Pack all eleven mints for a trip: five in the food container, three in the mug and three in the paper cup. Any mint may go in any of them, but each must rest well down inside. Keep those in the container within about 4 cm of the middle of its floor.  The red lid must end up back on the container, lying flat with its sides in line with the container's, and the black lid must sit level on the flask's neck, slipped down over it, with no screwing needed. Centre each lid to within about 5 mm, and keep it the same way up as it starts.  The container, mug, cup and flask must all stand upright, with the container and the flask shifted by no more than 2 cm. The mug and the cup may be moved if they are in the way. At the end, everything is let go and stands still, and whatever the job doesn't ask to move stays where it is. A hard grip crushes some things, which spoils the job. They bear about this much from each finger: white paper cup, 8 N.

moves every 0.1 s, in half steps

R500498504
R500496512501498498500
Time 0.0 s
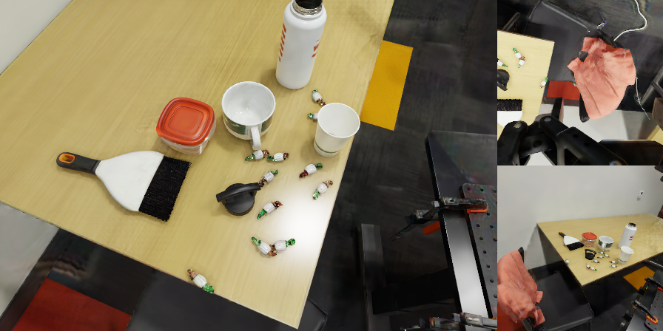C563 R567535244470594485491482402087e701494281

R484534528504492498500
R469572544508486495500
R449620563511480493500
R434650572514476492500
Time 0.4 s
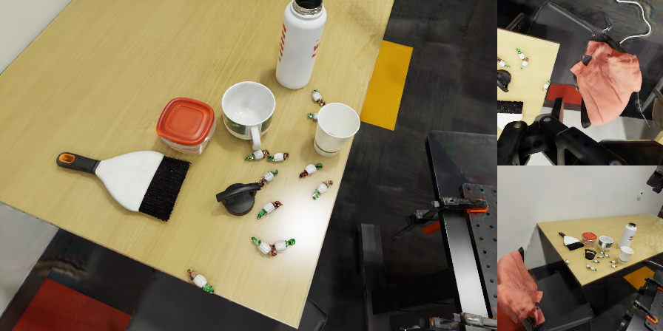C563 R564545249473595486496484401087e698492282

R424668576515472490500
R423674578515472490500
R422674577515472490500
R422672577515472490500
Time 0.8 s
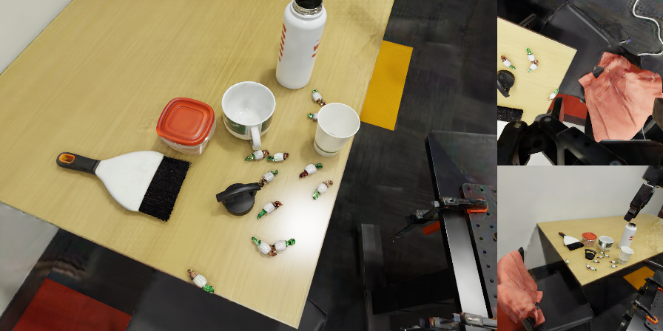C563 R556567259479597489507490401087e687485282

R422672577513472489500
R419672577514472488500
R419676577513472487460
R416678578513472487460
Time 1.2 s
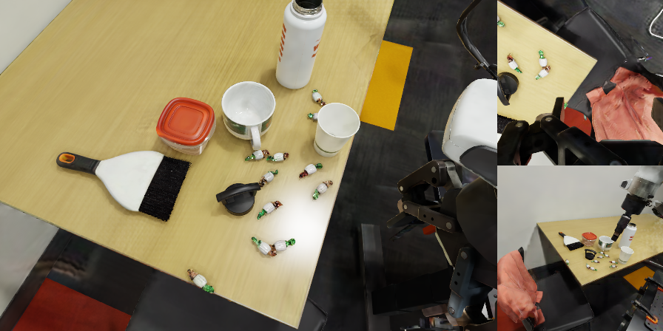C563 R547591269485598492519495402086e664476281

R413678576512470488460
R409678579512470488467
R407682578512470488477
R407684578510472487487
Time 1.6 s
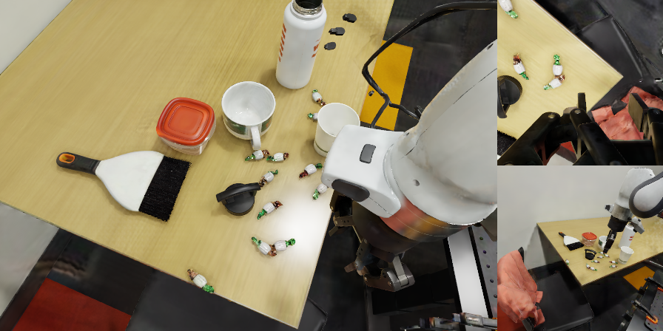C563 R537619280492600495533498406044e629478282

R408682576510472487500
R409680574510472487500
R420656564508476491500
R429632553506480494500
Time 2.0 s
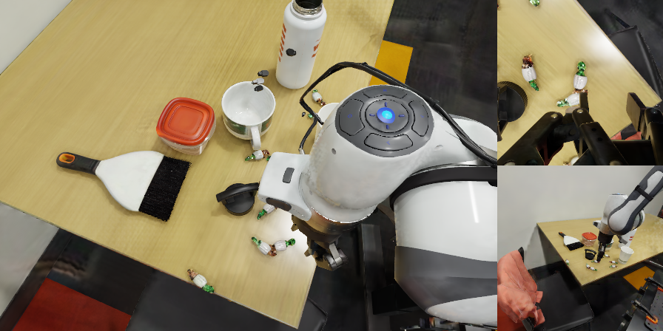C563 R528643289499600499543499410043e603489283

R446598536504486498500
R460570525503490499500
R470544515502492501500
R478528510501494503500
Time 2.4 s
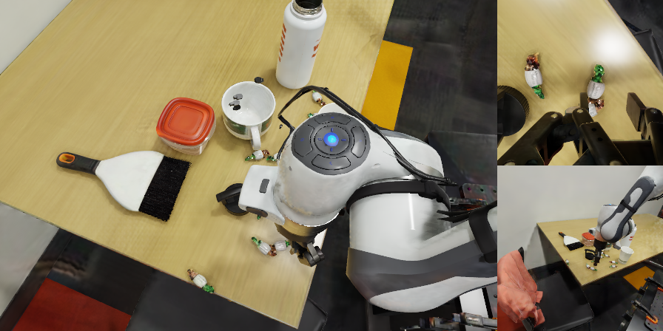C563 R524654292501600500546499411043e592497285

R482514510
R485508510
R486504508
R486502508
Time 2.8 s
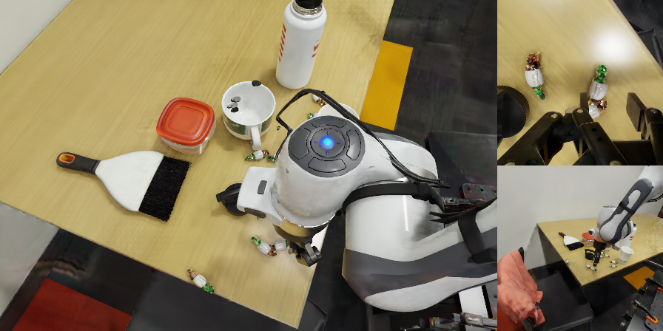C563 R524655292501600500547499412043e591499285

R487502506
R487502506
R490502506
R493502503
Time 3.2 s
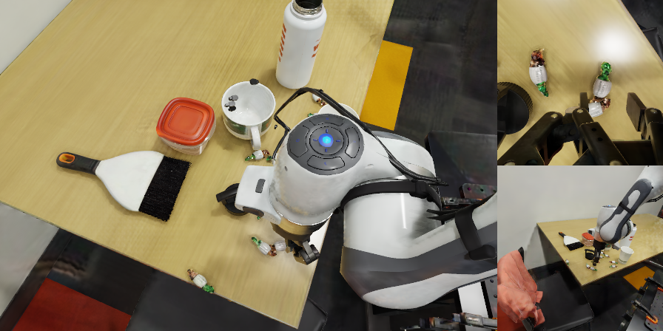C563 R522656293500600500548500412043e591499285

R496502502
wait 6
R499504497500504500500
R499510495500506500500
R499514495500508500500
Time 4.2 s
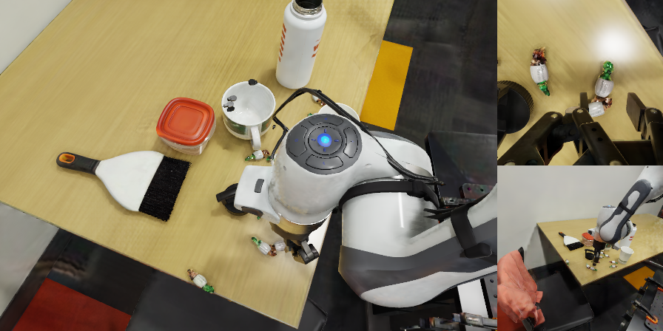C563 R522656293500600500548500412043e590499286

R496518491501510498500
R494520490501514498500
R493520489502514501500
R494522490502512501500
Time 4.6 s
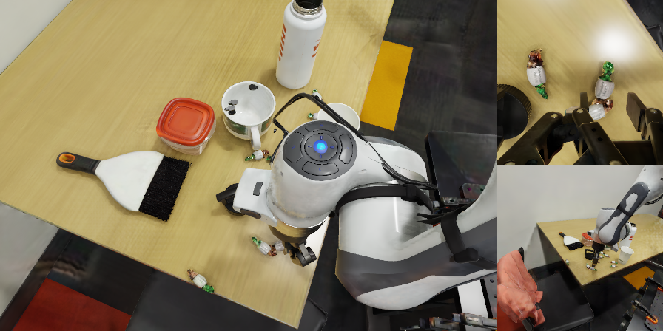C563 R522659293500600500546500411043e588501286

R496522491502510501500
R497520493501508498500
R498520496501508498500
R497520498500508500500
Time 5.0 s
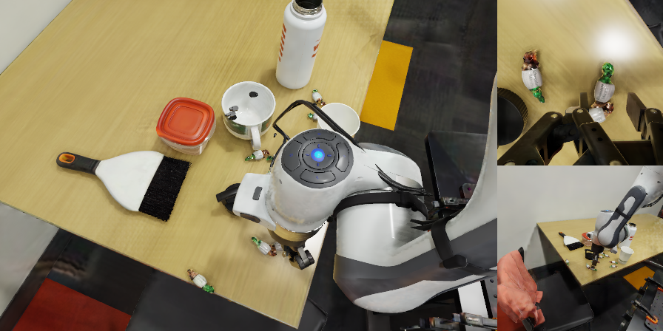C563 R522661292500600500545500411043e587503285

R498518496500508500500
R498520496500508500500
R498520496500508500500
R498518496500508500500
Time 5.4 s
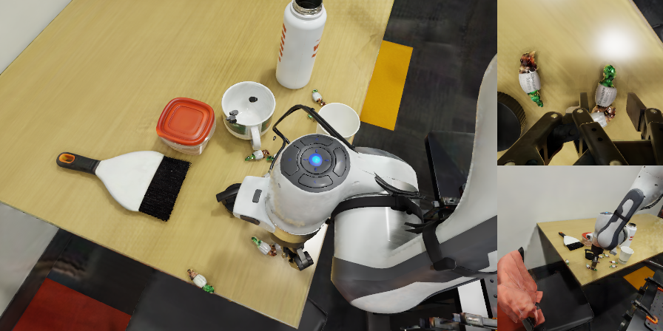C563 R522664292500600500545500411043e585505285

R498520496500508500500
R496520495500508500500
R495520497500508500500
R495518497500508500500
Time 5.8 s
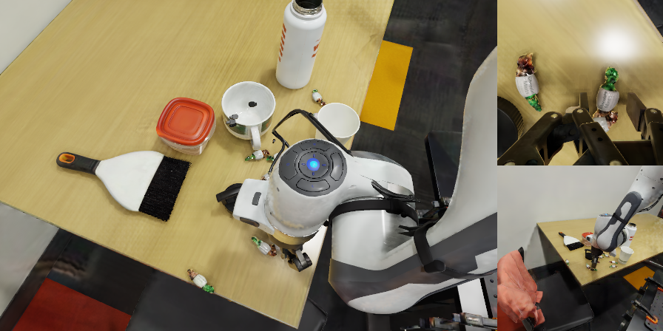C563 R522667292500600500545500411043e584507286

R496516495500508500500
R498516496500508500500
R498516496500508500500
R498516496500508500500
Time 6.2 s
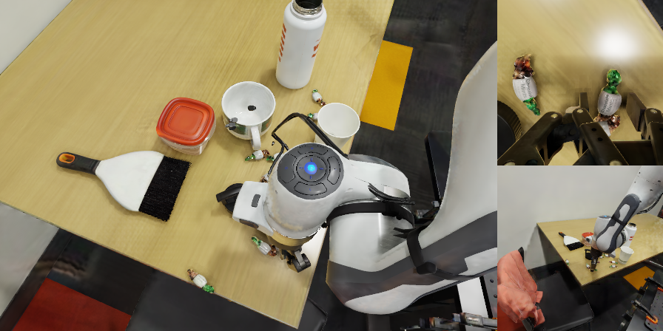C563 R522669292501600500545500411043e583508286

R498516496500508500500
R498516496500508500500
R498520496500508500500
R500500500500500500500
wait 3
R501496498500500500460
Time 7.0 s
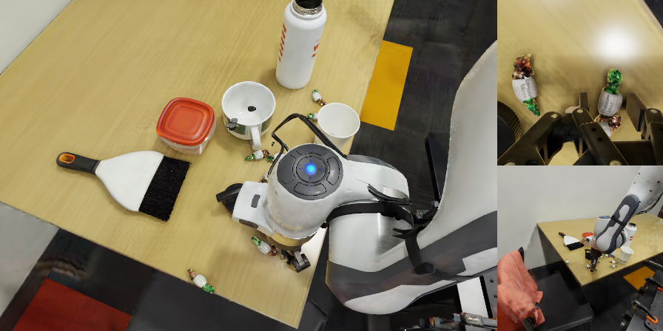C563 R522669292500600500545500411043e582509286

R504492498500500500460
R504492498500500500460
R507494497501500498470
R509496496499500497480
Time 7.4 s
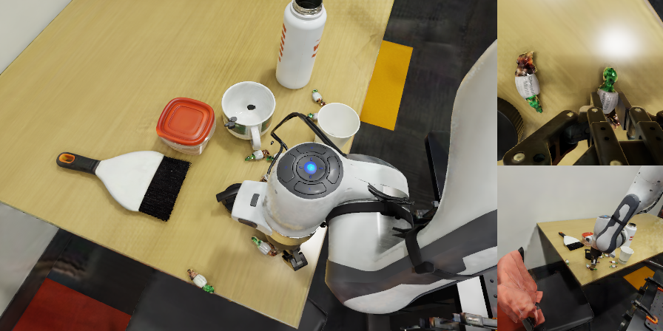C563 R521668292500600500545500411020e583508286

R509494496499500497481
R507470500499500497481
R507444504
R498400538
R496364570
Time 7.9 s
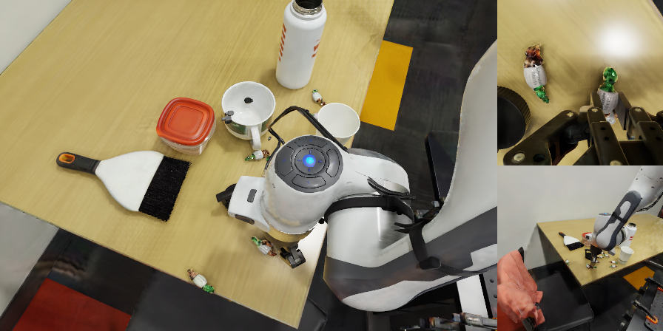C563 R519665293499600500545501411020e584507286

R494346613
R491344641
R488360658
R483380662
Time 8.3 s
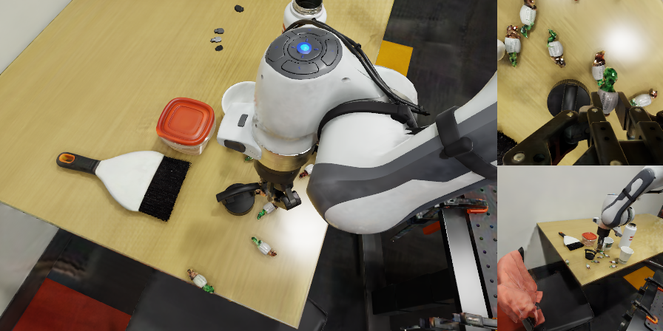C563 R515643315498600500545501411020e595496293

R478406666
R471426666
R466458671
R460486674
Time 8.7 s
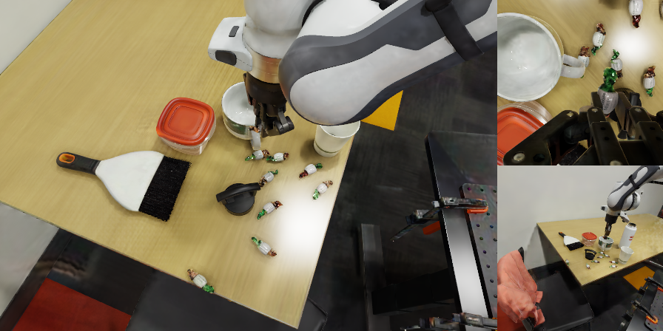C563 R511630342498600501545502411020e598496301

R458538657
R457580639498500496490
R462616599
R467632564
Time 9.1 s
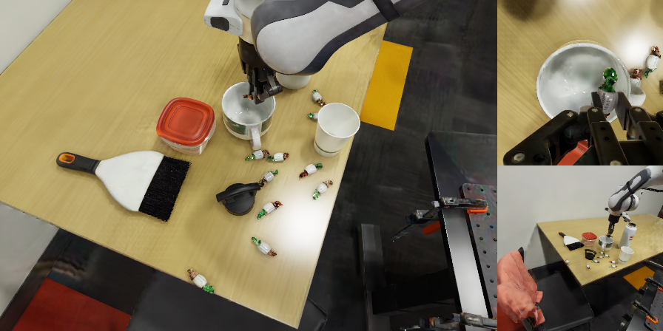C563 R508639363500600502545502411020e592506310

R467620532
R467598513
R467568504
R472546500495502504490
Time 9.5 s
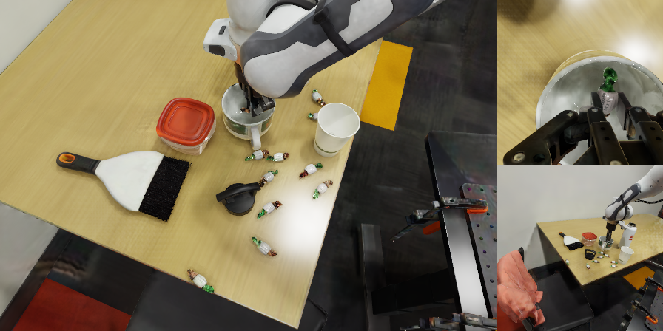C563 R507655366502600502546500411020e585518315

R477530500497502505490
R481520500497502505490
R482512499497502505490
R485506498497502505490
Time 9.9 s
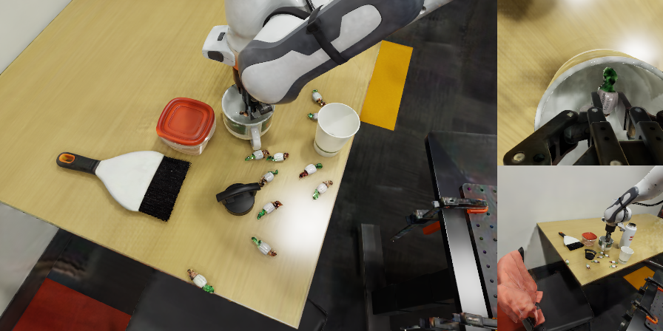C563 R506658366502600502546501411020e584521315

R483502497497502505490
R486502496
R486502496
R486502496
R488502497
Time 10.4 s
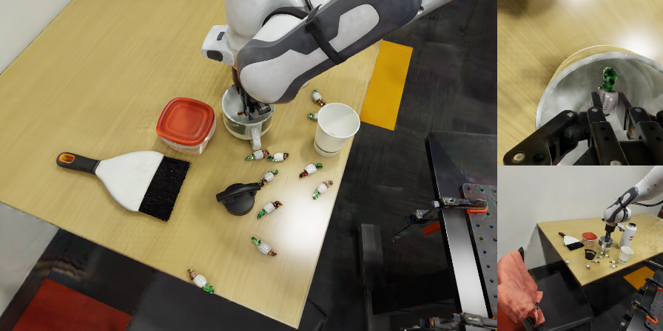C563 R505658366501600501545501411020e584521315

R491502499
R496502500
hold
hold
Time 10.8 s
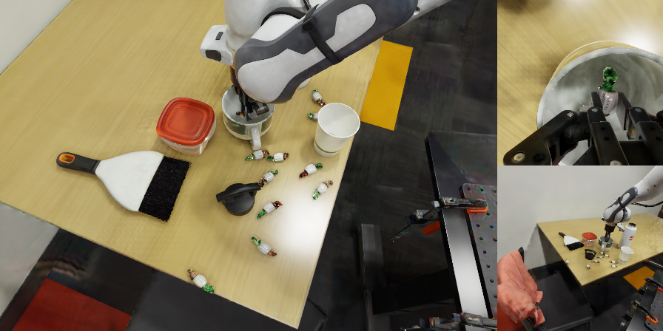C563 R504658366500600500545500411020e584522316

hold
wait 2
R501498498500500500514
R501498498500500500508
R501498498500500500508
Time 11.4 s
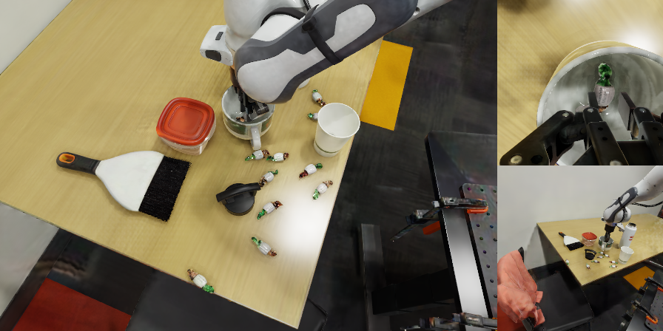C563 R504658366500600500545500411027e584522316

R502496501
R502474501
R503450499
R500406481498506499500
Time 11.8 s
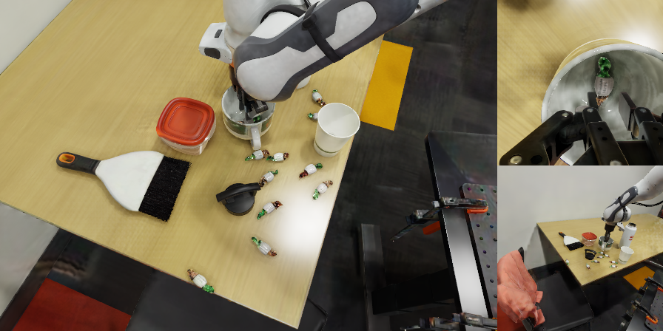C563 R504657366499600501545501411027e584521316

R499370462499510497500
R497354415498524496500
R498354373497538493500
R499376337497550493500
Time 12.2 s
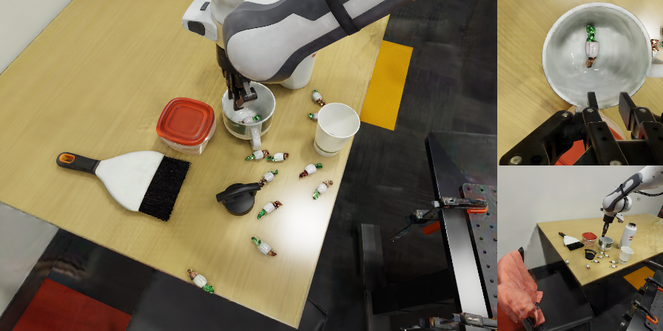C563 R497638357496600501536502407027e587511309

R502400320498556492500
R505430315499560490500
R506450317499564490500
R504470321498566492500
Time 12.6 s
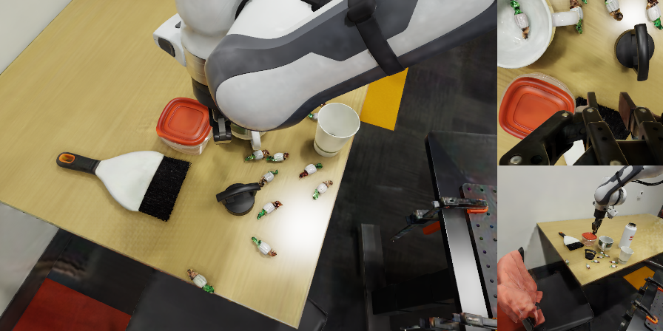C563 R491628329496600500510500400027e589502296

R502484324498566492500
R501502331500566493515
R497516333501566491515
R494538343501564494513
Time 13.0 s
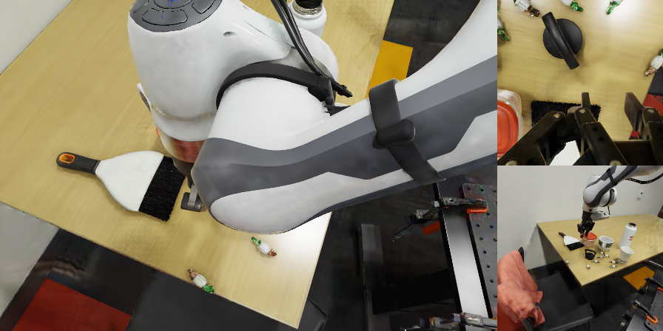C563 R487628301498600499480498402041e588502285

R488560348501564494500
R484596370503558495500
R479624387505552496500
R477646421505542499500
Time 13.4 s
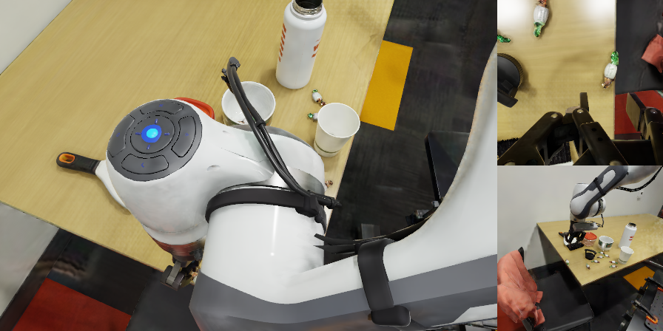C563 R486640279499600498456498410042e583508277

R477658449505532499500
R482640480505522499500
R483618497505514499500
R485582505504510500500
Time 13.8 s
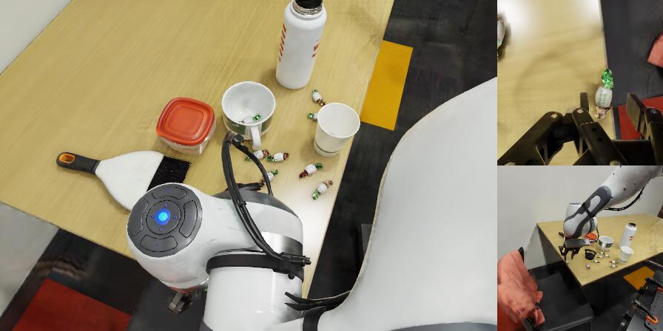C563 R485661274500600499449499414042e575520273

R486556503503508499500
R489532503503508499500
R492520502503508499500
R493512503503506499500
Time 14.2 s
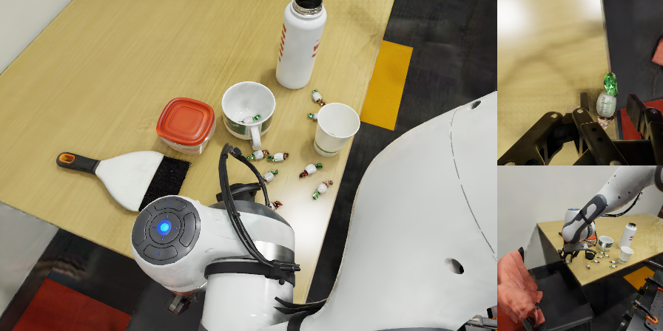C563 R483667274500600499448499415042e573526272

R495506504503506499500
R498504503503506499500
R498502503503506499500
R500502504503506499500
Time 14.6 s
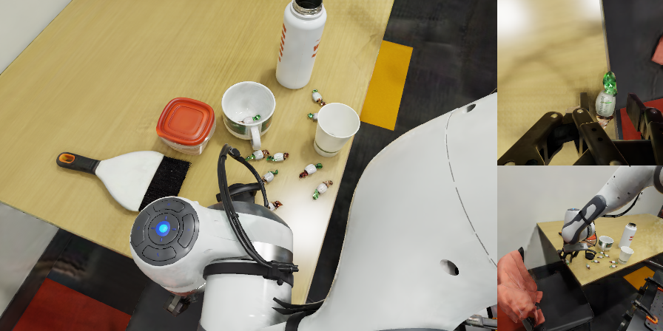C563 R483667273500600499448499415042e573526272

R500502504503506499500
R501502503
R501502503
hold
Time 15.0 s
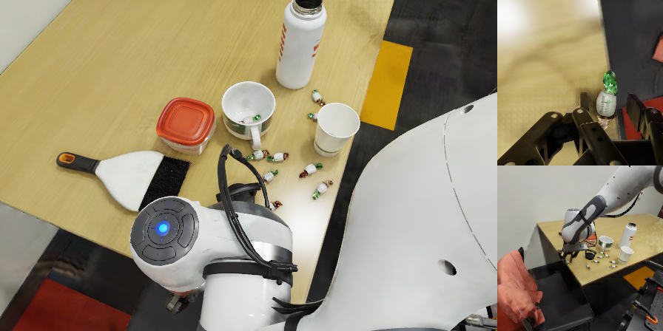C563 R483668274500600499446499416042e573526272

hold
hold
hold
hold
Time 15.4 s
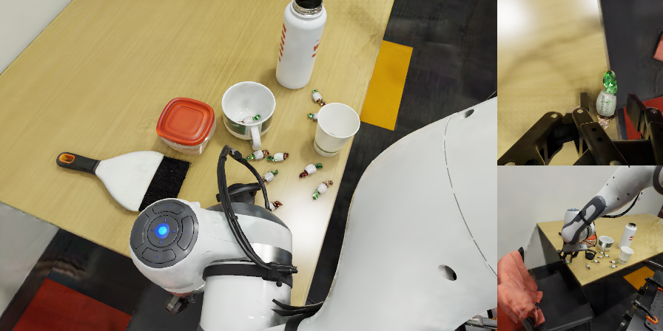C563 R483668274500600500445500416042e573527272

hold
hold
R502500504
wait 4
R502500501500500500460
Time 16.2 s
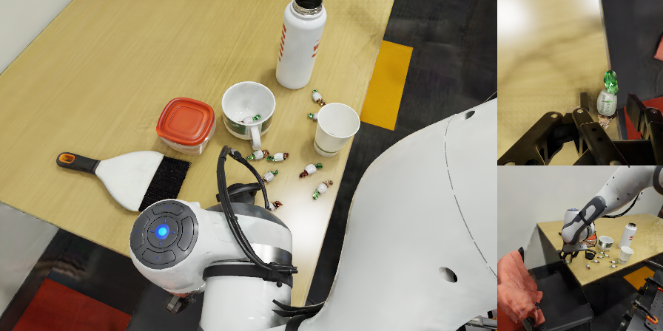C563 R483668274500600501446500416042e573527271

R503500502498500499460
R503498502498500499461
R504498500498500499470
R503498499498500499480
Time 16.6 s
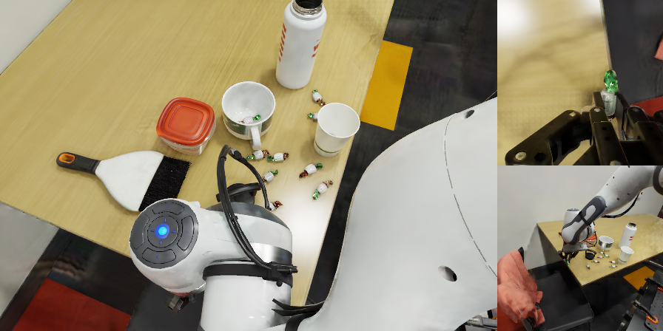C563 R483668274500600501446500416016e573526271

R503498499498500499485
R504474500498500499485
R503450502498500499485
R510406529
R518368555
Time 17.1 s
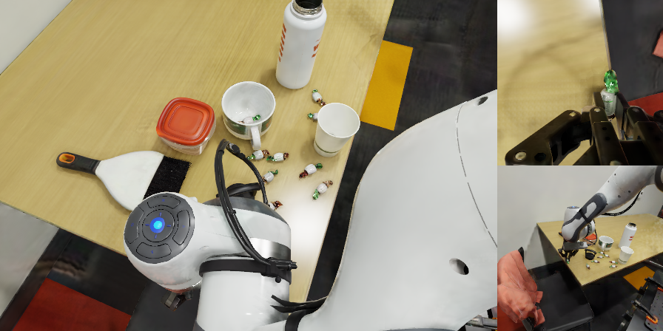C563 R481663276499600501445500416016e574524273

R534352595
R550352620
R562372642
R569392650
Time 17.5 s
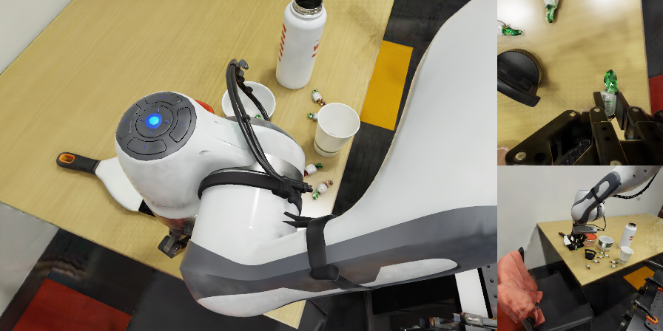C563 R484644295499600501443501418016e580511280

R571414654499494497490
R569430655498494499490
R566446655498494499490
R563456656497494498490
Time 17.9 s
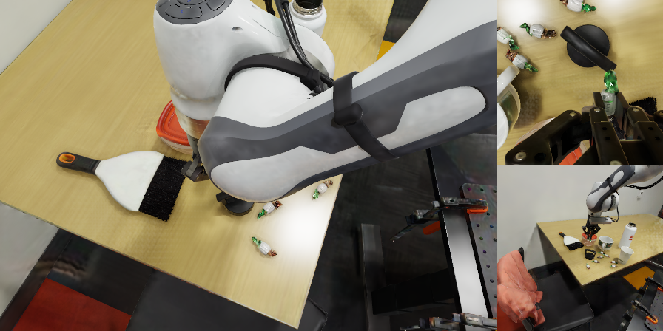C563 R492634322500600502443502418016e586504289

R559470659497494498490
R555482658496494500490
R549504657497494501490
R542522656497494501490
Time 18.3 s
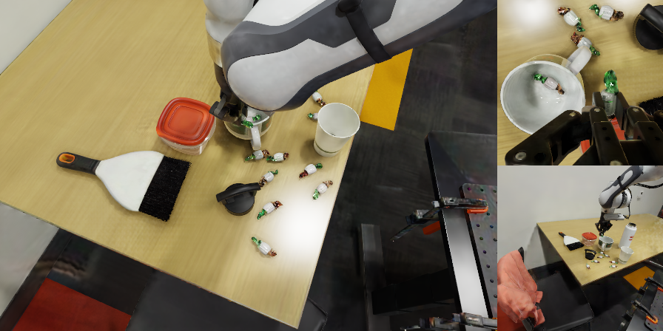C563 R500633345501600503443502418016e589503298

R530556634497494501490
R517586612496494500490
R500608570495494501490
R486618536495494504490
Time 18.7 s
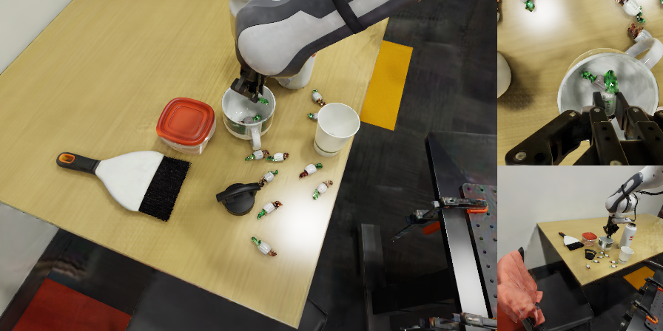C563 R508641365504600503444504417016e587510307

R472604511496494507490
R468586499497496510490
R466562498497496510490
R469542500498496511490
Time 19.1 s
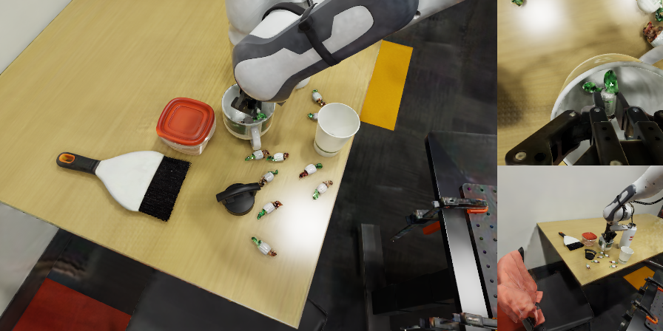C563 R508656366505600502445504417016e582519310

R473528503498498511490
R475520504498498511490
R477514503497498510490
R478508501497498510490
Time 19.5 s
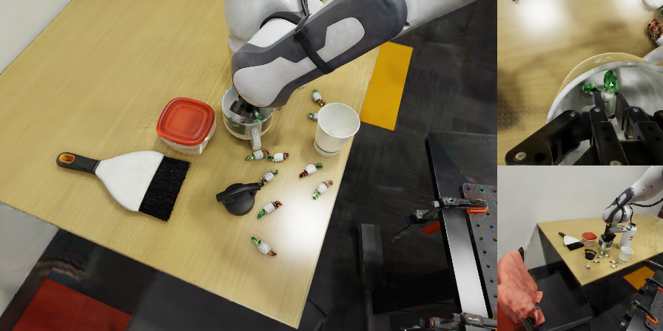C563 R507659366504600502445504417016e581522311

R478506501497498510490
R479504499497498510490
R479502499497498510490
R479502499497496510490
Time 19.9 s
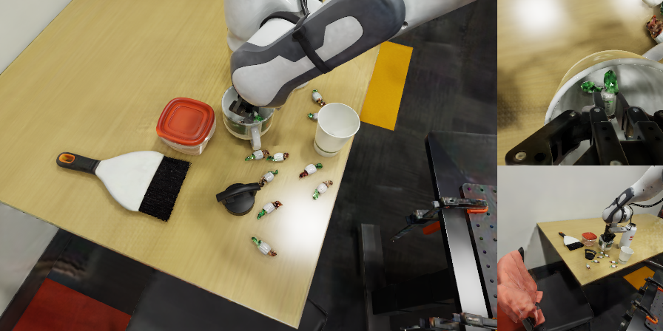C563 R506659366503600501445503417016e581522311

R484504500498498508490
R490504501
R495502501
hold
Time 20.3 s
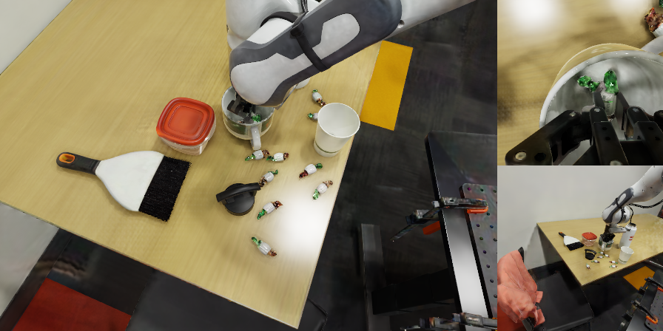C563 R505660366500600501445501416016e581523312

hold
hold
hold
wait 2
R503500499501500498514
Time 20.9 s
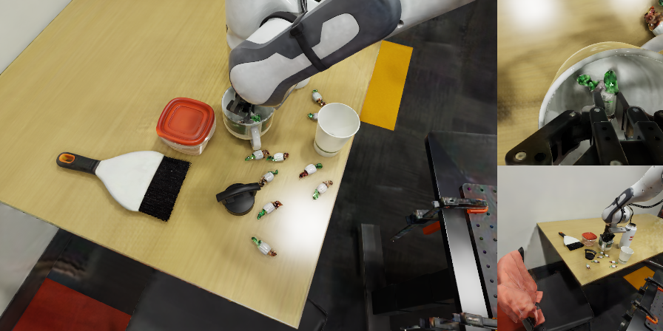C563 R504660366500600501445500416016e581523312

R503500499501500498508
R503498499501500498508
hold
R502472497
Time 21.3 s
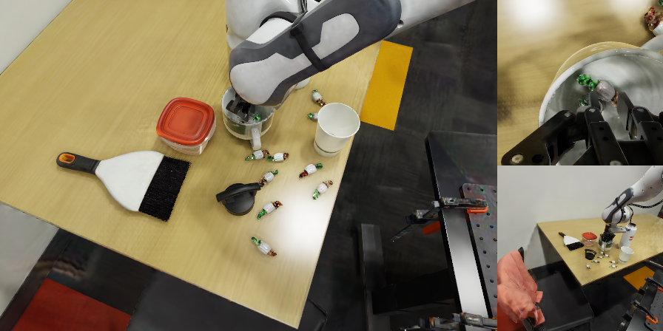C563 R504660366500600501445500416024e581523312

R502446497
R506394478
R513350459
R529338412
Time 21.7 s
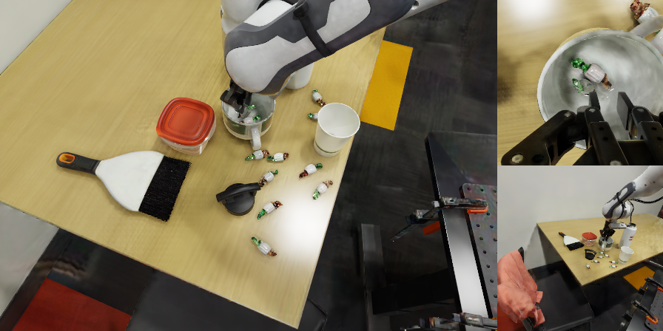C563 R501649365497600501446500416024e583517309

R543342372499504495500
R558382332498506492500
R570422309499508490500
R575468300501508491500
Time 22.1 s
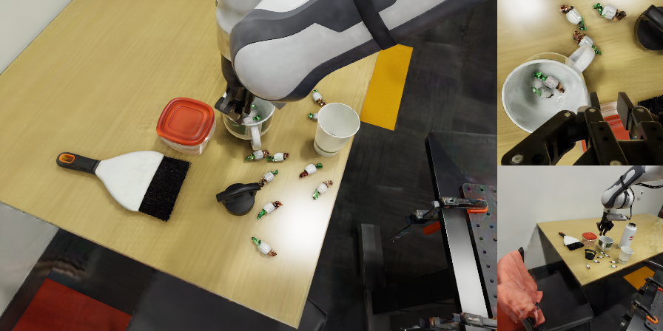C563 R502632342498600499445498416024e591502298

R574500305502508492500
R568528315503508495519
R561548322504508498519
R554568334504508498517
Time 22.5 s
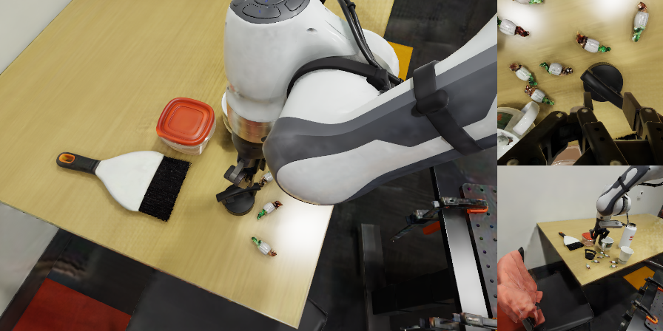C563 R507636316500600499444499417035e594496288

R549584343505508499507
R542602374504508500500
R533620401504506500500
R523622446503506499500
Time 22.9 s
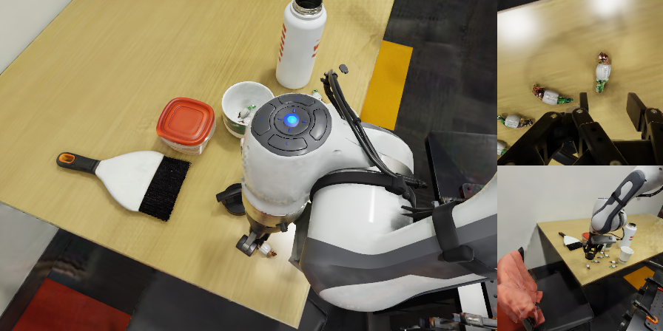C563 R513651292500600500442500418043e590500281

R514616480503506499500
R504590500503506499500
R497568505502506501500
R492544502
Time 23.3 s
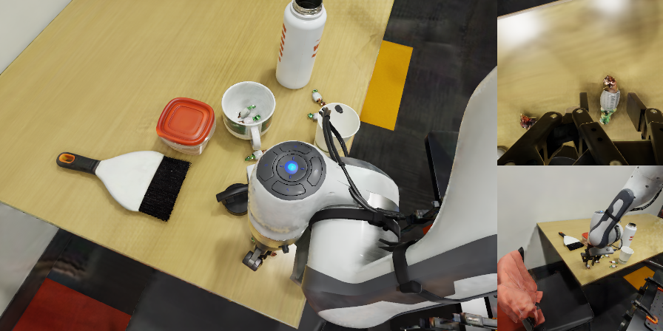C563 R515665291501600501442502418043e583508279

R491530499499506502500
R494516499
R495508497
R497504498
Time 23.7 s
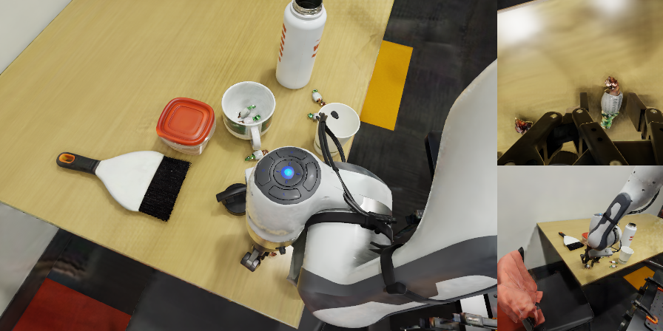C563 R515667291501600501442502418043e581510280

R498502496
R499502497
R499502497
R501502498
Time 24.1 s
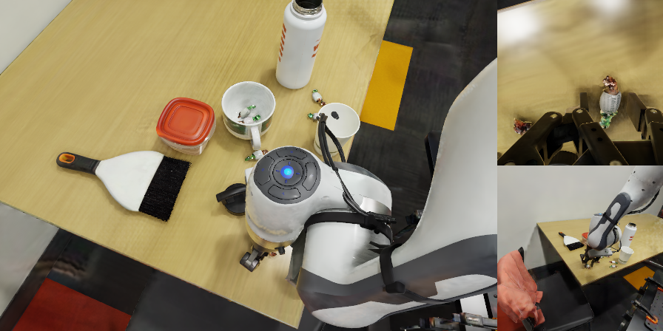C563 R514667291500600501441501419043e581510280

hold
hold
hold
hold
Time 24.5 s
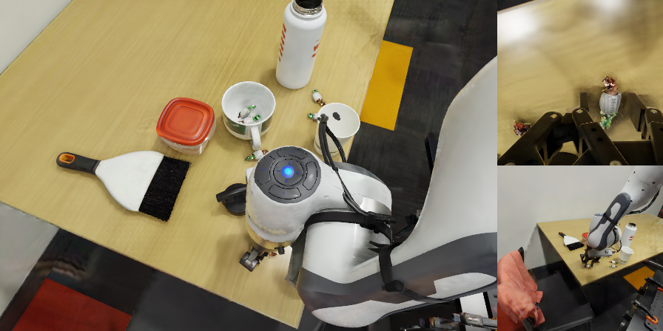C563 R514668291500600501440501420043e581510280

hold
hold
R500500500500500500460
R499500497500500500460
R499500497500500500460
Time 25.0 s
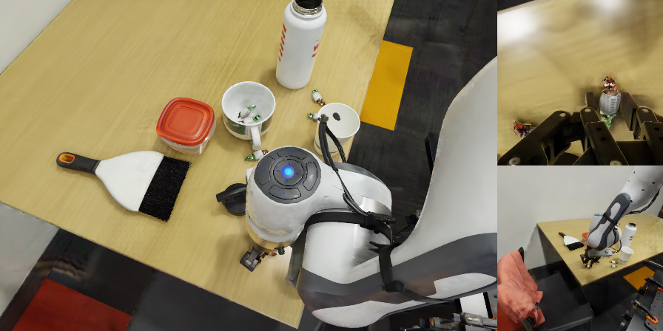C563 R514668291500600501440501420026e581510280

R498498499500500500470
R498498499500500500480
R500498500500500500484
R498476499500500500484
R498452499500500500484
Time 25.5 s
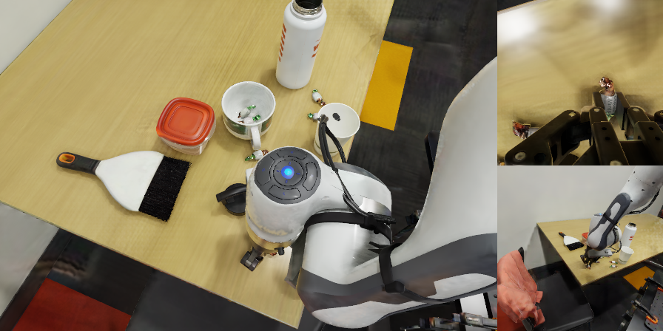C563 R514667291500600501440500420017e581510280

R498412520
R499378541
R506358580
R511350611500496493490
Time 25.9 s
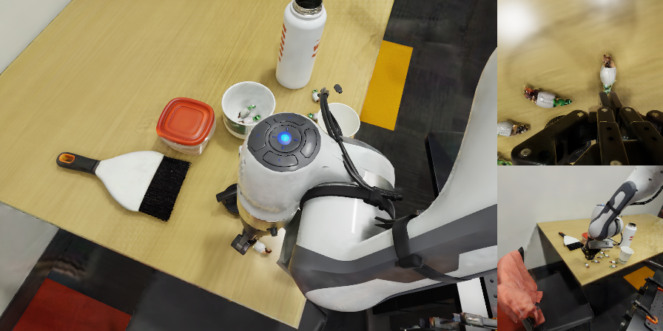C563 R509657295497600501438499421005e585505281

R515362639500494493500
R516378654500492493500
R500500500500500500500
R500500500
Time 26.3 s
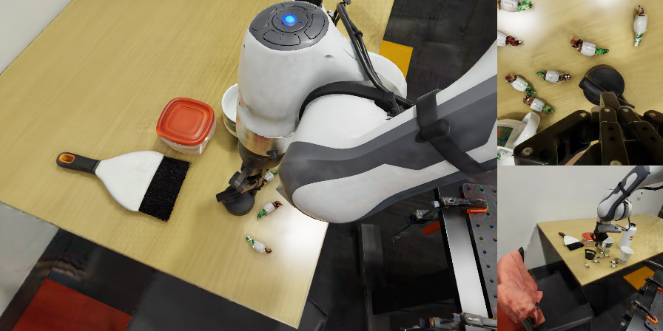C563 R508640313496600500437498423000e593497288

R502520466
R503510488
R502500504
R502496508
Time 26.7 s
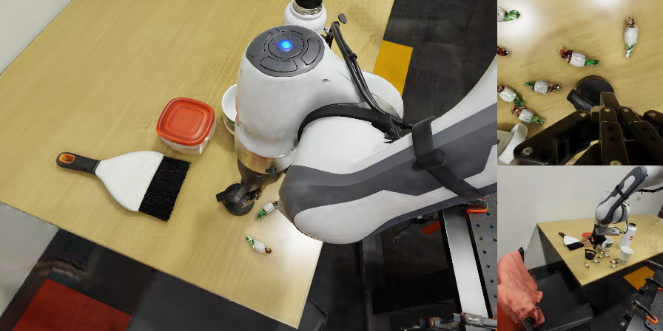C563 R508643309497600500437498422000e592498287

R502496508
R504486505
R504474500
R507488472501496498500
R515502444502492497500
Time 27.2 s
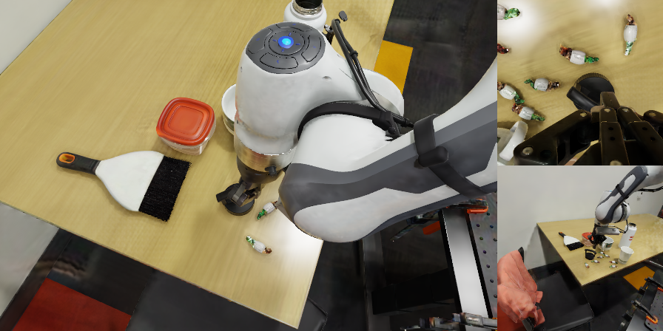C563 R508642309496600500438497422000e592497286

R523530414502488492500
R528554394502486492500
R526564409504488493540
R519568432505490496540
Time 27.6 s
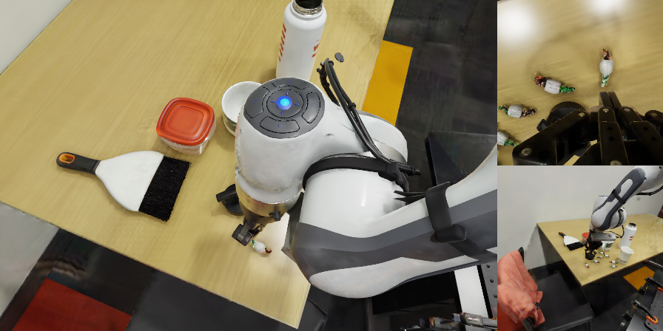C563 R510647296499600499441499419003e591498282

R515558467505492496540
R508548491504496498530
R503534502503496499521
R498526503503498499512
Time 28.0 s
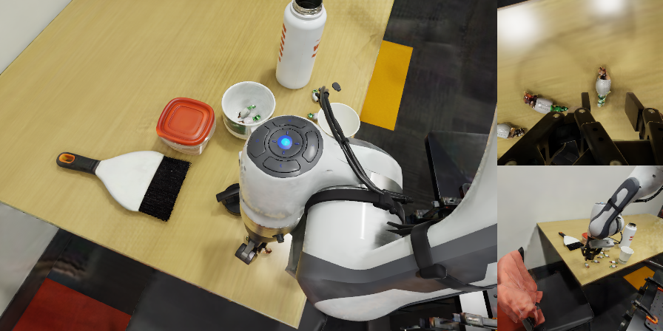C563 R512655292500600500443500418041e587502280

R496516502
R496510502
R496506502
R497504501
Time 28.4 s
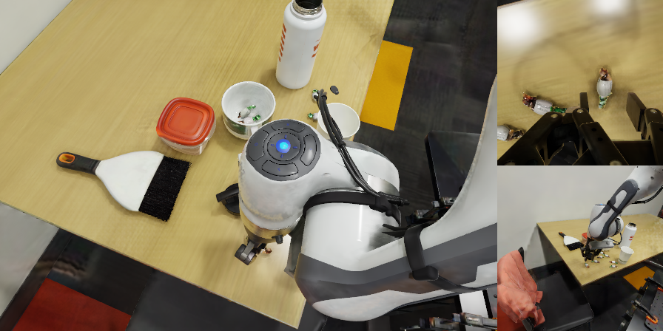C563 R512656292501600500443501418043e586503280

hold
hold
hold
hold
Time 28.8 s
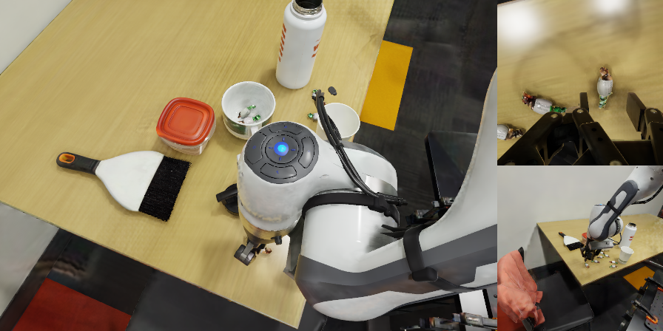C563 R512657292501600501444501417043e586504280

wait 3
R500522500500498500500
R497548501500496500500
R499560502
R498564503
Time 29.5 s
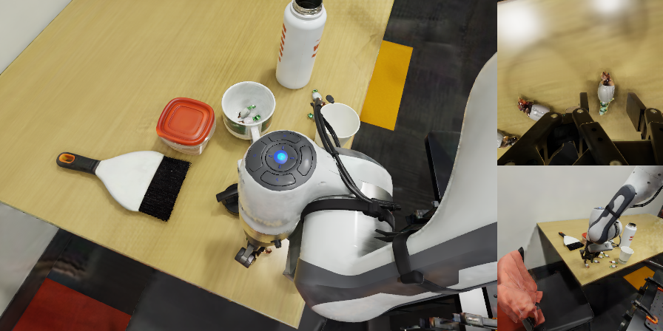C563 R512660292501600501444501417042e584506281

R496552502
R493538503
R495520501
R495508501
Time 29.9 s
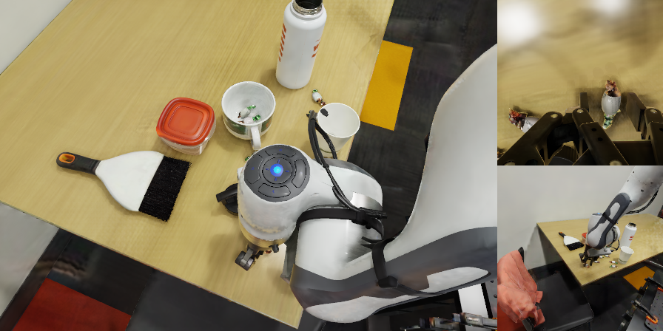C563 R512668292501600501444502417042e580511281

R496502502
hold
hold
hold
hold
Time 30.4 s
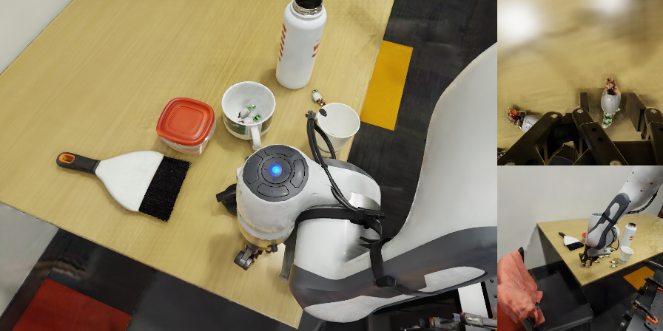C563 R511668292501600501444501417042e580512281

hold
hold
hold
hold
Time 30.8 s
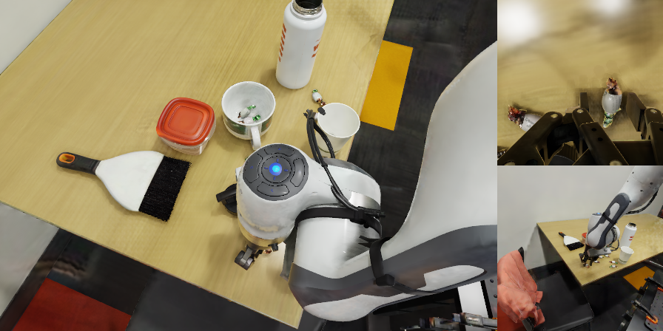C563 R511668292501600501445501416042e580512281

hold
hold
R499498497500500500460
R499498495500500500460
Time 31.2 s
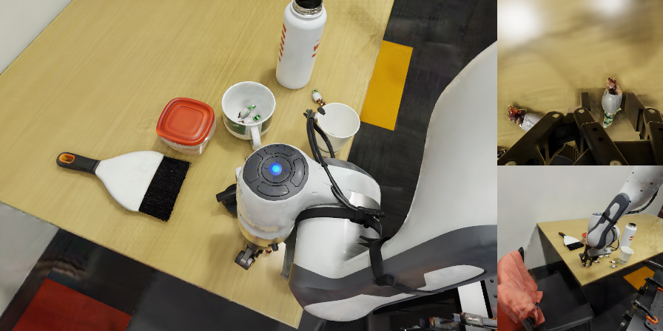C563 R511668292501600501446501416035e580512281

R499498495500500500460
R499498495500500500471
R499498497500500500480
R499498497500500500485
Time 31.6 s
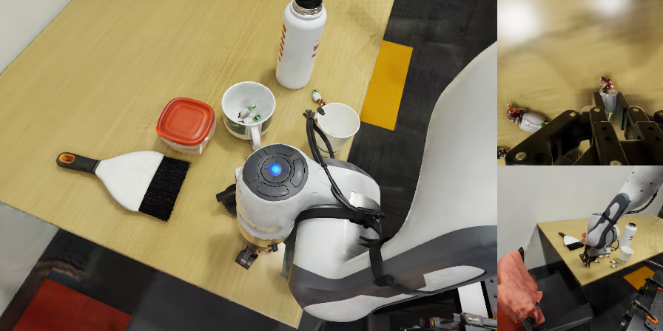C563 R511668292500600501446501416016e580511281

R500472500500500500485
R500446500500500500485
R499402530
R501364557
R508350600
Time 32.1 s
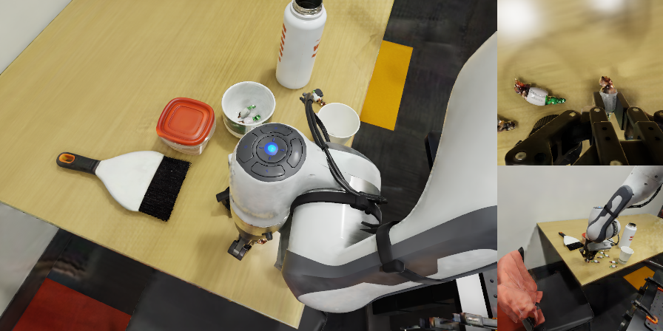C563 R507658296498600501446500416016e584507283

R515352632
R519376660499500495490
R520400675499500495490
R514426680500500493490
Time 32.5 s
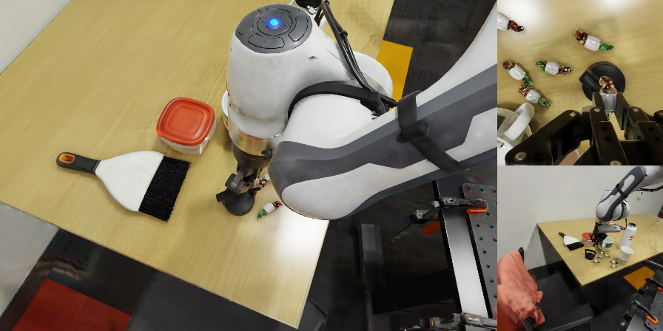C563 R506640320498600501445499417016e592499290

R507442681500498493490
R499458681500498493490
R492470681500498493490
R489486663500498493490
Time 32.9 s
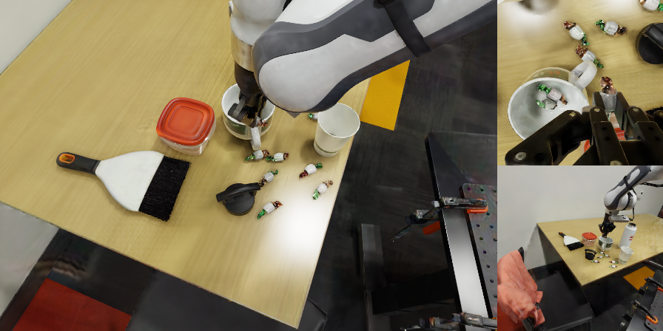C563 R506632347498600501445500416016e593500300

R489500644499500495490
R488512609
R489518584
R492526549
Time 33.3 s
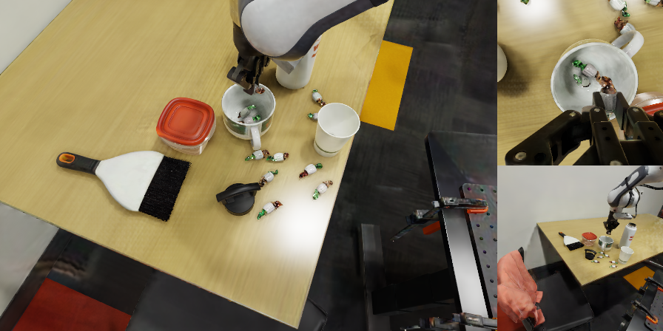C563 R505633364498600501445500416016e591505307

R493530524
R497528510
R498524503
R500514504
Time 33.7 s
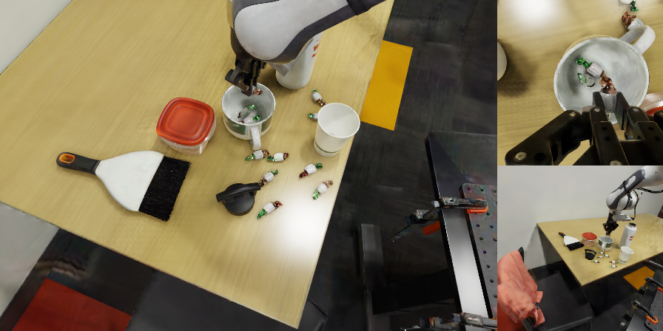C563 R504637366499600501446500416016e588509308

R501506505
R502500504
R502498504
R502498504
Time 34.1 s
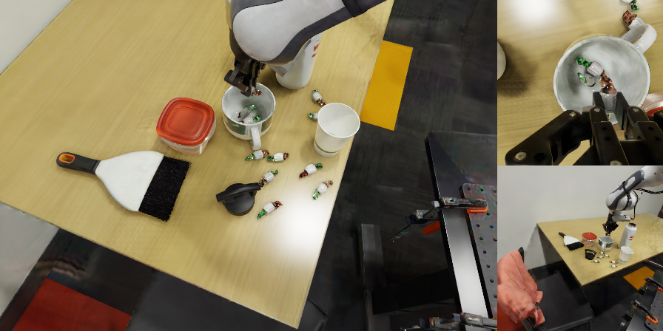C563 R504637366499600501445501416016e588509309

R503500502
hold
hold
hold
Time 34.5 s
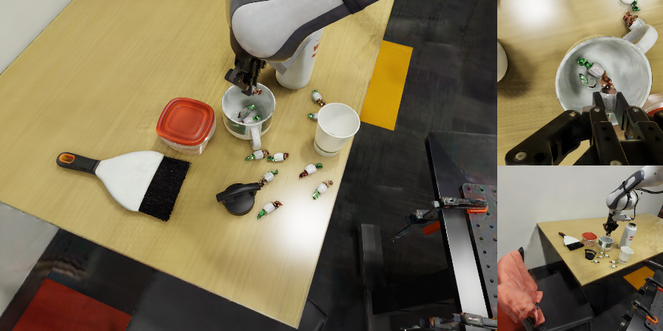C563 R504637366500600500445500416016e588510309

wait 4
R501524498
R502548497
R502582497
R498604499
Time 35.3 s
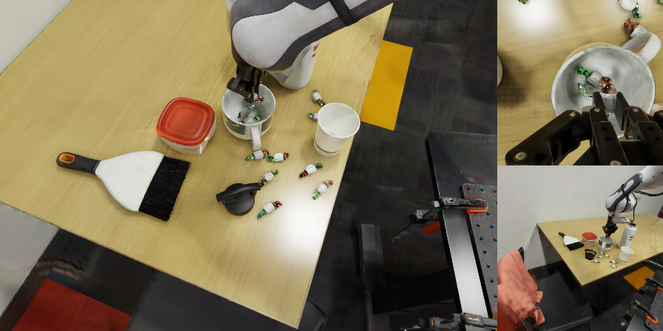C563 R506644365502600499445500416016e586512310

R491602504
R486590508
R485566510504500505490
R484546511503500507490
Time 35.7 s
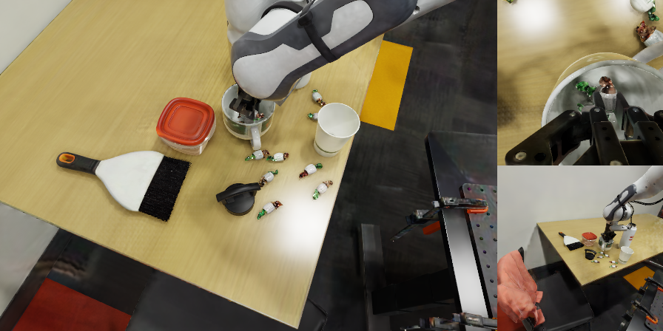C563 R507657364503600499446501416016e583520312

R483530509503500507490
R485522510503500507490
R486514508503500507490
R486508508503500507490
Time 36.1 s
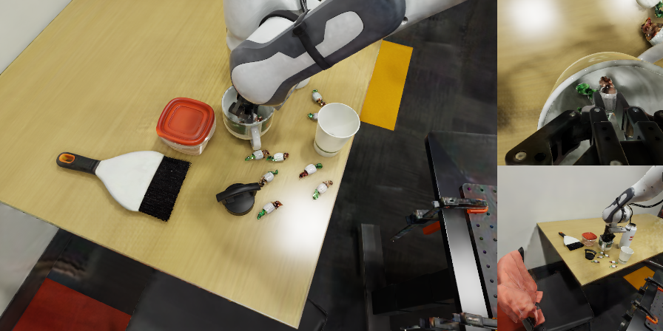C563 R506660365503600499445501416016e582523313

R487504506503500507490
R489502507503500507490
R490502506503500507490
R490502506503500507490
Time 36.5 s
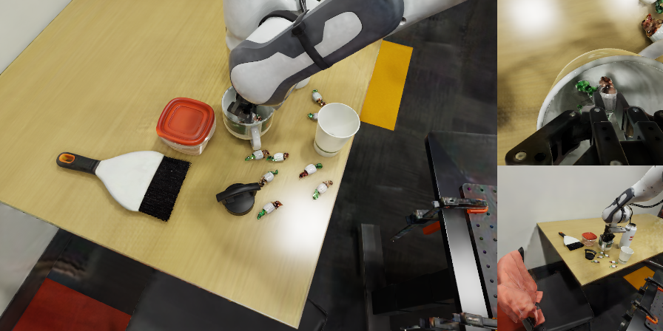C563 R505660365503600499445501416016e581523313

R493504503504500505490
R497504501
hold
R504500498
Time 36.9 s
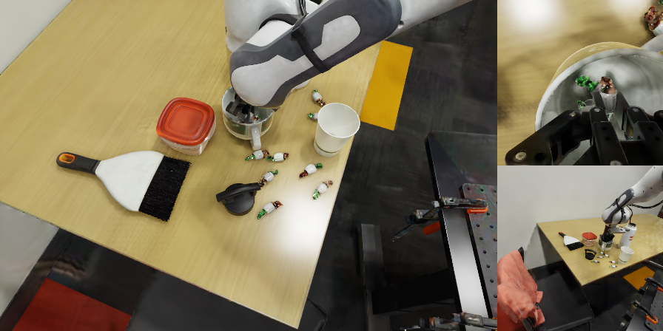C563 R504661366500600500445501416016e581524313

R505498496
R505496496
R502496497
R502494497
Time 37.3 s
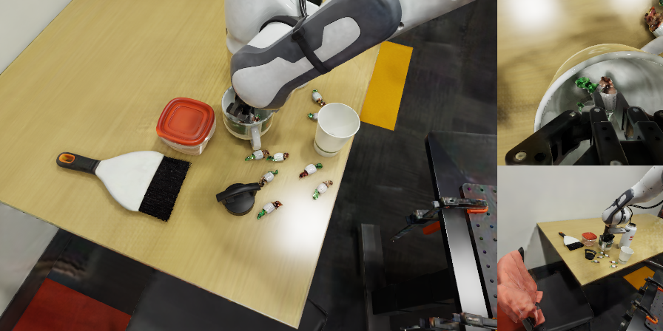C563 R504661366500600501445501416016e581524313

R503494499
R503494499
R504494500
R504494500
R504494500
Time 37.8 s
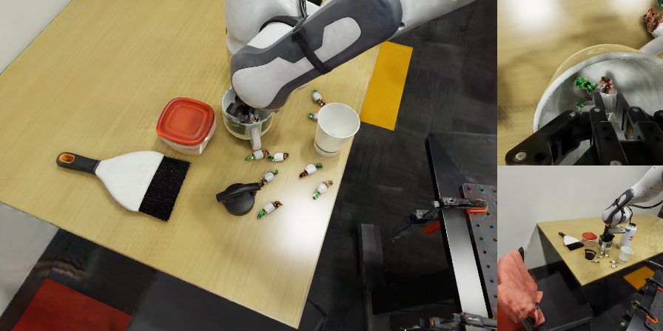C563 R504661366500600501445501416016e581523313

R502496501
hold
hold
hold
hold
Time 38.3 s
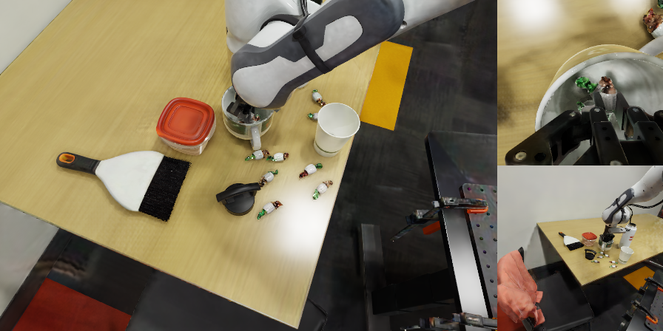C563 R505660366500600501445501416016e581523312

R500502500500500500514
R500500500500500500508
R500500500500500500508
hold
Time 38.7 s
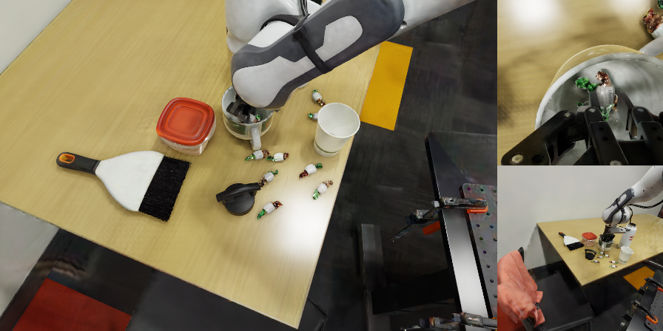C563 R505660366500600501445501416024e581522312

R500474500
R500448500
R513402487498488499500
R529362471498476499500
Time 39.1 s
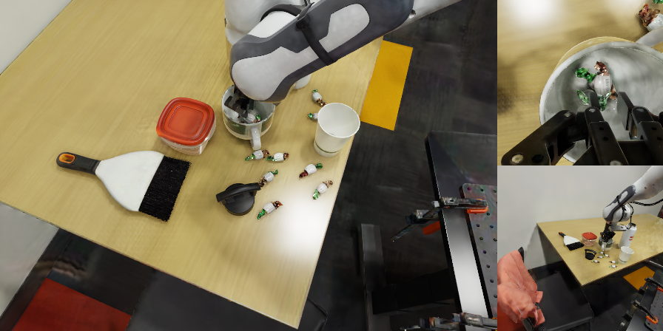C563 R503656366499600502446501416024e582520312

R566352437498448496500
R599356408499424495500
R634392377500400493500
R654426359500384493500
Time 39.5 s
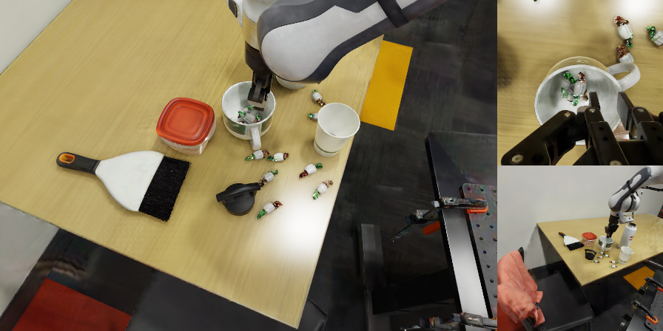C563 R513635355499600500481500402024e595501305

R661472354500376496519
R659506357501372498519
R648548372502378501517
R633580386503386502507
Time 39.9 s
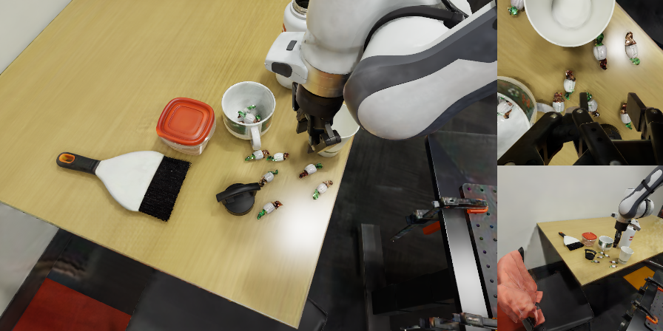C563 R535638333501600499541498409043e606489300

R598612417502412504500
R569636443502434504500
R531632472501458503500
R504626493501476503500
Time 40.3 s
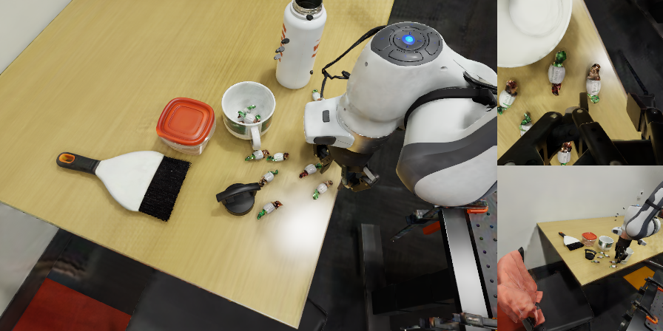C563 R548654323501600500567499425043e603492302

R488602505501486503500
R478580513501492503500
R473556514501492503500
R471542513501494503500
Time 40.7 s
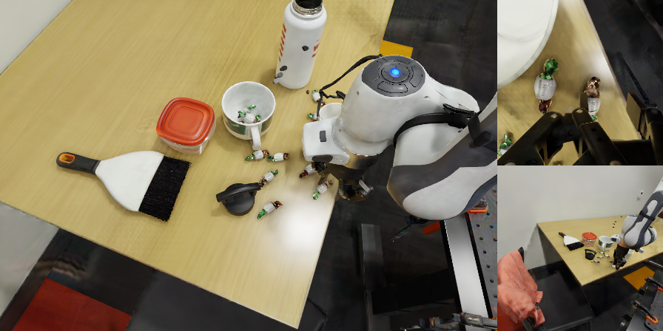C563 R550664322502600499568498427043e595500305

R474528512502494504500
R477518512502494504500
R478514510501494503500
R479512508501494503500
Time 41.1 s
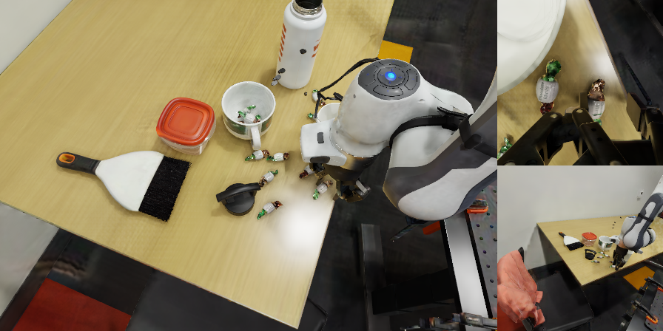C563 R549666323501600499568499427043e594502306

R479510508501494503500
R480512507502494501500
R484512507
R490510506
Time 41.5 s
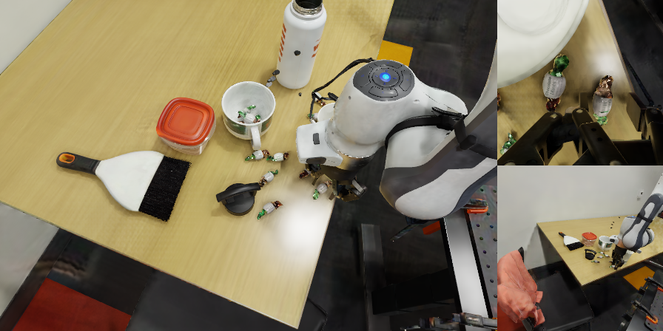C563 R547667323501600500570499429043e593502306

R495506504
hold
hold
hold
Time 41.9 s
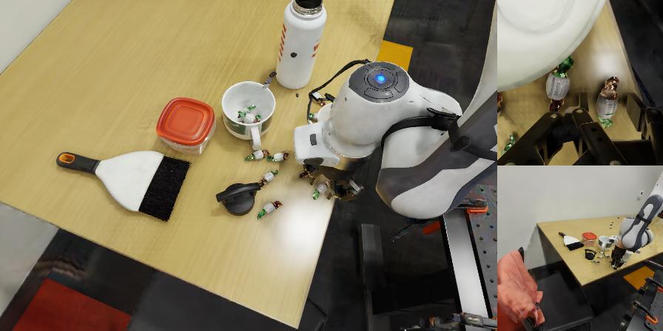C563 R546668324501600500571500430043e592504307

R501496498
R501496498
R501496498
R501496498
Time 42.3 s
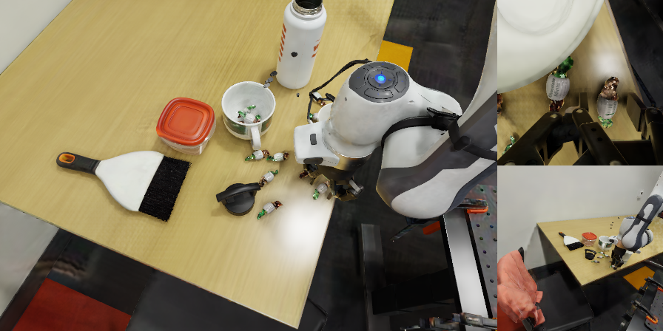C563 R546668324501600500570500429043e592504307

R501496498
R501496498
R501496498
R501496498
R501496498
R501496498
R501496498
R502496497
R502498497
R504498498
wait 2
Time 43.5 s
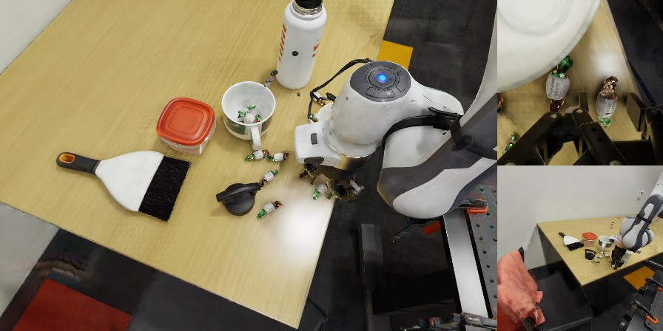C563 R546668324501600500570500429043e592503307

hold
hold
hold
R498500499500500500460
R498500496500500500460
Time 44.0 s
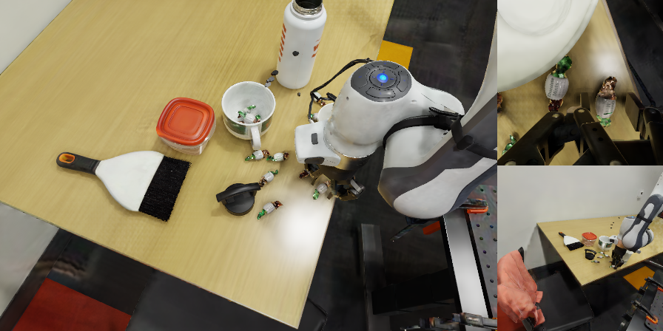C563 R546668324501600500570500429041e592503307

R498500496500500500460
R499500497500500500470
R498500499500500500480
R498500499500500500485
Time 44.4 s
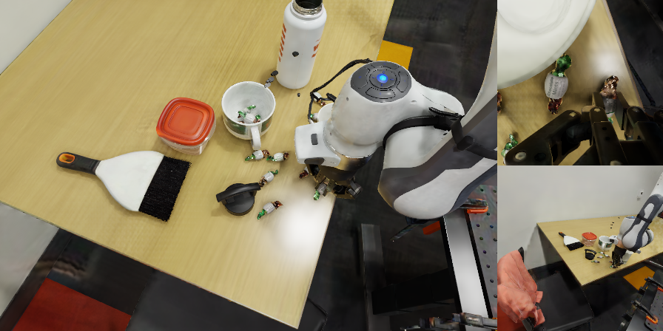C563 R546668324501600500570500429016e593502306

R498476499500500500485
R498452499500500500485
R501402503
R508360507
R518328529
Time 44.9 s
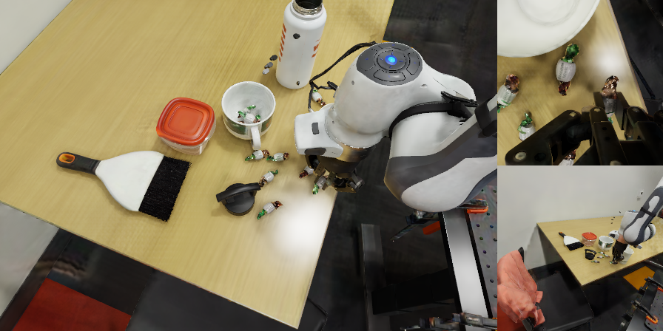C563 R544656324499600501570501429016e600496304

R528314551
R539332586
R546356611
R545406613495498497490
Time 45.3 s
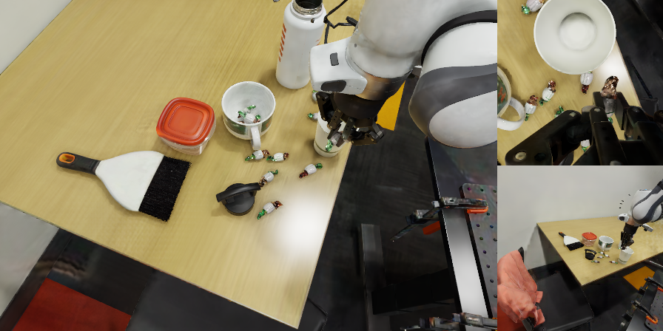C563 R547632338499600503569503428016e617484300

R538448604494498499490
R525486580492496498490
R514512562492496498490
R503526534492496498490
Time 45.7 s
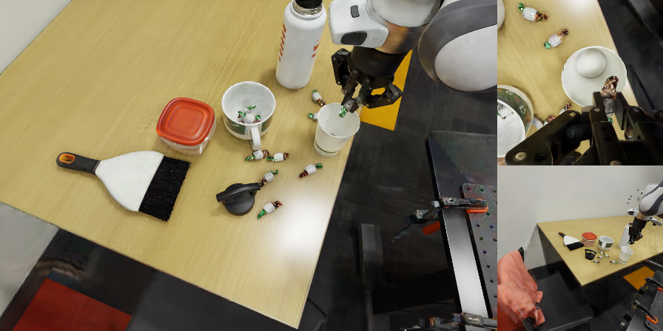C563 R553627351499600504569503428016e622482300

R494538518492496498490
R490538508492496498490
R487536506494496499490
R486528508493496500490
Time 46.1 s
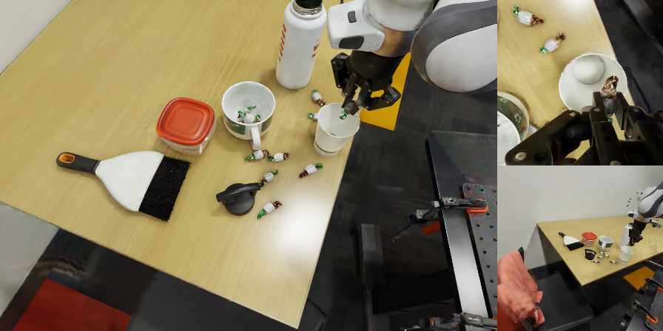C563 R554630351501600502569501428016e620483302

R485520510495496501490
R483516509
R485512510
R485512510
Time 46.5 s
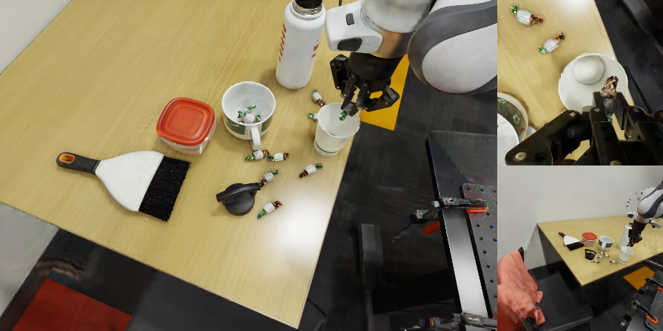C563 R553631351501600502570500428016e620484303

R485512510
R488512509
R491510507
R495508504
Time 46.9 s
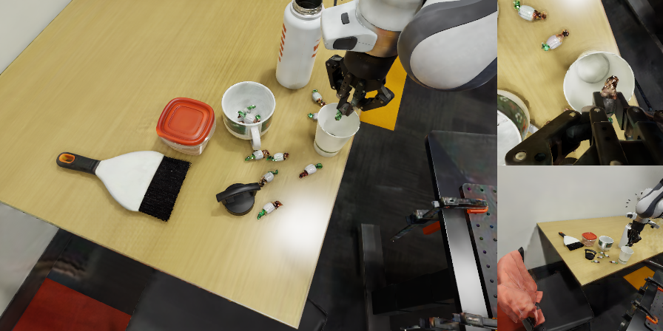C563 R552633352500600500570500429016e618485304

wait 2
R501496498
R503496499
R503496499
R503496499
R503496499
R504496498
R504496498
R504496498
R504496498
R504496498
R504496498
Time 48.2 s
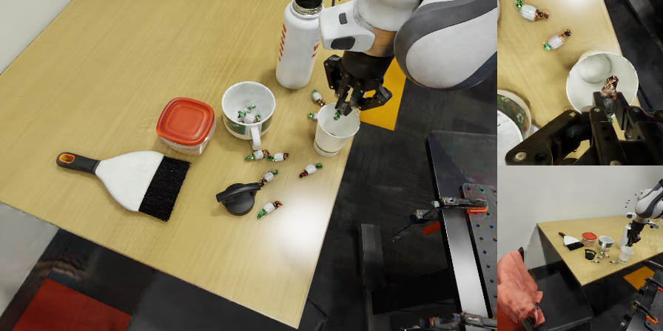C563 R551633352500600500571500429016e618485305

R504498498
hold
hold
hold
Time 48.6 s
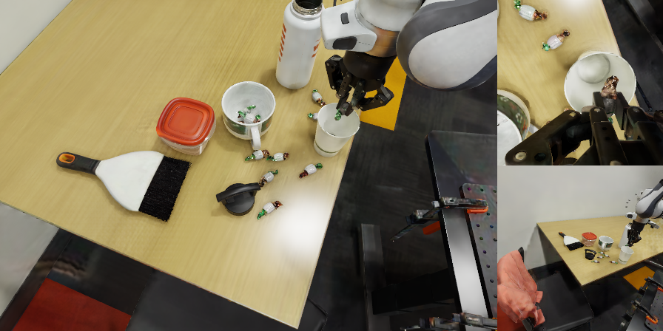C563 R552633352500600500571500429016e618485305

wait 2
R499522502
R499544502
R498570503
R498592503
R495592504
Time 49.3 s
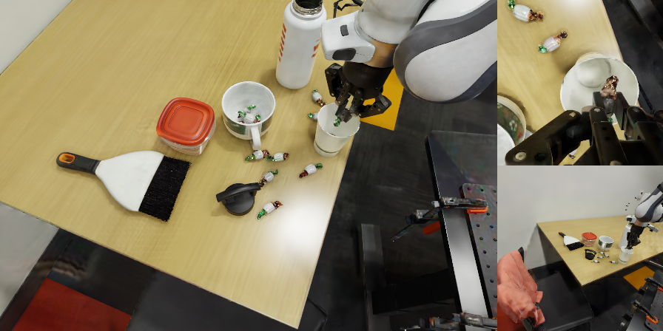C563 R553639352499600500570500429016e615487307

R494586506
R490568508
R487554511
R485542510
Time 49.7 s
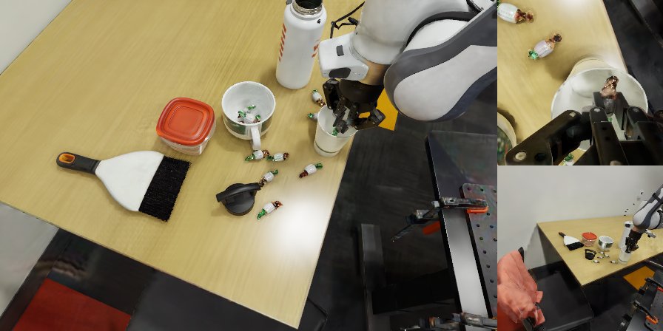C563 R554648351500600499570500429016e610491311

R485534510
R485528510
R488522509
R488518509
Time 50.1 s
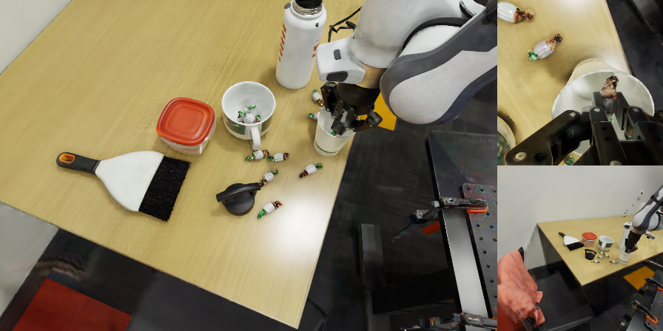C563 R553649351500600499570500429016e609493312

R489516507
R489516507
R489516507
R490516506
R492512505
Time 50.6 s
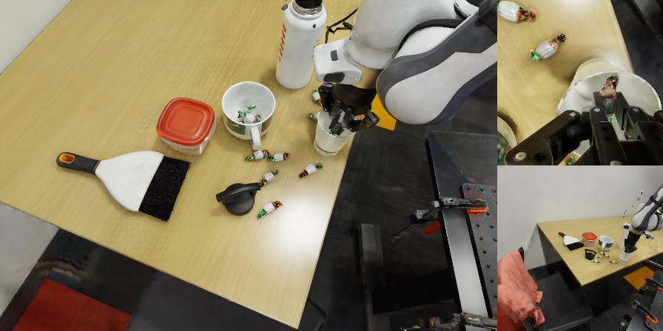C563 R552650352500600499570500429016e608494313

R496508502
hold
hold
R501496498
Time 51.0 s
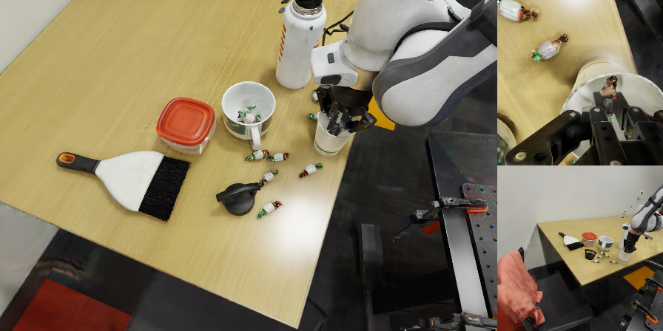C563 R552652353500600500571500430016e606495314

R501494498
R501494498
R501494498
R503494499
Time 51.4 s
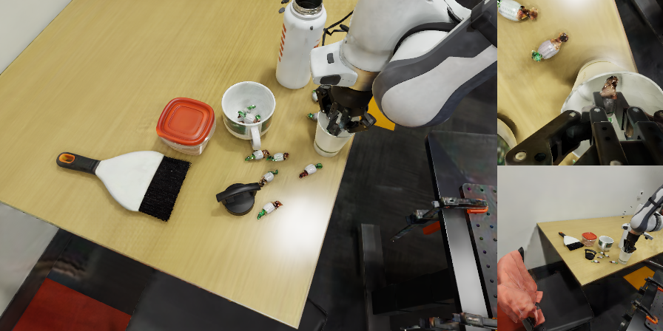C563 R552652353500600500570500429016e606495314

R503494499
R503496499
R501496498
R501496498
R501496498
R504498498
R504498498
R505500496
R504500498
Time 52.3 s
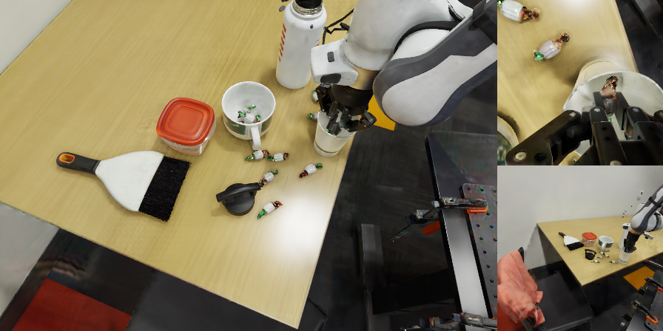C563 R551651353500600500570500429016e607495313

R504500498
hold
hold
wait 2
R500500500500500500514
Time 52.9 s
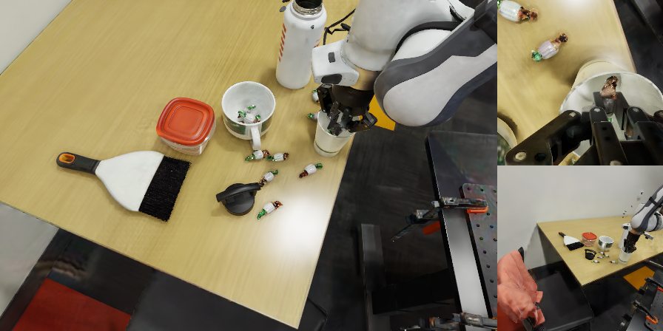C563 R552651352500600500570500429016e607494313

R500500500500500500508
R500500500500500500508
hold
R499474502500504500500
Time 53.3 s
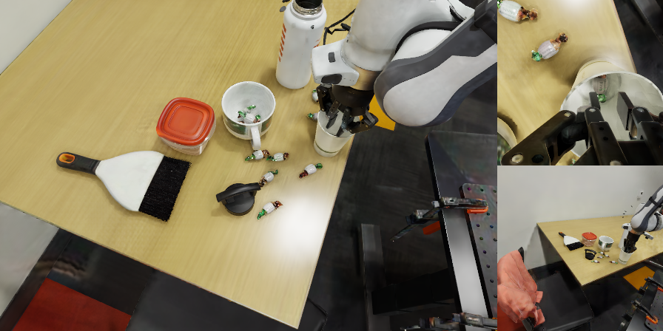C563 R552651353500600500570500429024e607494313

R501450503500508500500
R499416518502540501500
R503392530503572502500
R504396540505600503500
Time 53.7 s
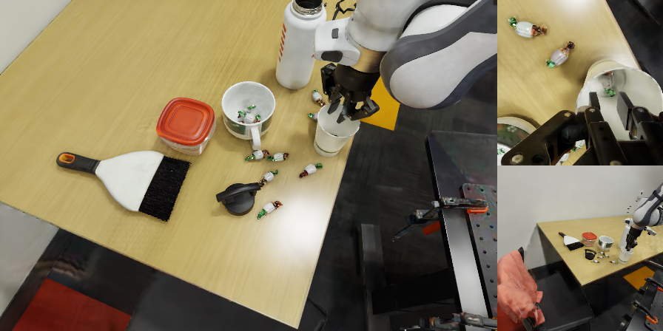C563 R551643356499600502559502420024e611491310

R502410540504616505500
R500440539502622508500
R499464541501626510500
R496488546502626513500
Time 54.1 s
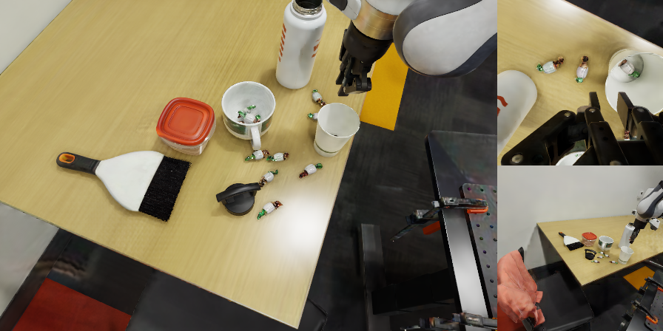C563 R552631365497600509496508400024e616486304

R492504553502628513500
R485524561502628515519
R478542568503626518519
R474584580505624519517
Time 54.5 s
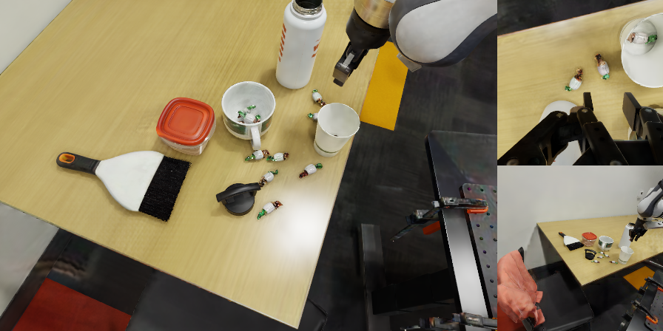C563 R552631372496599512437507423039e613487305

R473618589505622519507
R472654586505602515500
R473678581505580512500
R474668568503552507500
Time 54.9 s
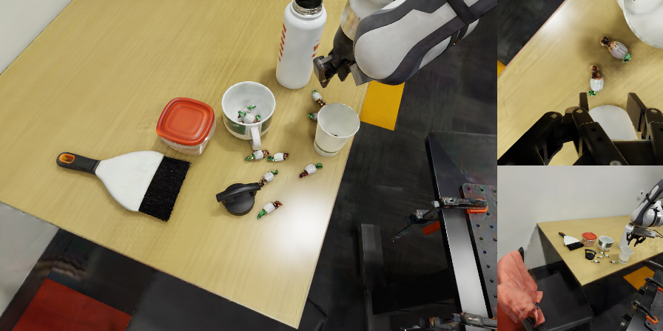C563 R551644380495599515409502459043e602496310

R474650555502532504500
R477616542502518504500
R476586532501510505500
R478562524500506504500
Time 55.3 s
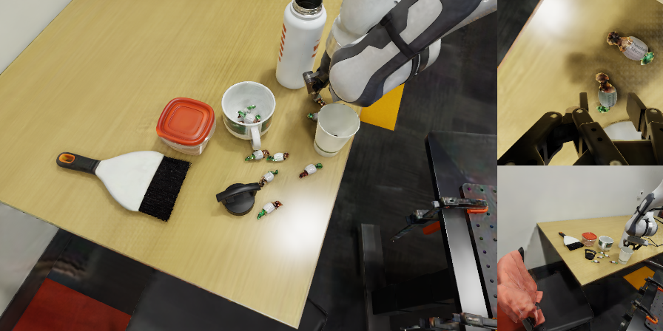C563 R550663385497599517404502470043e592510317

R482546519500506504500
R485534517500504504500
R487528511
R488524509
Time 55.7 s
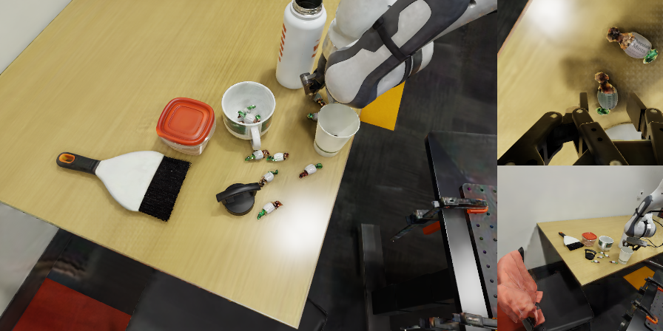C563 R549665386497599517404502471043e591513318

R490524508
R490524508
R490524508
R493522508
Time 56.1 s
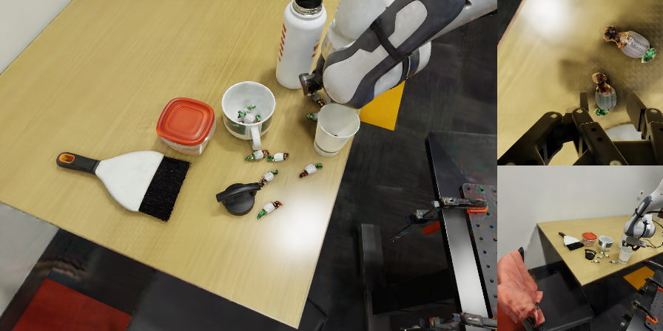C563 R548666387496599517404501473043e591514319

R496516507
R497508505
hold
R498496499
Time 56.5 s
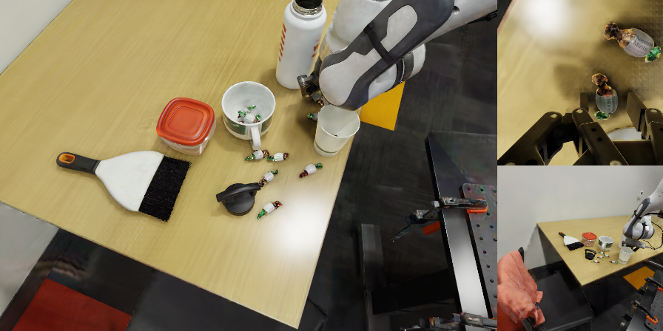C563 R547668388495598517404500473043e590516320

R501494498
R502494497
R502494497
R502496497
R502496497
R502496497
R502496497
R502496497
R502496497
R502496497
R502496497
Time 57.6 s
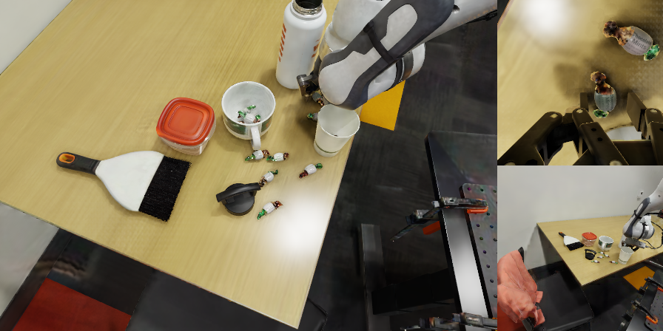C563 R547668388495598517404500472043e590516320

R503496495
R505498496
R502498497
hold
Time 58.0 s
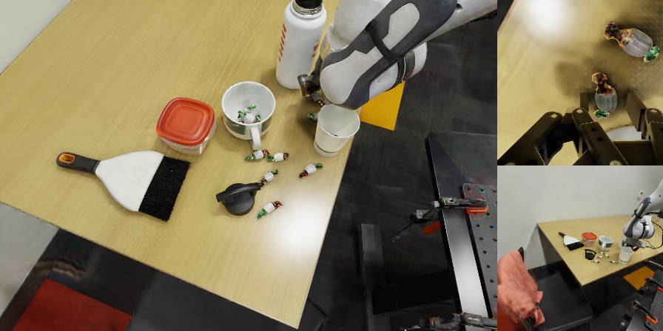C563 R548668387495598517404500472043e590515320

hold
hold
hold
R500502500500500500460
R500502500500500500460
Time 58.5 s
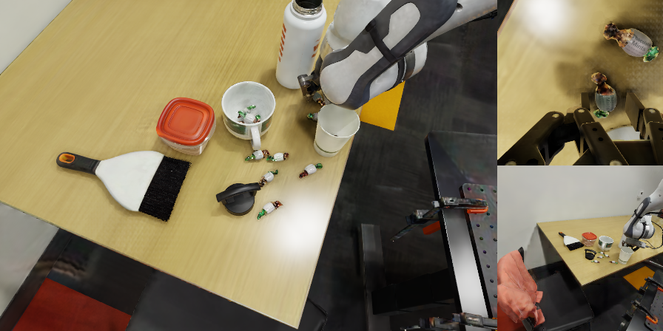C563 R548667387495598517404500472036e590515320

R500500500500500500460
R500500500500500500470
R500500500500500500480
R500500500500500500483
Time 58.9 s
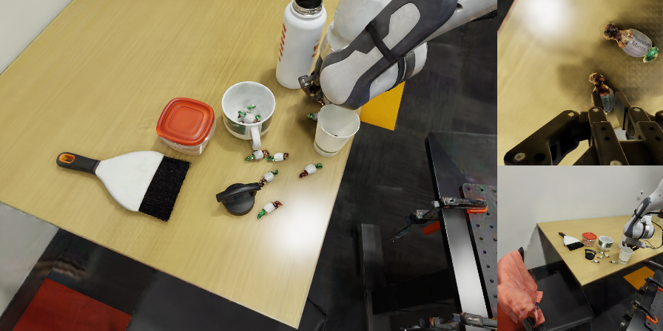C563 R548667387495598517404500472018e590514319

R500476496500500500483
R502450492500500500483
R506400478
R511356467497500498490
R517330433491502495490
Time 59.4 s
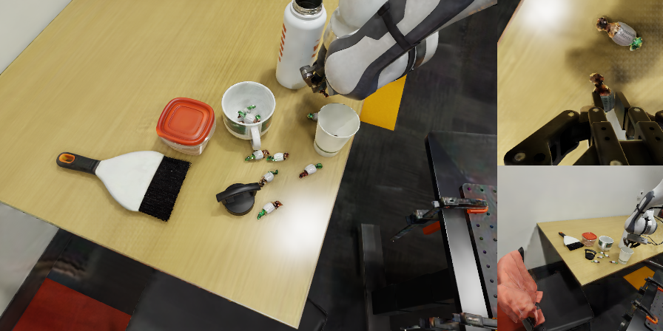C563 R547659387494598518404500472018e592509316

R521320406487502495490
R527348372482504494490
R533382350479504492490
R535446351477504491490
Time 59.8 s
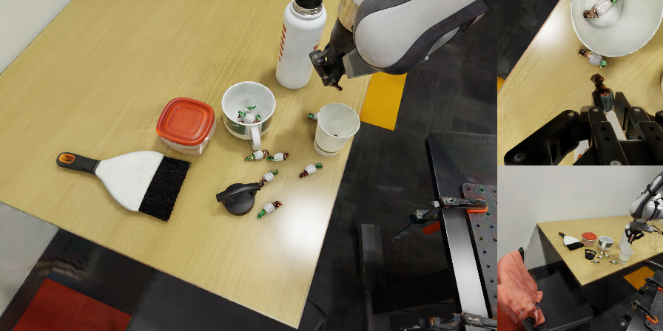C563 R547636372496599511404499471018e604491302

R533496362480504490490
R529546401485504491490
R522582432489506491490
R511588467494506494490
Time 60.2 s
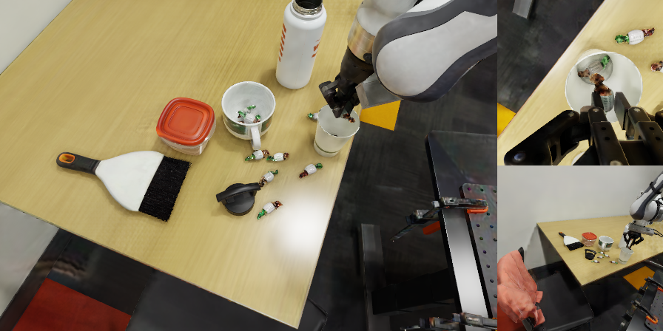C563 R551638352500600499404499471018e609488298

R503586495
R498574515
R496562523
R490546524
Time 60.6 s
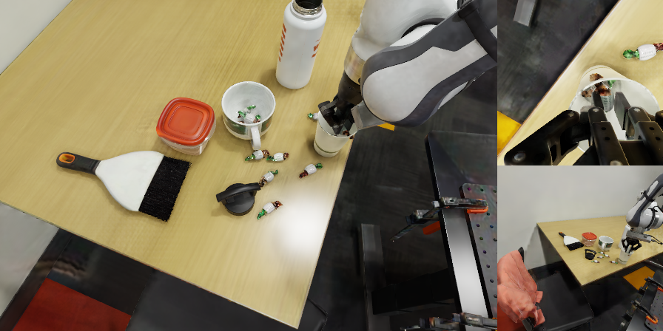C563 R553648349501600498404501472018e603492300

R486536524
R484526523
R485518521
R487514522
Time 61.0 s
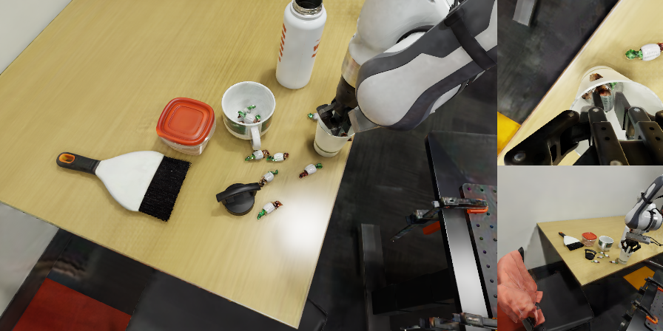C563 R553650350501600498404501472018e601493301

R488512521
R488512521
R488512521
R490512517
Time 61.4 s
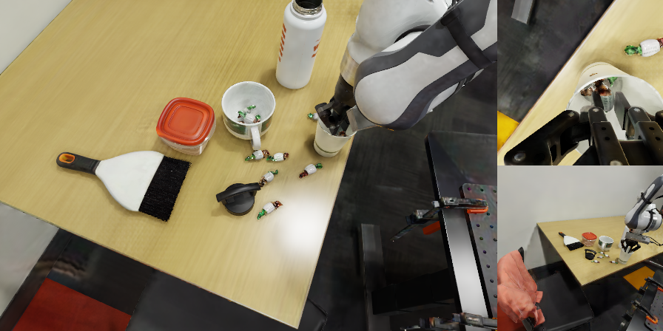C563 R552650351501600499404500472018e601494302

R493512512
R496508507
R497504501
hold
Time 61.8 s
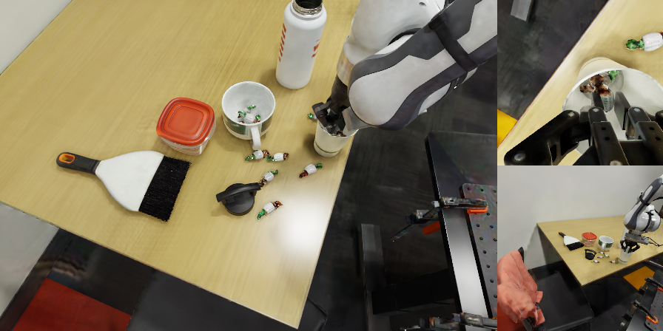C563 R551652352501600500404501472018e599495303

R501496498
R501494498
R501494498
R501496498
R501496498
R501496498
R501496498
R501496498
R501496498
R501496498
R503496499
R504496498
R504498498
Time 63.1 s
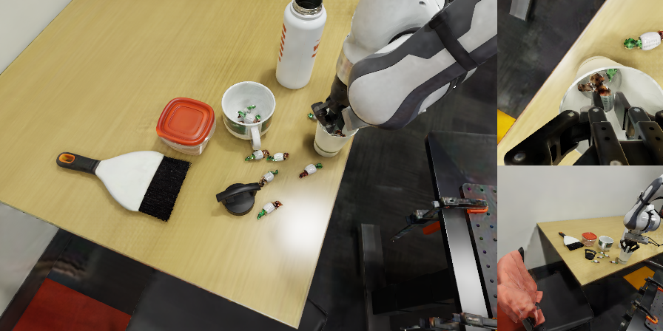C563 R551652352500600500404500472018e599495303

R504498498
R504500498
R504500498
R504500498
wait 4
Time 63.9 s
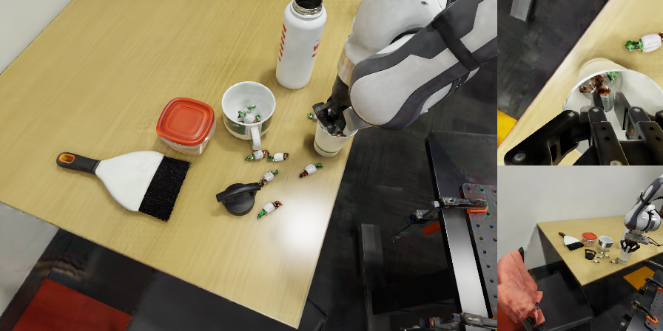C563 R552651352500600500404500472018e599495303

R500500500500500500514
R500500500500500500508
R500500500500500500508
hold
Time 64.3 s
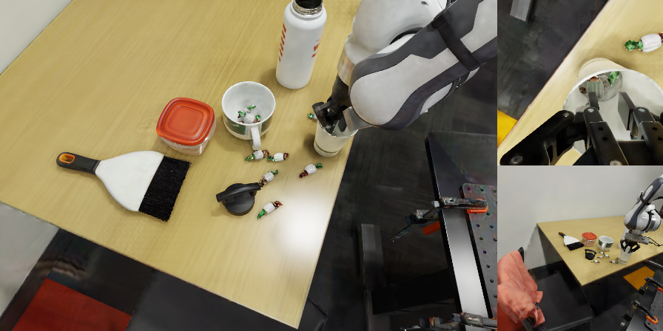C563 R552651352500600500404500472026e600495302

R499476502
R501454503
R496416519500498500500
R494388529498494499500
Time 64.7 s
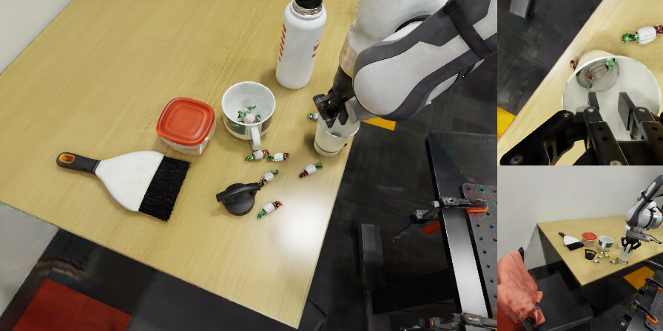C563 R551646354499600501404499472026e603492301

R490392552499490497500
R485408572498490496500
R481462582498488496500
R481512587499486495500
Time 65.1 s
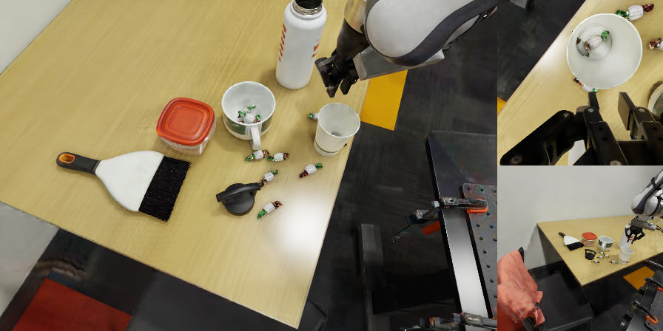C563 R549632364497600500406497467026e609488301

R487580573500488493517
R486632559500490493517
R483666536500492493515
R479680527500496496505
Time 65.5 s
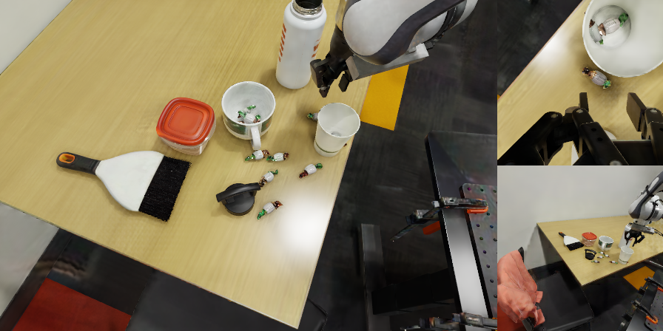C563 R549644370500600499407499463043e602496307

R479660520
R478634517
R480598518
R478572517
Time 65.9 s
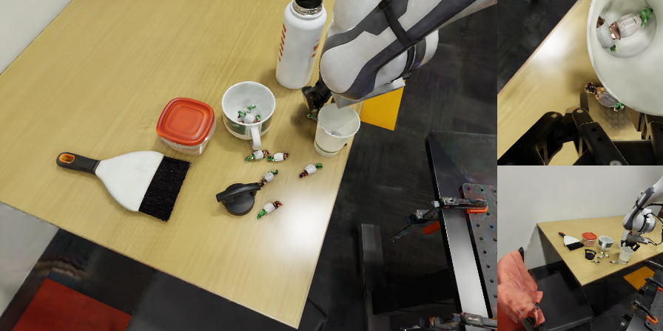C563 R549662370502600499407501463043e593507313

R481552517
R482542515
R484532511
R485526510
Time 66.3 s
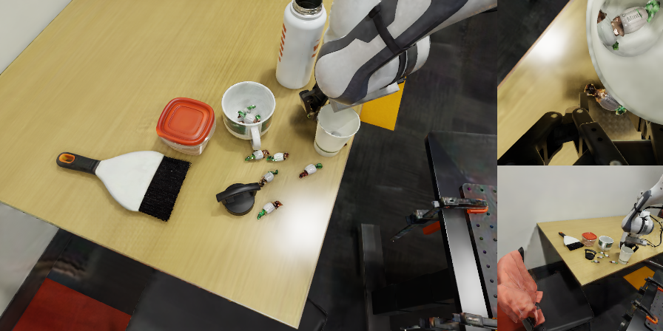C563 R549665371501600499407501463043e591510315

R485524510
R486522508
R488522509
R490520508
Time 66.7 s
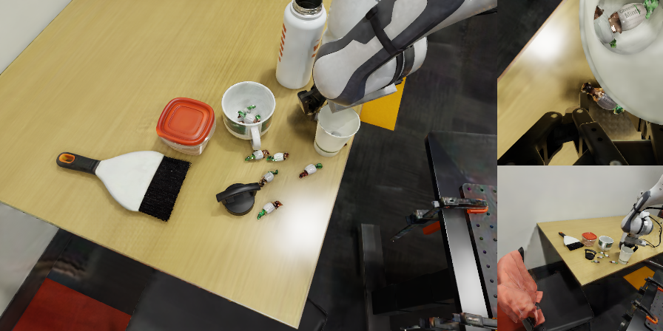C563 R548666371501600499407500463043e591511316

R493516508
R495510504
R497502501
hold
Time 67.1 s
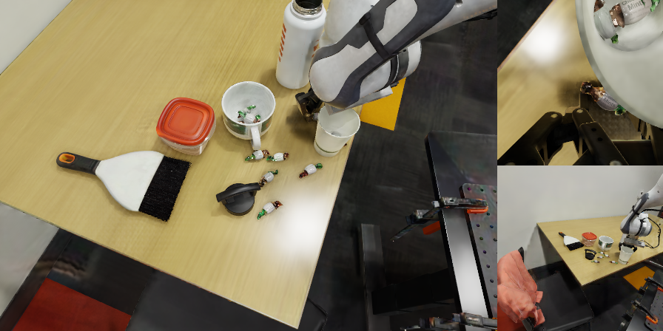C563 R547669372500600500407500463043e590513317

R501494498
R501494498
R501494498
R501494498
R502494497
R502494497
R502494497
R502494497
R502496497
R504496498
R505498496
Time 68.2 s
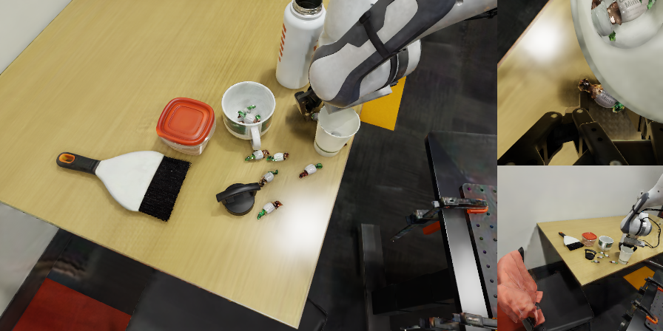C563 R546668373500600500407500463043e590513317

R505498496
R505500496
hold
hold
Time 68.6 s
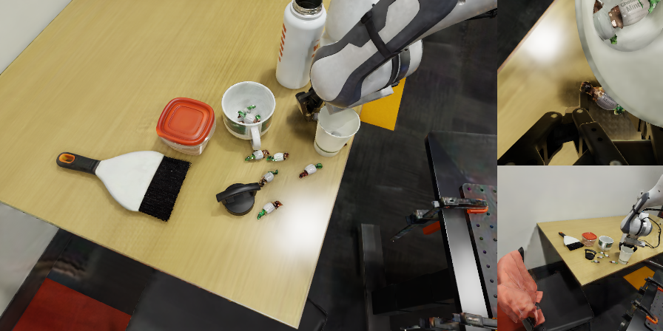C563 R547668372500600500407500463043e590512316

hold
hold
hold
R498500499500498500460
R498498499500498500460
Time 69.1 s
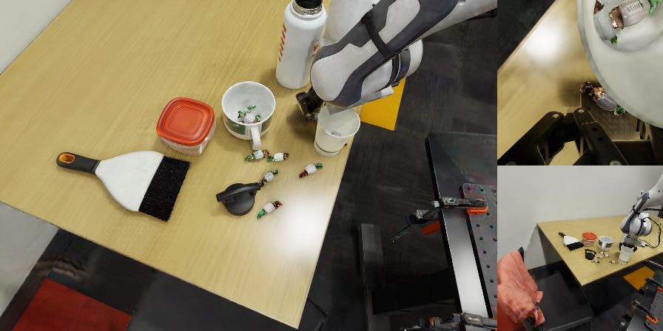C563 R547668372500600500407500463041e590512316

R498498499500500500460
R498498499500500500470
R500500500500500500478
R501500498500500500478
R501476498500500500478
R500452500
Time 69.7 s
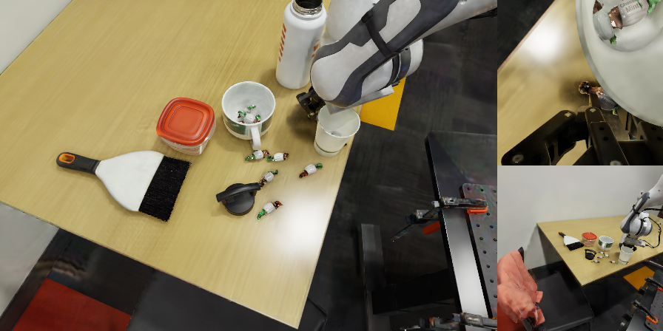C563 R547667372500600500407500462023e591511316

R500402500
R504360498
R511334486
R517322471
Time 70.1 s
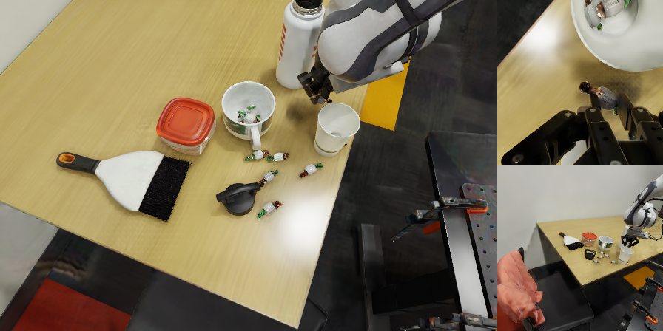C563 R545650373498600501408499461023e597501310

R528354442
R535390418499504495490
R540454401499504495490
R542504395499504495490
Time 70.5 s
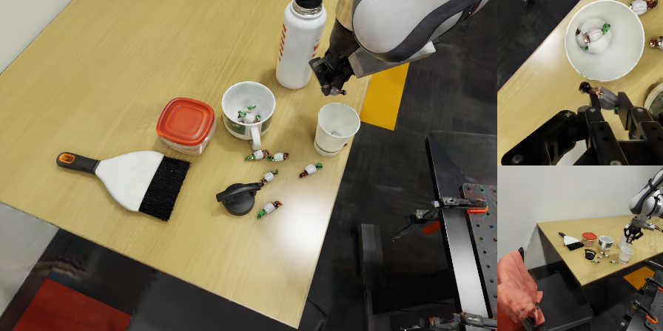C563 R547634362498600499408498461023e607489302

R538550416501504494490
R529578443505504496490
R516582472505504499490
R505580491505506499490
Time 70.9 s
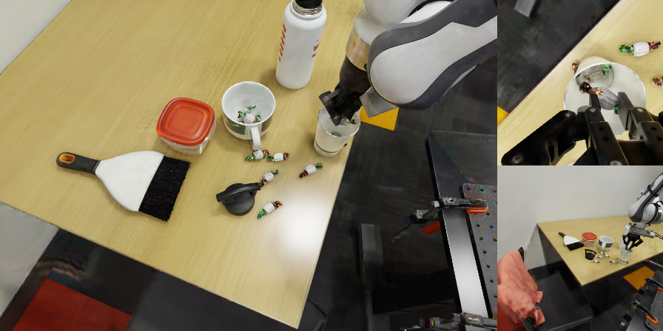C563 R552641351500600498408499460023e607489299

R498568508504506500490
R494556518
R492544521
R489536522
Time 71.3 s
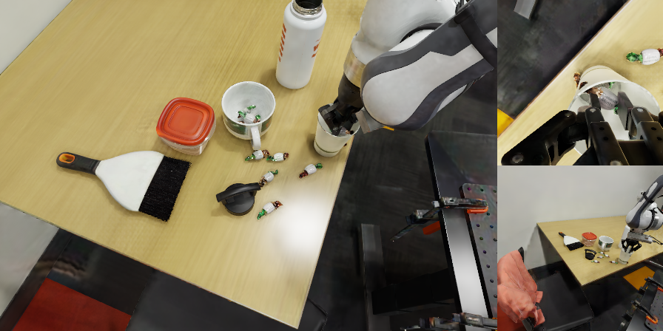C563 R553648349501600499407500462023e603492301

R487526522
R485520521
R484516519
R484514519
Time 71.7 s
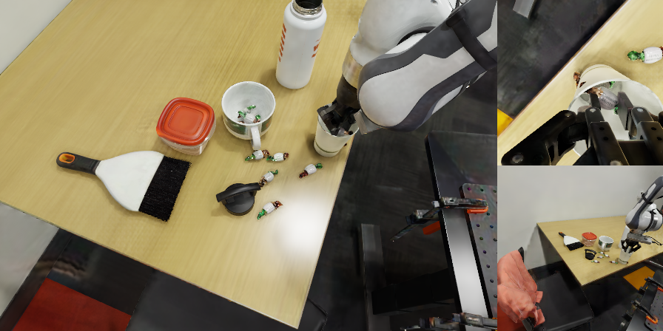C563 R553650350500600499407500463023e602493302

R488514516
R493510512
R496506507
hold
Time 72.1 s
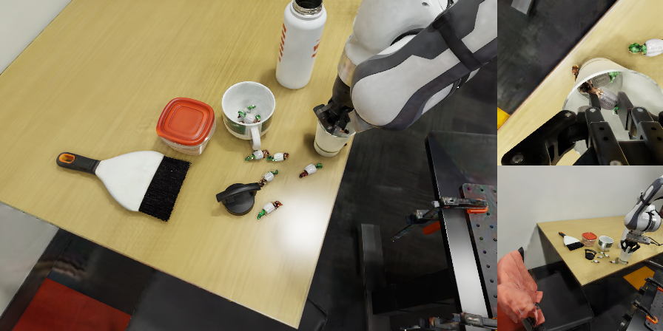C563 R552652352500600500407500463023e600495303

hold
R502496497
R502496497
R502496497
R502496497
R502496497
R502496497
R502496497
R502496497
R502496497
R502496497
R502496497
R502496497
hold
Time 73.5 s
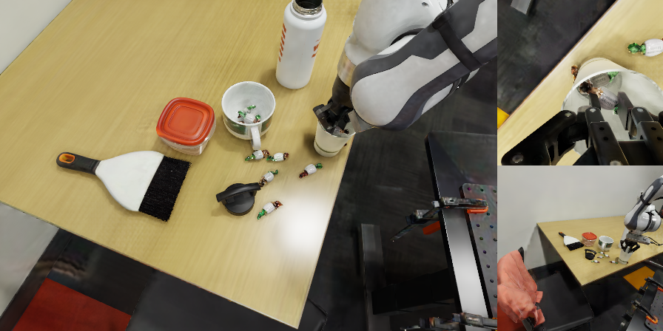C563 R551652352500600500407500463023e600495303

hold
hold
hold
hold
hold
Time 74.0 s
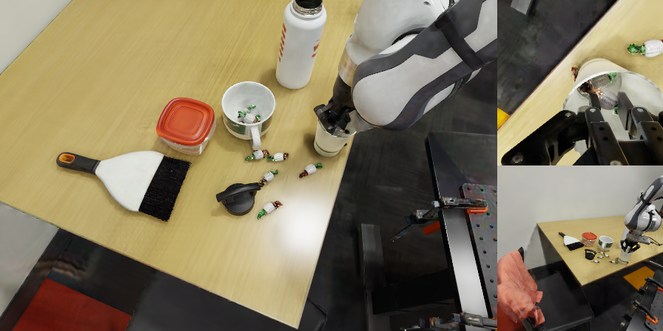C563 R552651352500600500407500463023e600495303

R500502500501498498514
R500502500501500498508
R501500503501500498508
R502500504
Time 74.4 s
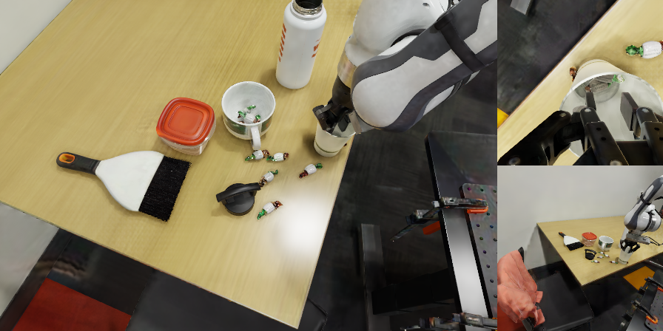C563 R551651351500600500407500462031e600495303

R503474507
R502448504
R486400489498486499500
R473360470497474498500
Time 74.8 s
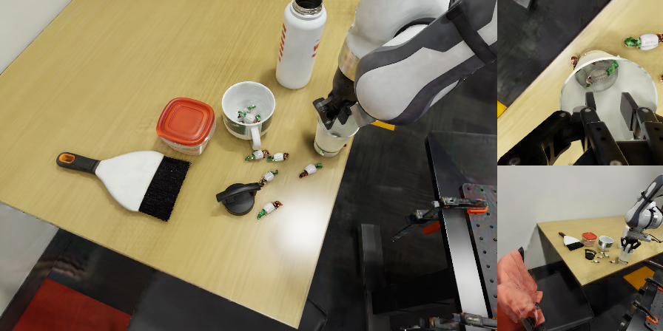C563 R550645353499600502409500458031e603492300

R438348440497444498500
R412352417497420498500
R390390400498396496500
R374428395499382495500
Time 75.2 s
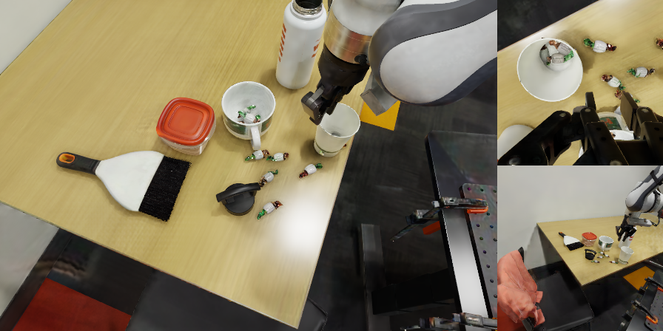C563 R535624340497600501433498426031e613484294

R365476399500374493514
R359512405502370492514
R358558413503372490512
R358594422503374490500
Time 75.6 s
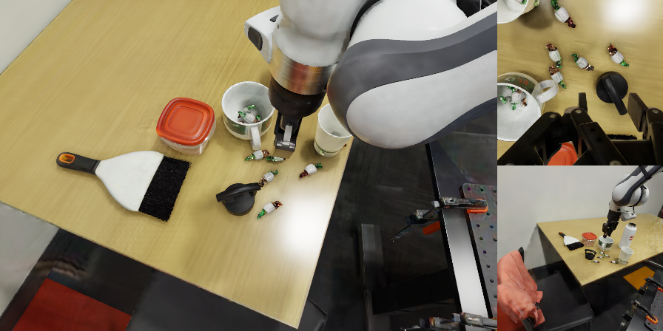C563 R518621325496600500483499402045e609486291

R379636442503398490500
R401664460502418492500
R431662487501450494500
R452648506502470497500
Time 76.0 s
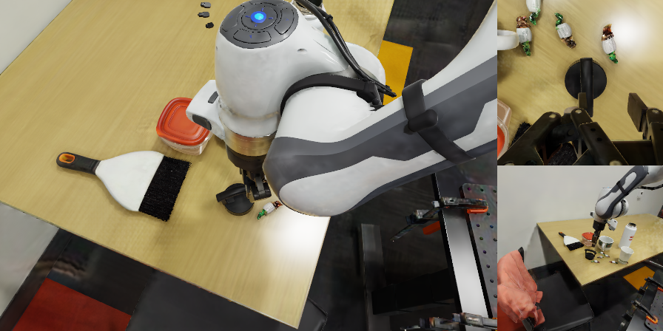C563 R505642314500600499529499404045e591499292

R466614517501486498500
R474582520502492501500
R476552516
R478536513
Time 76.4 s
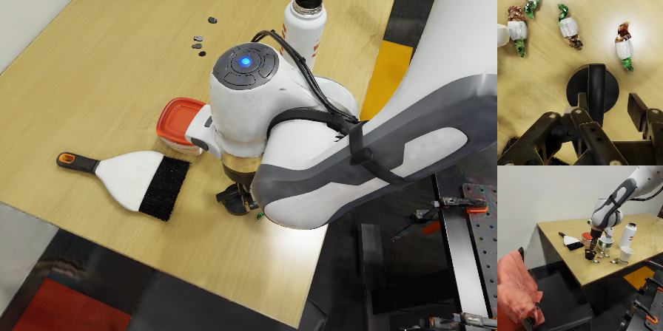C563 R503654315501600500532500405045e584508293

R480524509
R483518509
R486514508
R486514508
R486514508
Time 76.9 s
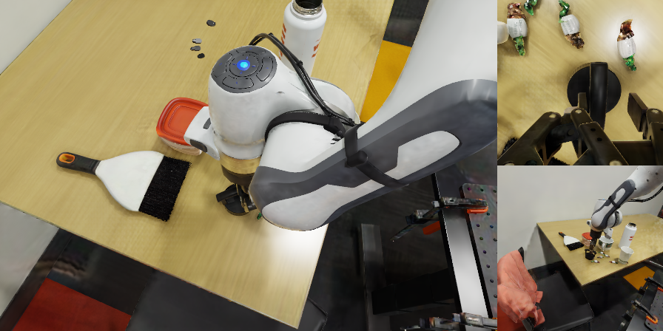C563 R502655315500600500533500405045e583509294

R488514509
R489514507
R491510507
R493506503
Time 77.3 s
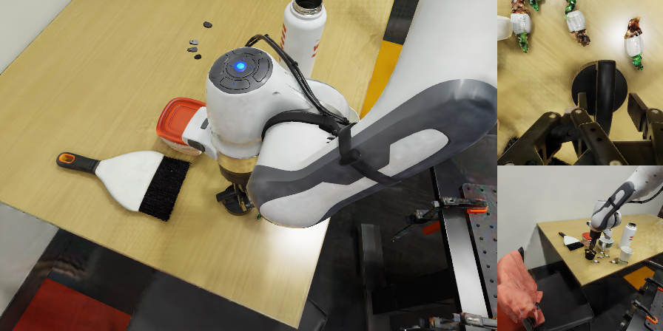C563 R501656316500600500534500406045e583510295

hold
hold
R502496497
R504496498
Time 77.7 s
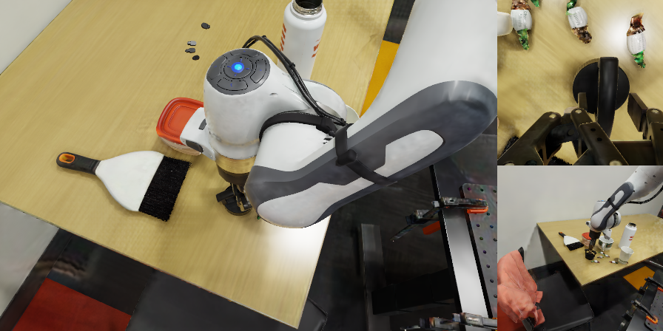C563 R500657316500600500534500406045e582511295

R504498500
R504498500
R504498500
R504498500
R504498500
R504498500
R504498500
R504498500
R504498500
R504498500
R504496500
R503496499
R503496499
R503496499
R500496500
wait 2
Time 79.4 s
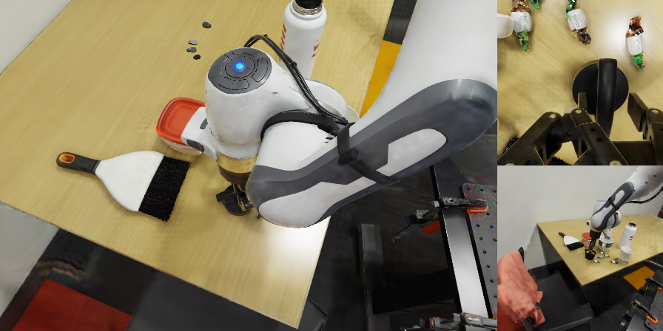C563 R501656316500600500534500406045e583510295

hold
hold
hold
R500500500501500498460
R498500503501502498460
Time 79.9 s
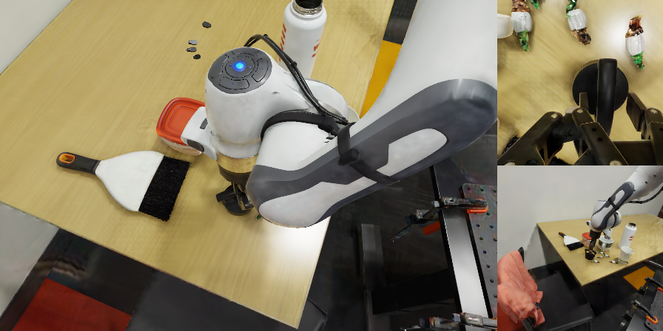C563 R501656316500600500534500406043e583510295

R499500502500502500460
R499498502500502500468
R499498502498502499478
R499498502498502499483
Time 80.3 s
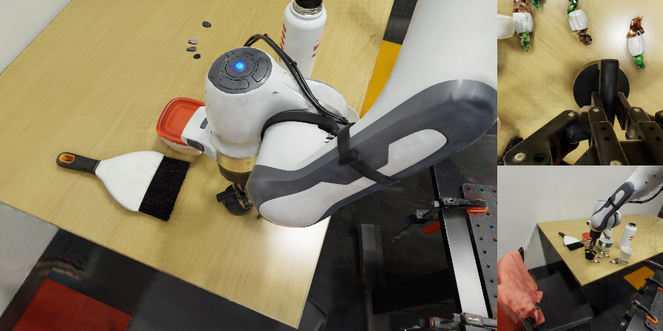C563 R501656316500600500534500406018e583510295

R501472503498502499483
R500446504498502499483
R510398527
R522360548
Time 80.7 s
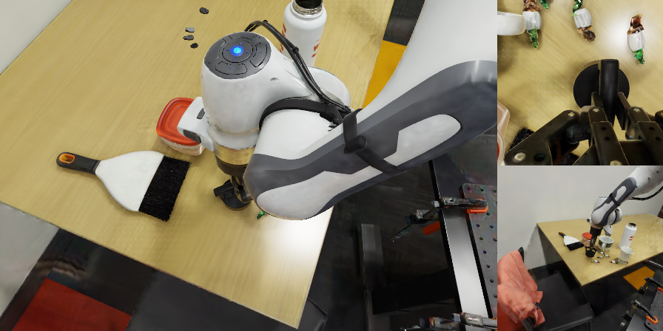C563 R500649318499600501533501406018e586507295

R539338579
R554332602
R565344618
R570358625
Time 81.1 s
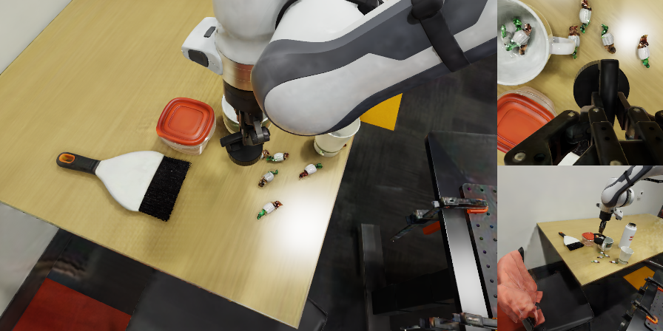C563 R505625334499600501531501405018e597495298

R569374630
R568384631
R564392636498494499490
R558396641498494499490
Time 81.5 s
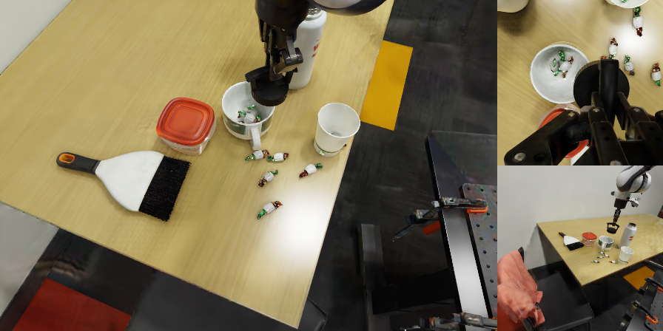C563 R516607356500600501531501405018e608489301

R555402647498494499490
R552408652498494499490
R550418658497494498490
R548426661497494498490
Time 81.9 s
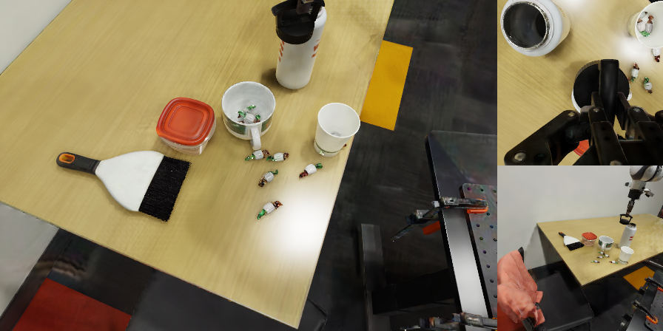C563 R526592379500600502531502405018e612488305

R542448656496494500490
R533470648496496500490
R516508619495496501490
R501536592495494501490
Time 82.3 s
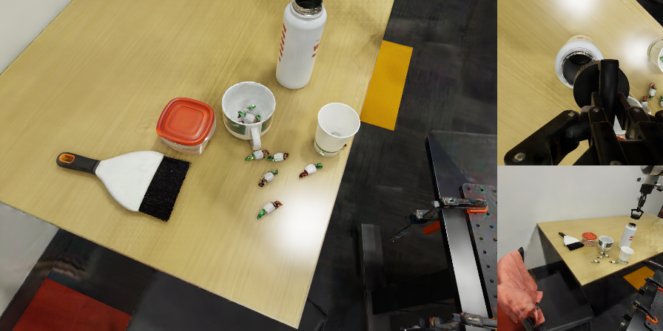C563 R536586400501600503531502405018e613490312

R486554555495494501490
R478558529495494501490
R473550514495496504490
R472540511497496505490
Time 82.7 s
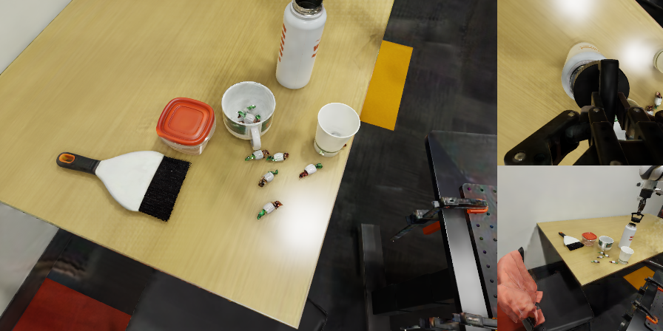C563 R537593403503600501531500405018e610494315

R471530513499496506490
R471524513499496506490
R471518513498496508490
R471514513499496509490
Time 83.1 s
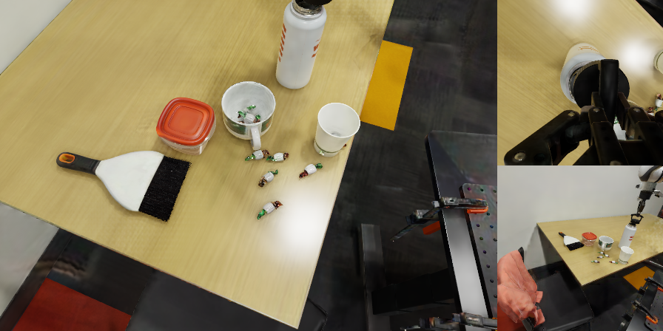C563 R537595403504600500531499405018e609495316

R471512513499496509490
R474512512500496507490
R474512512499496506490
R479512511499496506490
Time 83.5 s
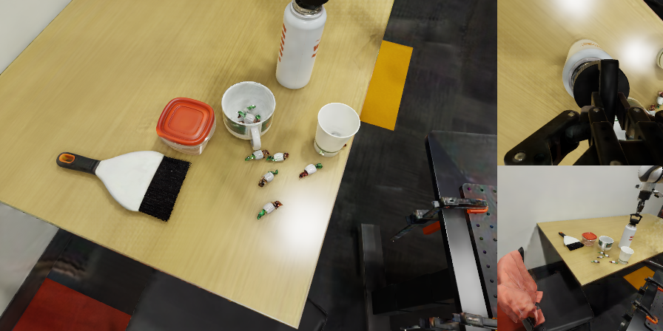C563 R536595404502600500532500405018e609495316

R485508510
R491504507
R498500503
hold
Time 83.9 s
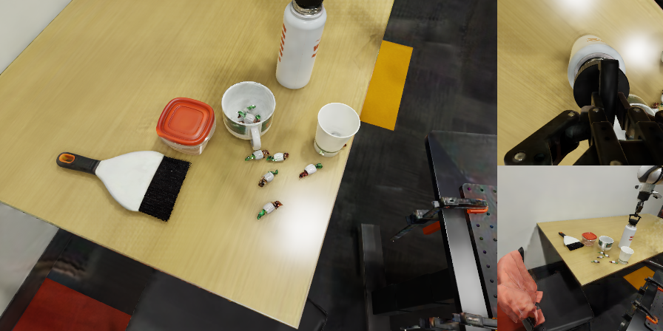C563 R534597405500600500533500406018e608497318

R501496498
R502498497
R502498497
R503498495
R502498497
R502498497
R502498497
R502498497
R502498497
R502498497
R502498497
R504498498
R504498498
R504498498
R504498498
R507504497
R511508497
R511514497
R509516496
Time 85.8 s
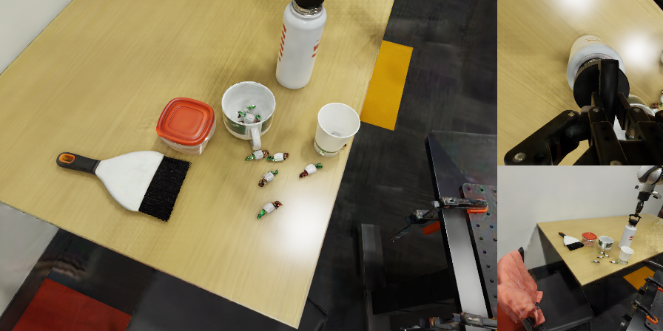C563 R534597405500600499533499406018e608497318

R505518499
R503518499
R502520501
R501524503
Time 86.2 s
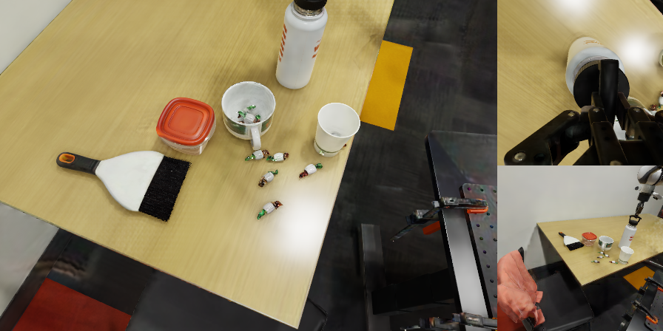C563 R535599405501600499533499406018e608497318

R498524503
R497524505
R497526505
R494528506
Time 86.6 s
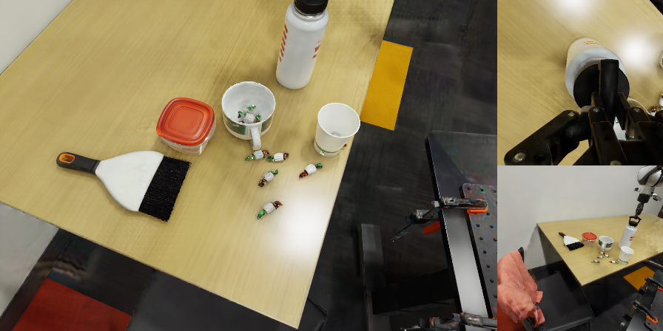C563 R535600404501600499533499406018e608497318

R494524506
R493520508
R494520506
R494520506
R494520506
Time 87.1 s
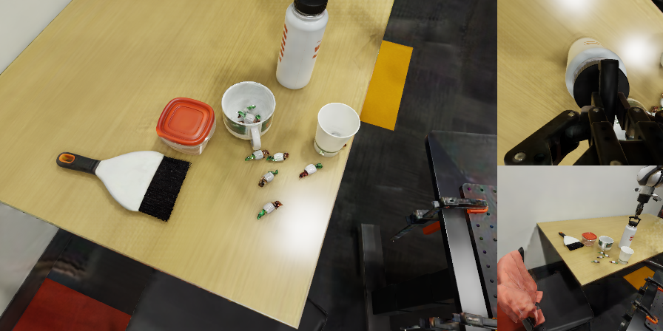C563 R535601404500600499533499406018e608497318

R494520506
R495518504
R499518502
R500518500
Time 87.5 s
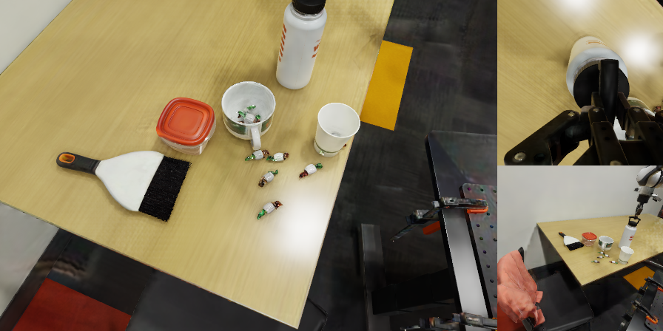C563 R535601405500600500533500406018e608497318

R500518500
R500516500500530500490
R500516500500560500490
R500516500501586498490
R500516500499600497490
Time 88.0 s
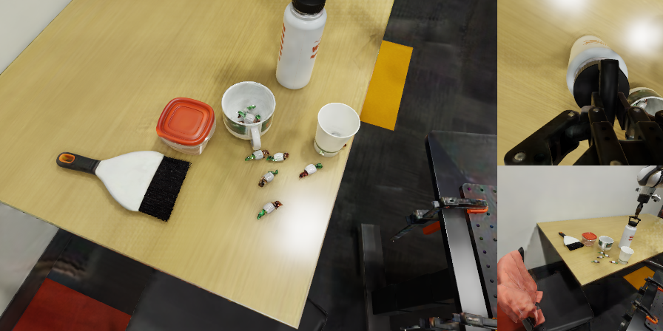C563 R535601405499600500513500401018e608497318

R500516500500604496490
R500516500500608496490
R499510502502578497490
R501504503502548497490
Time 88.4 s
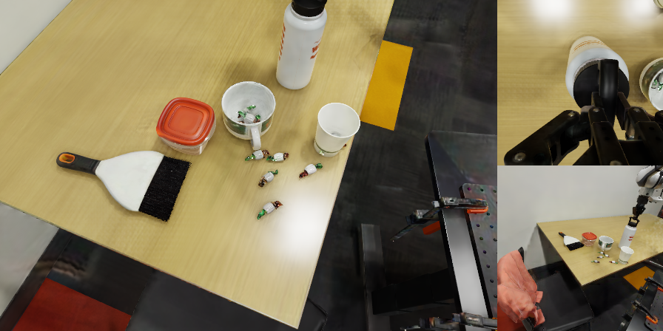C563 R534603404499600499463499407018e606497317

R501504503502524497490
R502504504502514497490
R502504504502508497490
R502504504502506497490
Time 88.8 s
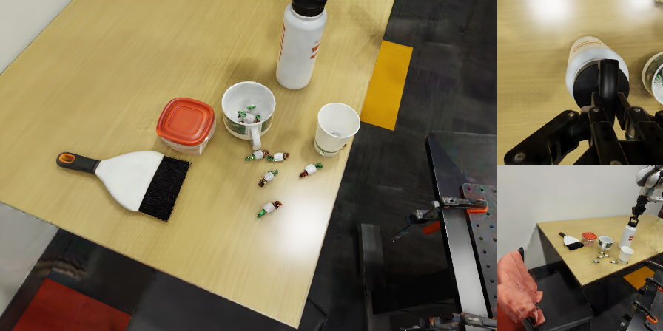C563 R534603404499600499457499410018e605497317

R502504504
R501504503
R502504504
R502504504
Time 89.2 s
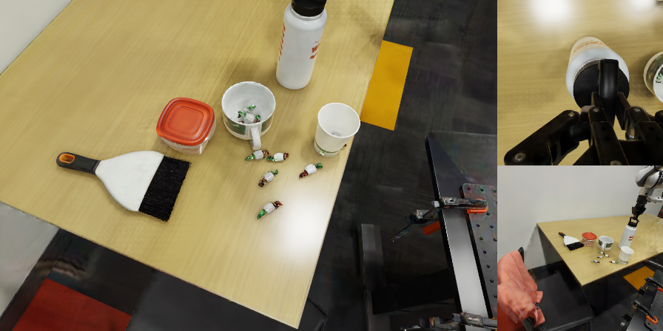C563 R534603404500600500455500410018e605497316

R502504504
R502504504
R502502501500500500527
R501498498500500500527
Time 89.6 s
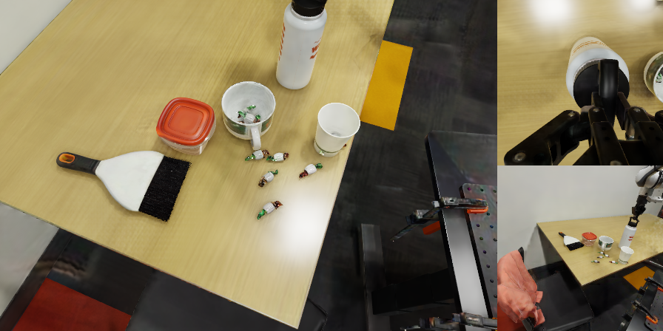C563 R534603404500600500455500411022e605498316

R501498498500500500527
R498494499500500500518
R497464498502500501509
R496436500
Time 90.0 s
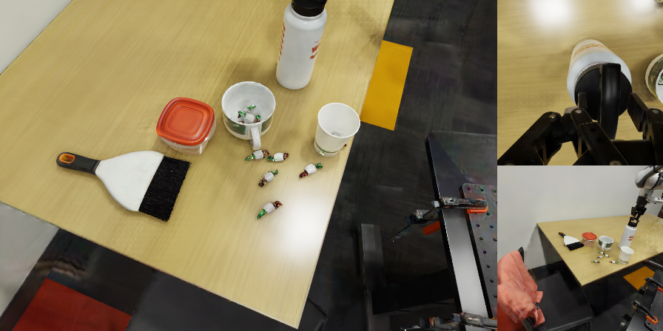C563 R535604405501600500454500411045e604498316

R490412494
R487394483
R463408452498494499500
R441430428498492499500
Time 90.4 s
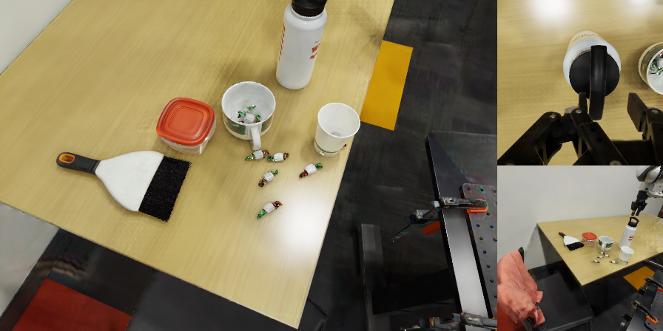C563 R530594403499600500455500411044e605496314

R412470401499488497500
R395502384500488496500
R386528379500488496500
R385546385501488494500
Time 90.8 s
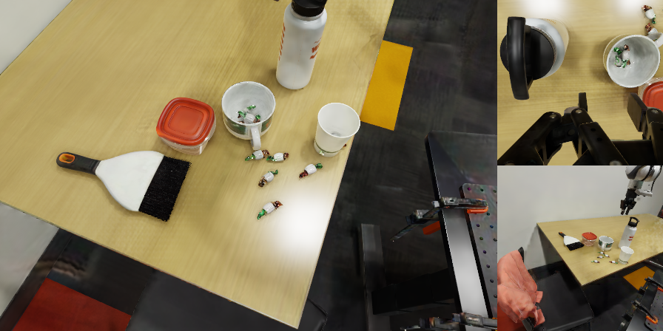C563 R514596384499600498459498409044e601497309

R385560397504488498500
R380566408505488499500
R380572412505488499482
R378574416505488499482
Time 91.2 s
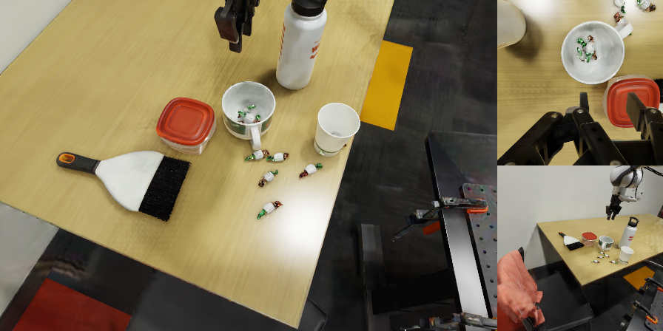C563 R498609366501600497464498407037e592503306

R377580417506488501484
R376584419506488501494
R378590423506490501500
R381596427506490501500
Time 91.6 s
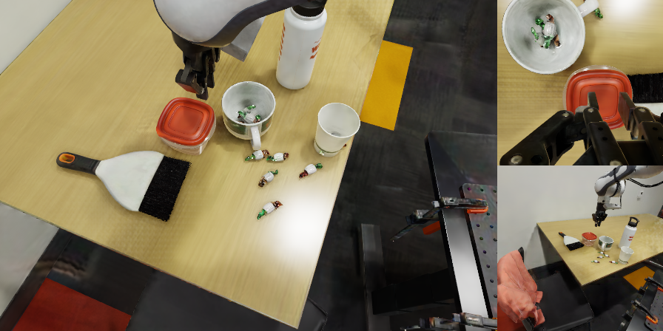C563 R482624351501600498468498405026e582515303

R392592443506490501500
R405588455505492503500
R426572479505494503500
R443558494504496505500
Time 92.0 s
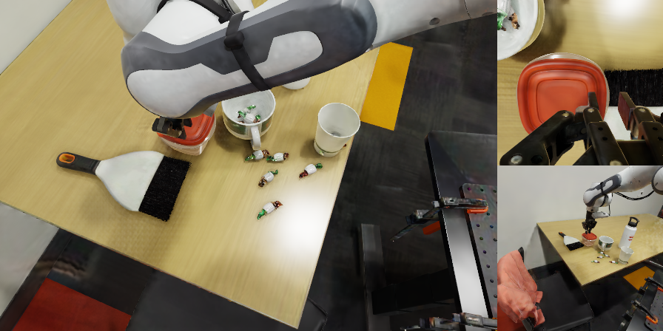C563 R472640341502600498471499404026e574529301

R458540508504496505500
R468526514504498505500
R474512512
R478504513
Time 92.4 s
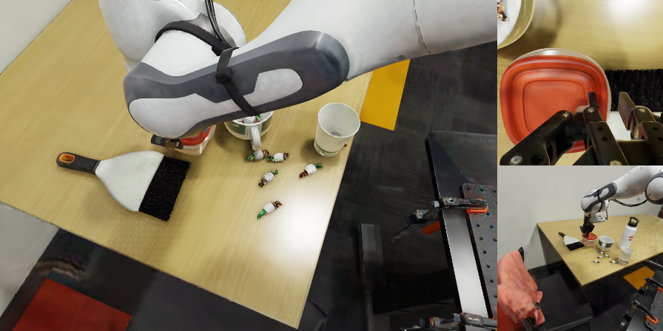C563 R470648341502600499471500404026e572536302

R480496514
R481494512
R484496511
R486496512
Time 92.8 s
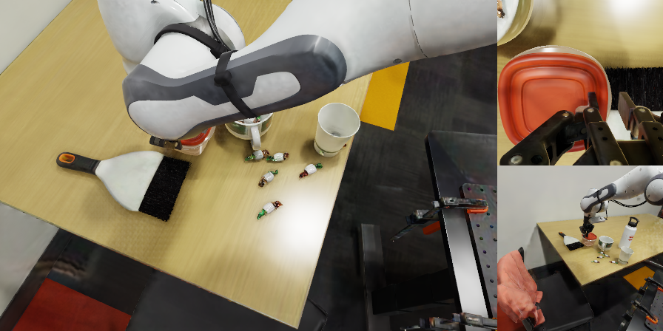C563 R469648341502600499471500404026e572537302

R486494512
R486494512
R486494512
R488496512
R490496508
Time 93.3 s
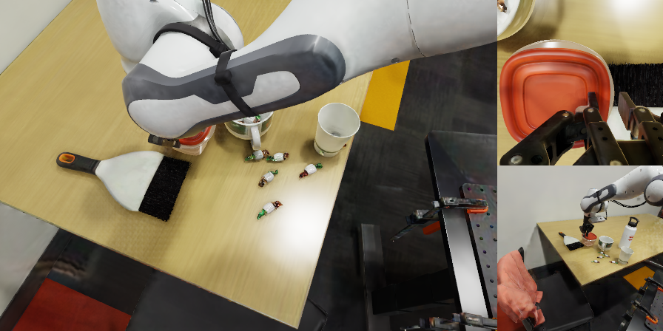C563 R468648342501600500472500404026e572538303

R495496504
R497496501
R499496497
R500496496
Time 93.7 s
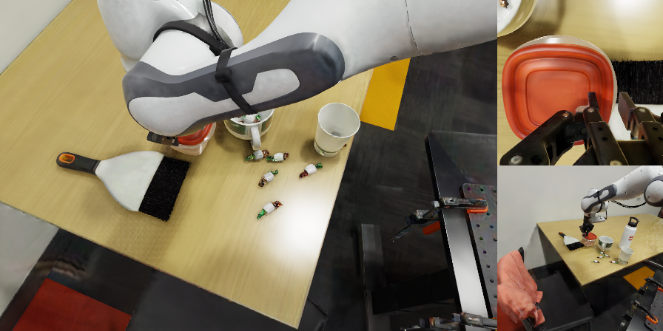C563 R467648342500600500472500404026e572539303

R500496496
R502496497
R501496498
R501496498
R501496498
R503496499
R503496499
R503496499
R503496499
R503496499
R503496499
R503496499
R503496499
R504498500
R504500500
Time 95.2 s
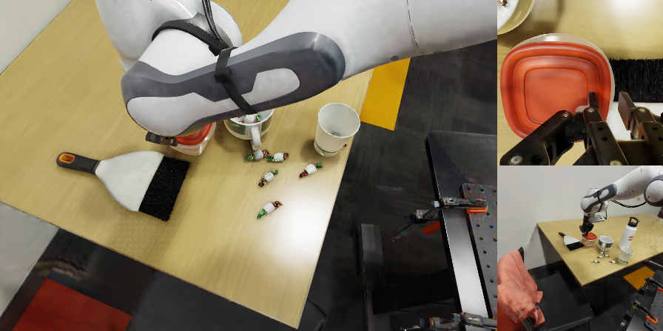C563 R467648342500600500472500404026e572539303

R505500499
R505500499
R503508499499504497500
R498514499499508497500
R498512499498506499474
R498512499498504499474
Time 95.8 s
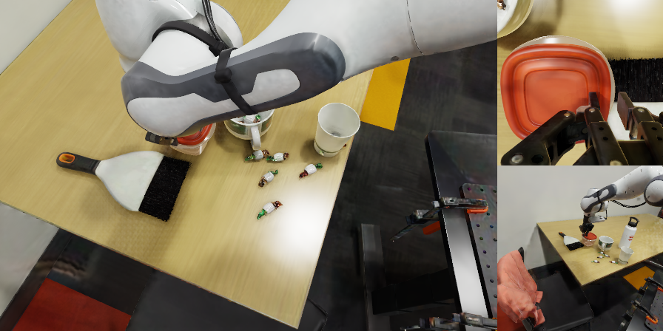C563 R467648342500600500470500405019e572539303

R498510499498502499476
R498510499498502499487
R500508500498502499493
R501504498498500499493
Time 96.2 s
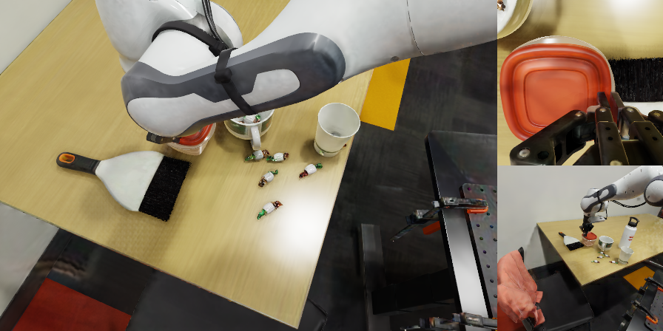C563 R467648342500600500469500405007e572538303

R502470497498500499493
R502436497
R517398475
R534370450
R563370410
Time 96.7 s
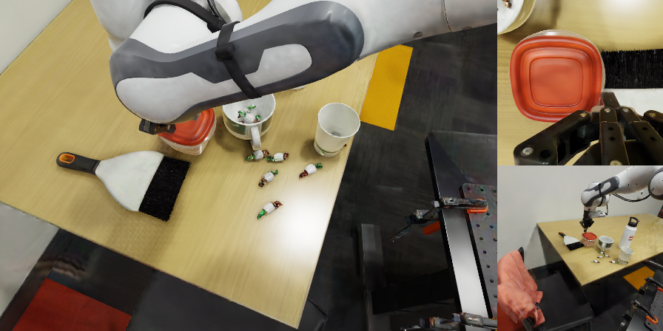C563 R466636340498600501469500405000e574532301

R500500500500500500500
R500500500
R491530527
R490536529
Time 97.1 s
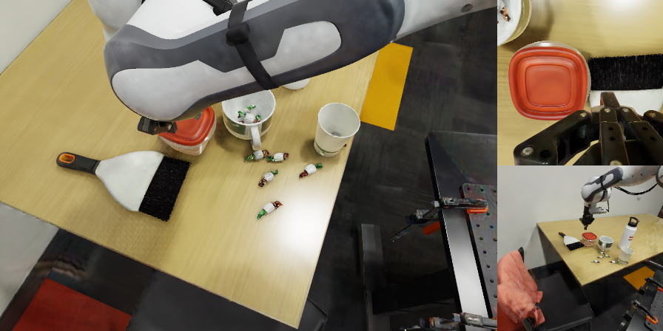C563 R469631337499600501468500405000e576524299

R484524519
R479512511
R479504508
R479504508
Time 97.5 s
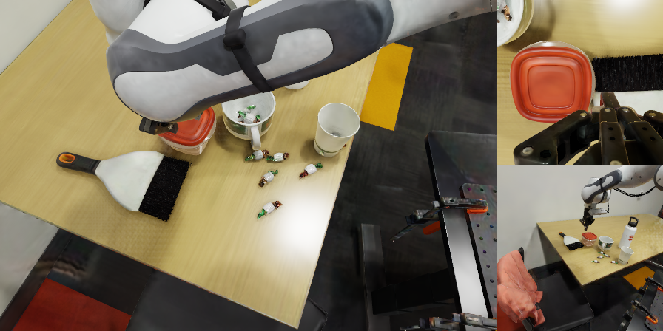C563 R468632338499600501468501405000e575526300

R484506507
R490508506
R495506504
hold
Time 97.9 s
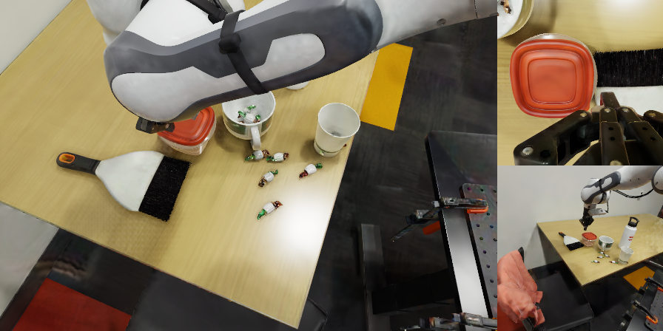C563 R467633339498600501468501405000e574528300

hold
R502496497
R503496495
R505498496
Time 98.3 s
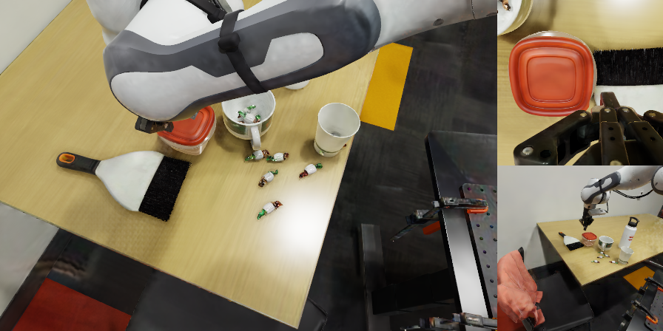C563 R466634339498600501469500405000e574529300

R504498498
R505498499
R505498499
R507516511499498497526
R510534522498498496526
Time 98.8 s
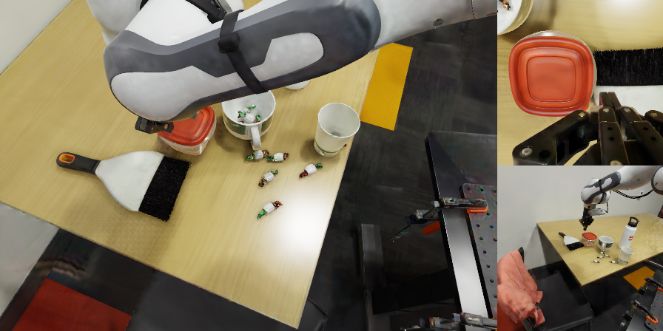C563 R466634339498600501469500405002e574529300

R512554523497498493524
R507568520498498496514
R498566511499498497505
R491558504
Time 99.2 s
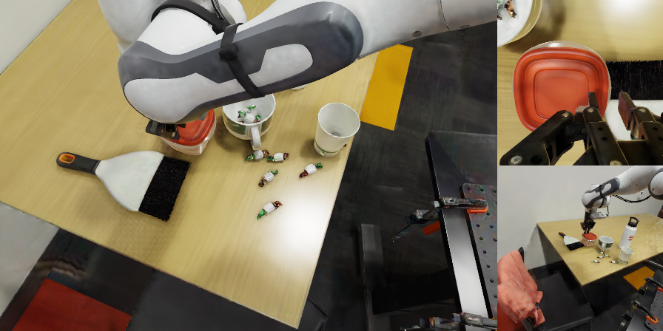C563 R469642342501600500470500405026e573533303

R486542501
R485532502
R485524502
R485520505
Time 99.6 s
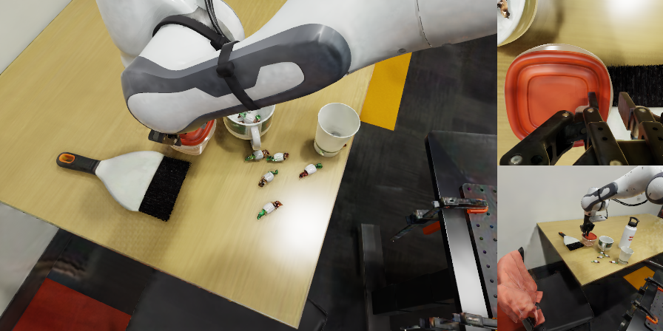C563 R469647342502600499471500404026e573537303

R485514505
R485510505
R486508503
R486508503
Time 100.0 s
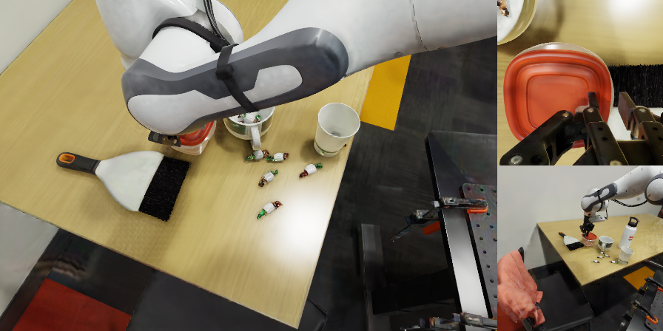C563 R469647342502600500471500404026e572538303

R489508503
R492506502
R495504501
hold
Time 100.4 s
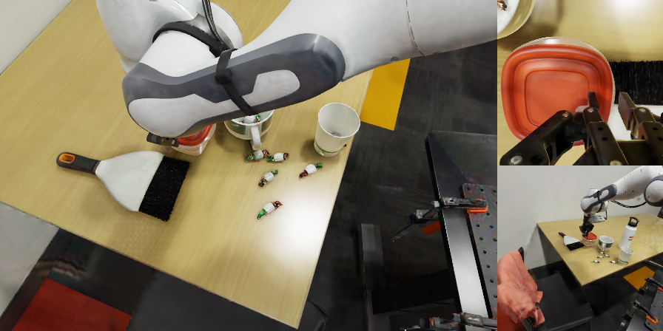C563 R468648342500600500471500404026e572539303

hold
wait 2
R500508500498506499500
R497514501497508501500
R498514499498508499500
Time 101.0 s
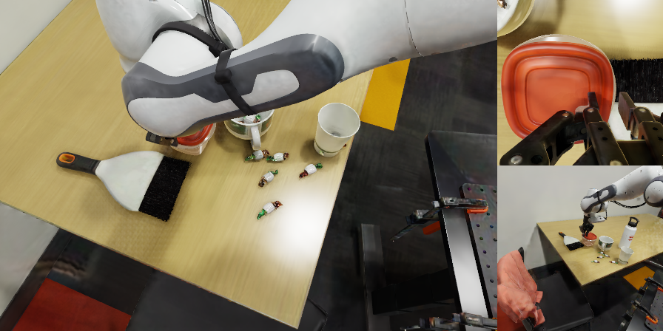C563 R467648343500600500471500404026e572539303

R499514497498508499500
R500514496498506499474
R503514495498506499474
R503512495498506499476
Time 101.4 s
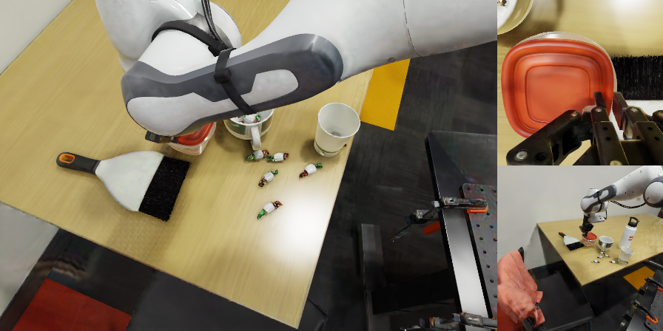C563 R466648343499600500470500405014e572540303

R503512495498506499487
R506508494498504499491
R509504493498504499491
R509474493498504499491
R509444493
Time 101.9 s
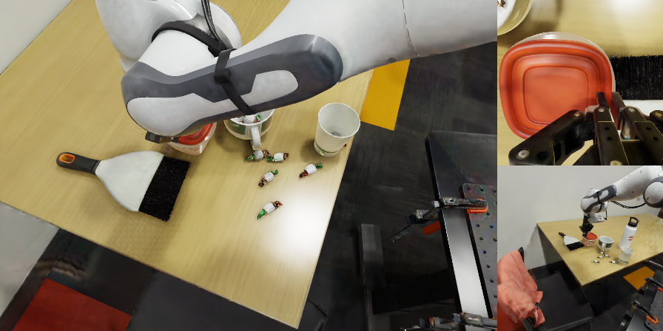C563 R466648343499600500469500405010e572539303

R521402473
R535366453
R567356412498504496491
R595360375497504493491
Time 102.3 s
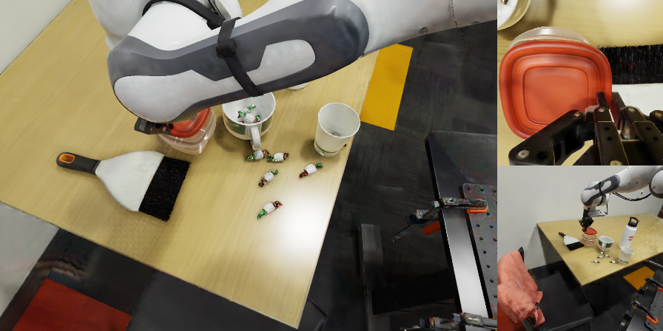C563 R465634338497600500468499405010e575529300

R623392348498502492491
R638422338500502493491
R636468362501502494491
R626500389500504496491
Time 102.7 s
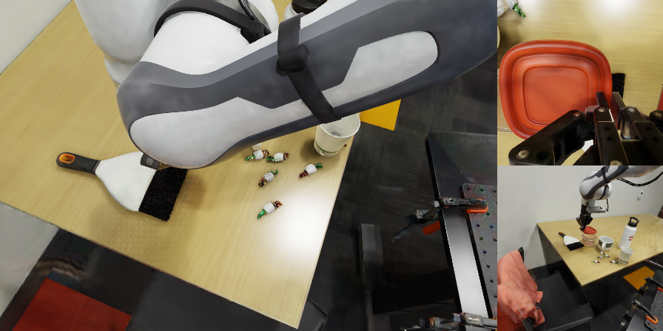C563 R474624318498600499469498405010e582511292

R599542435
R574572470
R553612492
R538642499
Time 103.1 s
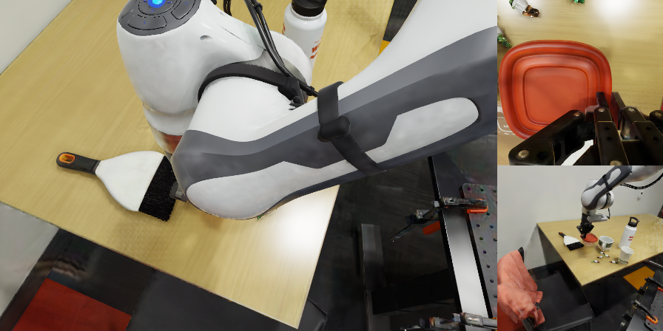C563 R485636310500600499468499405010e583508289

R523646500
R514640499
R507610500
R500582500
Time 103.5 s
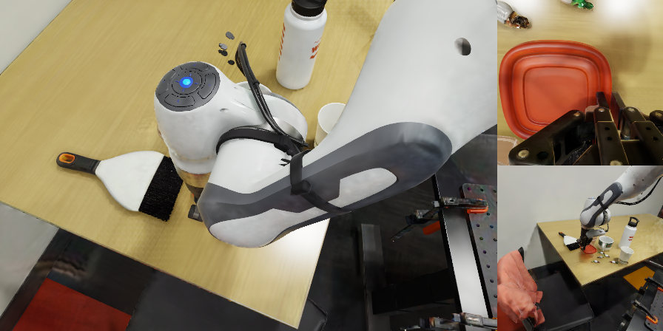C563 R488658310500600500469500405010e577518290

R496554500
R496536500
R496524500
R498518499
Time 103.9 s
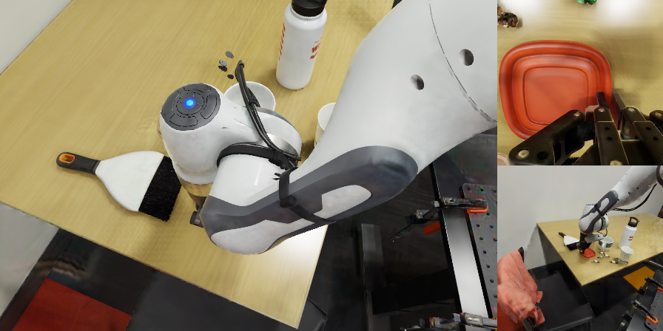C563 R487665310500600500469500405010e574523290

R498512499
R500510500
hold
hold
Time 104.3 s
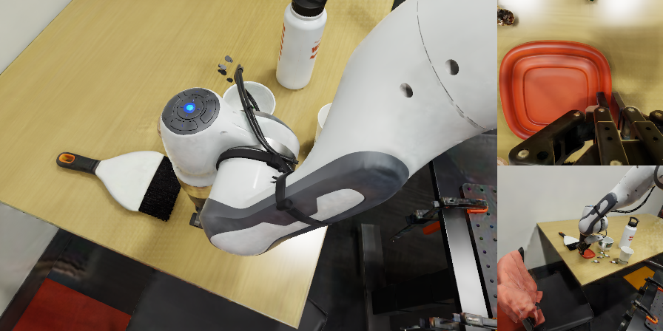C563 R487667310500600500469500405010e574525290

hold
R504498498
R504498498
R505498499
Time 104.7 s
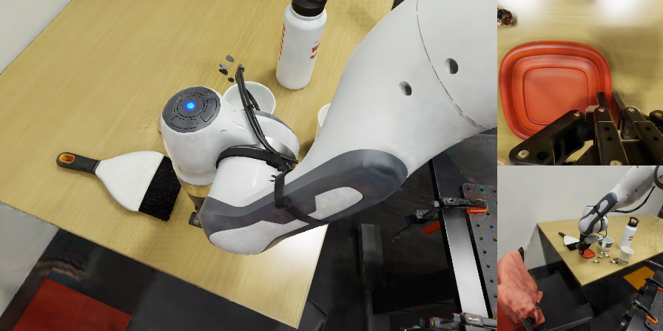C563 R486667310500600499467499405009e574525291

R505498499
R505498499
R505498499
R507498497
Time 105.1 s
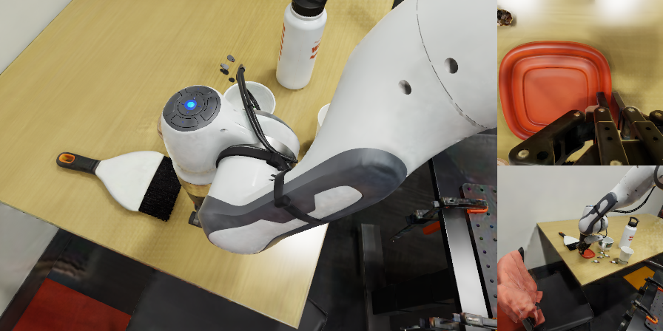C563 R486667310499600499467499406009e574525291

R504498498501498498514
R499498497501498498513
R499498497501498498513
R500496500501500498505
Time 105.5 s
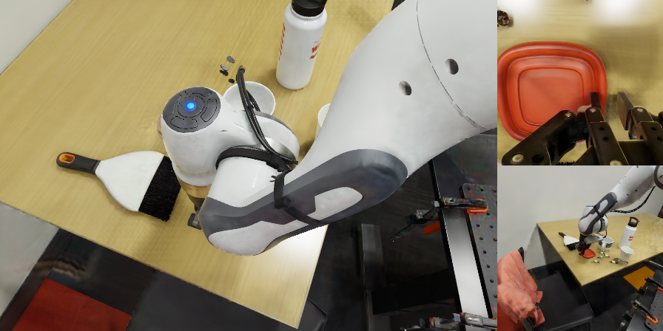C563 R486667309499600499467499406023e574525291

R502470504501498498500
R504444505501496498500
R529398506501472498500
R560356505501448498500
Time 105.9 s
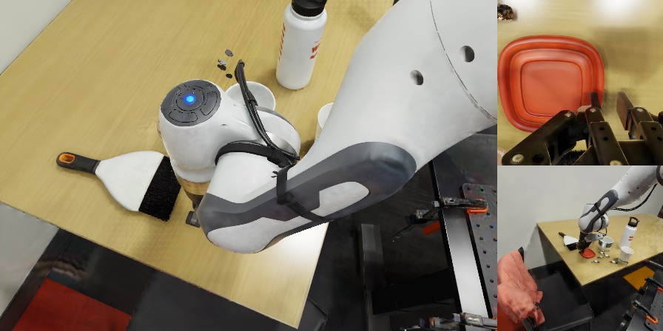C563 R486662309498600499472498404023e576521291

R605352507502414497500
R643360510503390495500
R660414509503384495500
R660464509505386496500
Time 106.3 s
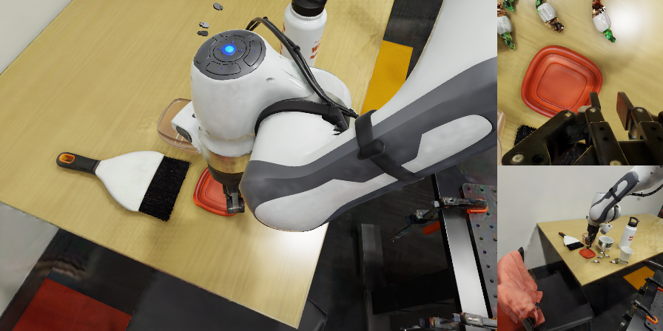C563 R500646310499600498519498402023e587505294

R631534506504404498520
R602586505504420500520
R562604502503446502518
R528606503503466502509
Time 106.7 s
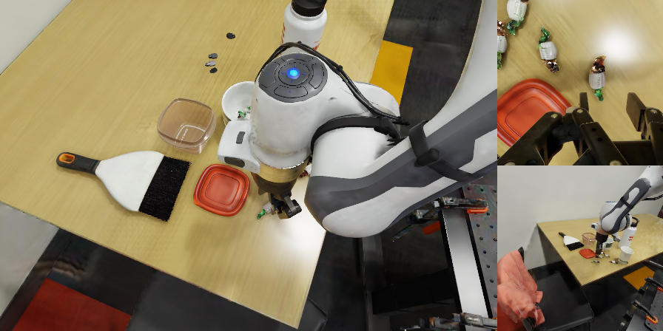C563 R516654311500600498550498414043e590502297

R504586505502480501500
R490566508502486501500
R483544513503490502500
R479530516503492502500
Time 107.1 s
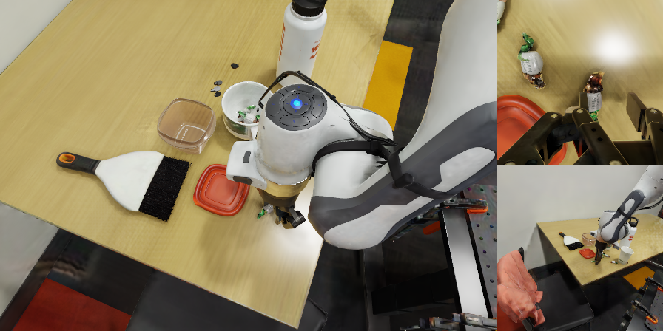C563 R519666309501600498555498416043e585509299

R481516517503492502500
R484510516503492502500
R484504516503492502500
R484504516503492502500
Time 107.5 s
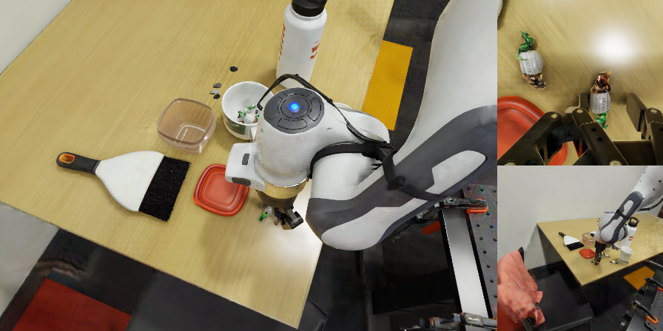C563 R518667309501600498555498416043e584510299

R485504517503492502500
R486504515503492502500
R489504514503494502500
R492504509
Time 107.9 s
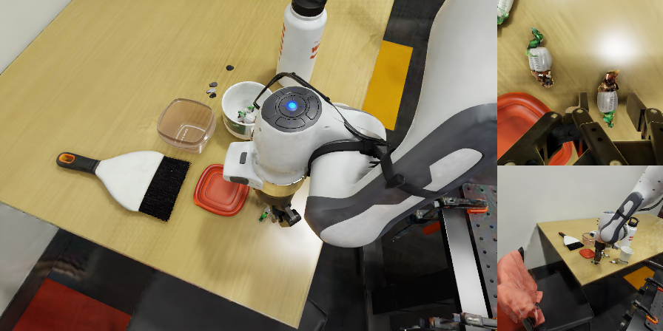C563 R517667311500600499557499418043e584510300

R494502506
R498502503
hold
hold
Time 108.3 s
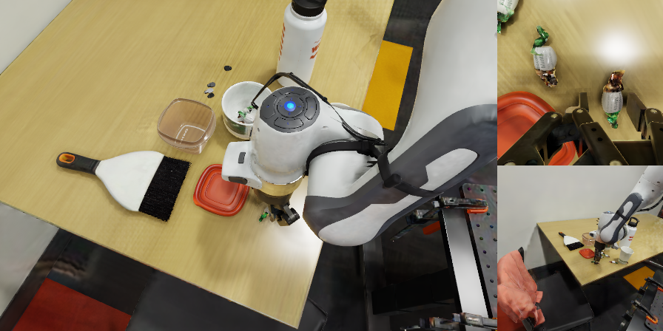C563 R516668311500600499557499418043e583511300

hold
hold
hold
R502498497500500500460
R505498496500500500460
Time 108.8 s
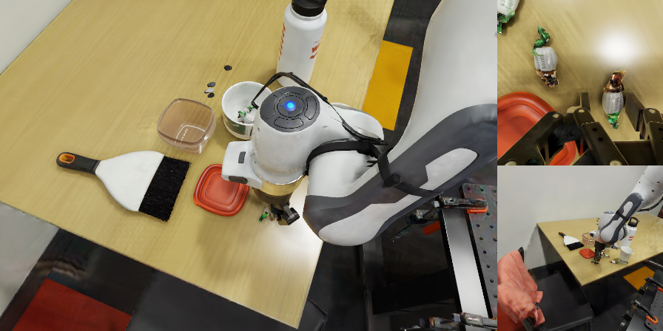C563 R516668311500600499557500418040e583511300

R505496496500500500460
R505496496500500500470
R505496496500500500480
R505496496500500500483
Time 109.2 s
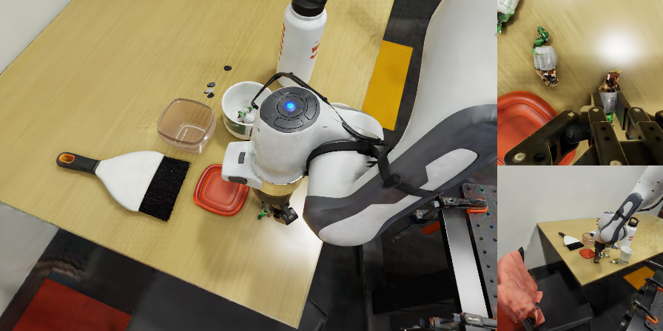C563 R516668311499600499557500418018e584511300

R504470498500500500483
R503442499500502500483
R484394519500512500490
R470354535501524498490
R444342562499542497490
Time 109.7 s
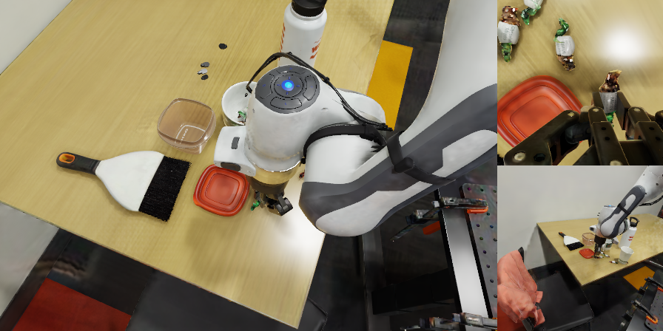C563 R512660314497600501556502417018e586507299

R420344583497558498490
R399376600495570497490
R383410610494578499490
R369456615494582499490
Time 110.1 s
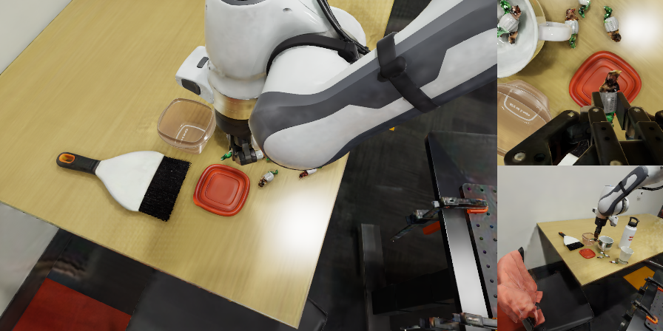C563 R497636331495600503525504403018e590503300

R358492618493586500490
R351540614491584499490
R347576612490580501490
R369608587490566501490
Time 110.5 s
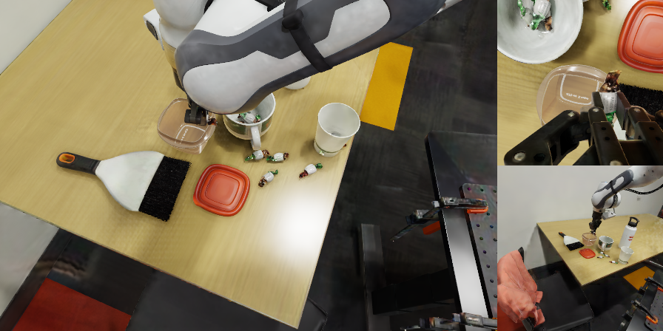C563 R480638348496600504486503401018e581518304

R384620570492552502490
R404598548493534503490
R428576527493522503490
R452554511493514503490
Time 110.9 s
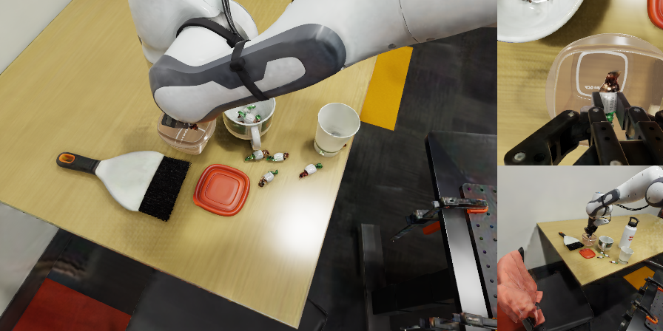C563 R469654356495600505472503404018e573542308

R470542503493512500490
R482530499493510500490
R489522498491510499490
R495512497491508499490
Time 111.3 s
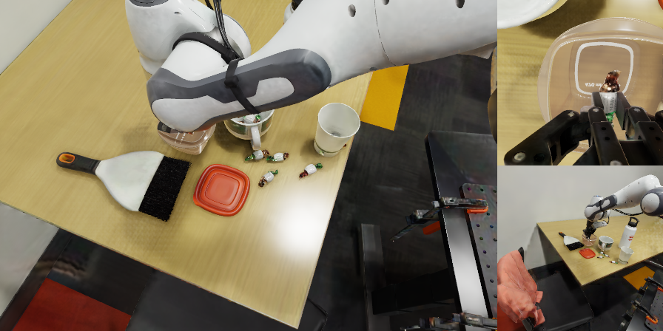C563 R466659356494600506471504404018e572549309

R498506496491508499490
R499502495492508498490
R500500493492508498490
R500500493492508498490
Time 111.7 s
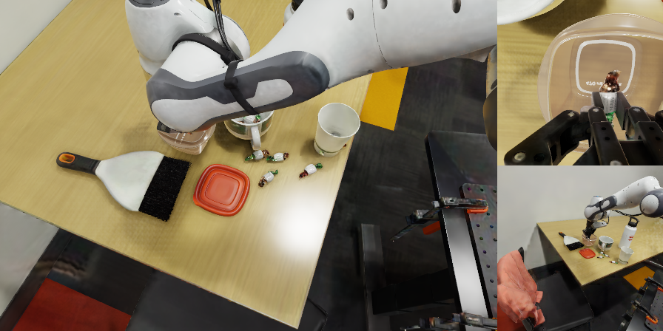C563 R466659357494600505471503405018e572551309

R502502492490508497490
R500502496492506498490
R501502498496504500490
hold
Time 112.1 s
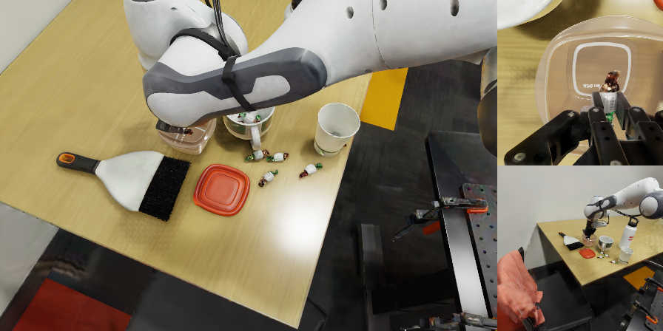C563 R466659356495600503468501405018e572552309

hold
hold
hold
hold
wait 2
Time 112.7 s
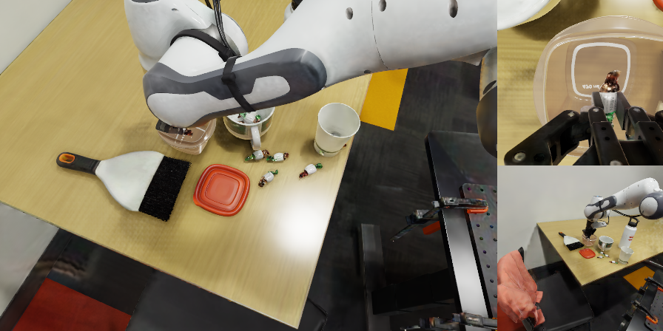C563 R466660356495600502468500405018e572553310

hold
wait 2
R500498500500500500514
R500498500500500500508
R500496500500500500508
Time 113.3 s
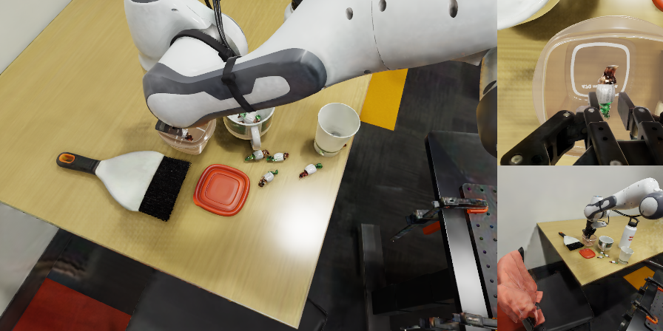C563 R466660356495600502468500405025e572553310

hold
R503474499
R504450500
R525408489501484498500
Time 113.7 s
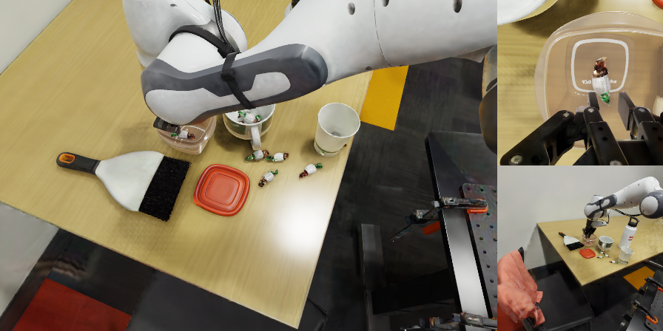C563 R465656356494600502468500405026e573549309

R549374476499470497500
R592366455501440494500
R628368437502416492500
R664398420505394491500
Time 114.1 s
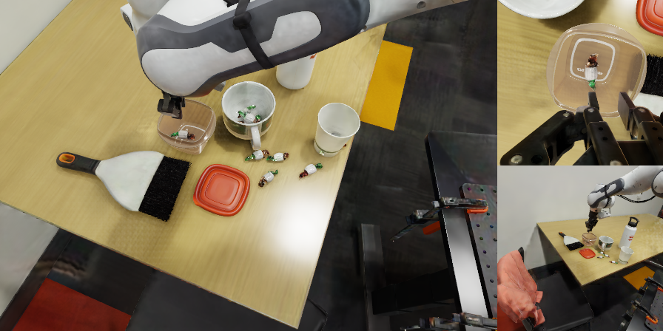C563 R468640354493600502487501401026e576532308

R695434407504382489500
R722488397502376485500
R742532390501374482500
R734570397502376485517
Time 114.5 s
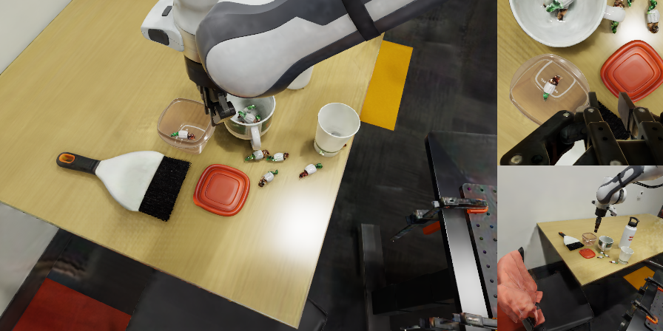C563 R488628342496600500544502410026e589507306

R707576409502380492517
R652582437504406498515
R608588459503430502505
R562608481503456502500
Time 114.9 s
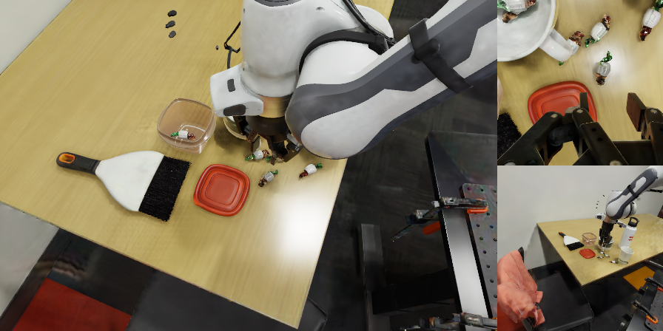C563 R514644330501600499582498443043e595500306

R532626493502474504500
R510622503502484504500
R499616509502490504500
R494590515503492502500
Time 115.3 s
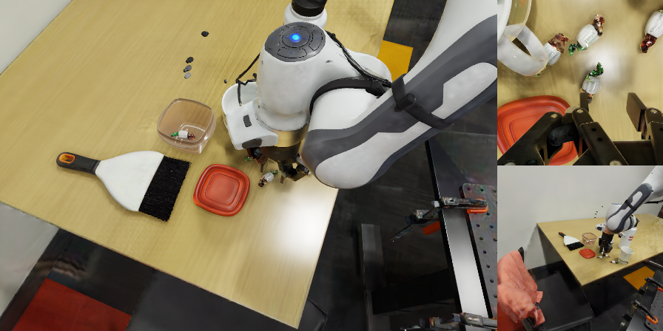C563 R518658328501600498585498448043e591506308

R485568517503492502500
R483546518505492503500
R483534518505492503500
R486522515505494503500
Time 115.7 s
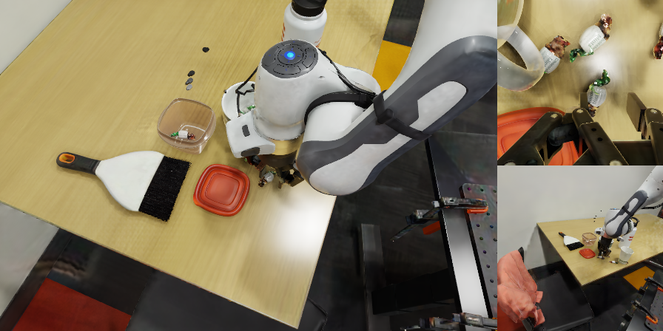C563 R518666328501600497586497448043e587511310

R489516514505494503500
R489512514505494503500
R491512515505494503500
R492512514505494503500
R492512514505494503500
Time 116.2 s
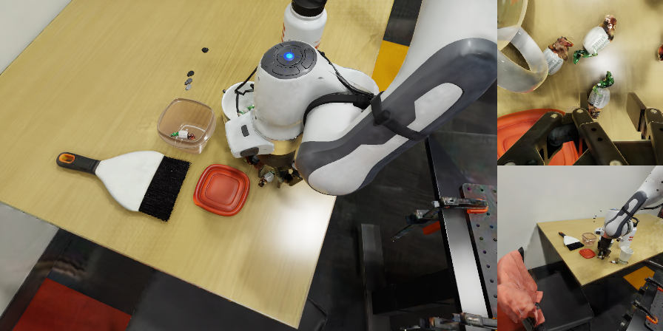C563 R517666328501600498586498448043e587512310

R494512510503494502500
R494508506
R495504504
hold
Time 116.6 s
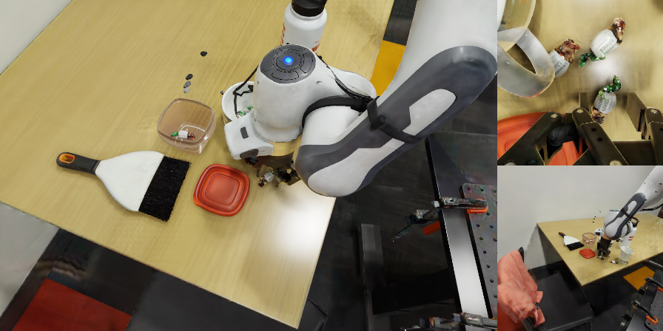C563 R517668330500600499587500450043e586513310

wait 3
R503498499
R503498499
R503498499
R503498499
R503498499
R503498499
R503498499
R503498499
R503498499
R504498498
R503498499
R504498498
R504498498500500500460
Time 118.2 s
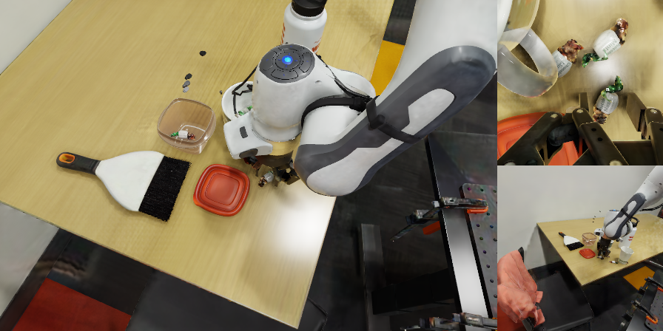C563 R516668330500600499587500451043e586513310

R505498499500500500460
R504498498500500500460
R503496499500500500470
R500494500500500500480
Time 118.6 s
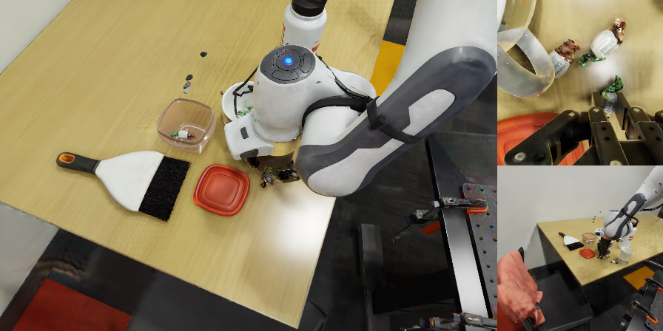C563 R517668330500600499587500451018e586513310

R500494500500500500483
R500468500500500500483
R500444500500500500483
R491394504
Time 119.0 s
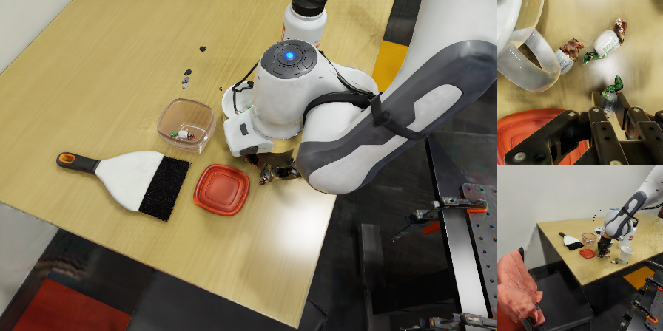C563 R516666330499600500587501451018e587512310

R485354505499498497490
R463328515498496496490
R444320525498492496490
R406350537497490498490
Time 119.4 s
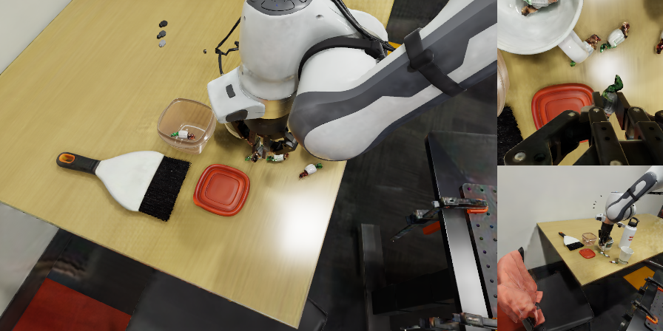C563 R509640334499600502588502453018e595501307

R374386548495488497490
R345452557493486496490
R326508562490484497490
R324580561490484497490
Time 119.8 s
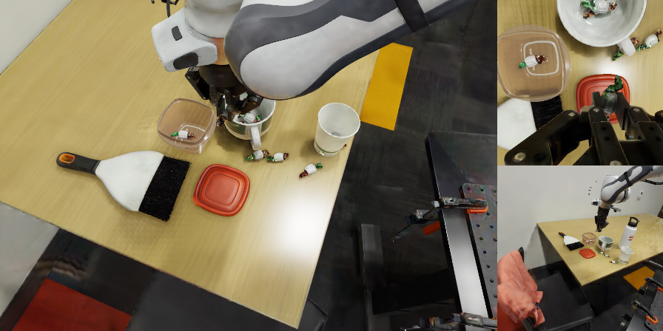C563 R491626343498600504592503460018e592505308

R328632558490486497490
R361660543490490497490
R380658533494492499490
R405620527498496503490
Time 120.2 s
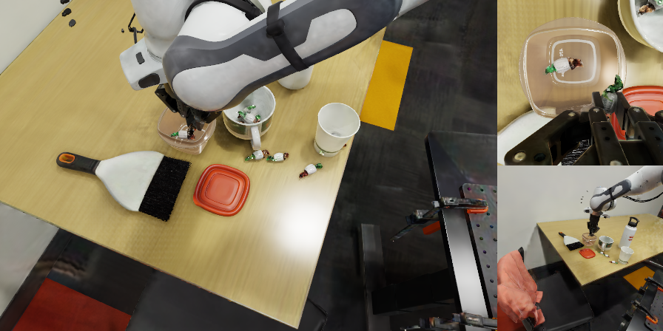C563 R476646349500600500594500465018e579530314

R436592518
R460570509
R475554504
R481542500
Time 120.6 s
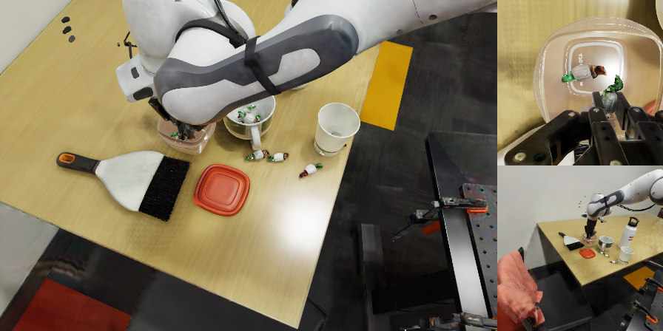C563 R471655351498600500594501466018e576543314

R487536499
R490526497
R493522496
R495518497
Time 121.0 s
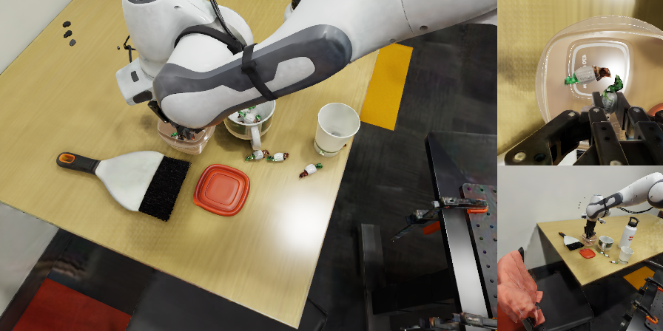C563 R470657351498600500594502465018e575546314

R495516497
R496516495
R492512498
R488506500
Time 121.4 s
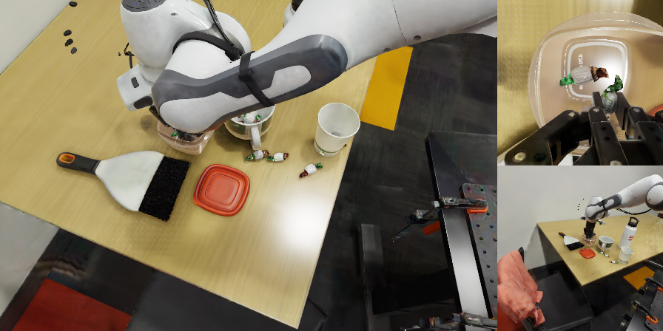C563 R470660350500600500594500466018e574548314

R489498503
R492492505
R496492502
R499494502
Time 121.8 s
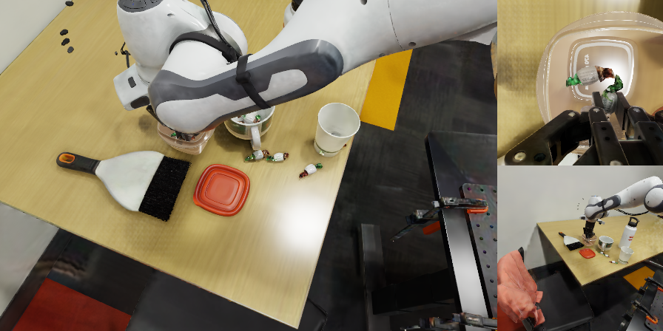C563 R469659351500600501594500466018e574550313

hold
R504500498
R504500498
R504500498
R504500498
R504500498
R504500498
R504500498
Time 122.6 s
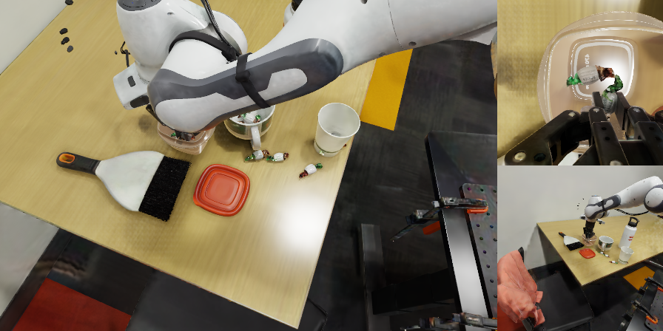C563 R469659351500600500594500466017e574550313

hold
hold
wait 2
R500496500
R498496499
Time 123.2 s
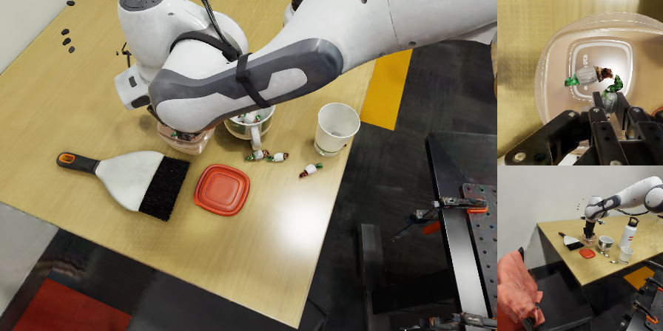C563 R469660351500600500594500466017e574550313

R498496499500500500514
R500496500500500500508
R501498498500500500508
R501498498
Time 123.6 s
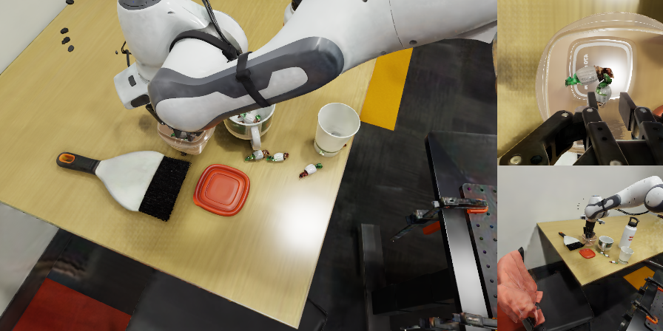C563 R469659351500600500594500466026e574549313

R501476498
R500452500
R514412497500504500500
R531378491499508497500
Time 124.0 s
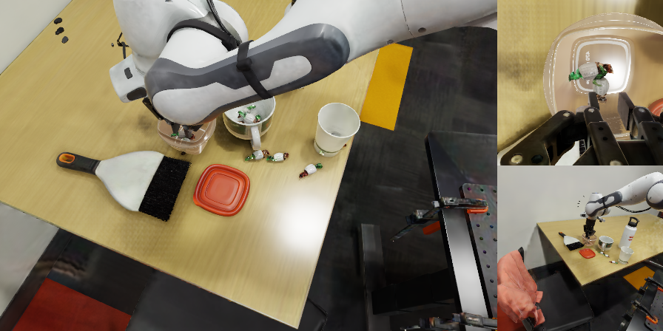C563 R469652351499600500594501466025e575544313

R576370478501522494500
R615374466503534490500
R660406453505546487500
R687436448508554486500
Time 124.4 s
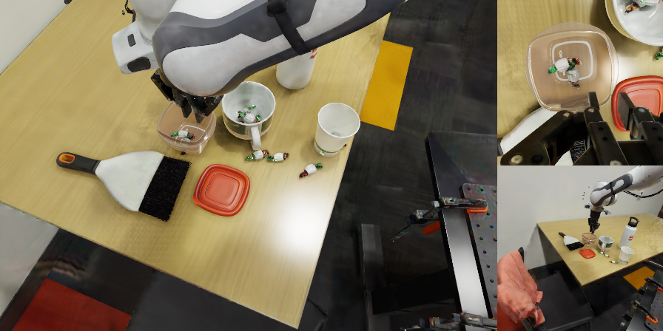C563 R480635348502600501588498453025e582522311

R706476443510558487500
R717506440512558488500
R711534442512558491517
R698546445515556495517
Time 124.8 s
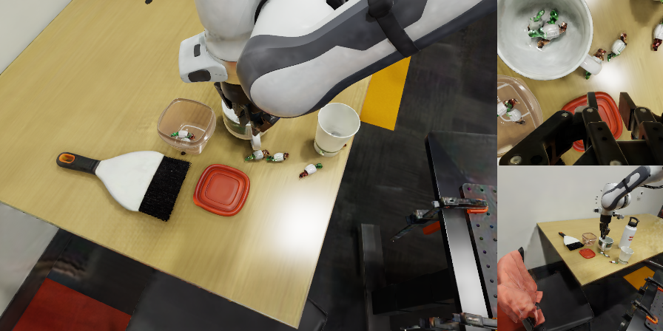C563 R509636341511599503572494431032e593503306

R676564454516552496515
R661580461517546499505
R626600475516536500500
R597614486514528499500
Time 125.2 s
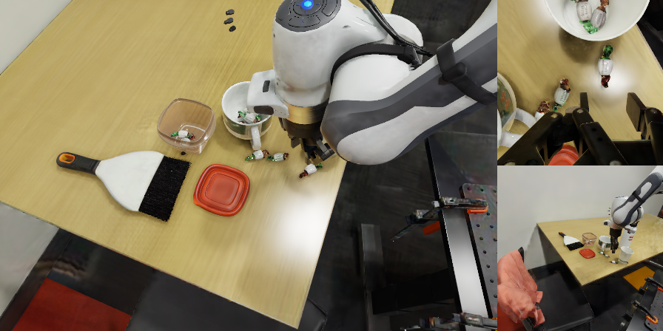C563 R533647335515599504556495417042e597497302

R555606498512518503500
R521600508510510503500
R495580513510504503500
R482566515508500502500
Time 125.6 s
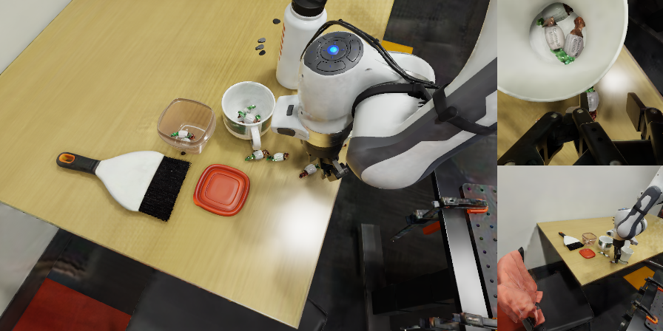C563 R544661333516599505549496413042e593501304

R476550513508500502500
R470538515507498504500
R467528516507498504500
R467520516507498504500
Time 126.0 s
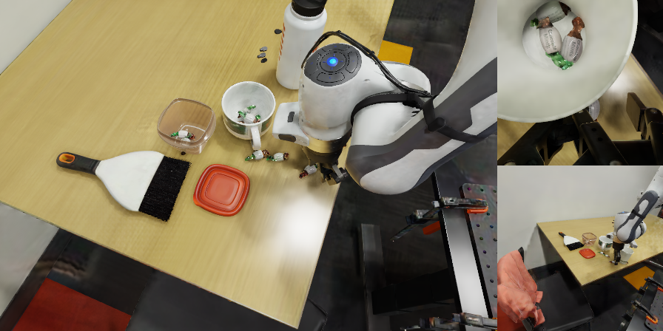C563 R545665333516599505549496413042e591504304

R468516514508498502500
R468514514508498502500
R468514514508500502500
R470514512508500502500
R473514510505500503500
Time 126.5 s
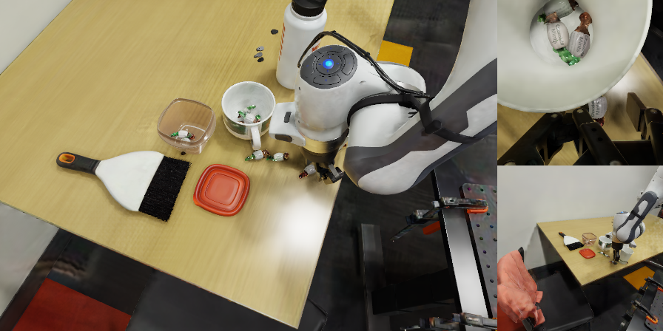C563 R543666334516599507549499413042e590505304

R482514508
R491510504
R496504502
hold
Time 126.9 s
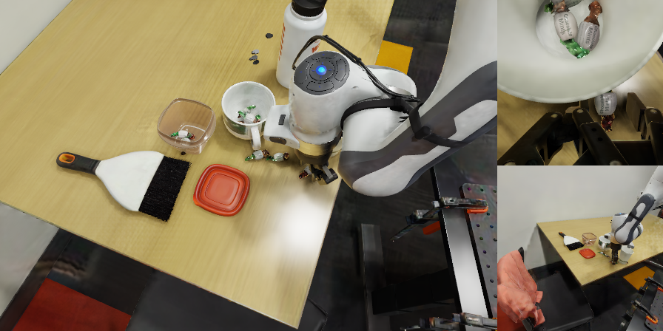C563 R541668335515599508549500413042e588507305

R500494500
R503494499
R503494499
R504494498
R504494498
R504494498
R504494498
R504494498
R504494498
R504496498
R504496498
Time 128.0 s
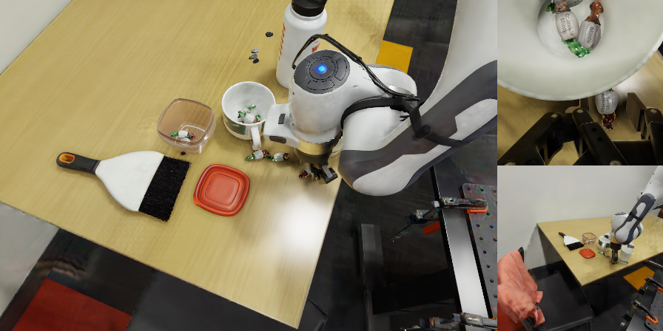C563 R540667335515599509549500413042e588507305

R504498498
hold
hold
hold
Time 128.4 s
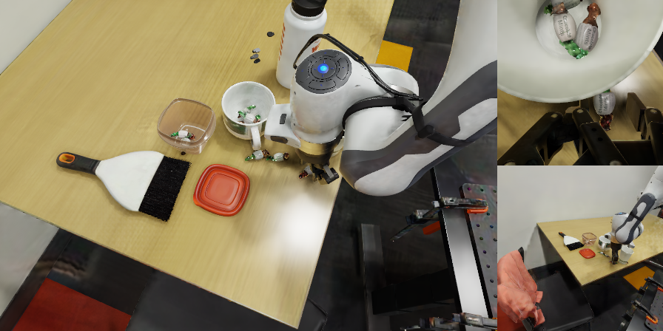C563 R541667335515599508549500413042e589506304

hold
hold
R499500502500500500460
R496500502500500500460
R496500502500500500461
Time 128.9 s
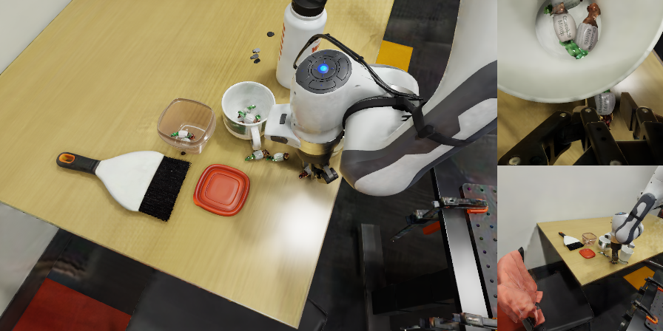C563 R541667335515599508549500413025e589506304

R496500502500500500471
R496500502500500500480
R496500502500500500482
R493476500500498500482
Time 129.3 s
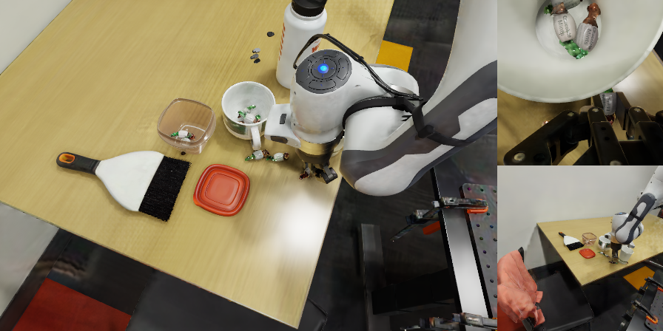C563 R541667335515599508549500413019e589506304

R487452499500498500482
R463408504497492501490
R443372506496486500490
R412358520491474499490
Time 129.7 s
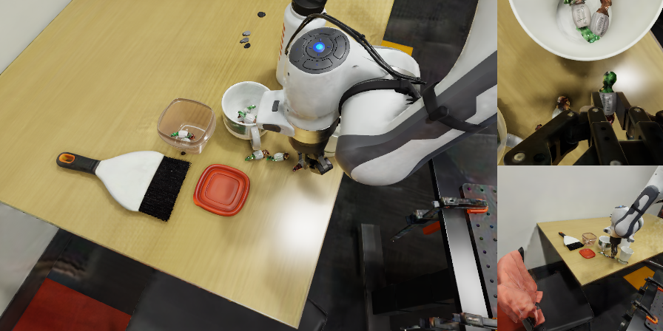C563 R534656336512599509553501415019e593501304

R388358531490466501490
R368384542487458502490
R353412548485454502490
R340448554483450501490
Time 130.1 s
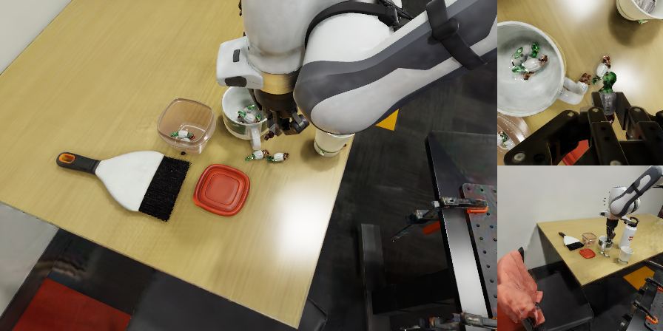C563 R516635344507599509569501427019e597498305

R326474557482446503490
R317514561482444503490
R312542562484444504490
R322584557484448504490
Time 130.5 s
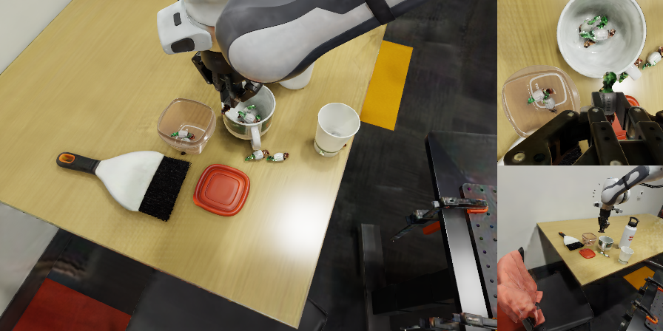C563 R492629354503600506586501449019e590510311

R334614552484452504490
R372634535486464503490
R395636528490476506490
R424612518492486505490
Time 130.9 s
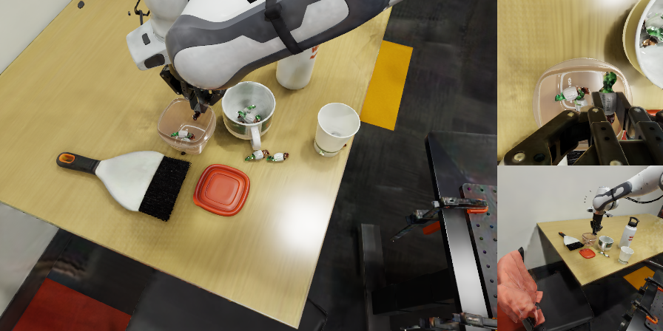C563 R478644359501600503593500463019e580532317

R453594505493492503490
R470574496495494501490
R478558489496494500490
R482544487496496500490
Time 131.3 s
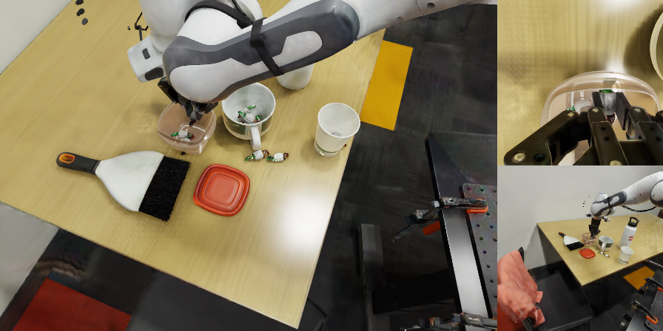C563 R474655362499600502594501465019e577545318

R484538484496496500490
R488530481497496498490
R491526480495494497490
R491522480495494497490
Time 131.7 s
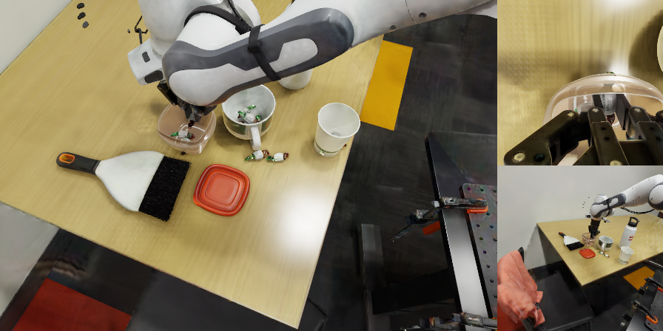C563 R473657362499600502594502465019e577548318

R492520482495496497490
R492520482497496498490
R493520480497496498490
R492518482
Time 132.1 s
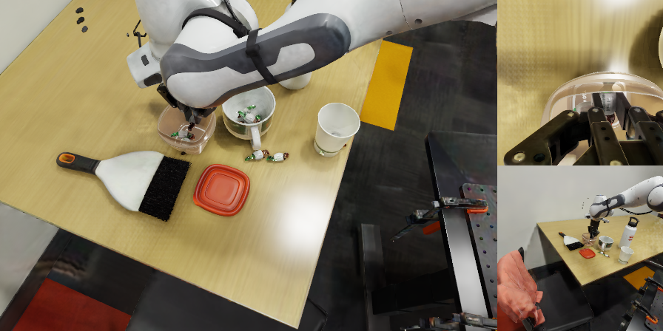C563 R473658361500600501594500466019e576550318

R494510487
R496502495
R499498502
R500494504
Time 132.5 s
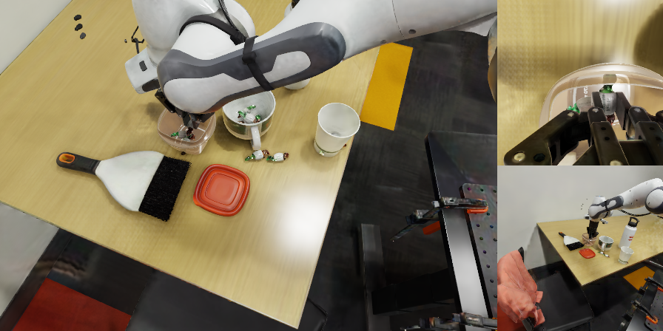C563 R472660359500600500594500467019e576552317

R502496504
R502498504
R503500502
hold
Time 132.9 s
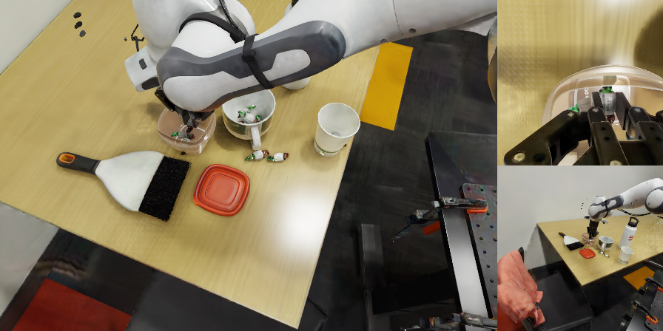C563 R472659360500600500594500467019e576552317

hold
hold
hold
R503500499500500500514
R503500499500500500508
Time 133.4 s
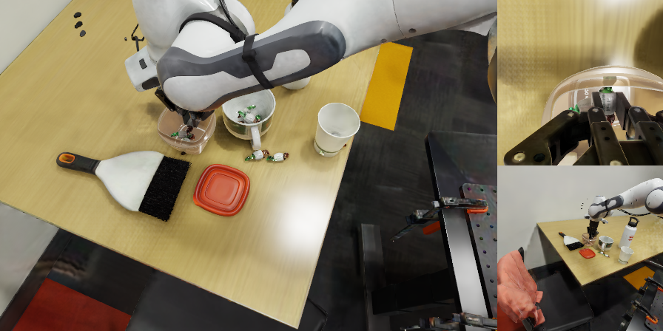C563 R472659360500600500594500467022e576552317

R503500499500500500508
hold
R501476498
R501452498
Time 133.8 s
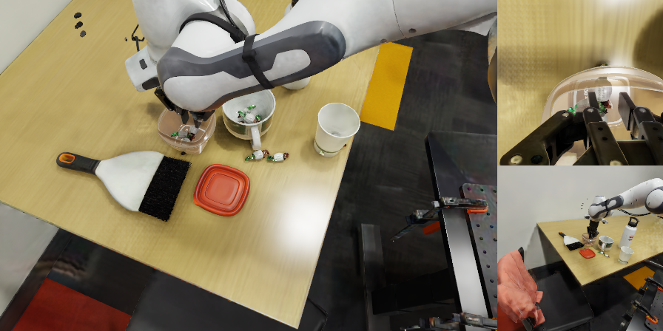C563 R472659360500600500594500467026e576550317

R515406495499508502500
R531366491499514502500
R568352480498534503500
R572382480499534502500
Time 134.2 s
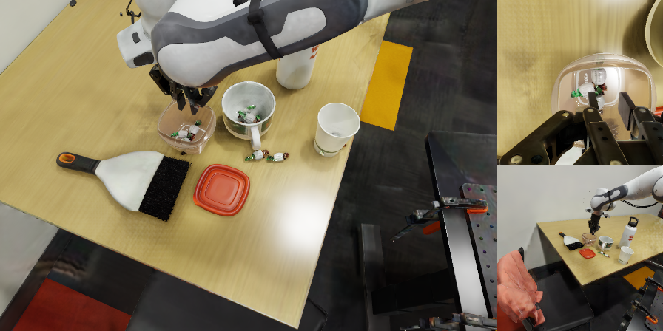C563 R473643360498600499592502460026e579537317

R604392469498550503500
R637418458498568508500
R667432446496586511500
R696456437495600513500
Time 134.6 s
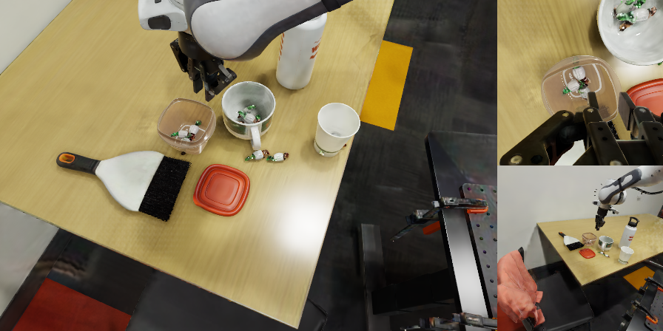C563 R484629359491600500574507433026e588515315

R726488421489606510500
R743548405483604506516
R747596393480600502516
R708634405483584501514
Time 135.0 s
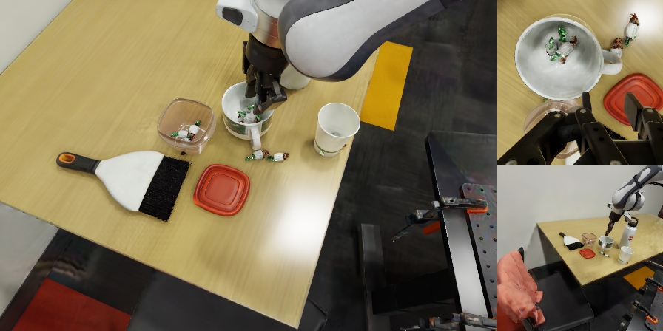C563 R511633350486599498532502405040e600497309

R644634430490570506505
R569628458496546507500
R518630478500528507500
R484618488500516507500
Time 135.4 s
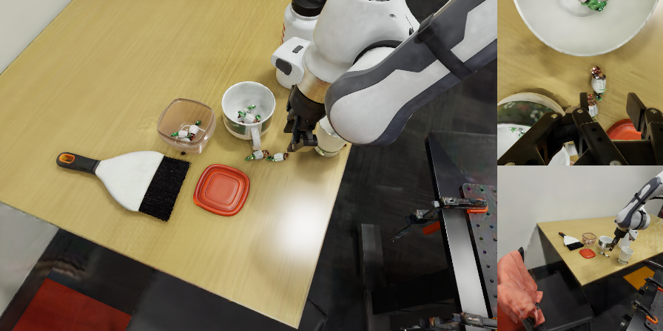C563 R527652343485599498509500400043e598500311

R467606492500510507500
R461582495500506507500
R459560499500504507500
R461540500500504507500
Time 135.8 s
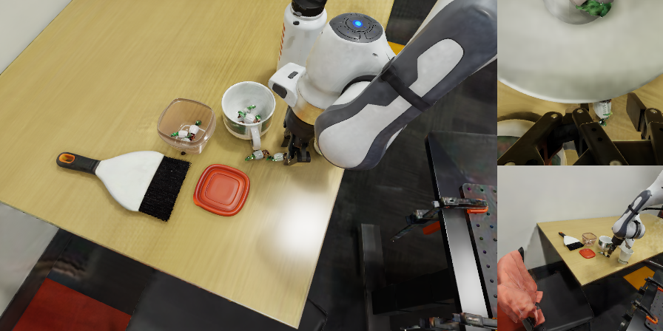C563 R526665343485599499507500400043e592508314

R463526499500504507500
R467514497500504507500
R471508494500502507500
R474504494500502507500
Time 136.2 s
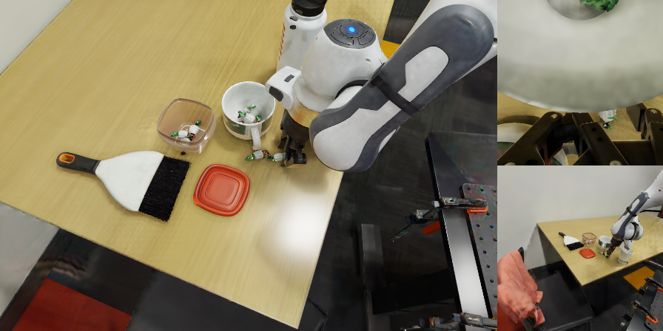C563 R525667343485599499507500400043e591511315

R474502494500502507500
R475502495500502504500
R475502495500502504500
R480504495
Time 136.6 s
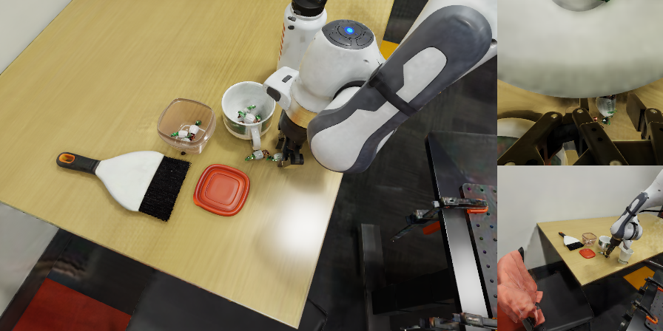C563 R523667343484599499507500400043e590511315

R488504497
R496504500
hold
hold
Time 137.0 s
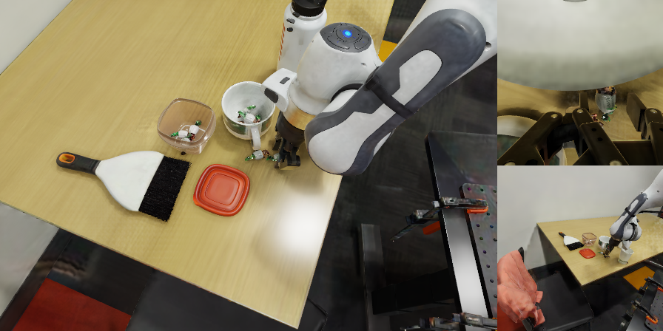C563 R522668342483598499506499400043e590512316

hold
hold
hold
hold
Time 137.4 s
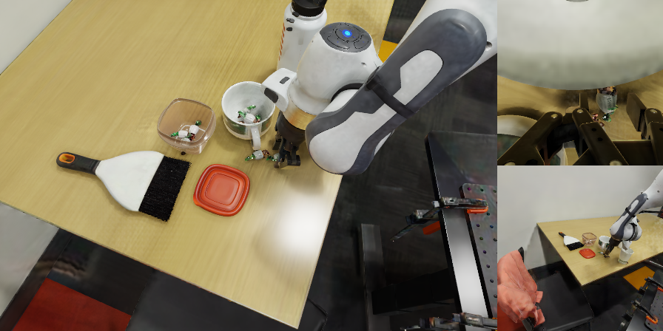C563 R522668343483599499506500400043e590512316

R501498498500500500460
R502498497500500500460
R501498498500500500460
R503496499500500500470
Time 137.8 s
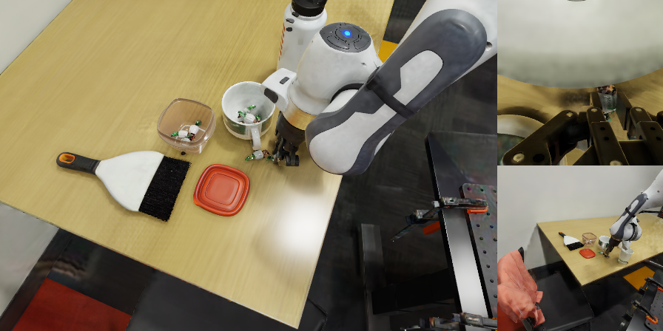C563 R522668342483599499506500400019e590512316

R503496499500500500480
R503496499500500500484
R507474500500500500484
R510450499500500500484
R513400501
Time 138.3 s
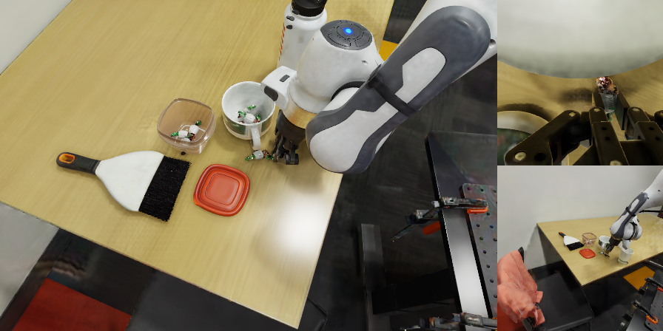C563 R521665343482598499506500400017e591510315

R519358500499502497490
R506328501497508493490
R493314503496510491490
R460334509497516486490
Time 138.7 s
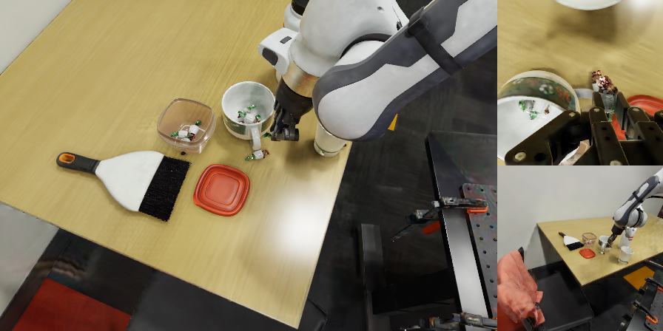C563 R518644346482598500502500400017e599499310

R428362511496522484490
R385416518495526481490
R352462526494530478490
R336518533497530477490
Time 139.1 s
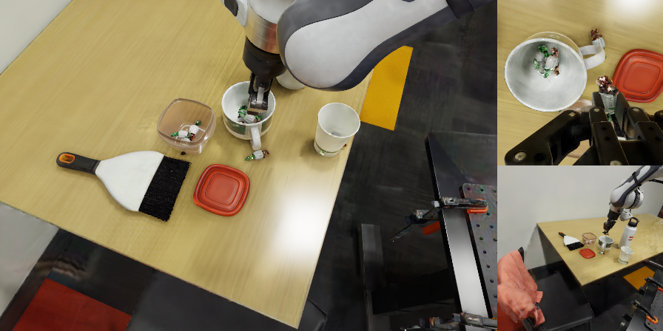C563 R506627347487599500491499400017e600495304

R325562540497530477490
R338608538499526478490
R350636537500522481490
R385638529501514487490
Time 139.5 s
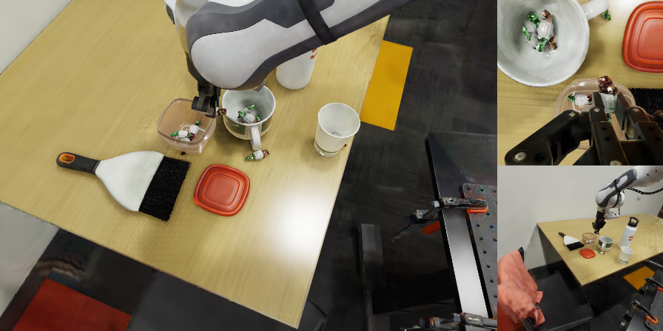C563 R486636351496600499476498403017e584514307

R415628522502508492490
R446598512503502495490
R467576504
R478550498
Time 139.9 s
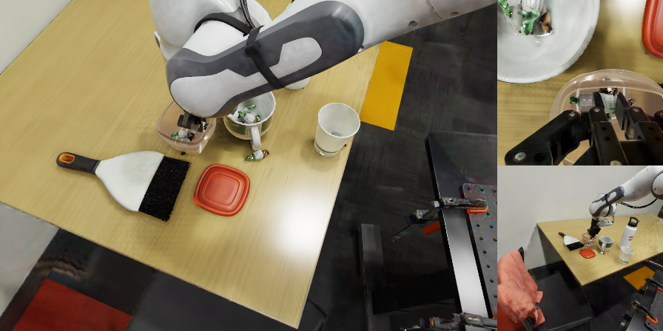C563 R478655354498600500472499404017e576535310

R483534497
R486524496
R489520496
R491514495
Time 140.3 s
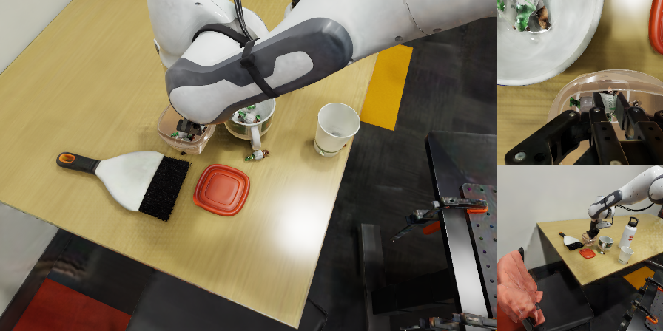C563 R477658354498600500472499404017e575539310

R492510493
R492506493
R492504493
R492502493
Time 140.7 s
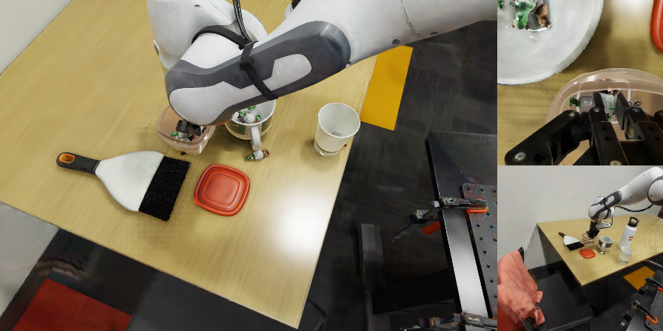C563 R476659355498600500472499404017e575539310

R495504492
R497502493
R499502495
hold
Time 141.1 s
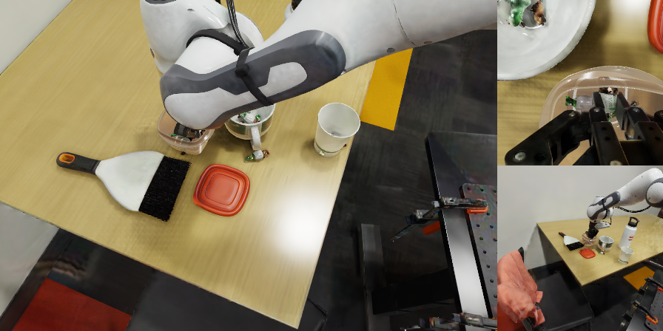C563 R475659353500600501473501404017e574541309

hold
hold
hold
hold
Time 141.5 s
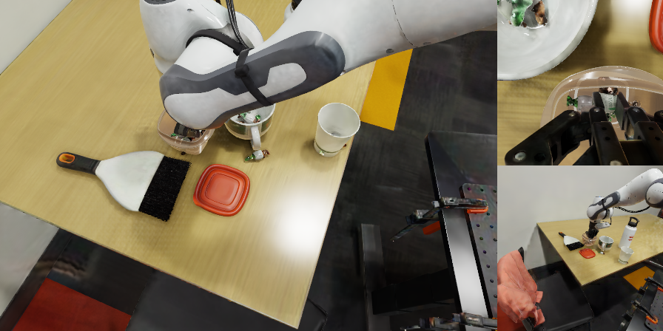C563 R476659354500600501473501404017e574541309

hold
hold
R501498498497502501514
R501498498497502501508
R501498498497502501508
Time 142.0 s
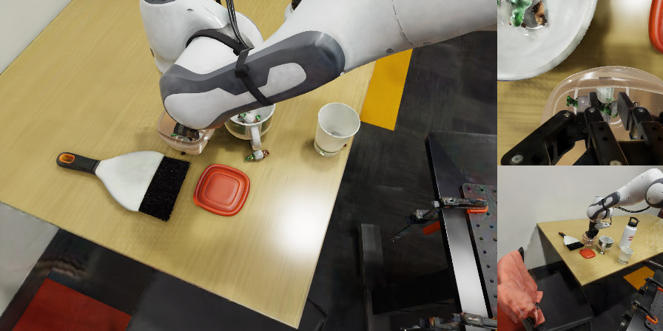C563 R476659354500600501473501404026e574541309

hold
R501474498
R501450498
R511406493502504501500
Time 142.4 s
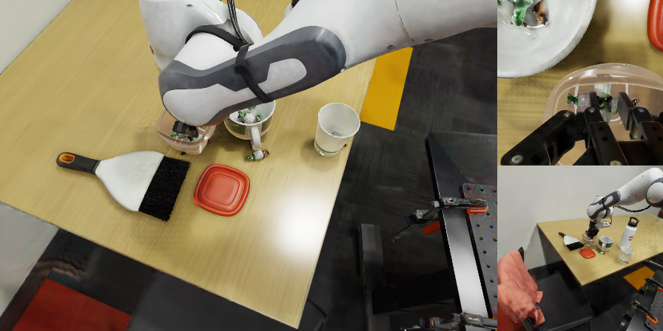C563 R475658354500600500472500404024e574541309

R524370487505508503500
R561368469509520508500
R569400466510518506500
R596414452514526511500
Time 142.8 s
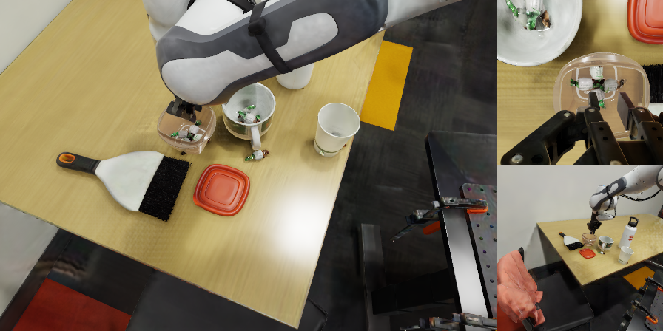C563 R476642353496600503465502406024e577526307

R624450444521536519500
R617472448519532518500
R646484435522542525500
R660510430524548533520
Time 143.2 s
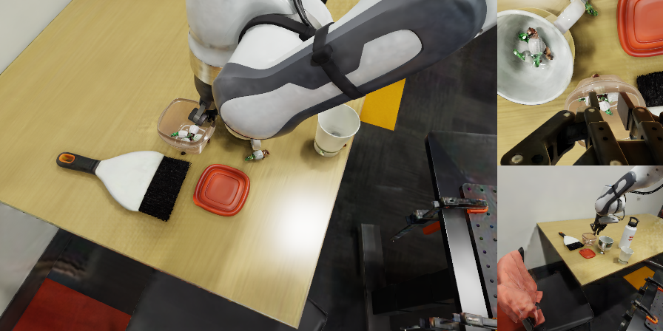C563 R490637347488598515445506416026e584509296

R678532424528556540520
R663562429523550539518
R638582440518542536508
R584594473511526528500
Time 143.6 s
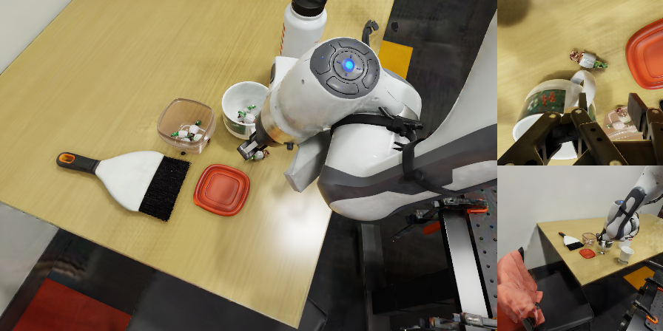C563 R510647338478593530425503434045e586504282

R536604510509516520500
R498596534506508513500
R478588538504502509500
R470570531502500508500
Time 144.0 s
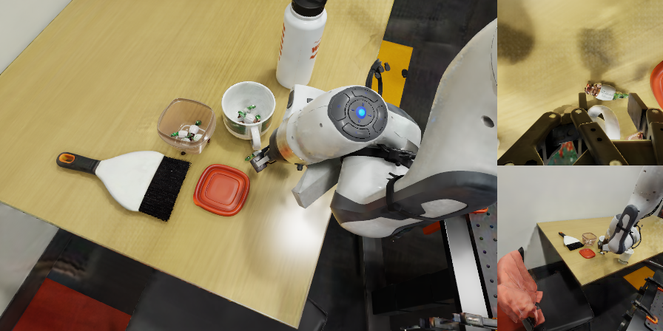C563 R515659340476591534421502439045e579513281

R468552523502498508500
R472536511502496508500
R476526505500496507500
R482516499500496507500
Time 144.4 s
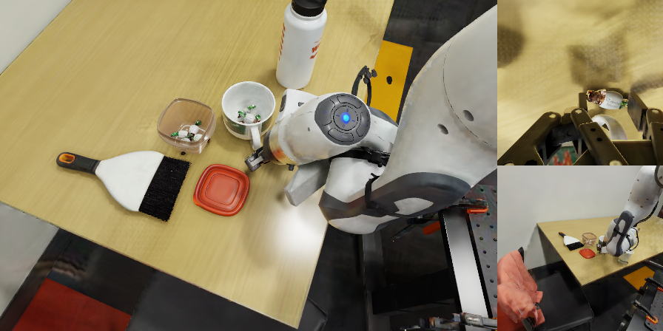C563 R512666344476591535421502439045e575520284

R486508496500496507500
R489504496500496507500
R490502494500496507500
R491502495500496507500
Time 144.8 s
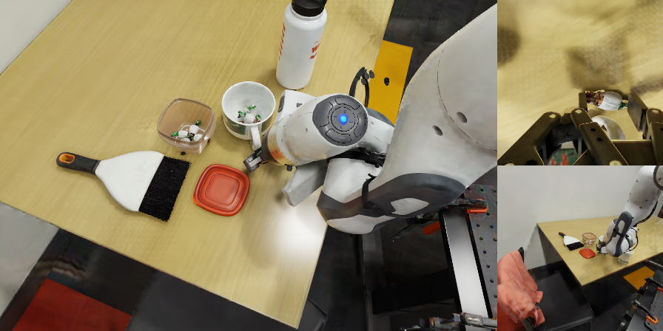C563 R511667344475591535421501439045e575521284

R491502495501498505500
R496502495
hold
hold
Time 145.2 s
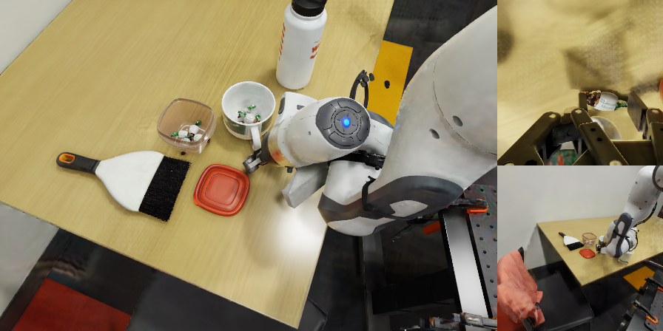C563 R510667344473590535421500438045e574522284

hold
hold
hold
R500498500500500500460
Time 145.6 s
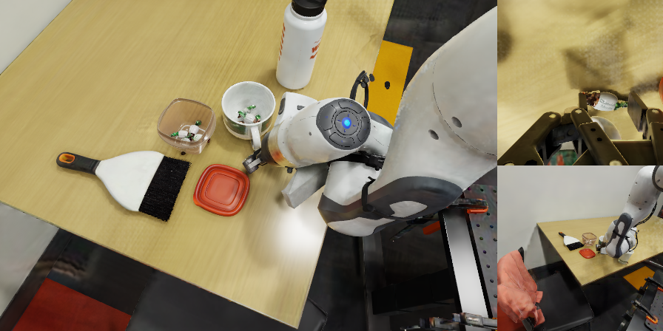C563 R510667344473590535421500438044e574522284

R501498498500500500460
R501498498500500500460
R501498498498500499468
R501498498498498499478
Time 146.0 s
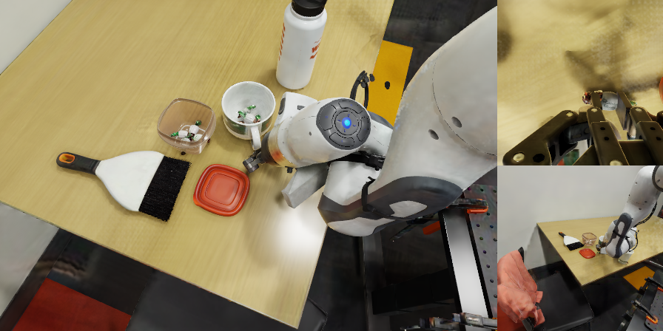C563 R510667344473590535421500438021e575522284

R501498498498498499480
R508474491498498499480
R516450481498498499480
R523412469
R533380459498496496490
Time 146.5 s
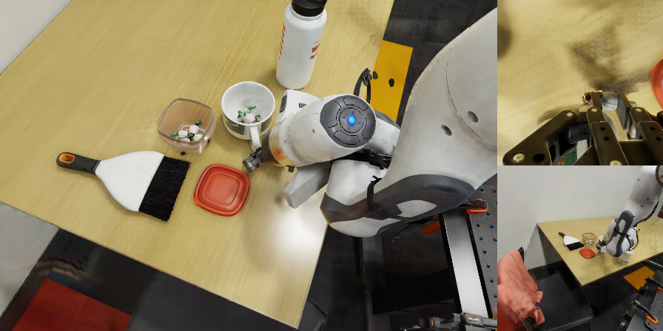C563 R510662342471589535421499438021e577518284

R508364470495486485490
R484362484489478475490
R435376515482462464490
R396390545477450456490
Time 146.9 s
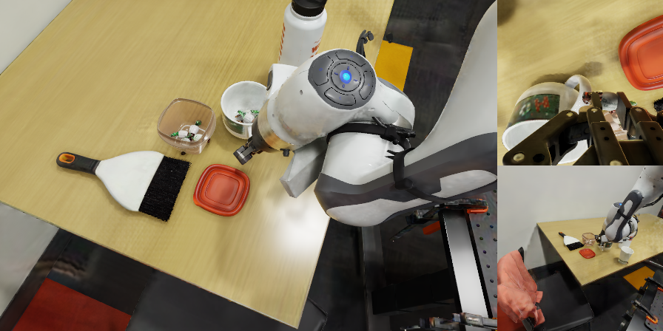C563 R504646338477594527428503430021e585505285

R364424573474442457490
R392456573482454468490
R391490570482456471490
R417520546487464476490
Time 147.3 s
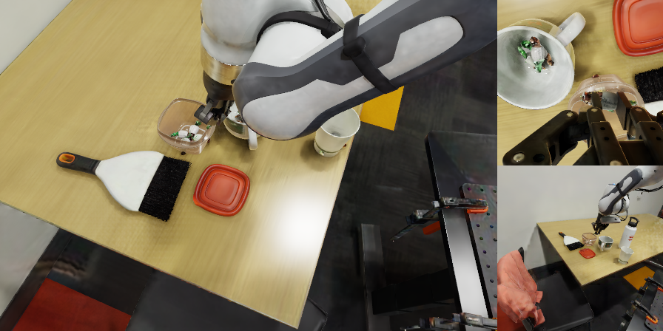C563 R490634346486598513444503417020e588505298

R403550542485462475490
R420552536488470481490
R414558542488470481490
R429552541489476484490
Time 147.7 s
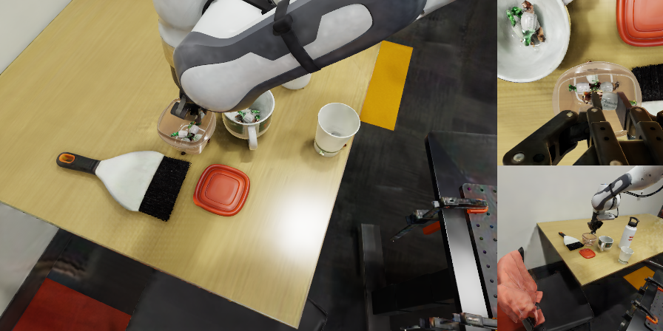C563 R479638350494600505458502409020e581519305

R439570536491480488490
R451590531492484490490
R468598523494488494490
R478596517496492495490
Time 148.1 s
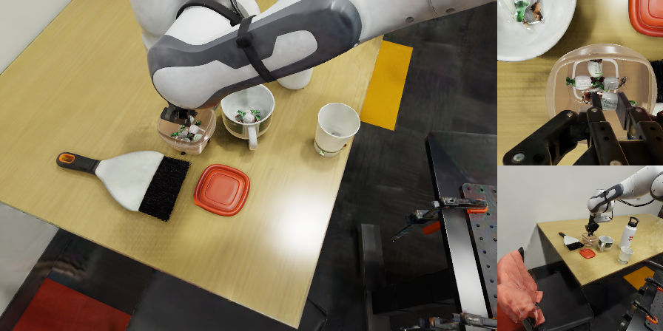C563 R472648354498600501465500406020e575536310

R486576512498494496490
R490554508
R493534508
R497524505
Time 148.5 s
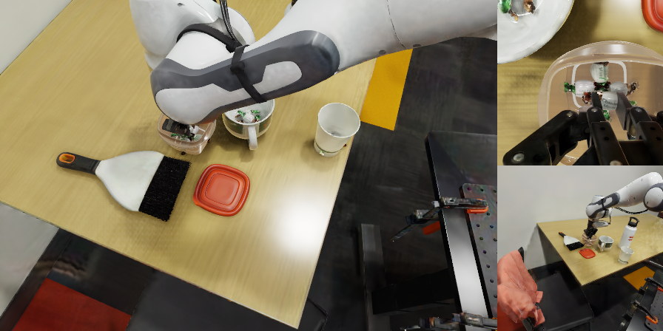C563 R471658354498600501466500406020e574546311

R501514505
R504508505
R504506505
R505504503
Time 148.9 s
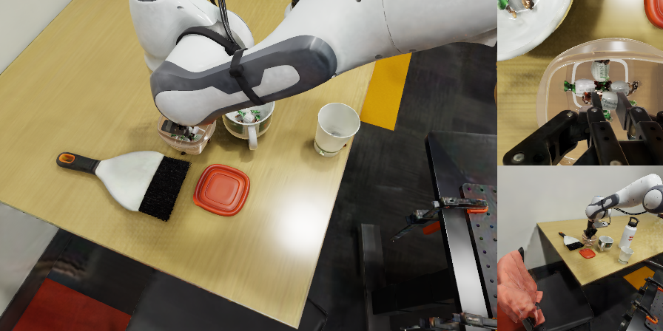C563 R470659355498600501466500406020e573548311

R505504503
R507506504498496496490
R505506503
R502504504
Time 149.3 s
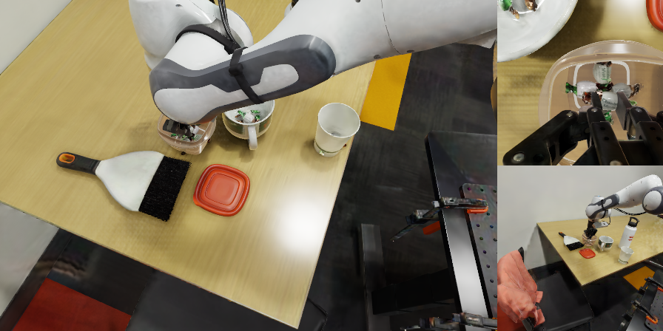C563 R471660355499600500467500406020e573549311

hold
hold
hold
hold
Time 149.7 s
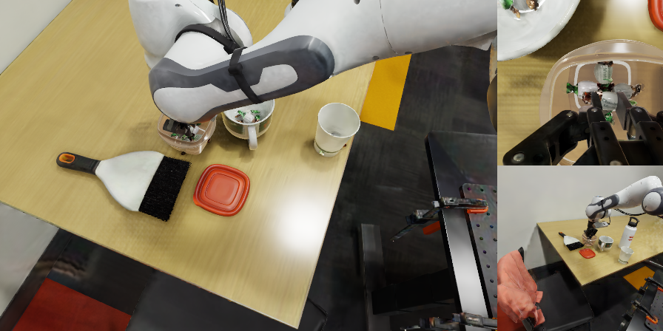C563 R471660355499600500467499405020e573550312

hold
hold
hold
R503500499501500498514
R503500499501500498508
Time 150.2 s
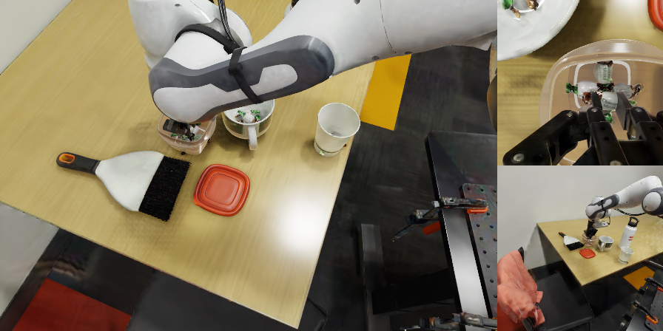C563 R471660355499600499467499405020e573550312

R501498498501500498508
hold
R501472498
R501448498
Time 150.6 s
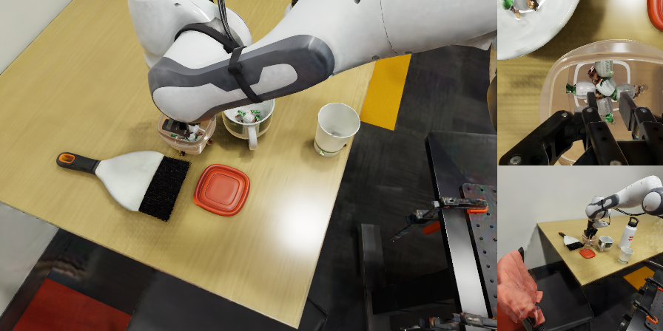C563 R471660355500600499468499405028e573550312

R509408477
R520374458
R542374413
R564388377
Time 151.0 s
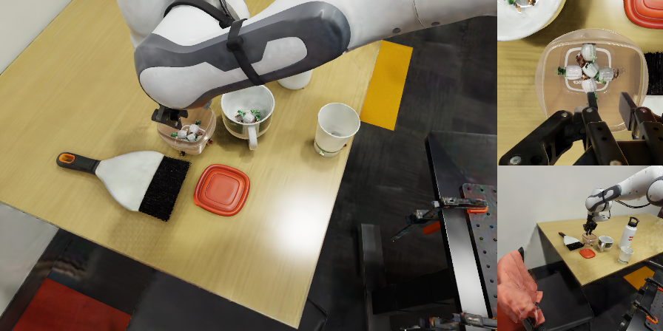C563 R469645350498600500469499405028e574538308

R585434341500506496500
R595474324501506498500
R600526324503508499500
R601560334503506499500
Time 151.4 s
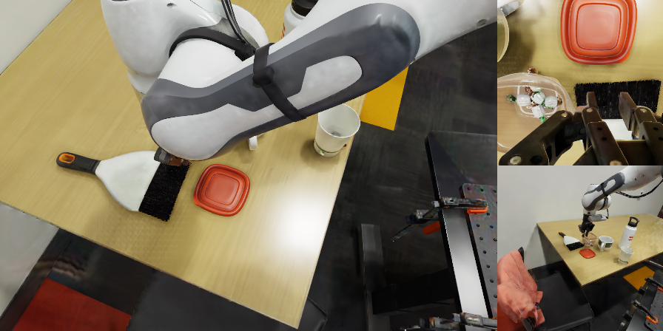C563 R476642325501600499469499405028e577521299

R588584371502506501500
R571596407503506502500
R550588451502506504500
R530578481504506505500
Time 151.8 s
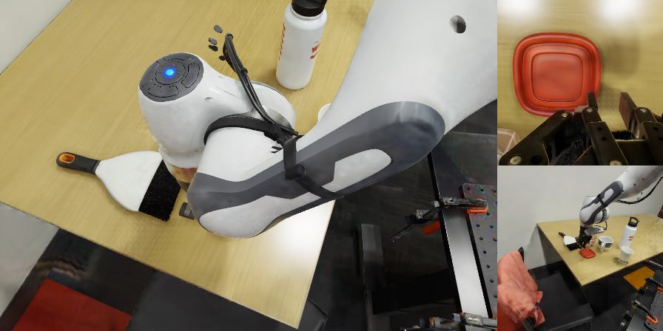C563 R485656309502600498469499405028e577519293

R514562497504506505500
R505552503504506505500
R501540503504504505500
R495530504503504507500
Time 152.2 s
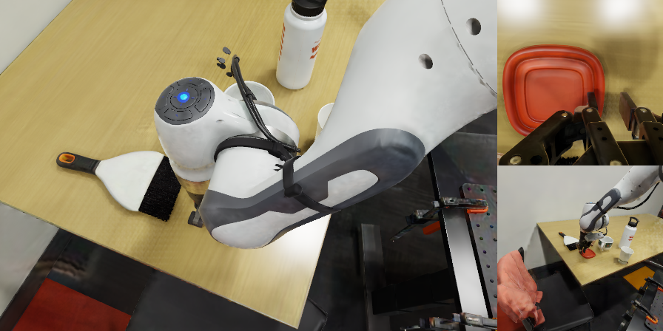C563 R488663309502600499468499405028e575522293

R492522505503504507500
R492518505503504507500
R492514505504504505500
R492510505502504504500
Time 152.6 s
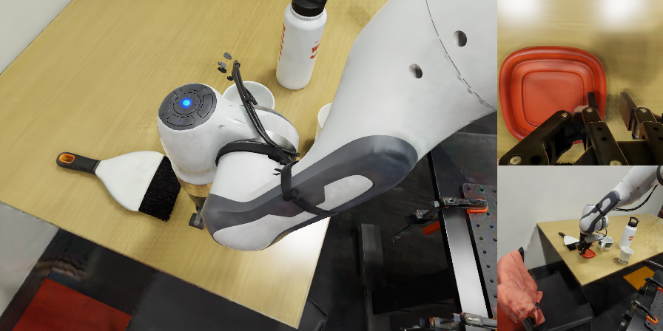C563 R488665309502600499468499405028e575524293

R492506505502504504500
R492506505502504504500
R495504504502504504500
R498504503502504504500
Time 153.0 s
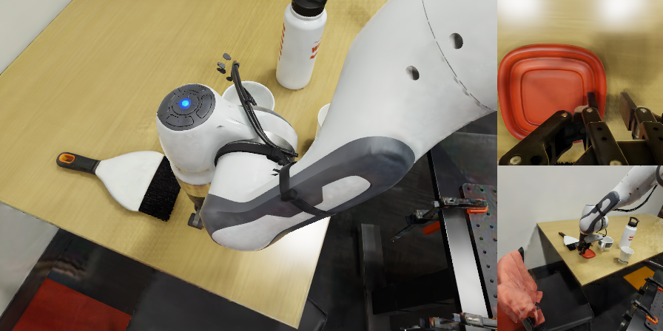C563 R487666309502600499468499405028e574525293

R498504503502504504500
R498504503
hold
hold
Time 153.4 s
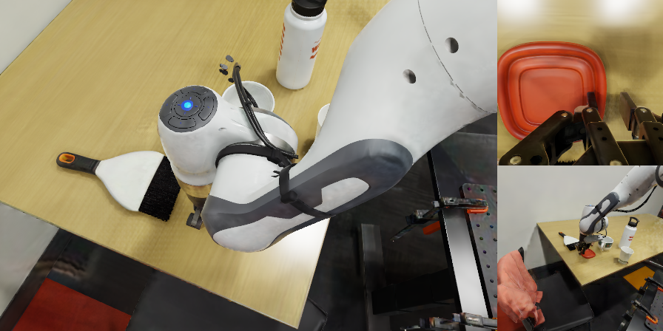C563 R486666309500600499466499406028e574525293

R503498502
R505498503
R506498501
R504498500
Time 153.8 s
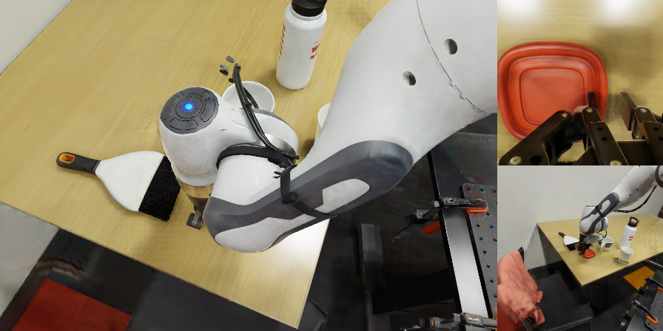C563 R486667309500600500466500406028e574525293

R504496500
R502496501
R502494501
R502494501
R503494499
R503494499
R503496499
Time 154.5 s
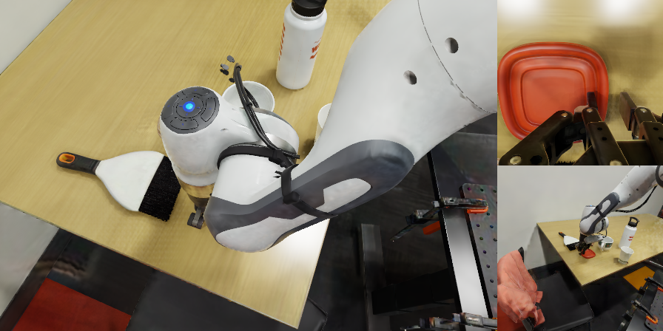C563 R486666310500600500466500406028e574525293

hold
hold
hold
hold
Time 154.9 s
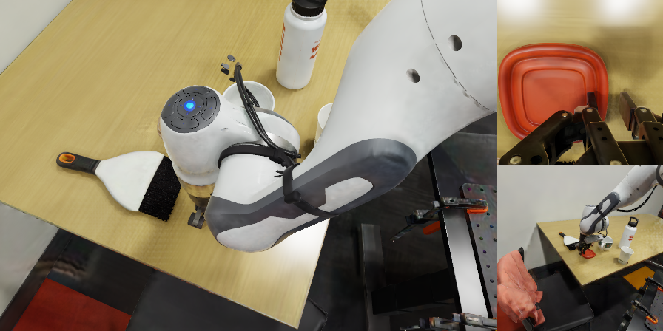C563 R487666310500600500466500406028e574524293

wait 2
R497508501
R495516504500496500500
R495516504
R495516504
R495514501500498500473
R495514501499498502473
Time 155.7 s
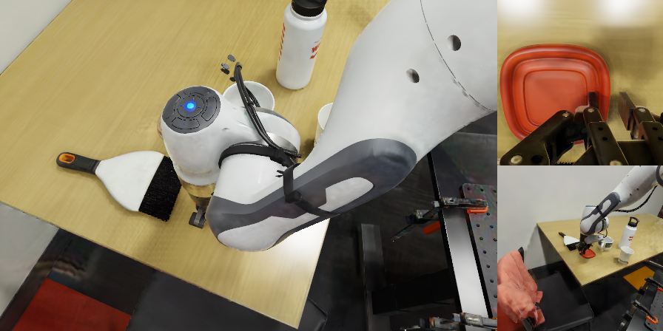C563 R487667310501600500467500406021e574525294

R493512500499498502475
R493508500499498502485
R495502501499498502491
R496500500499498502491
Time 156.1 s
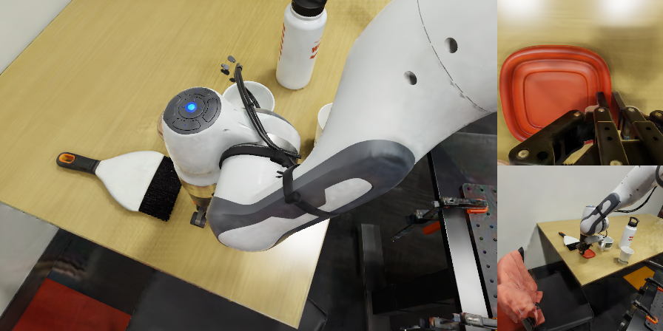C563 R487667310500600500467500406010e574525294

R498474499499498502491
R498448499
R498394499
R501342498
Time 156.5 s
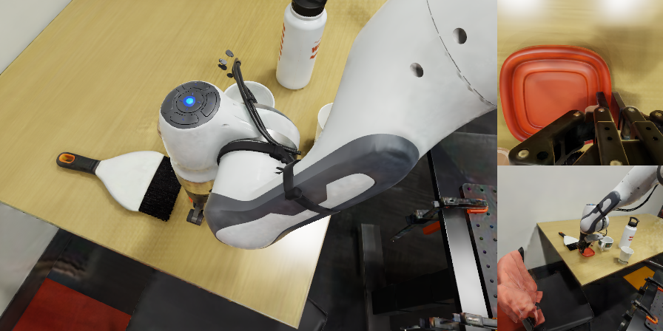C563 R484662311498600501468500405010e576522294

R511320497
R525320494499500495491
R519356518498500492491
R508394542498500492491
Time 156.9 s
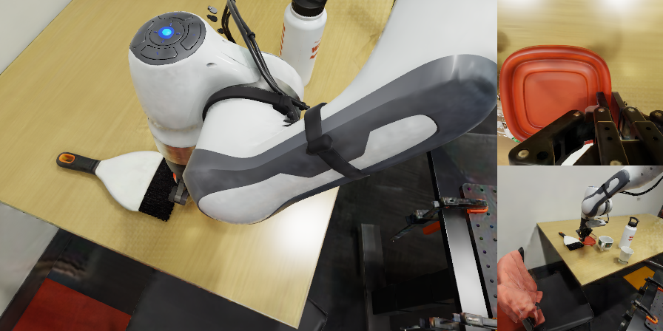C563 R481641312496600501468499405010e581511293

R479440590498498492491
R449470628500498493491
R432496639499498495491
R421518632499498495491
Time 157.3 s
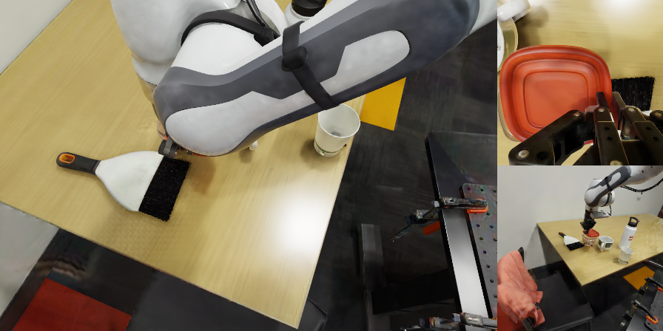C563 R476633331498600501468500405010e581515299

R426532600499498495491
R433538574499498495491
R450538538
R464534514
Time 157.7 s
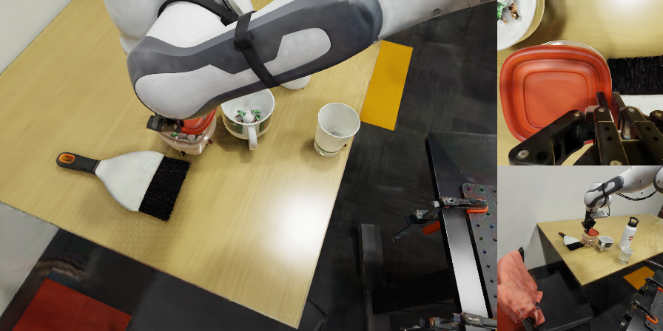C563 R469640343498600501468501405010e575530305

R478526498
R487518495
R492508493
R496502491
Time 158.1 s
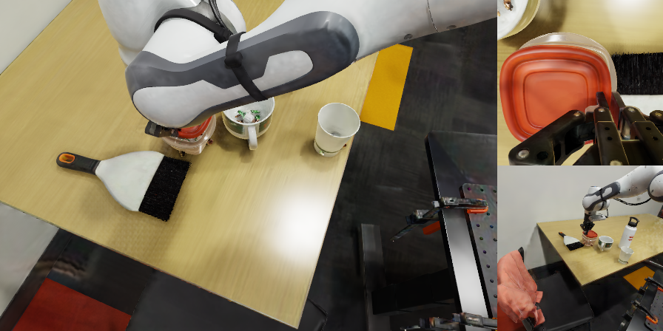C563 R467644344498600501468501405010e574536306

R498496492
R499490490
R499488490
R501488491
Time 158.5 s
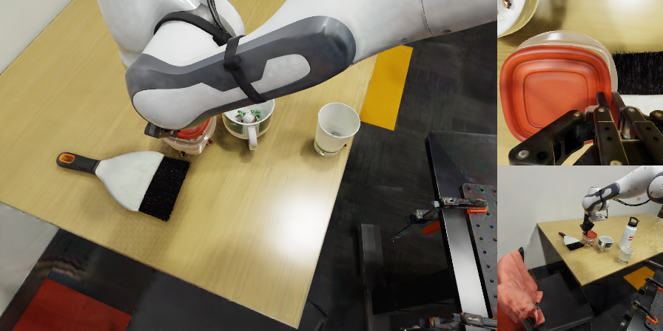C563 R466645344498600502468501405010e573537306

R502488489
R502488489
R501490491
R499492490
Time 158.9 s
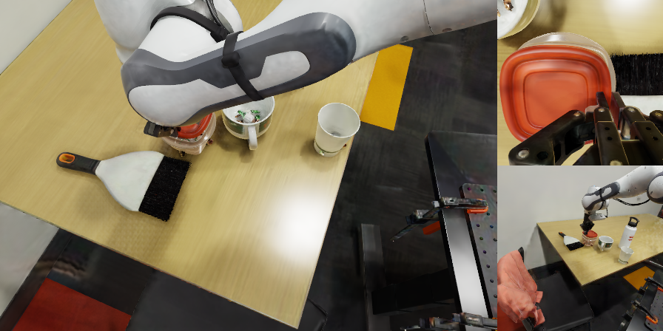C563 R467644344500600501469501405010e573537306

R500496493
R500500496
hold
hold
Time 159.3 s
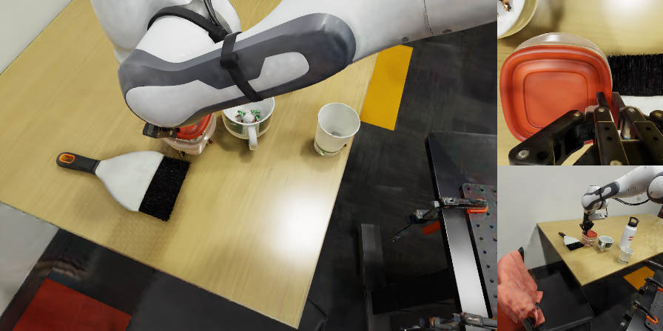C563 R467644343500600501469501405010e573537305

hold
hold
hold
hold
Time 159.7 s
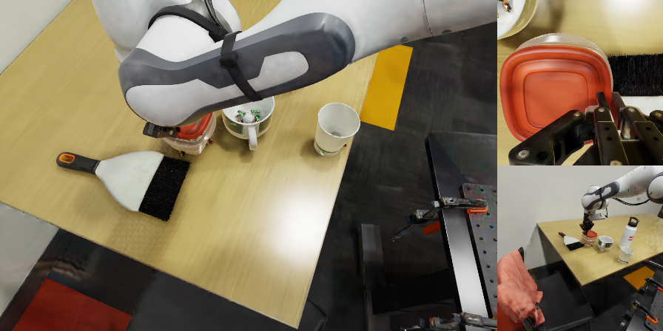C563 R467644343500600500469501405010e573538305

hold
R498504499
R497508501
R497512501
R497514501
R496516502
R496516502
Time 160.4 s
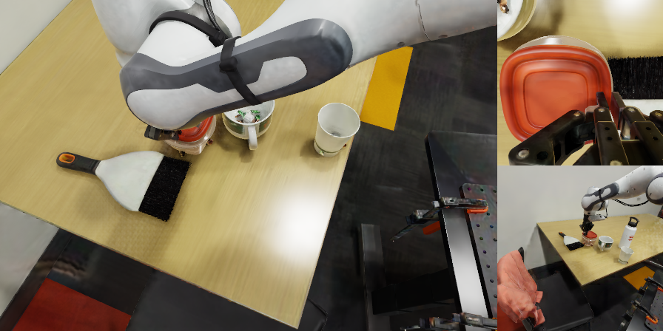C563 R467646343501600500469500405010e573538305

R499514502499502502491
R502514501
R500510500
R499506502
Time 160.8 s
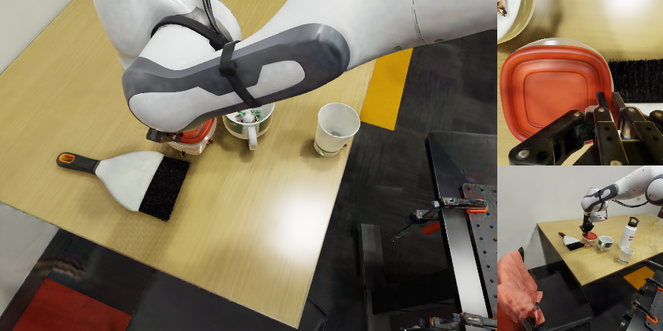C563 R468647342501600500468500405010e573539305

R497506501
R497504501
R497504501
R497504501
R499504502
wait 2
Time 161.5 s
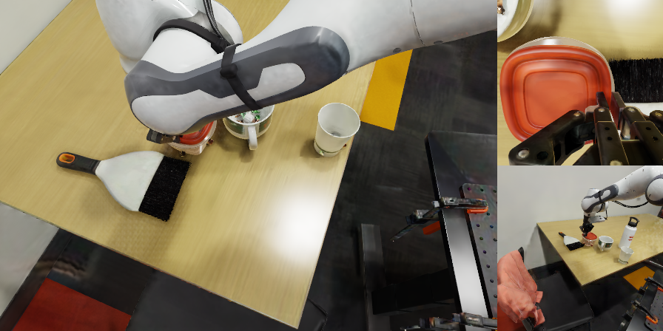C563 R467648343500600500468500405010e573539305

hold
hold
hold
R501498498500500500514
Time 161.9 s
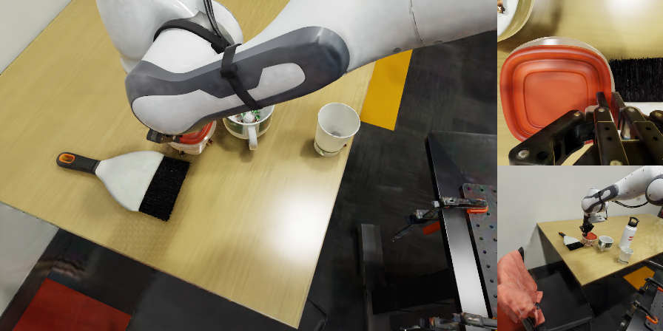C563 R467648343500600500468500405010e573539305

R501498498500500500509
R501498498500500500509
hold
R502472497
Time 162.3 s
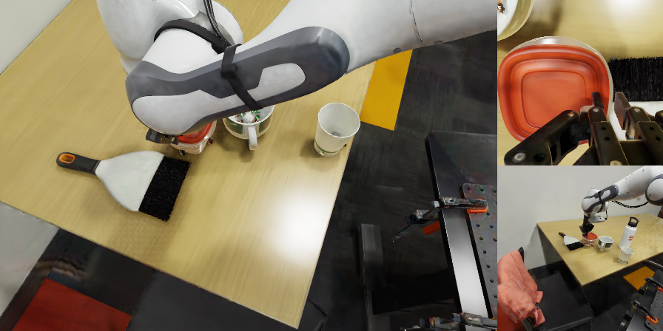C563 R467648343500600500468500405018e573539305

R502446497
R504408498498500499508
R507380497498500499508
R513384494498500496525
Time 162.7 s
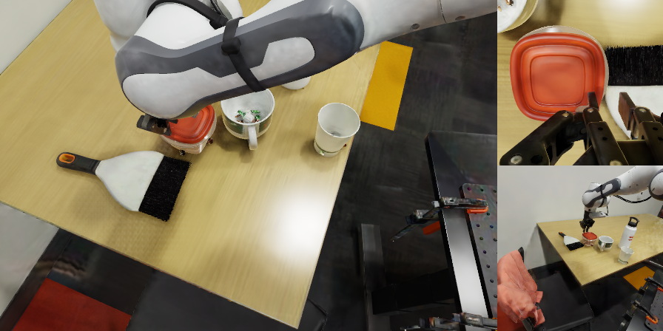C563 R465637344497600501468500405027e574534305

R518400492497500493518
R520438491497500493516
R520472491498500492507
R517494491498500492500
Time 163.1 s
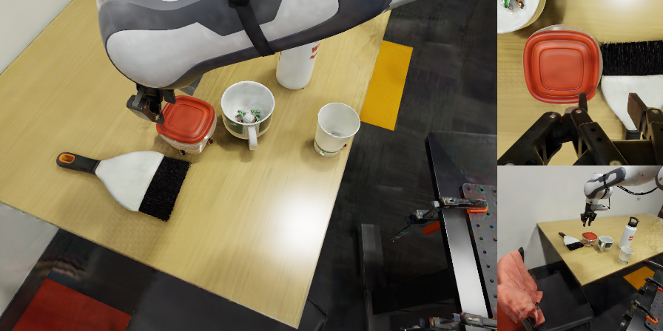C563 R465626343497600501468500405045e576527305

R514504492497500493500
R511502493499500495500
R510500494
R508498495
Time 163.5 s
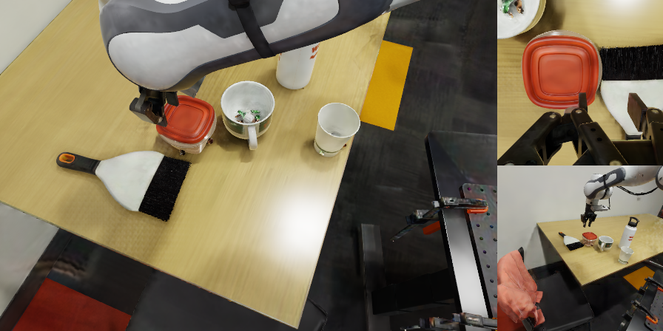C563 R467627343498600500468499405045e576527305

R505496499
R503496499
R500494500
R497496501
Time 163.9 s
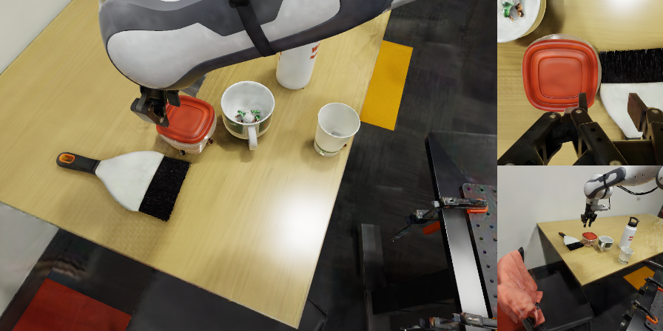C563 R468627342500600499468499405045e576527304

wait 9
R499504502
R499504502
R501504503
R501504503
R501504503
R500502504
R498502503
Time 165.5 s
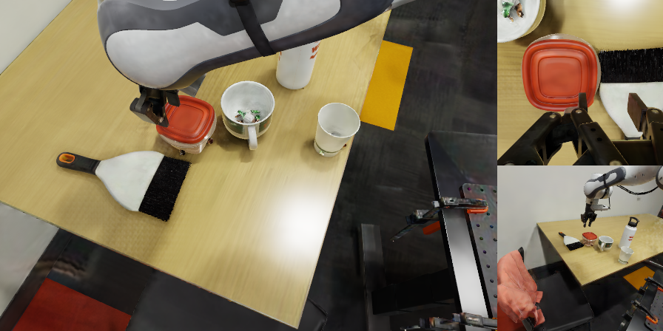C563 R467627342500600500468499405045e576527304

hold
hold
hold
hold
hold
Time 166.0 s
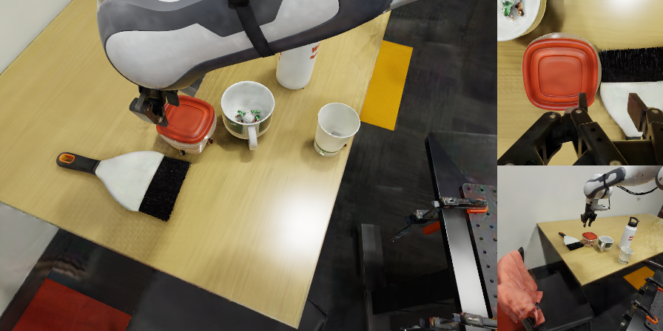C563 R467627342500600500468500405045e576527304

hold
hold
hold
hold
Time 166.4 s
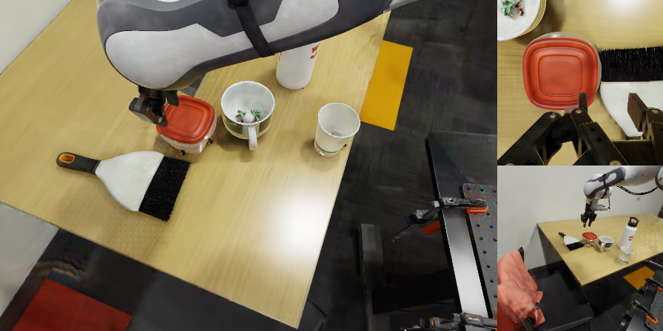C563 R467627342499600500468500405045e576527304

done
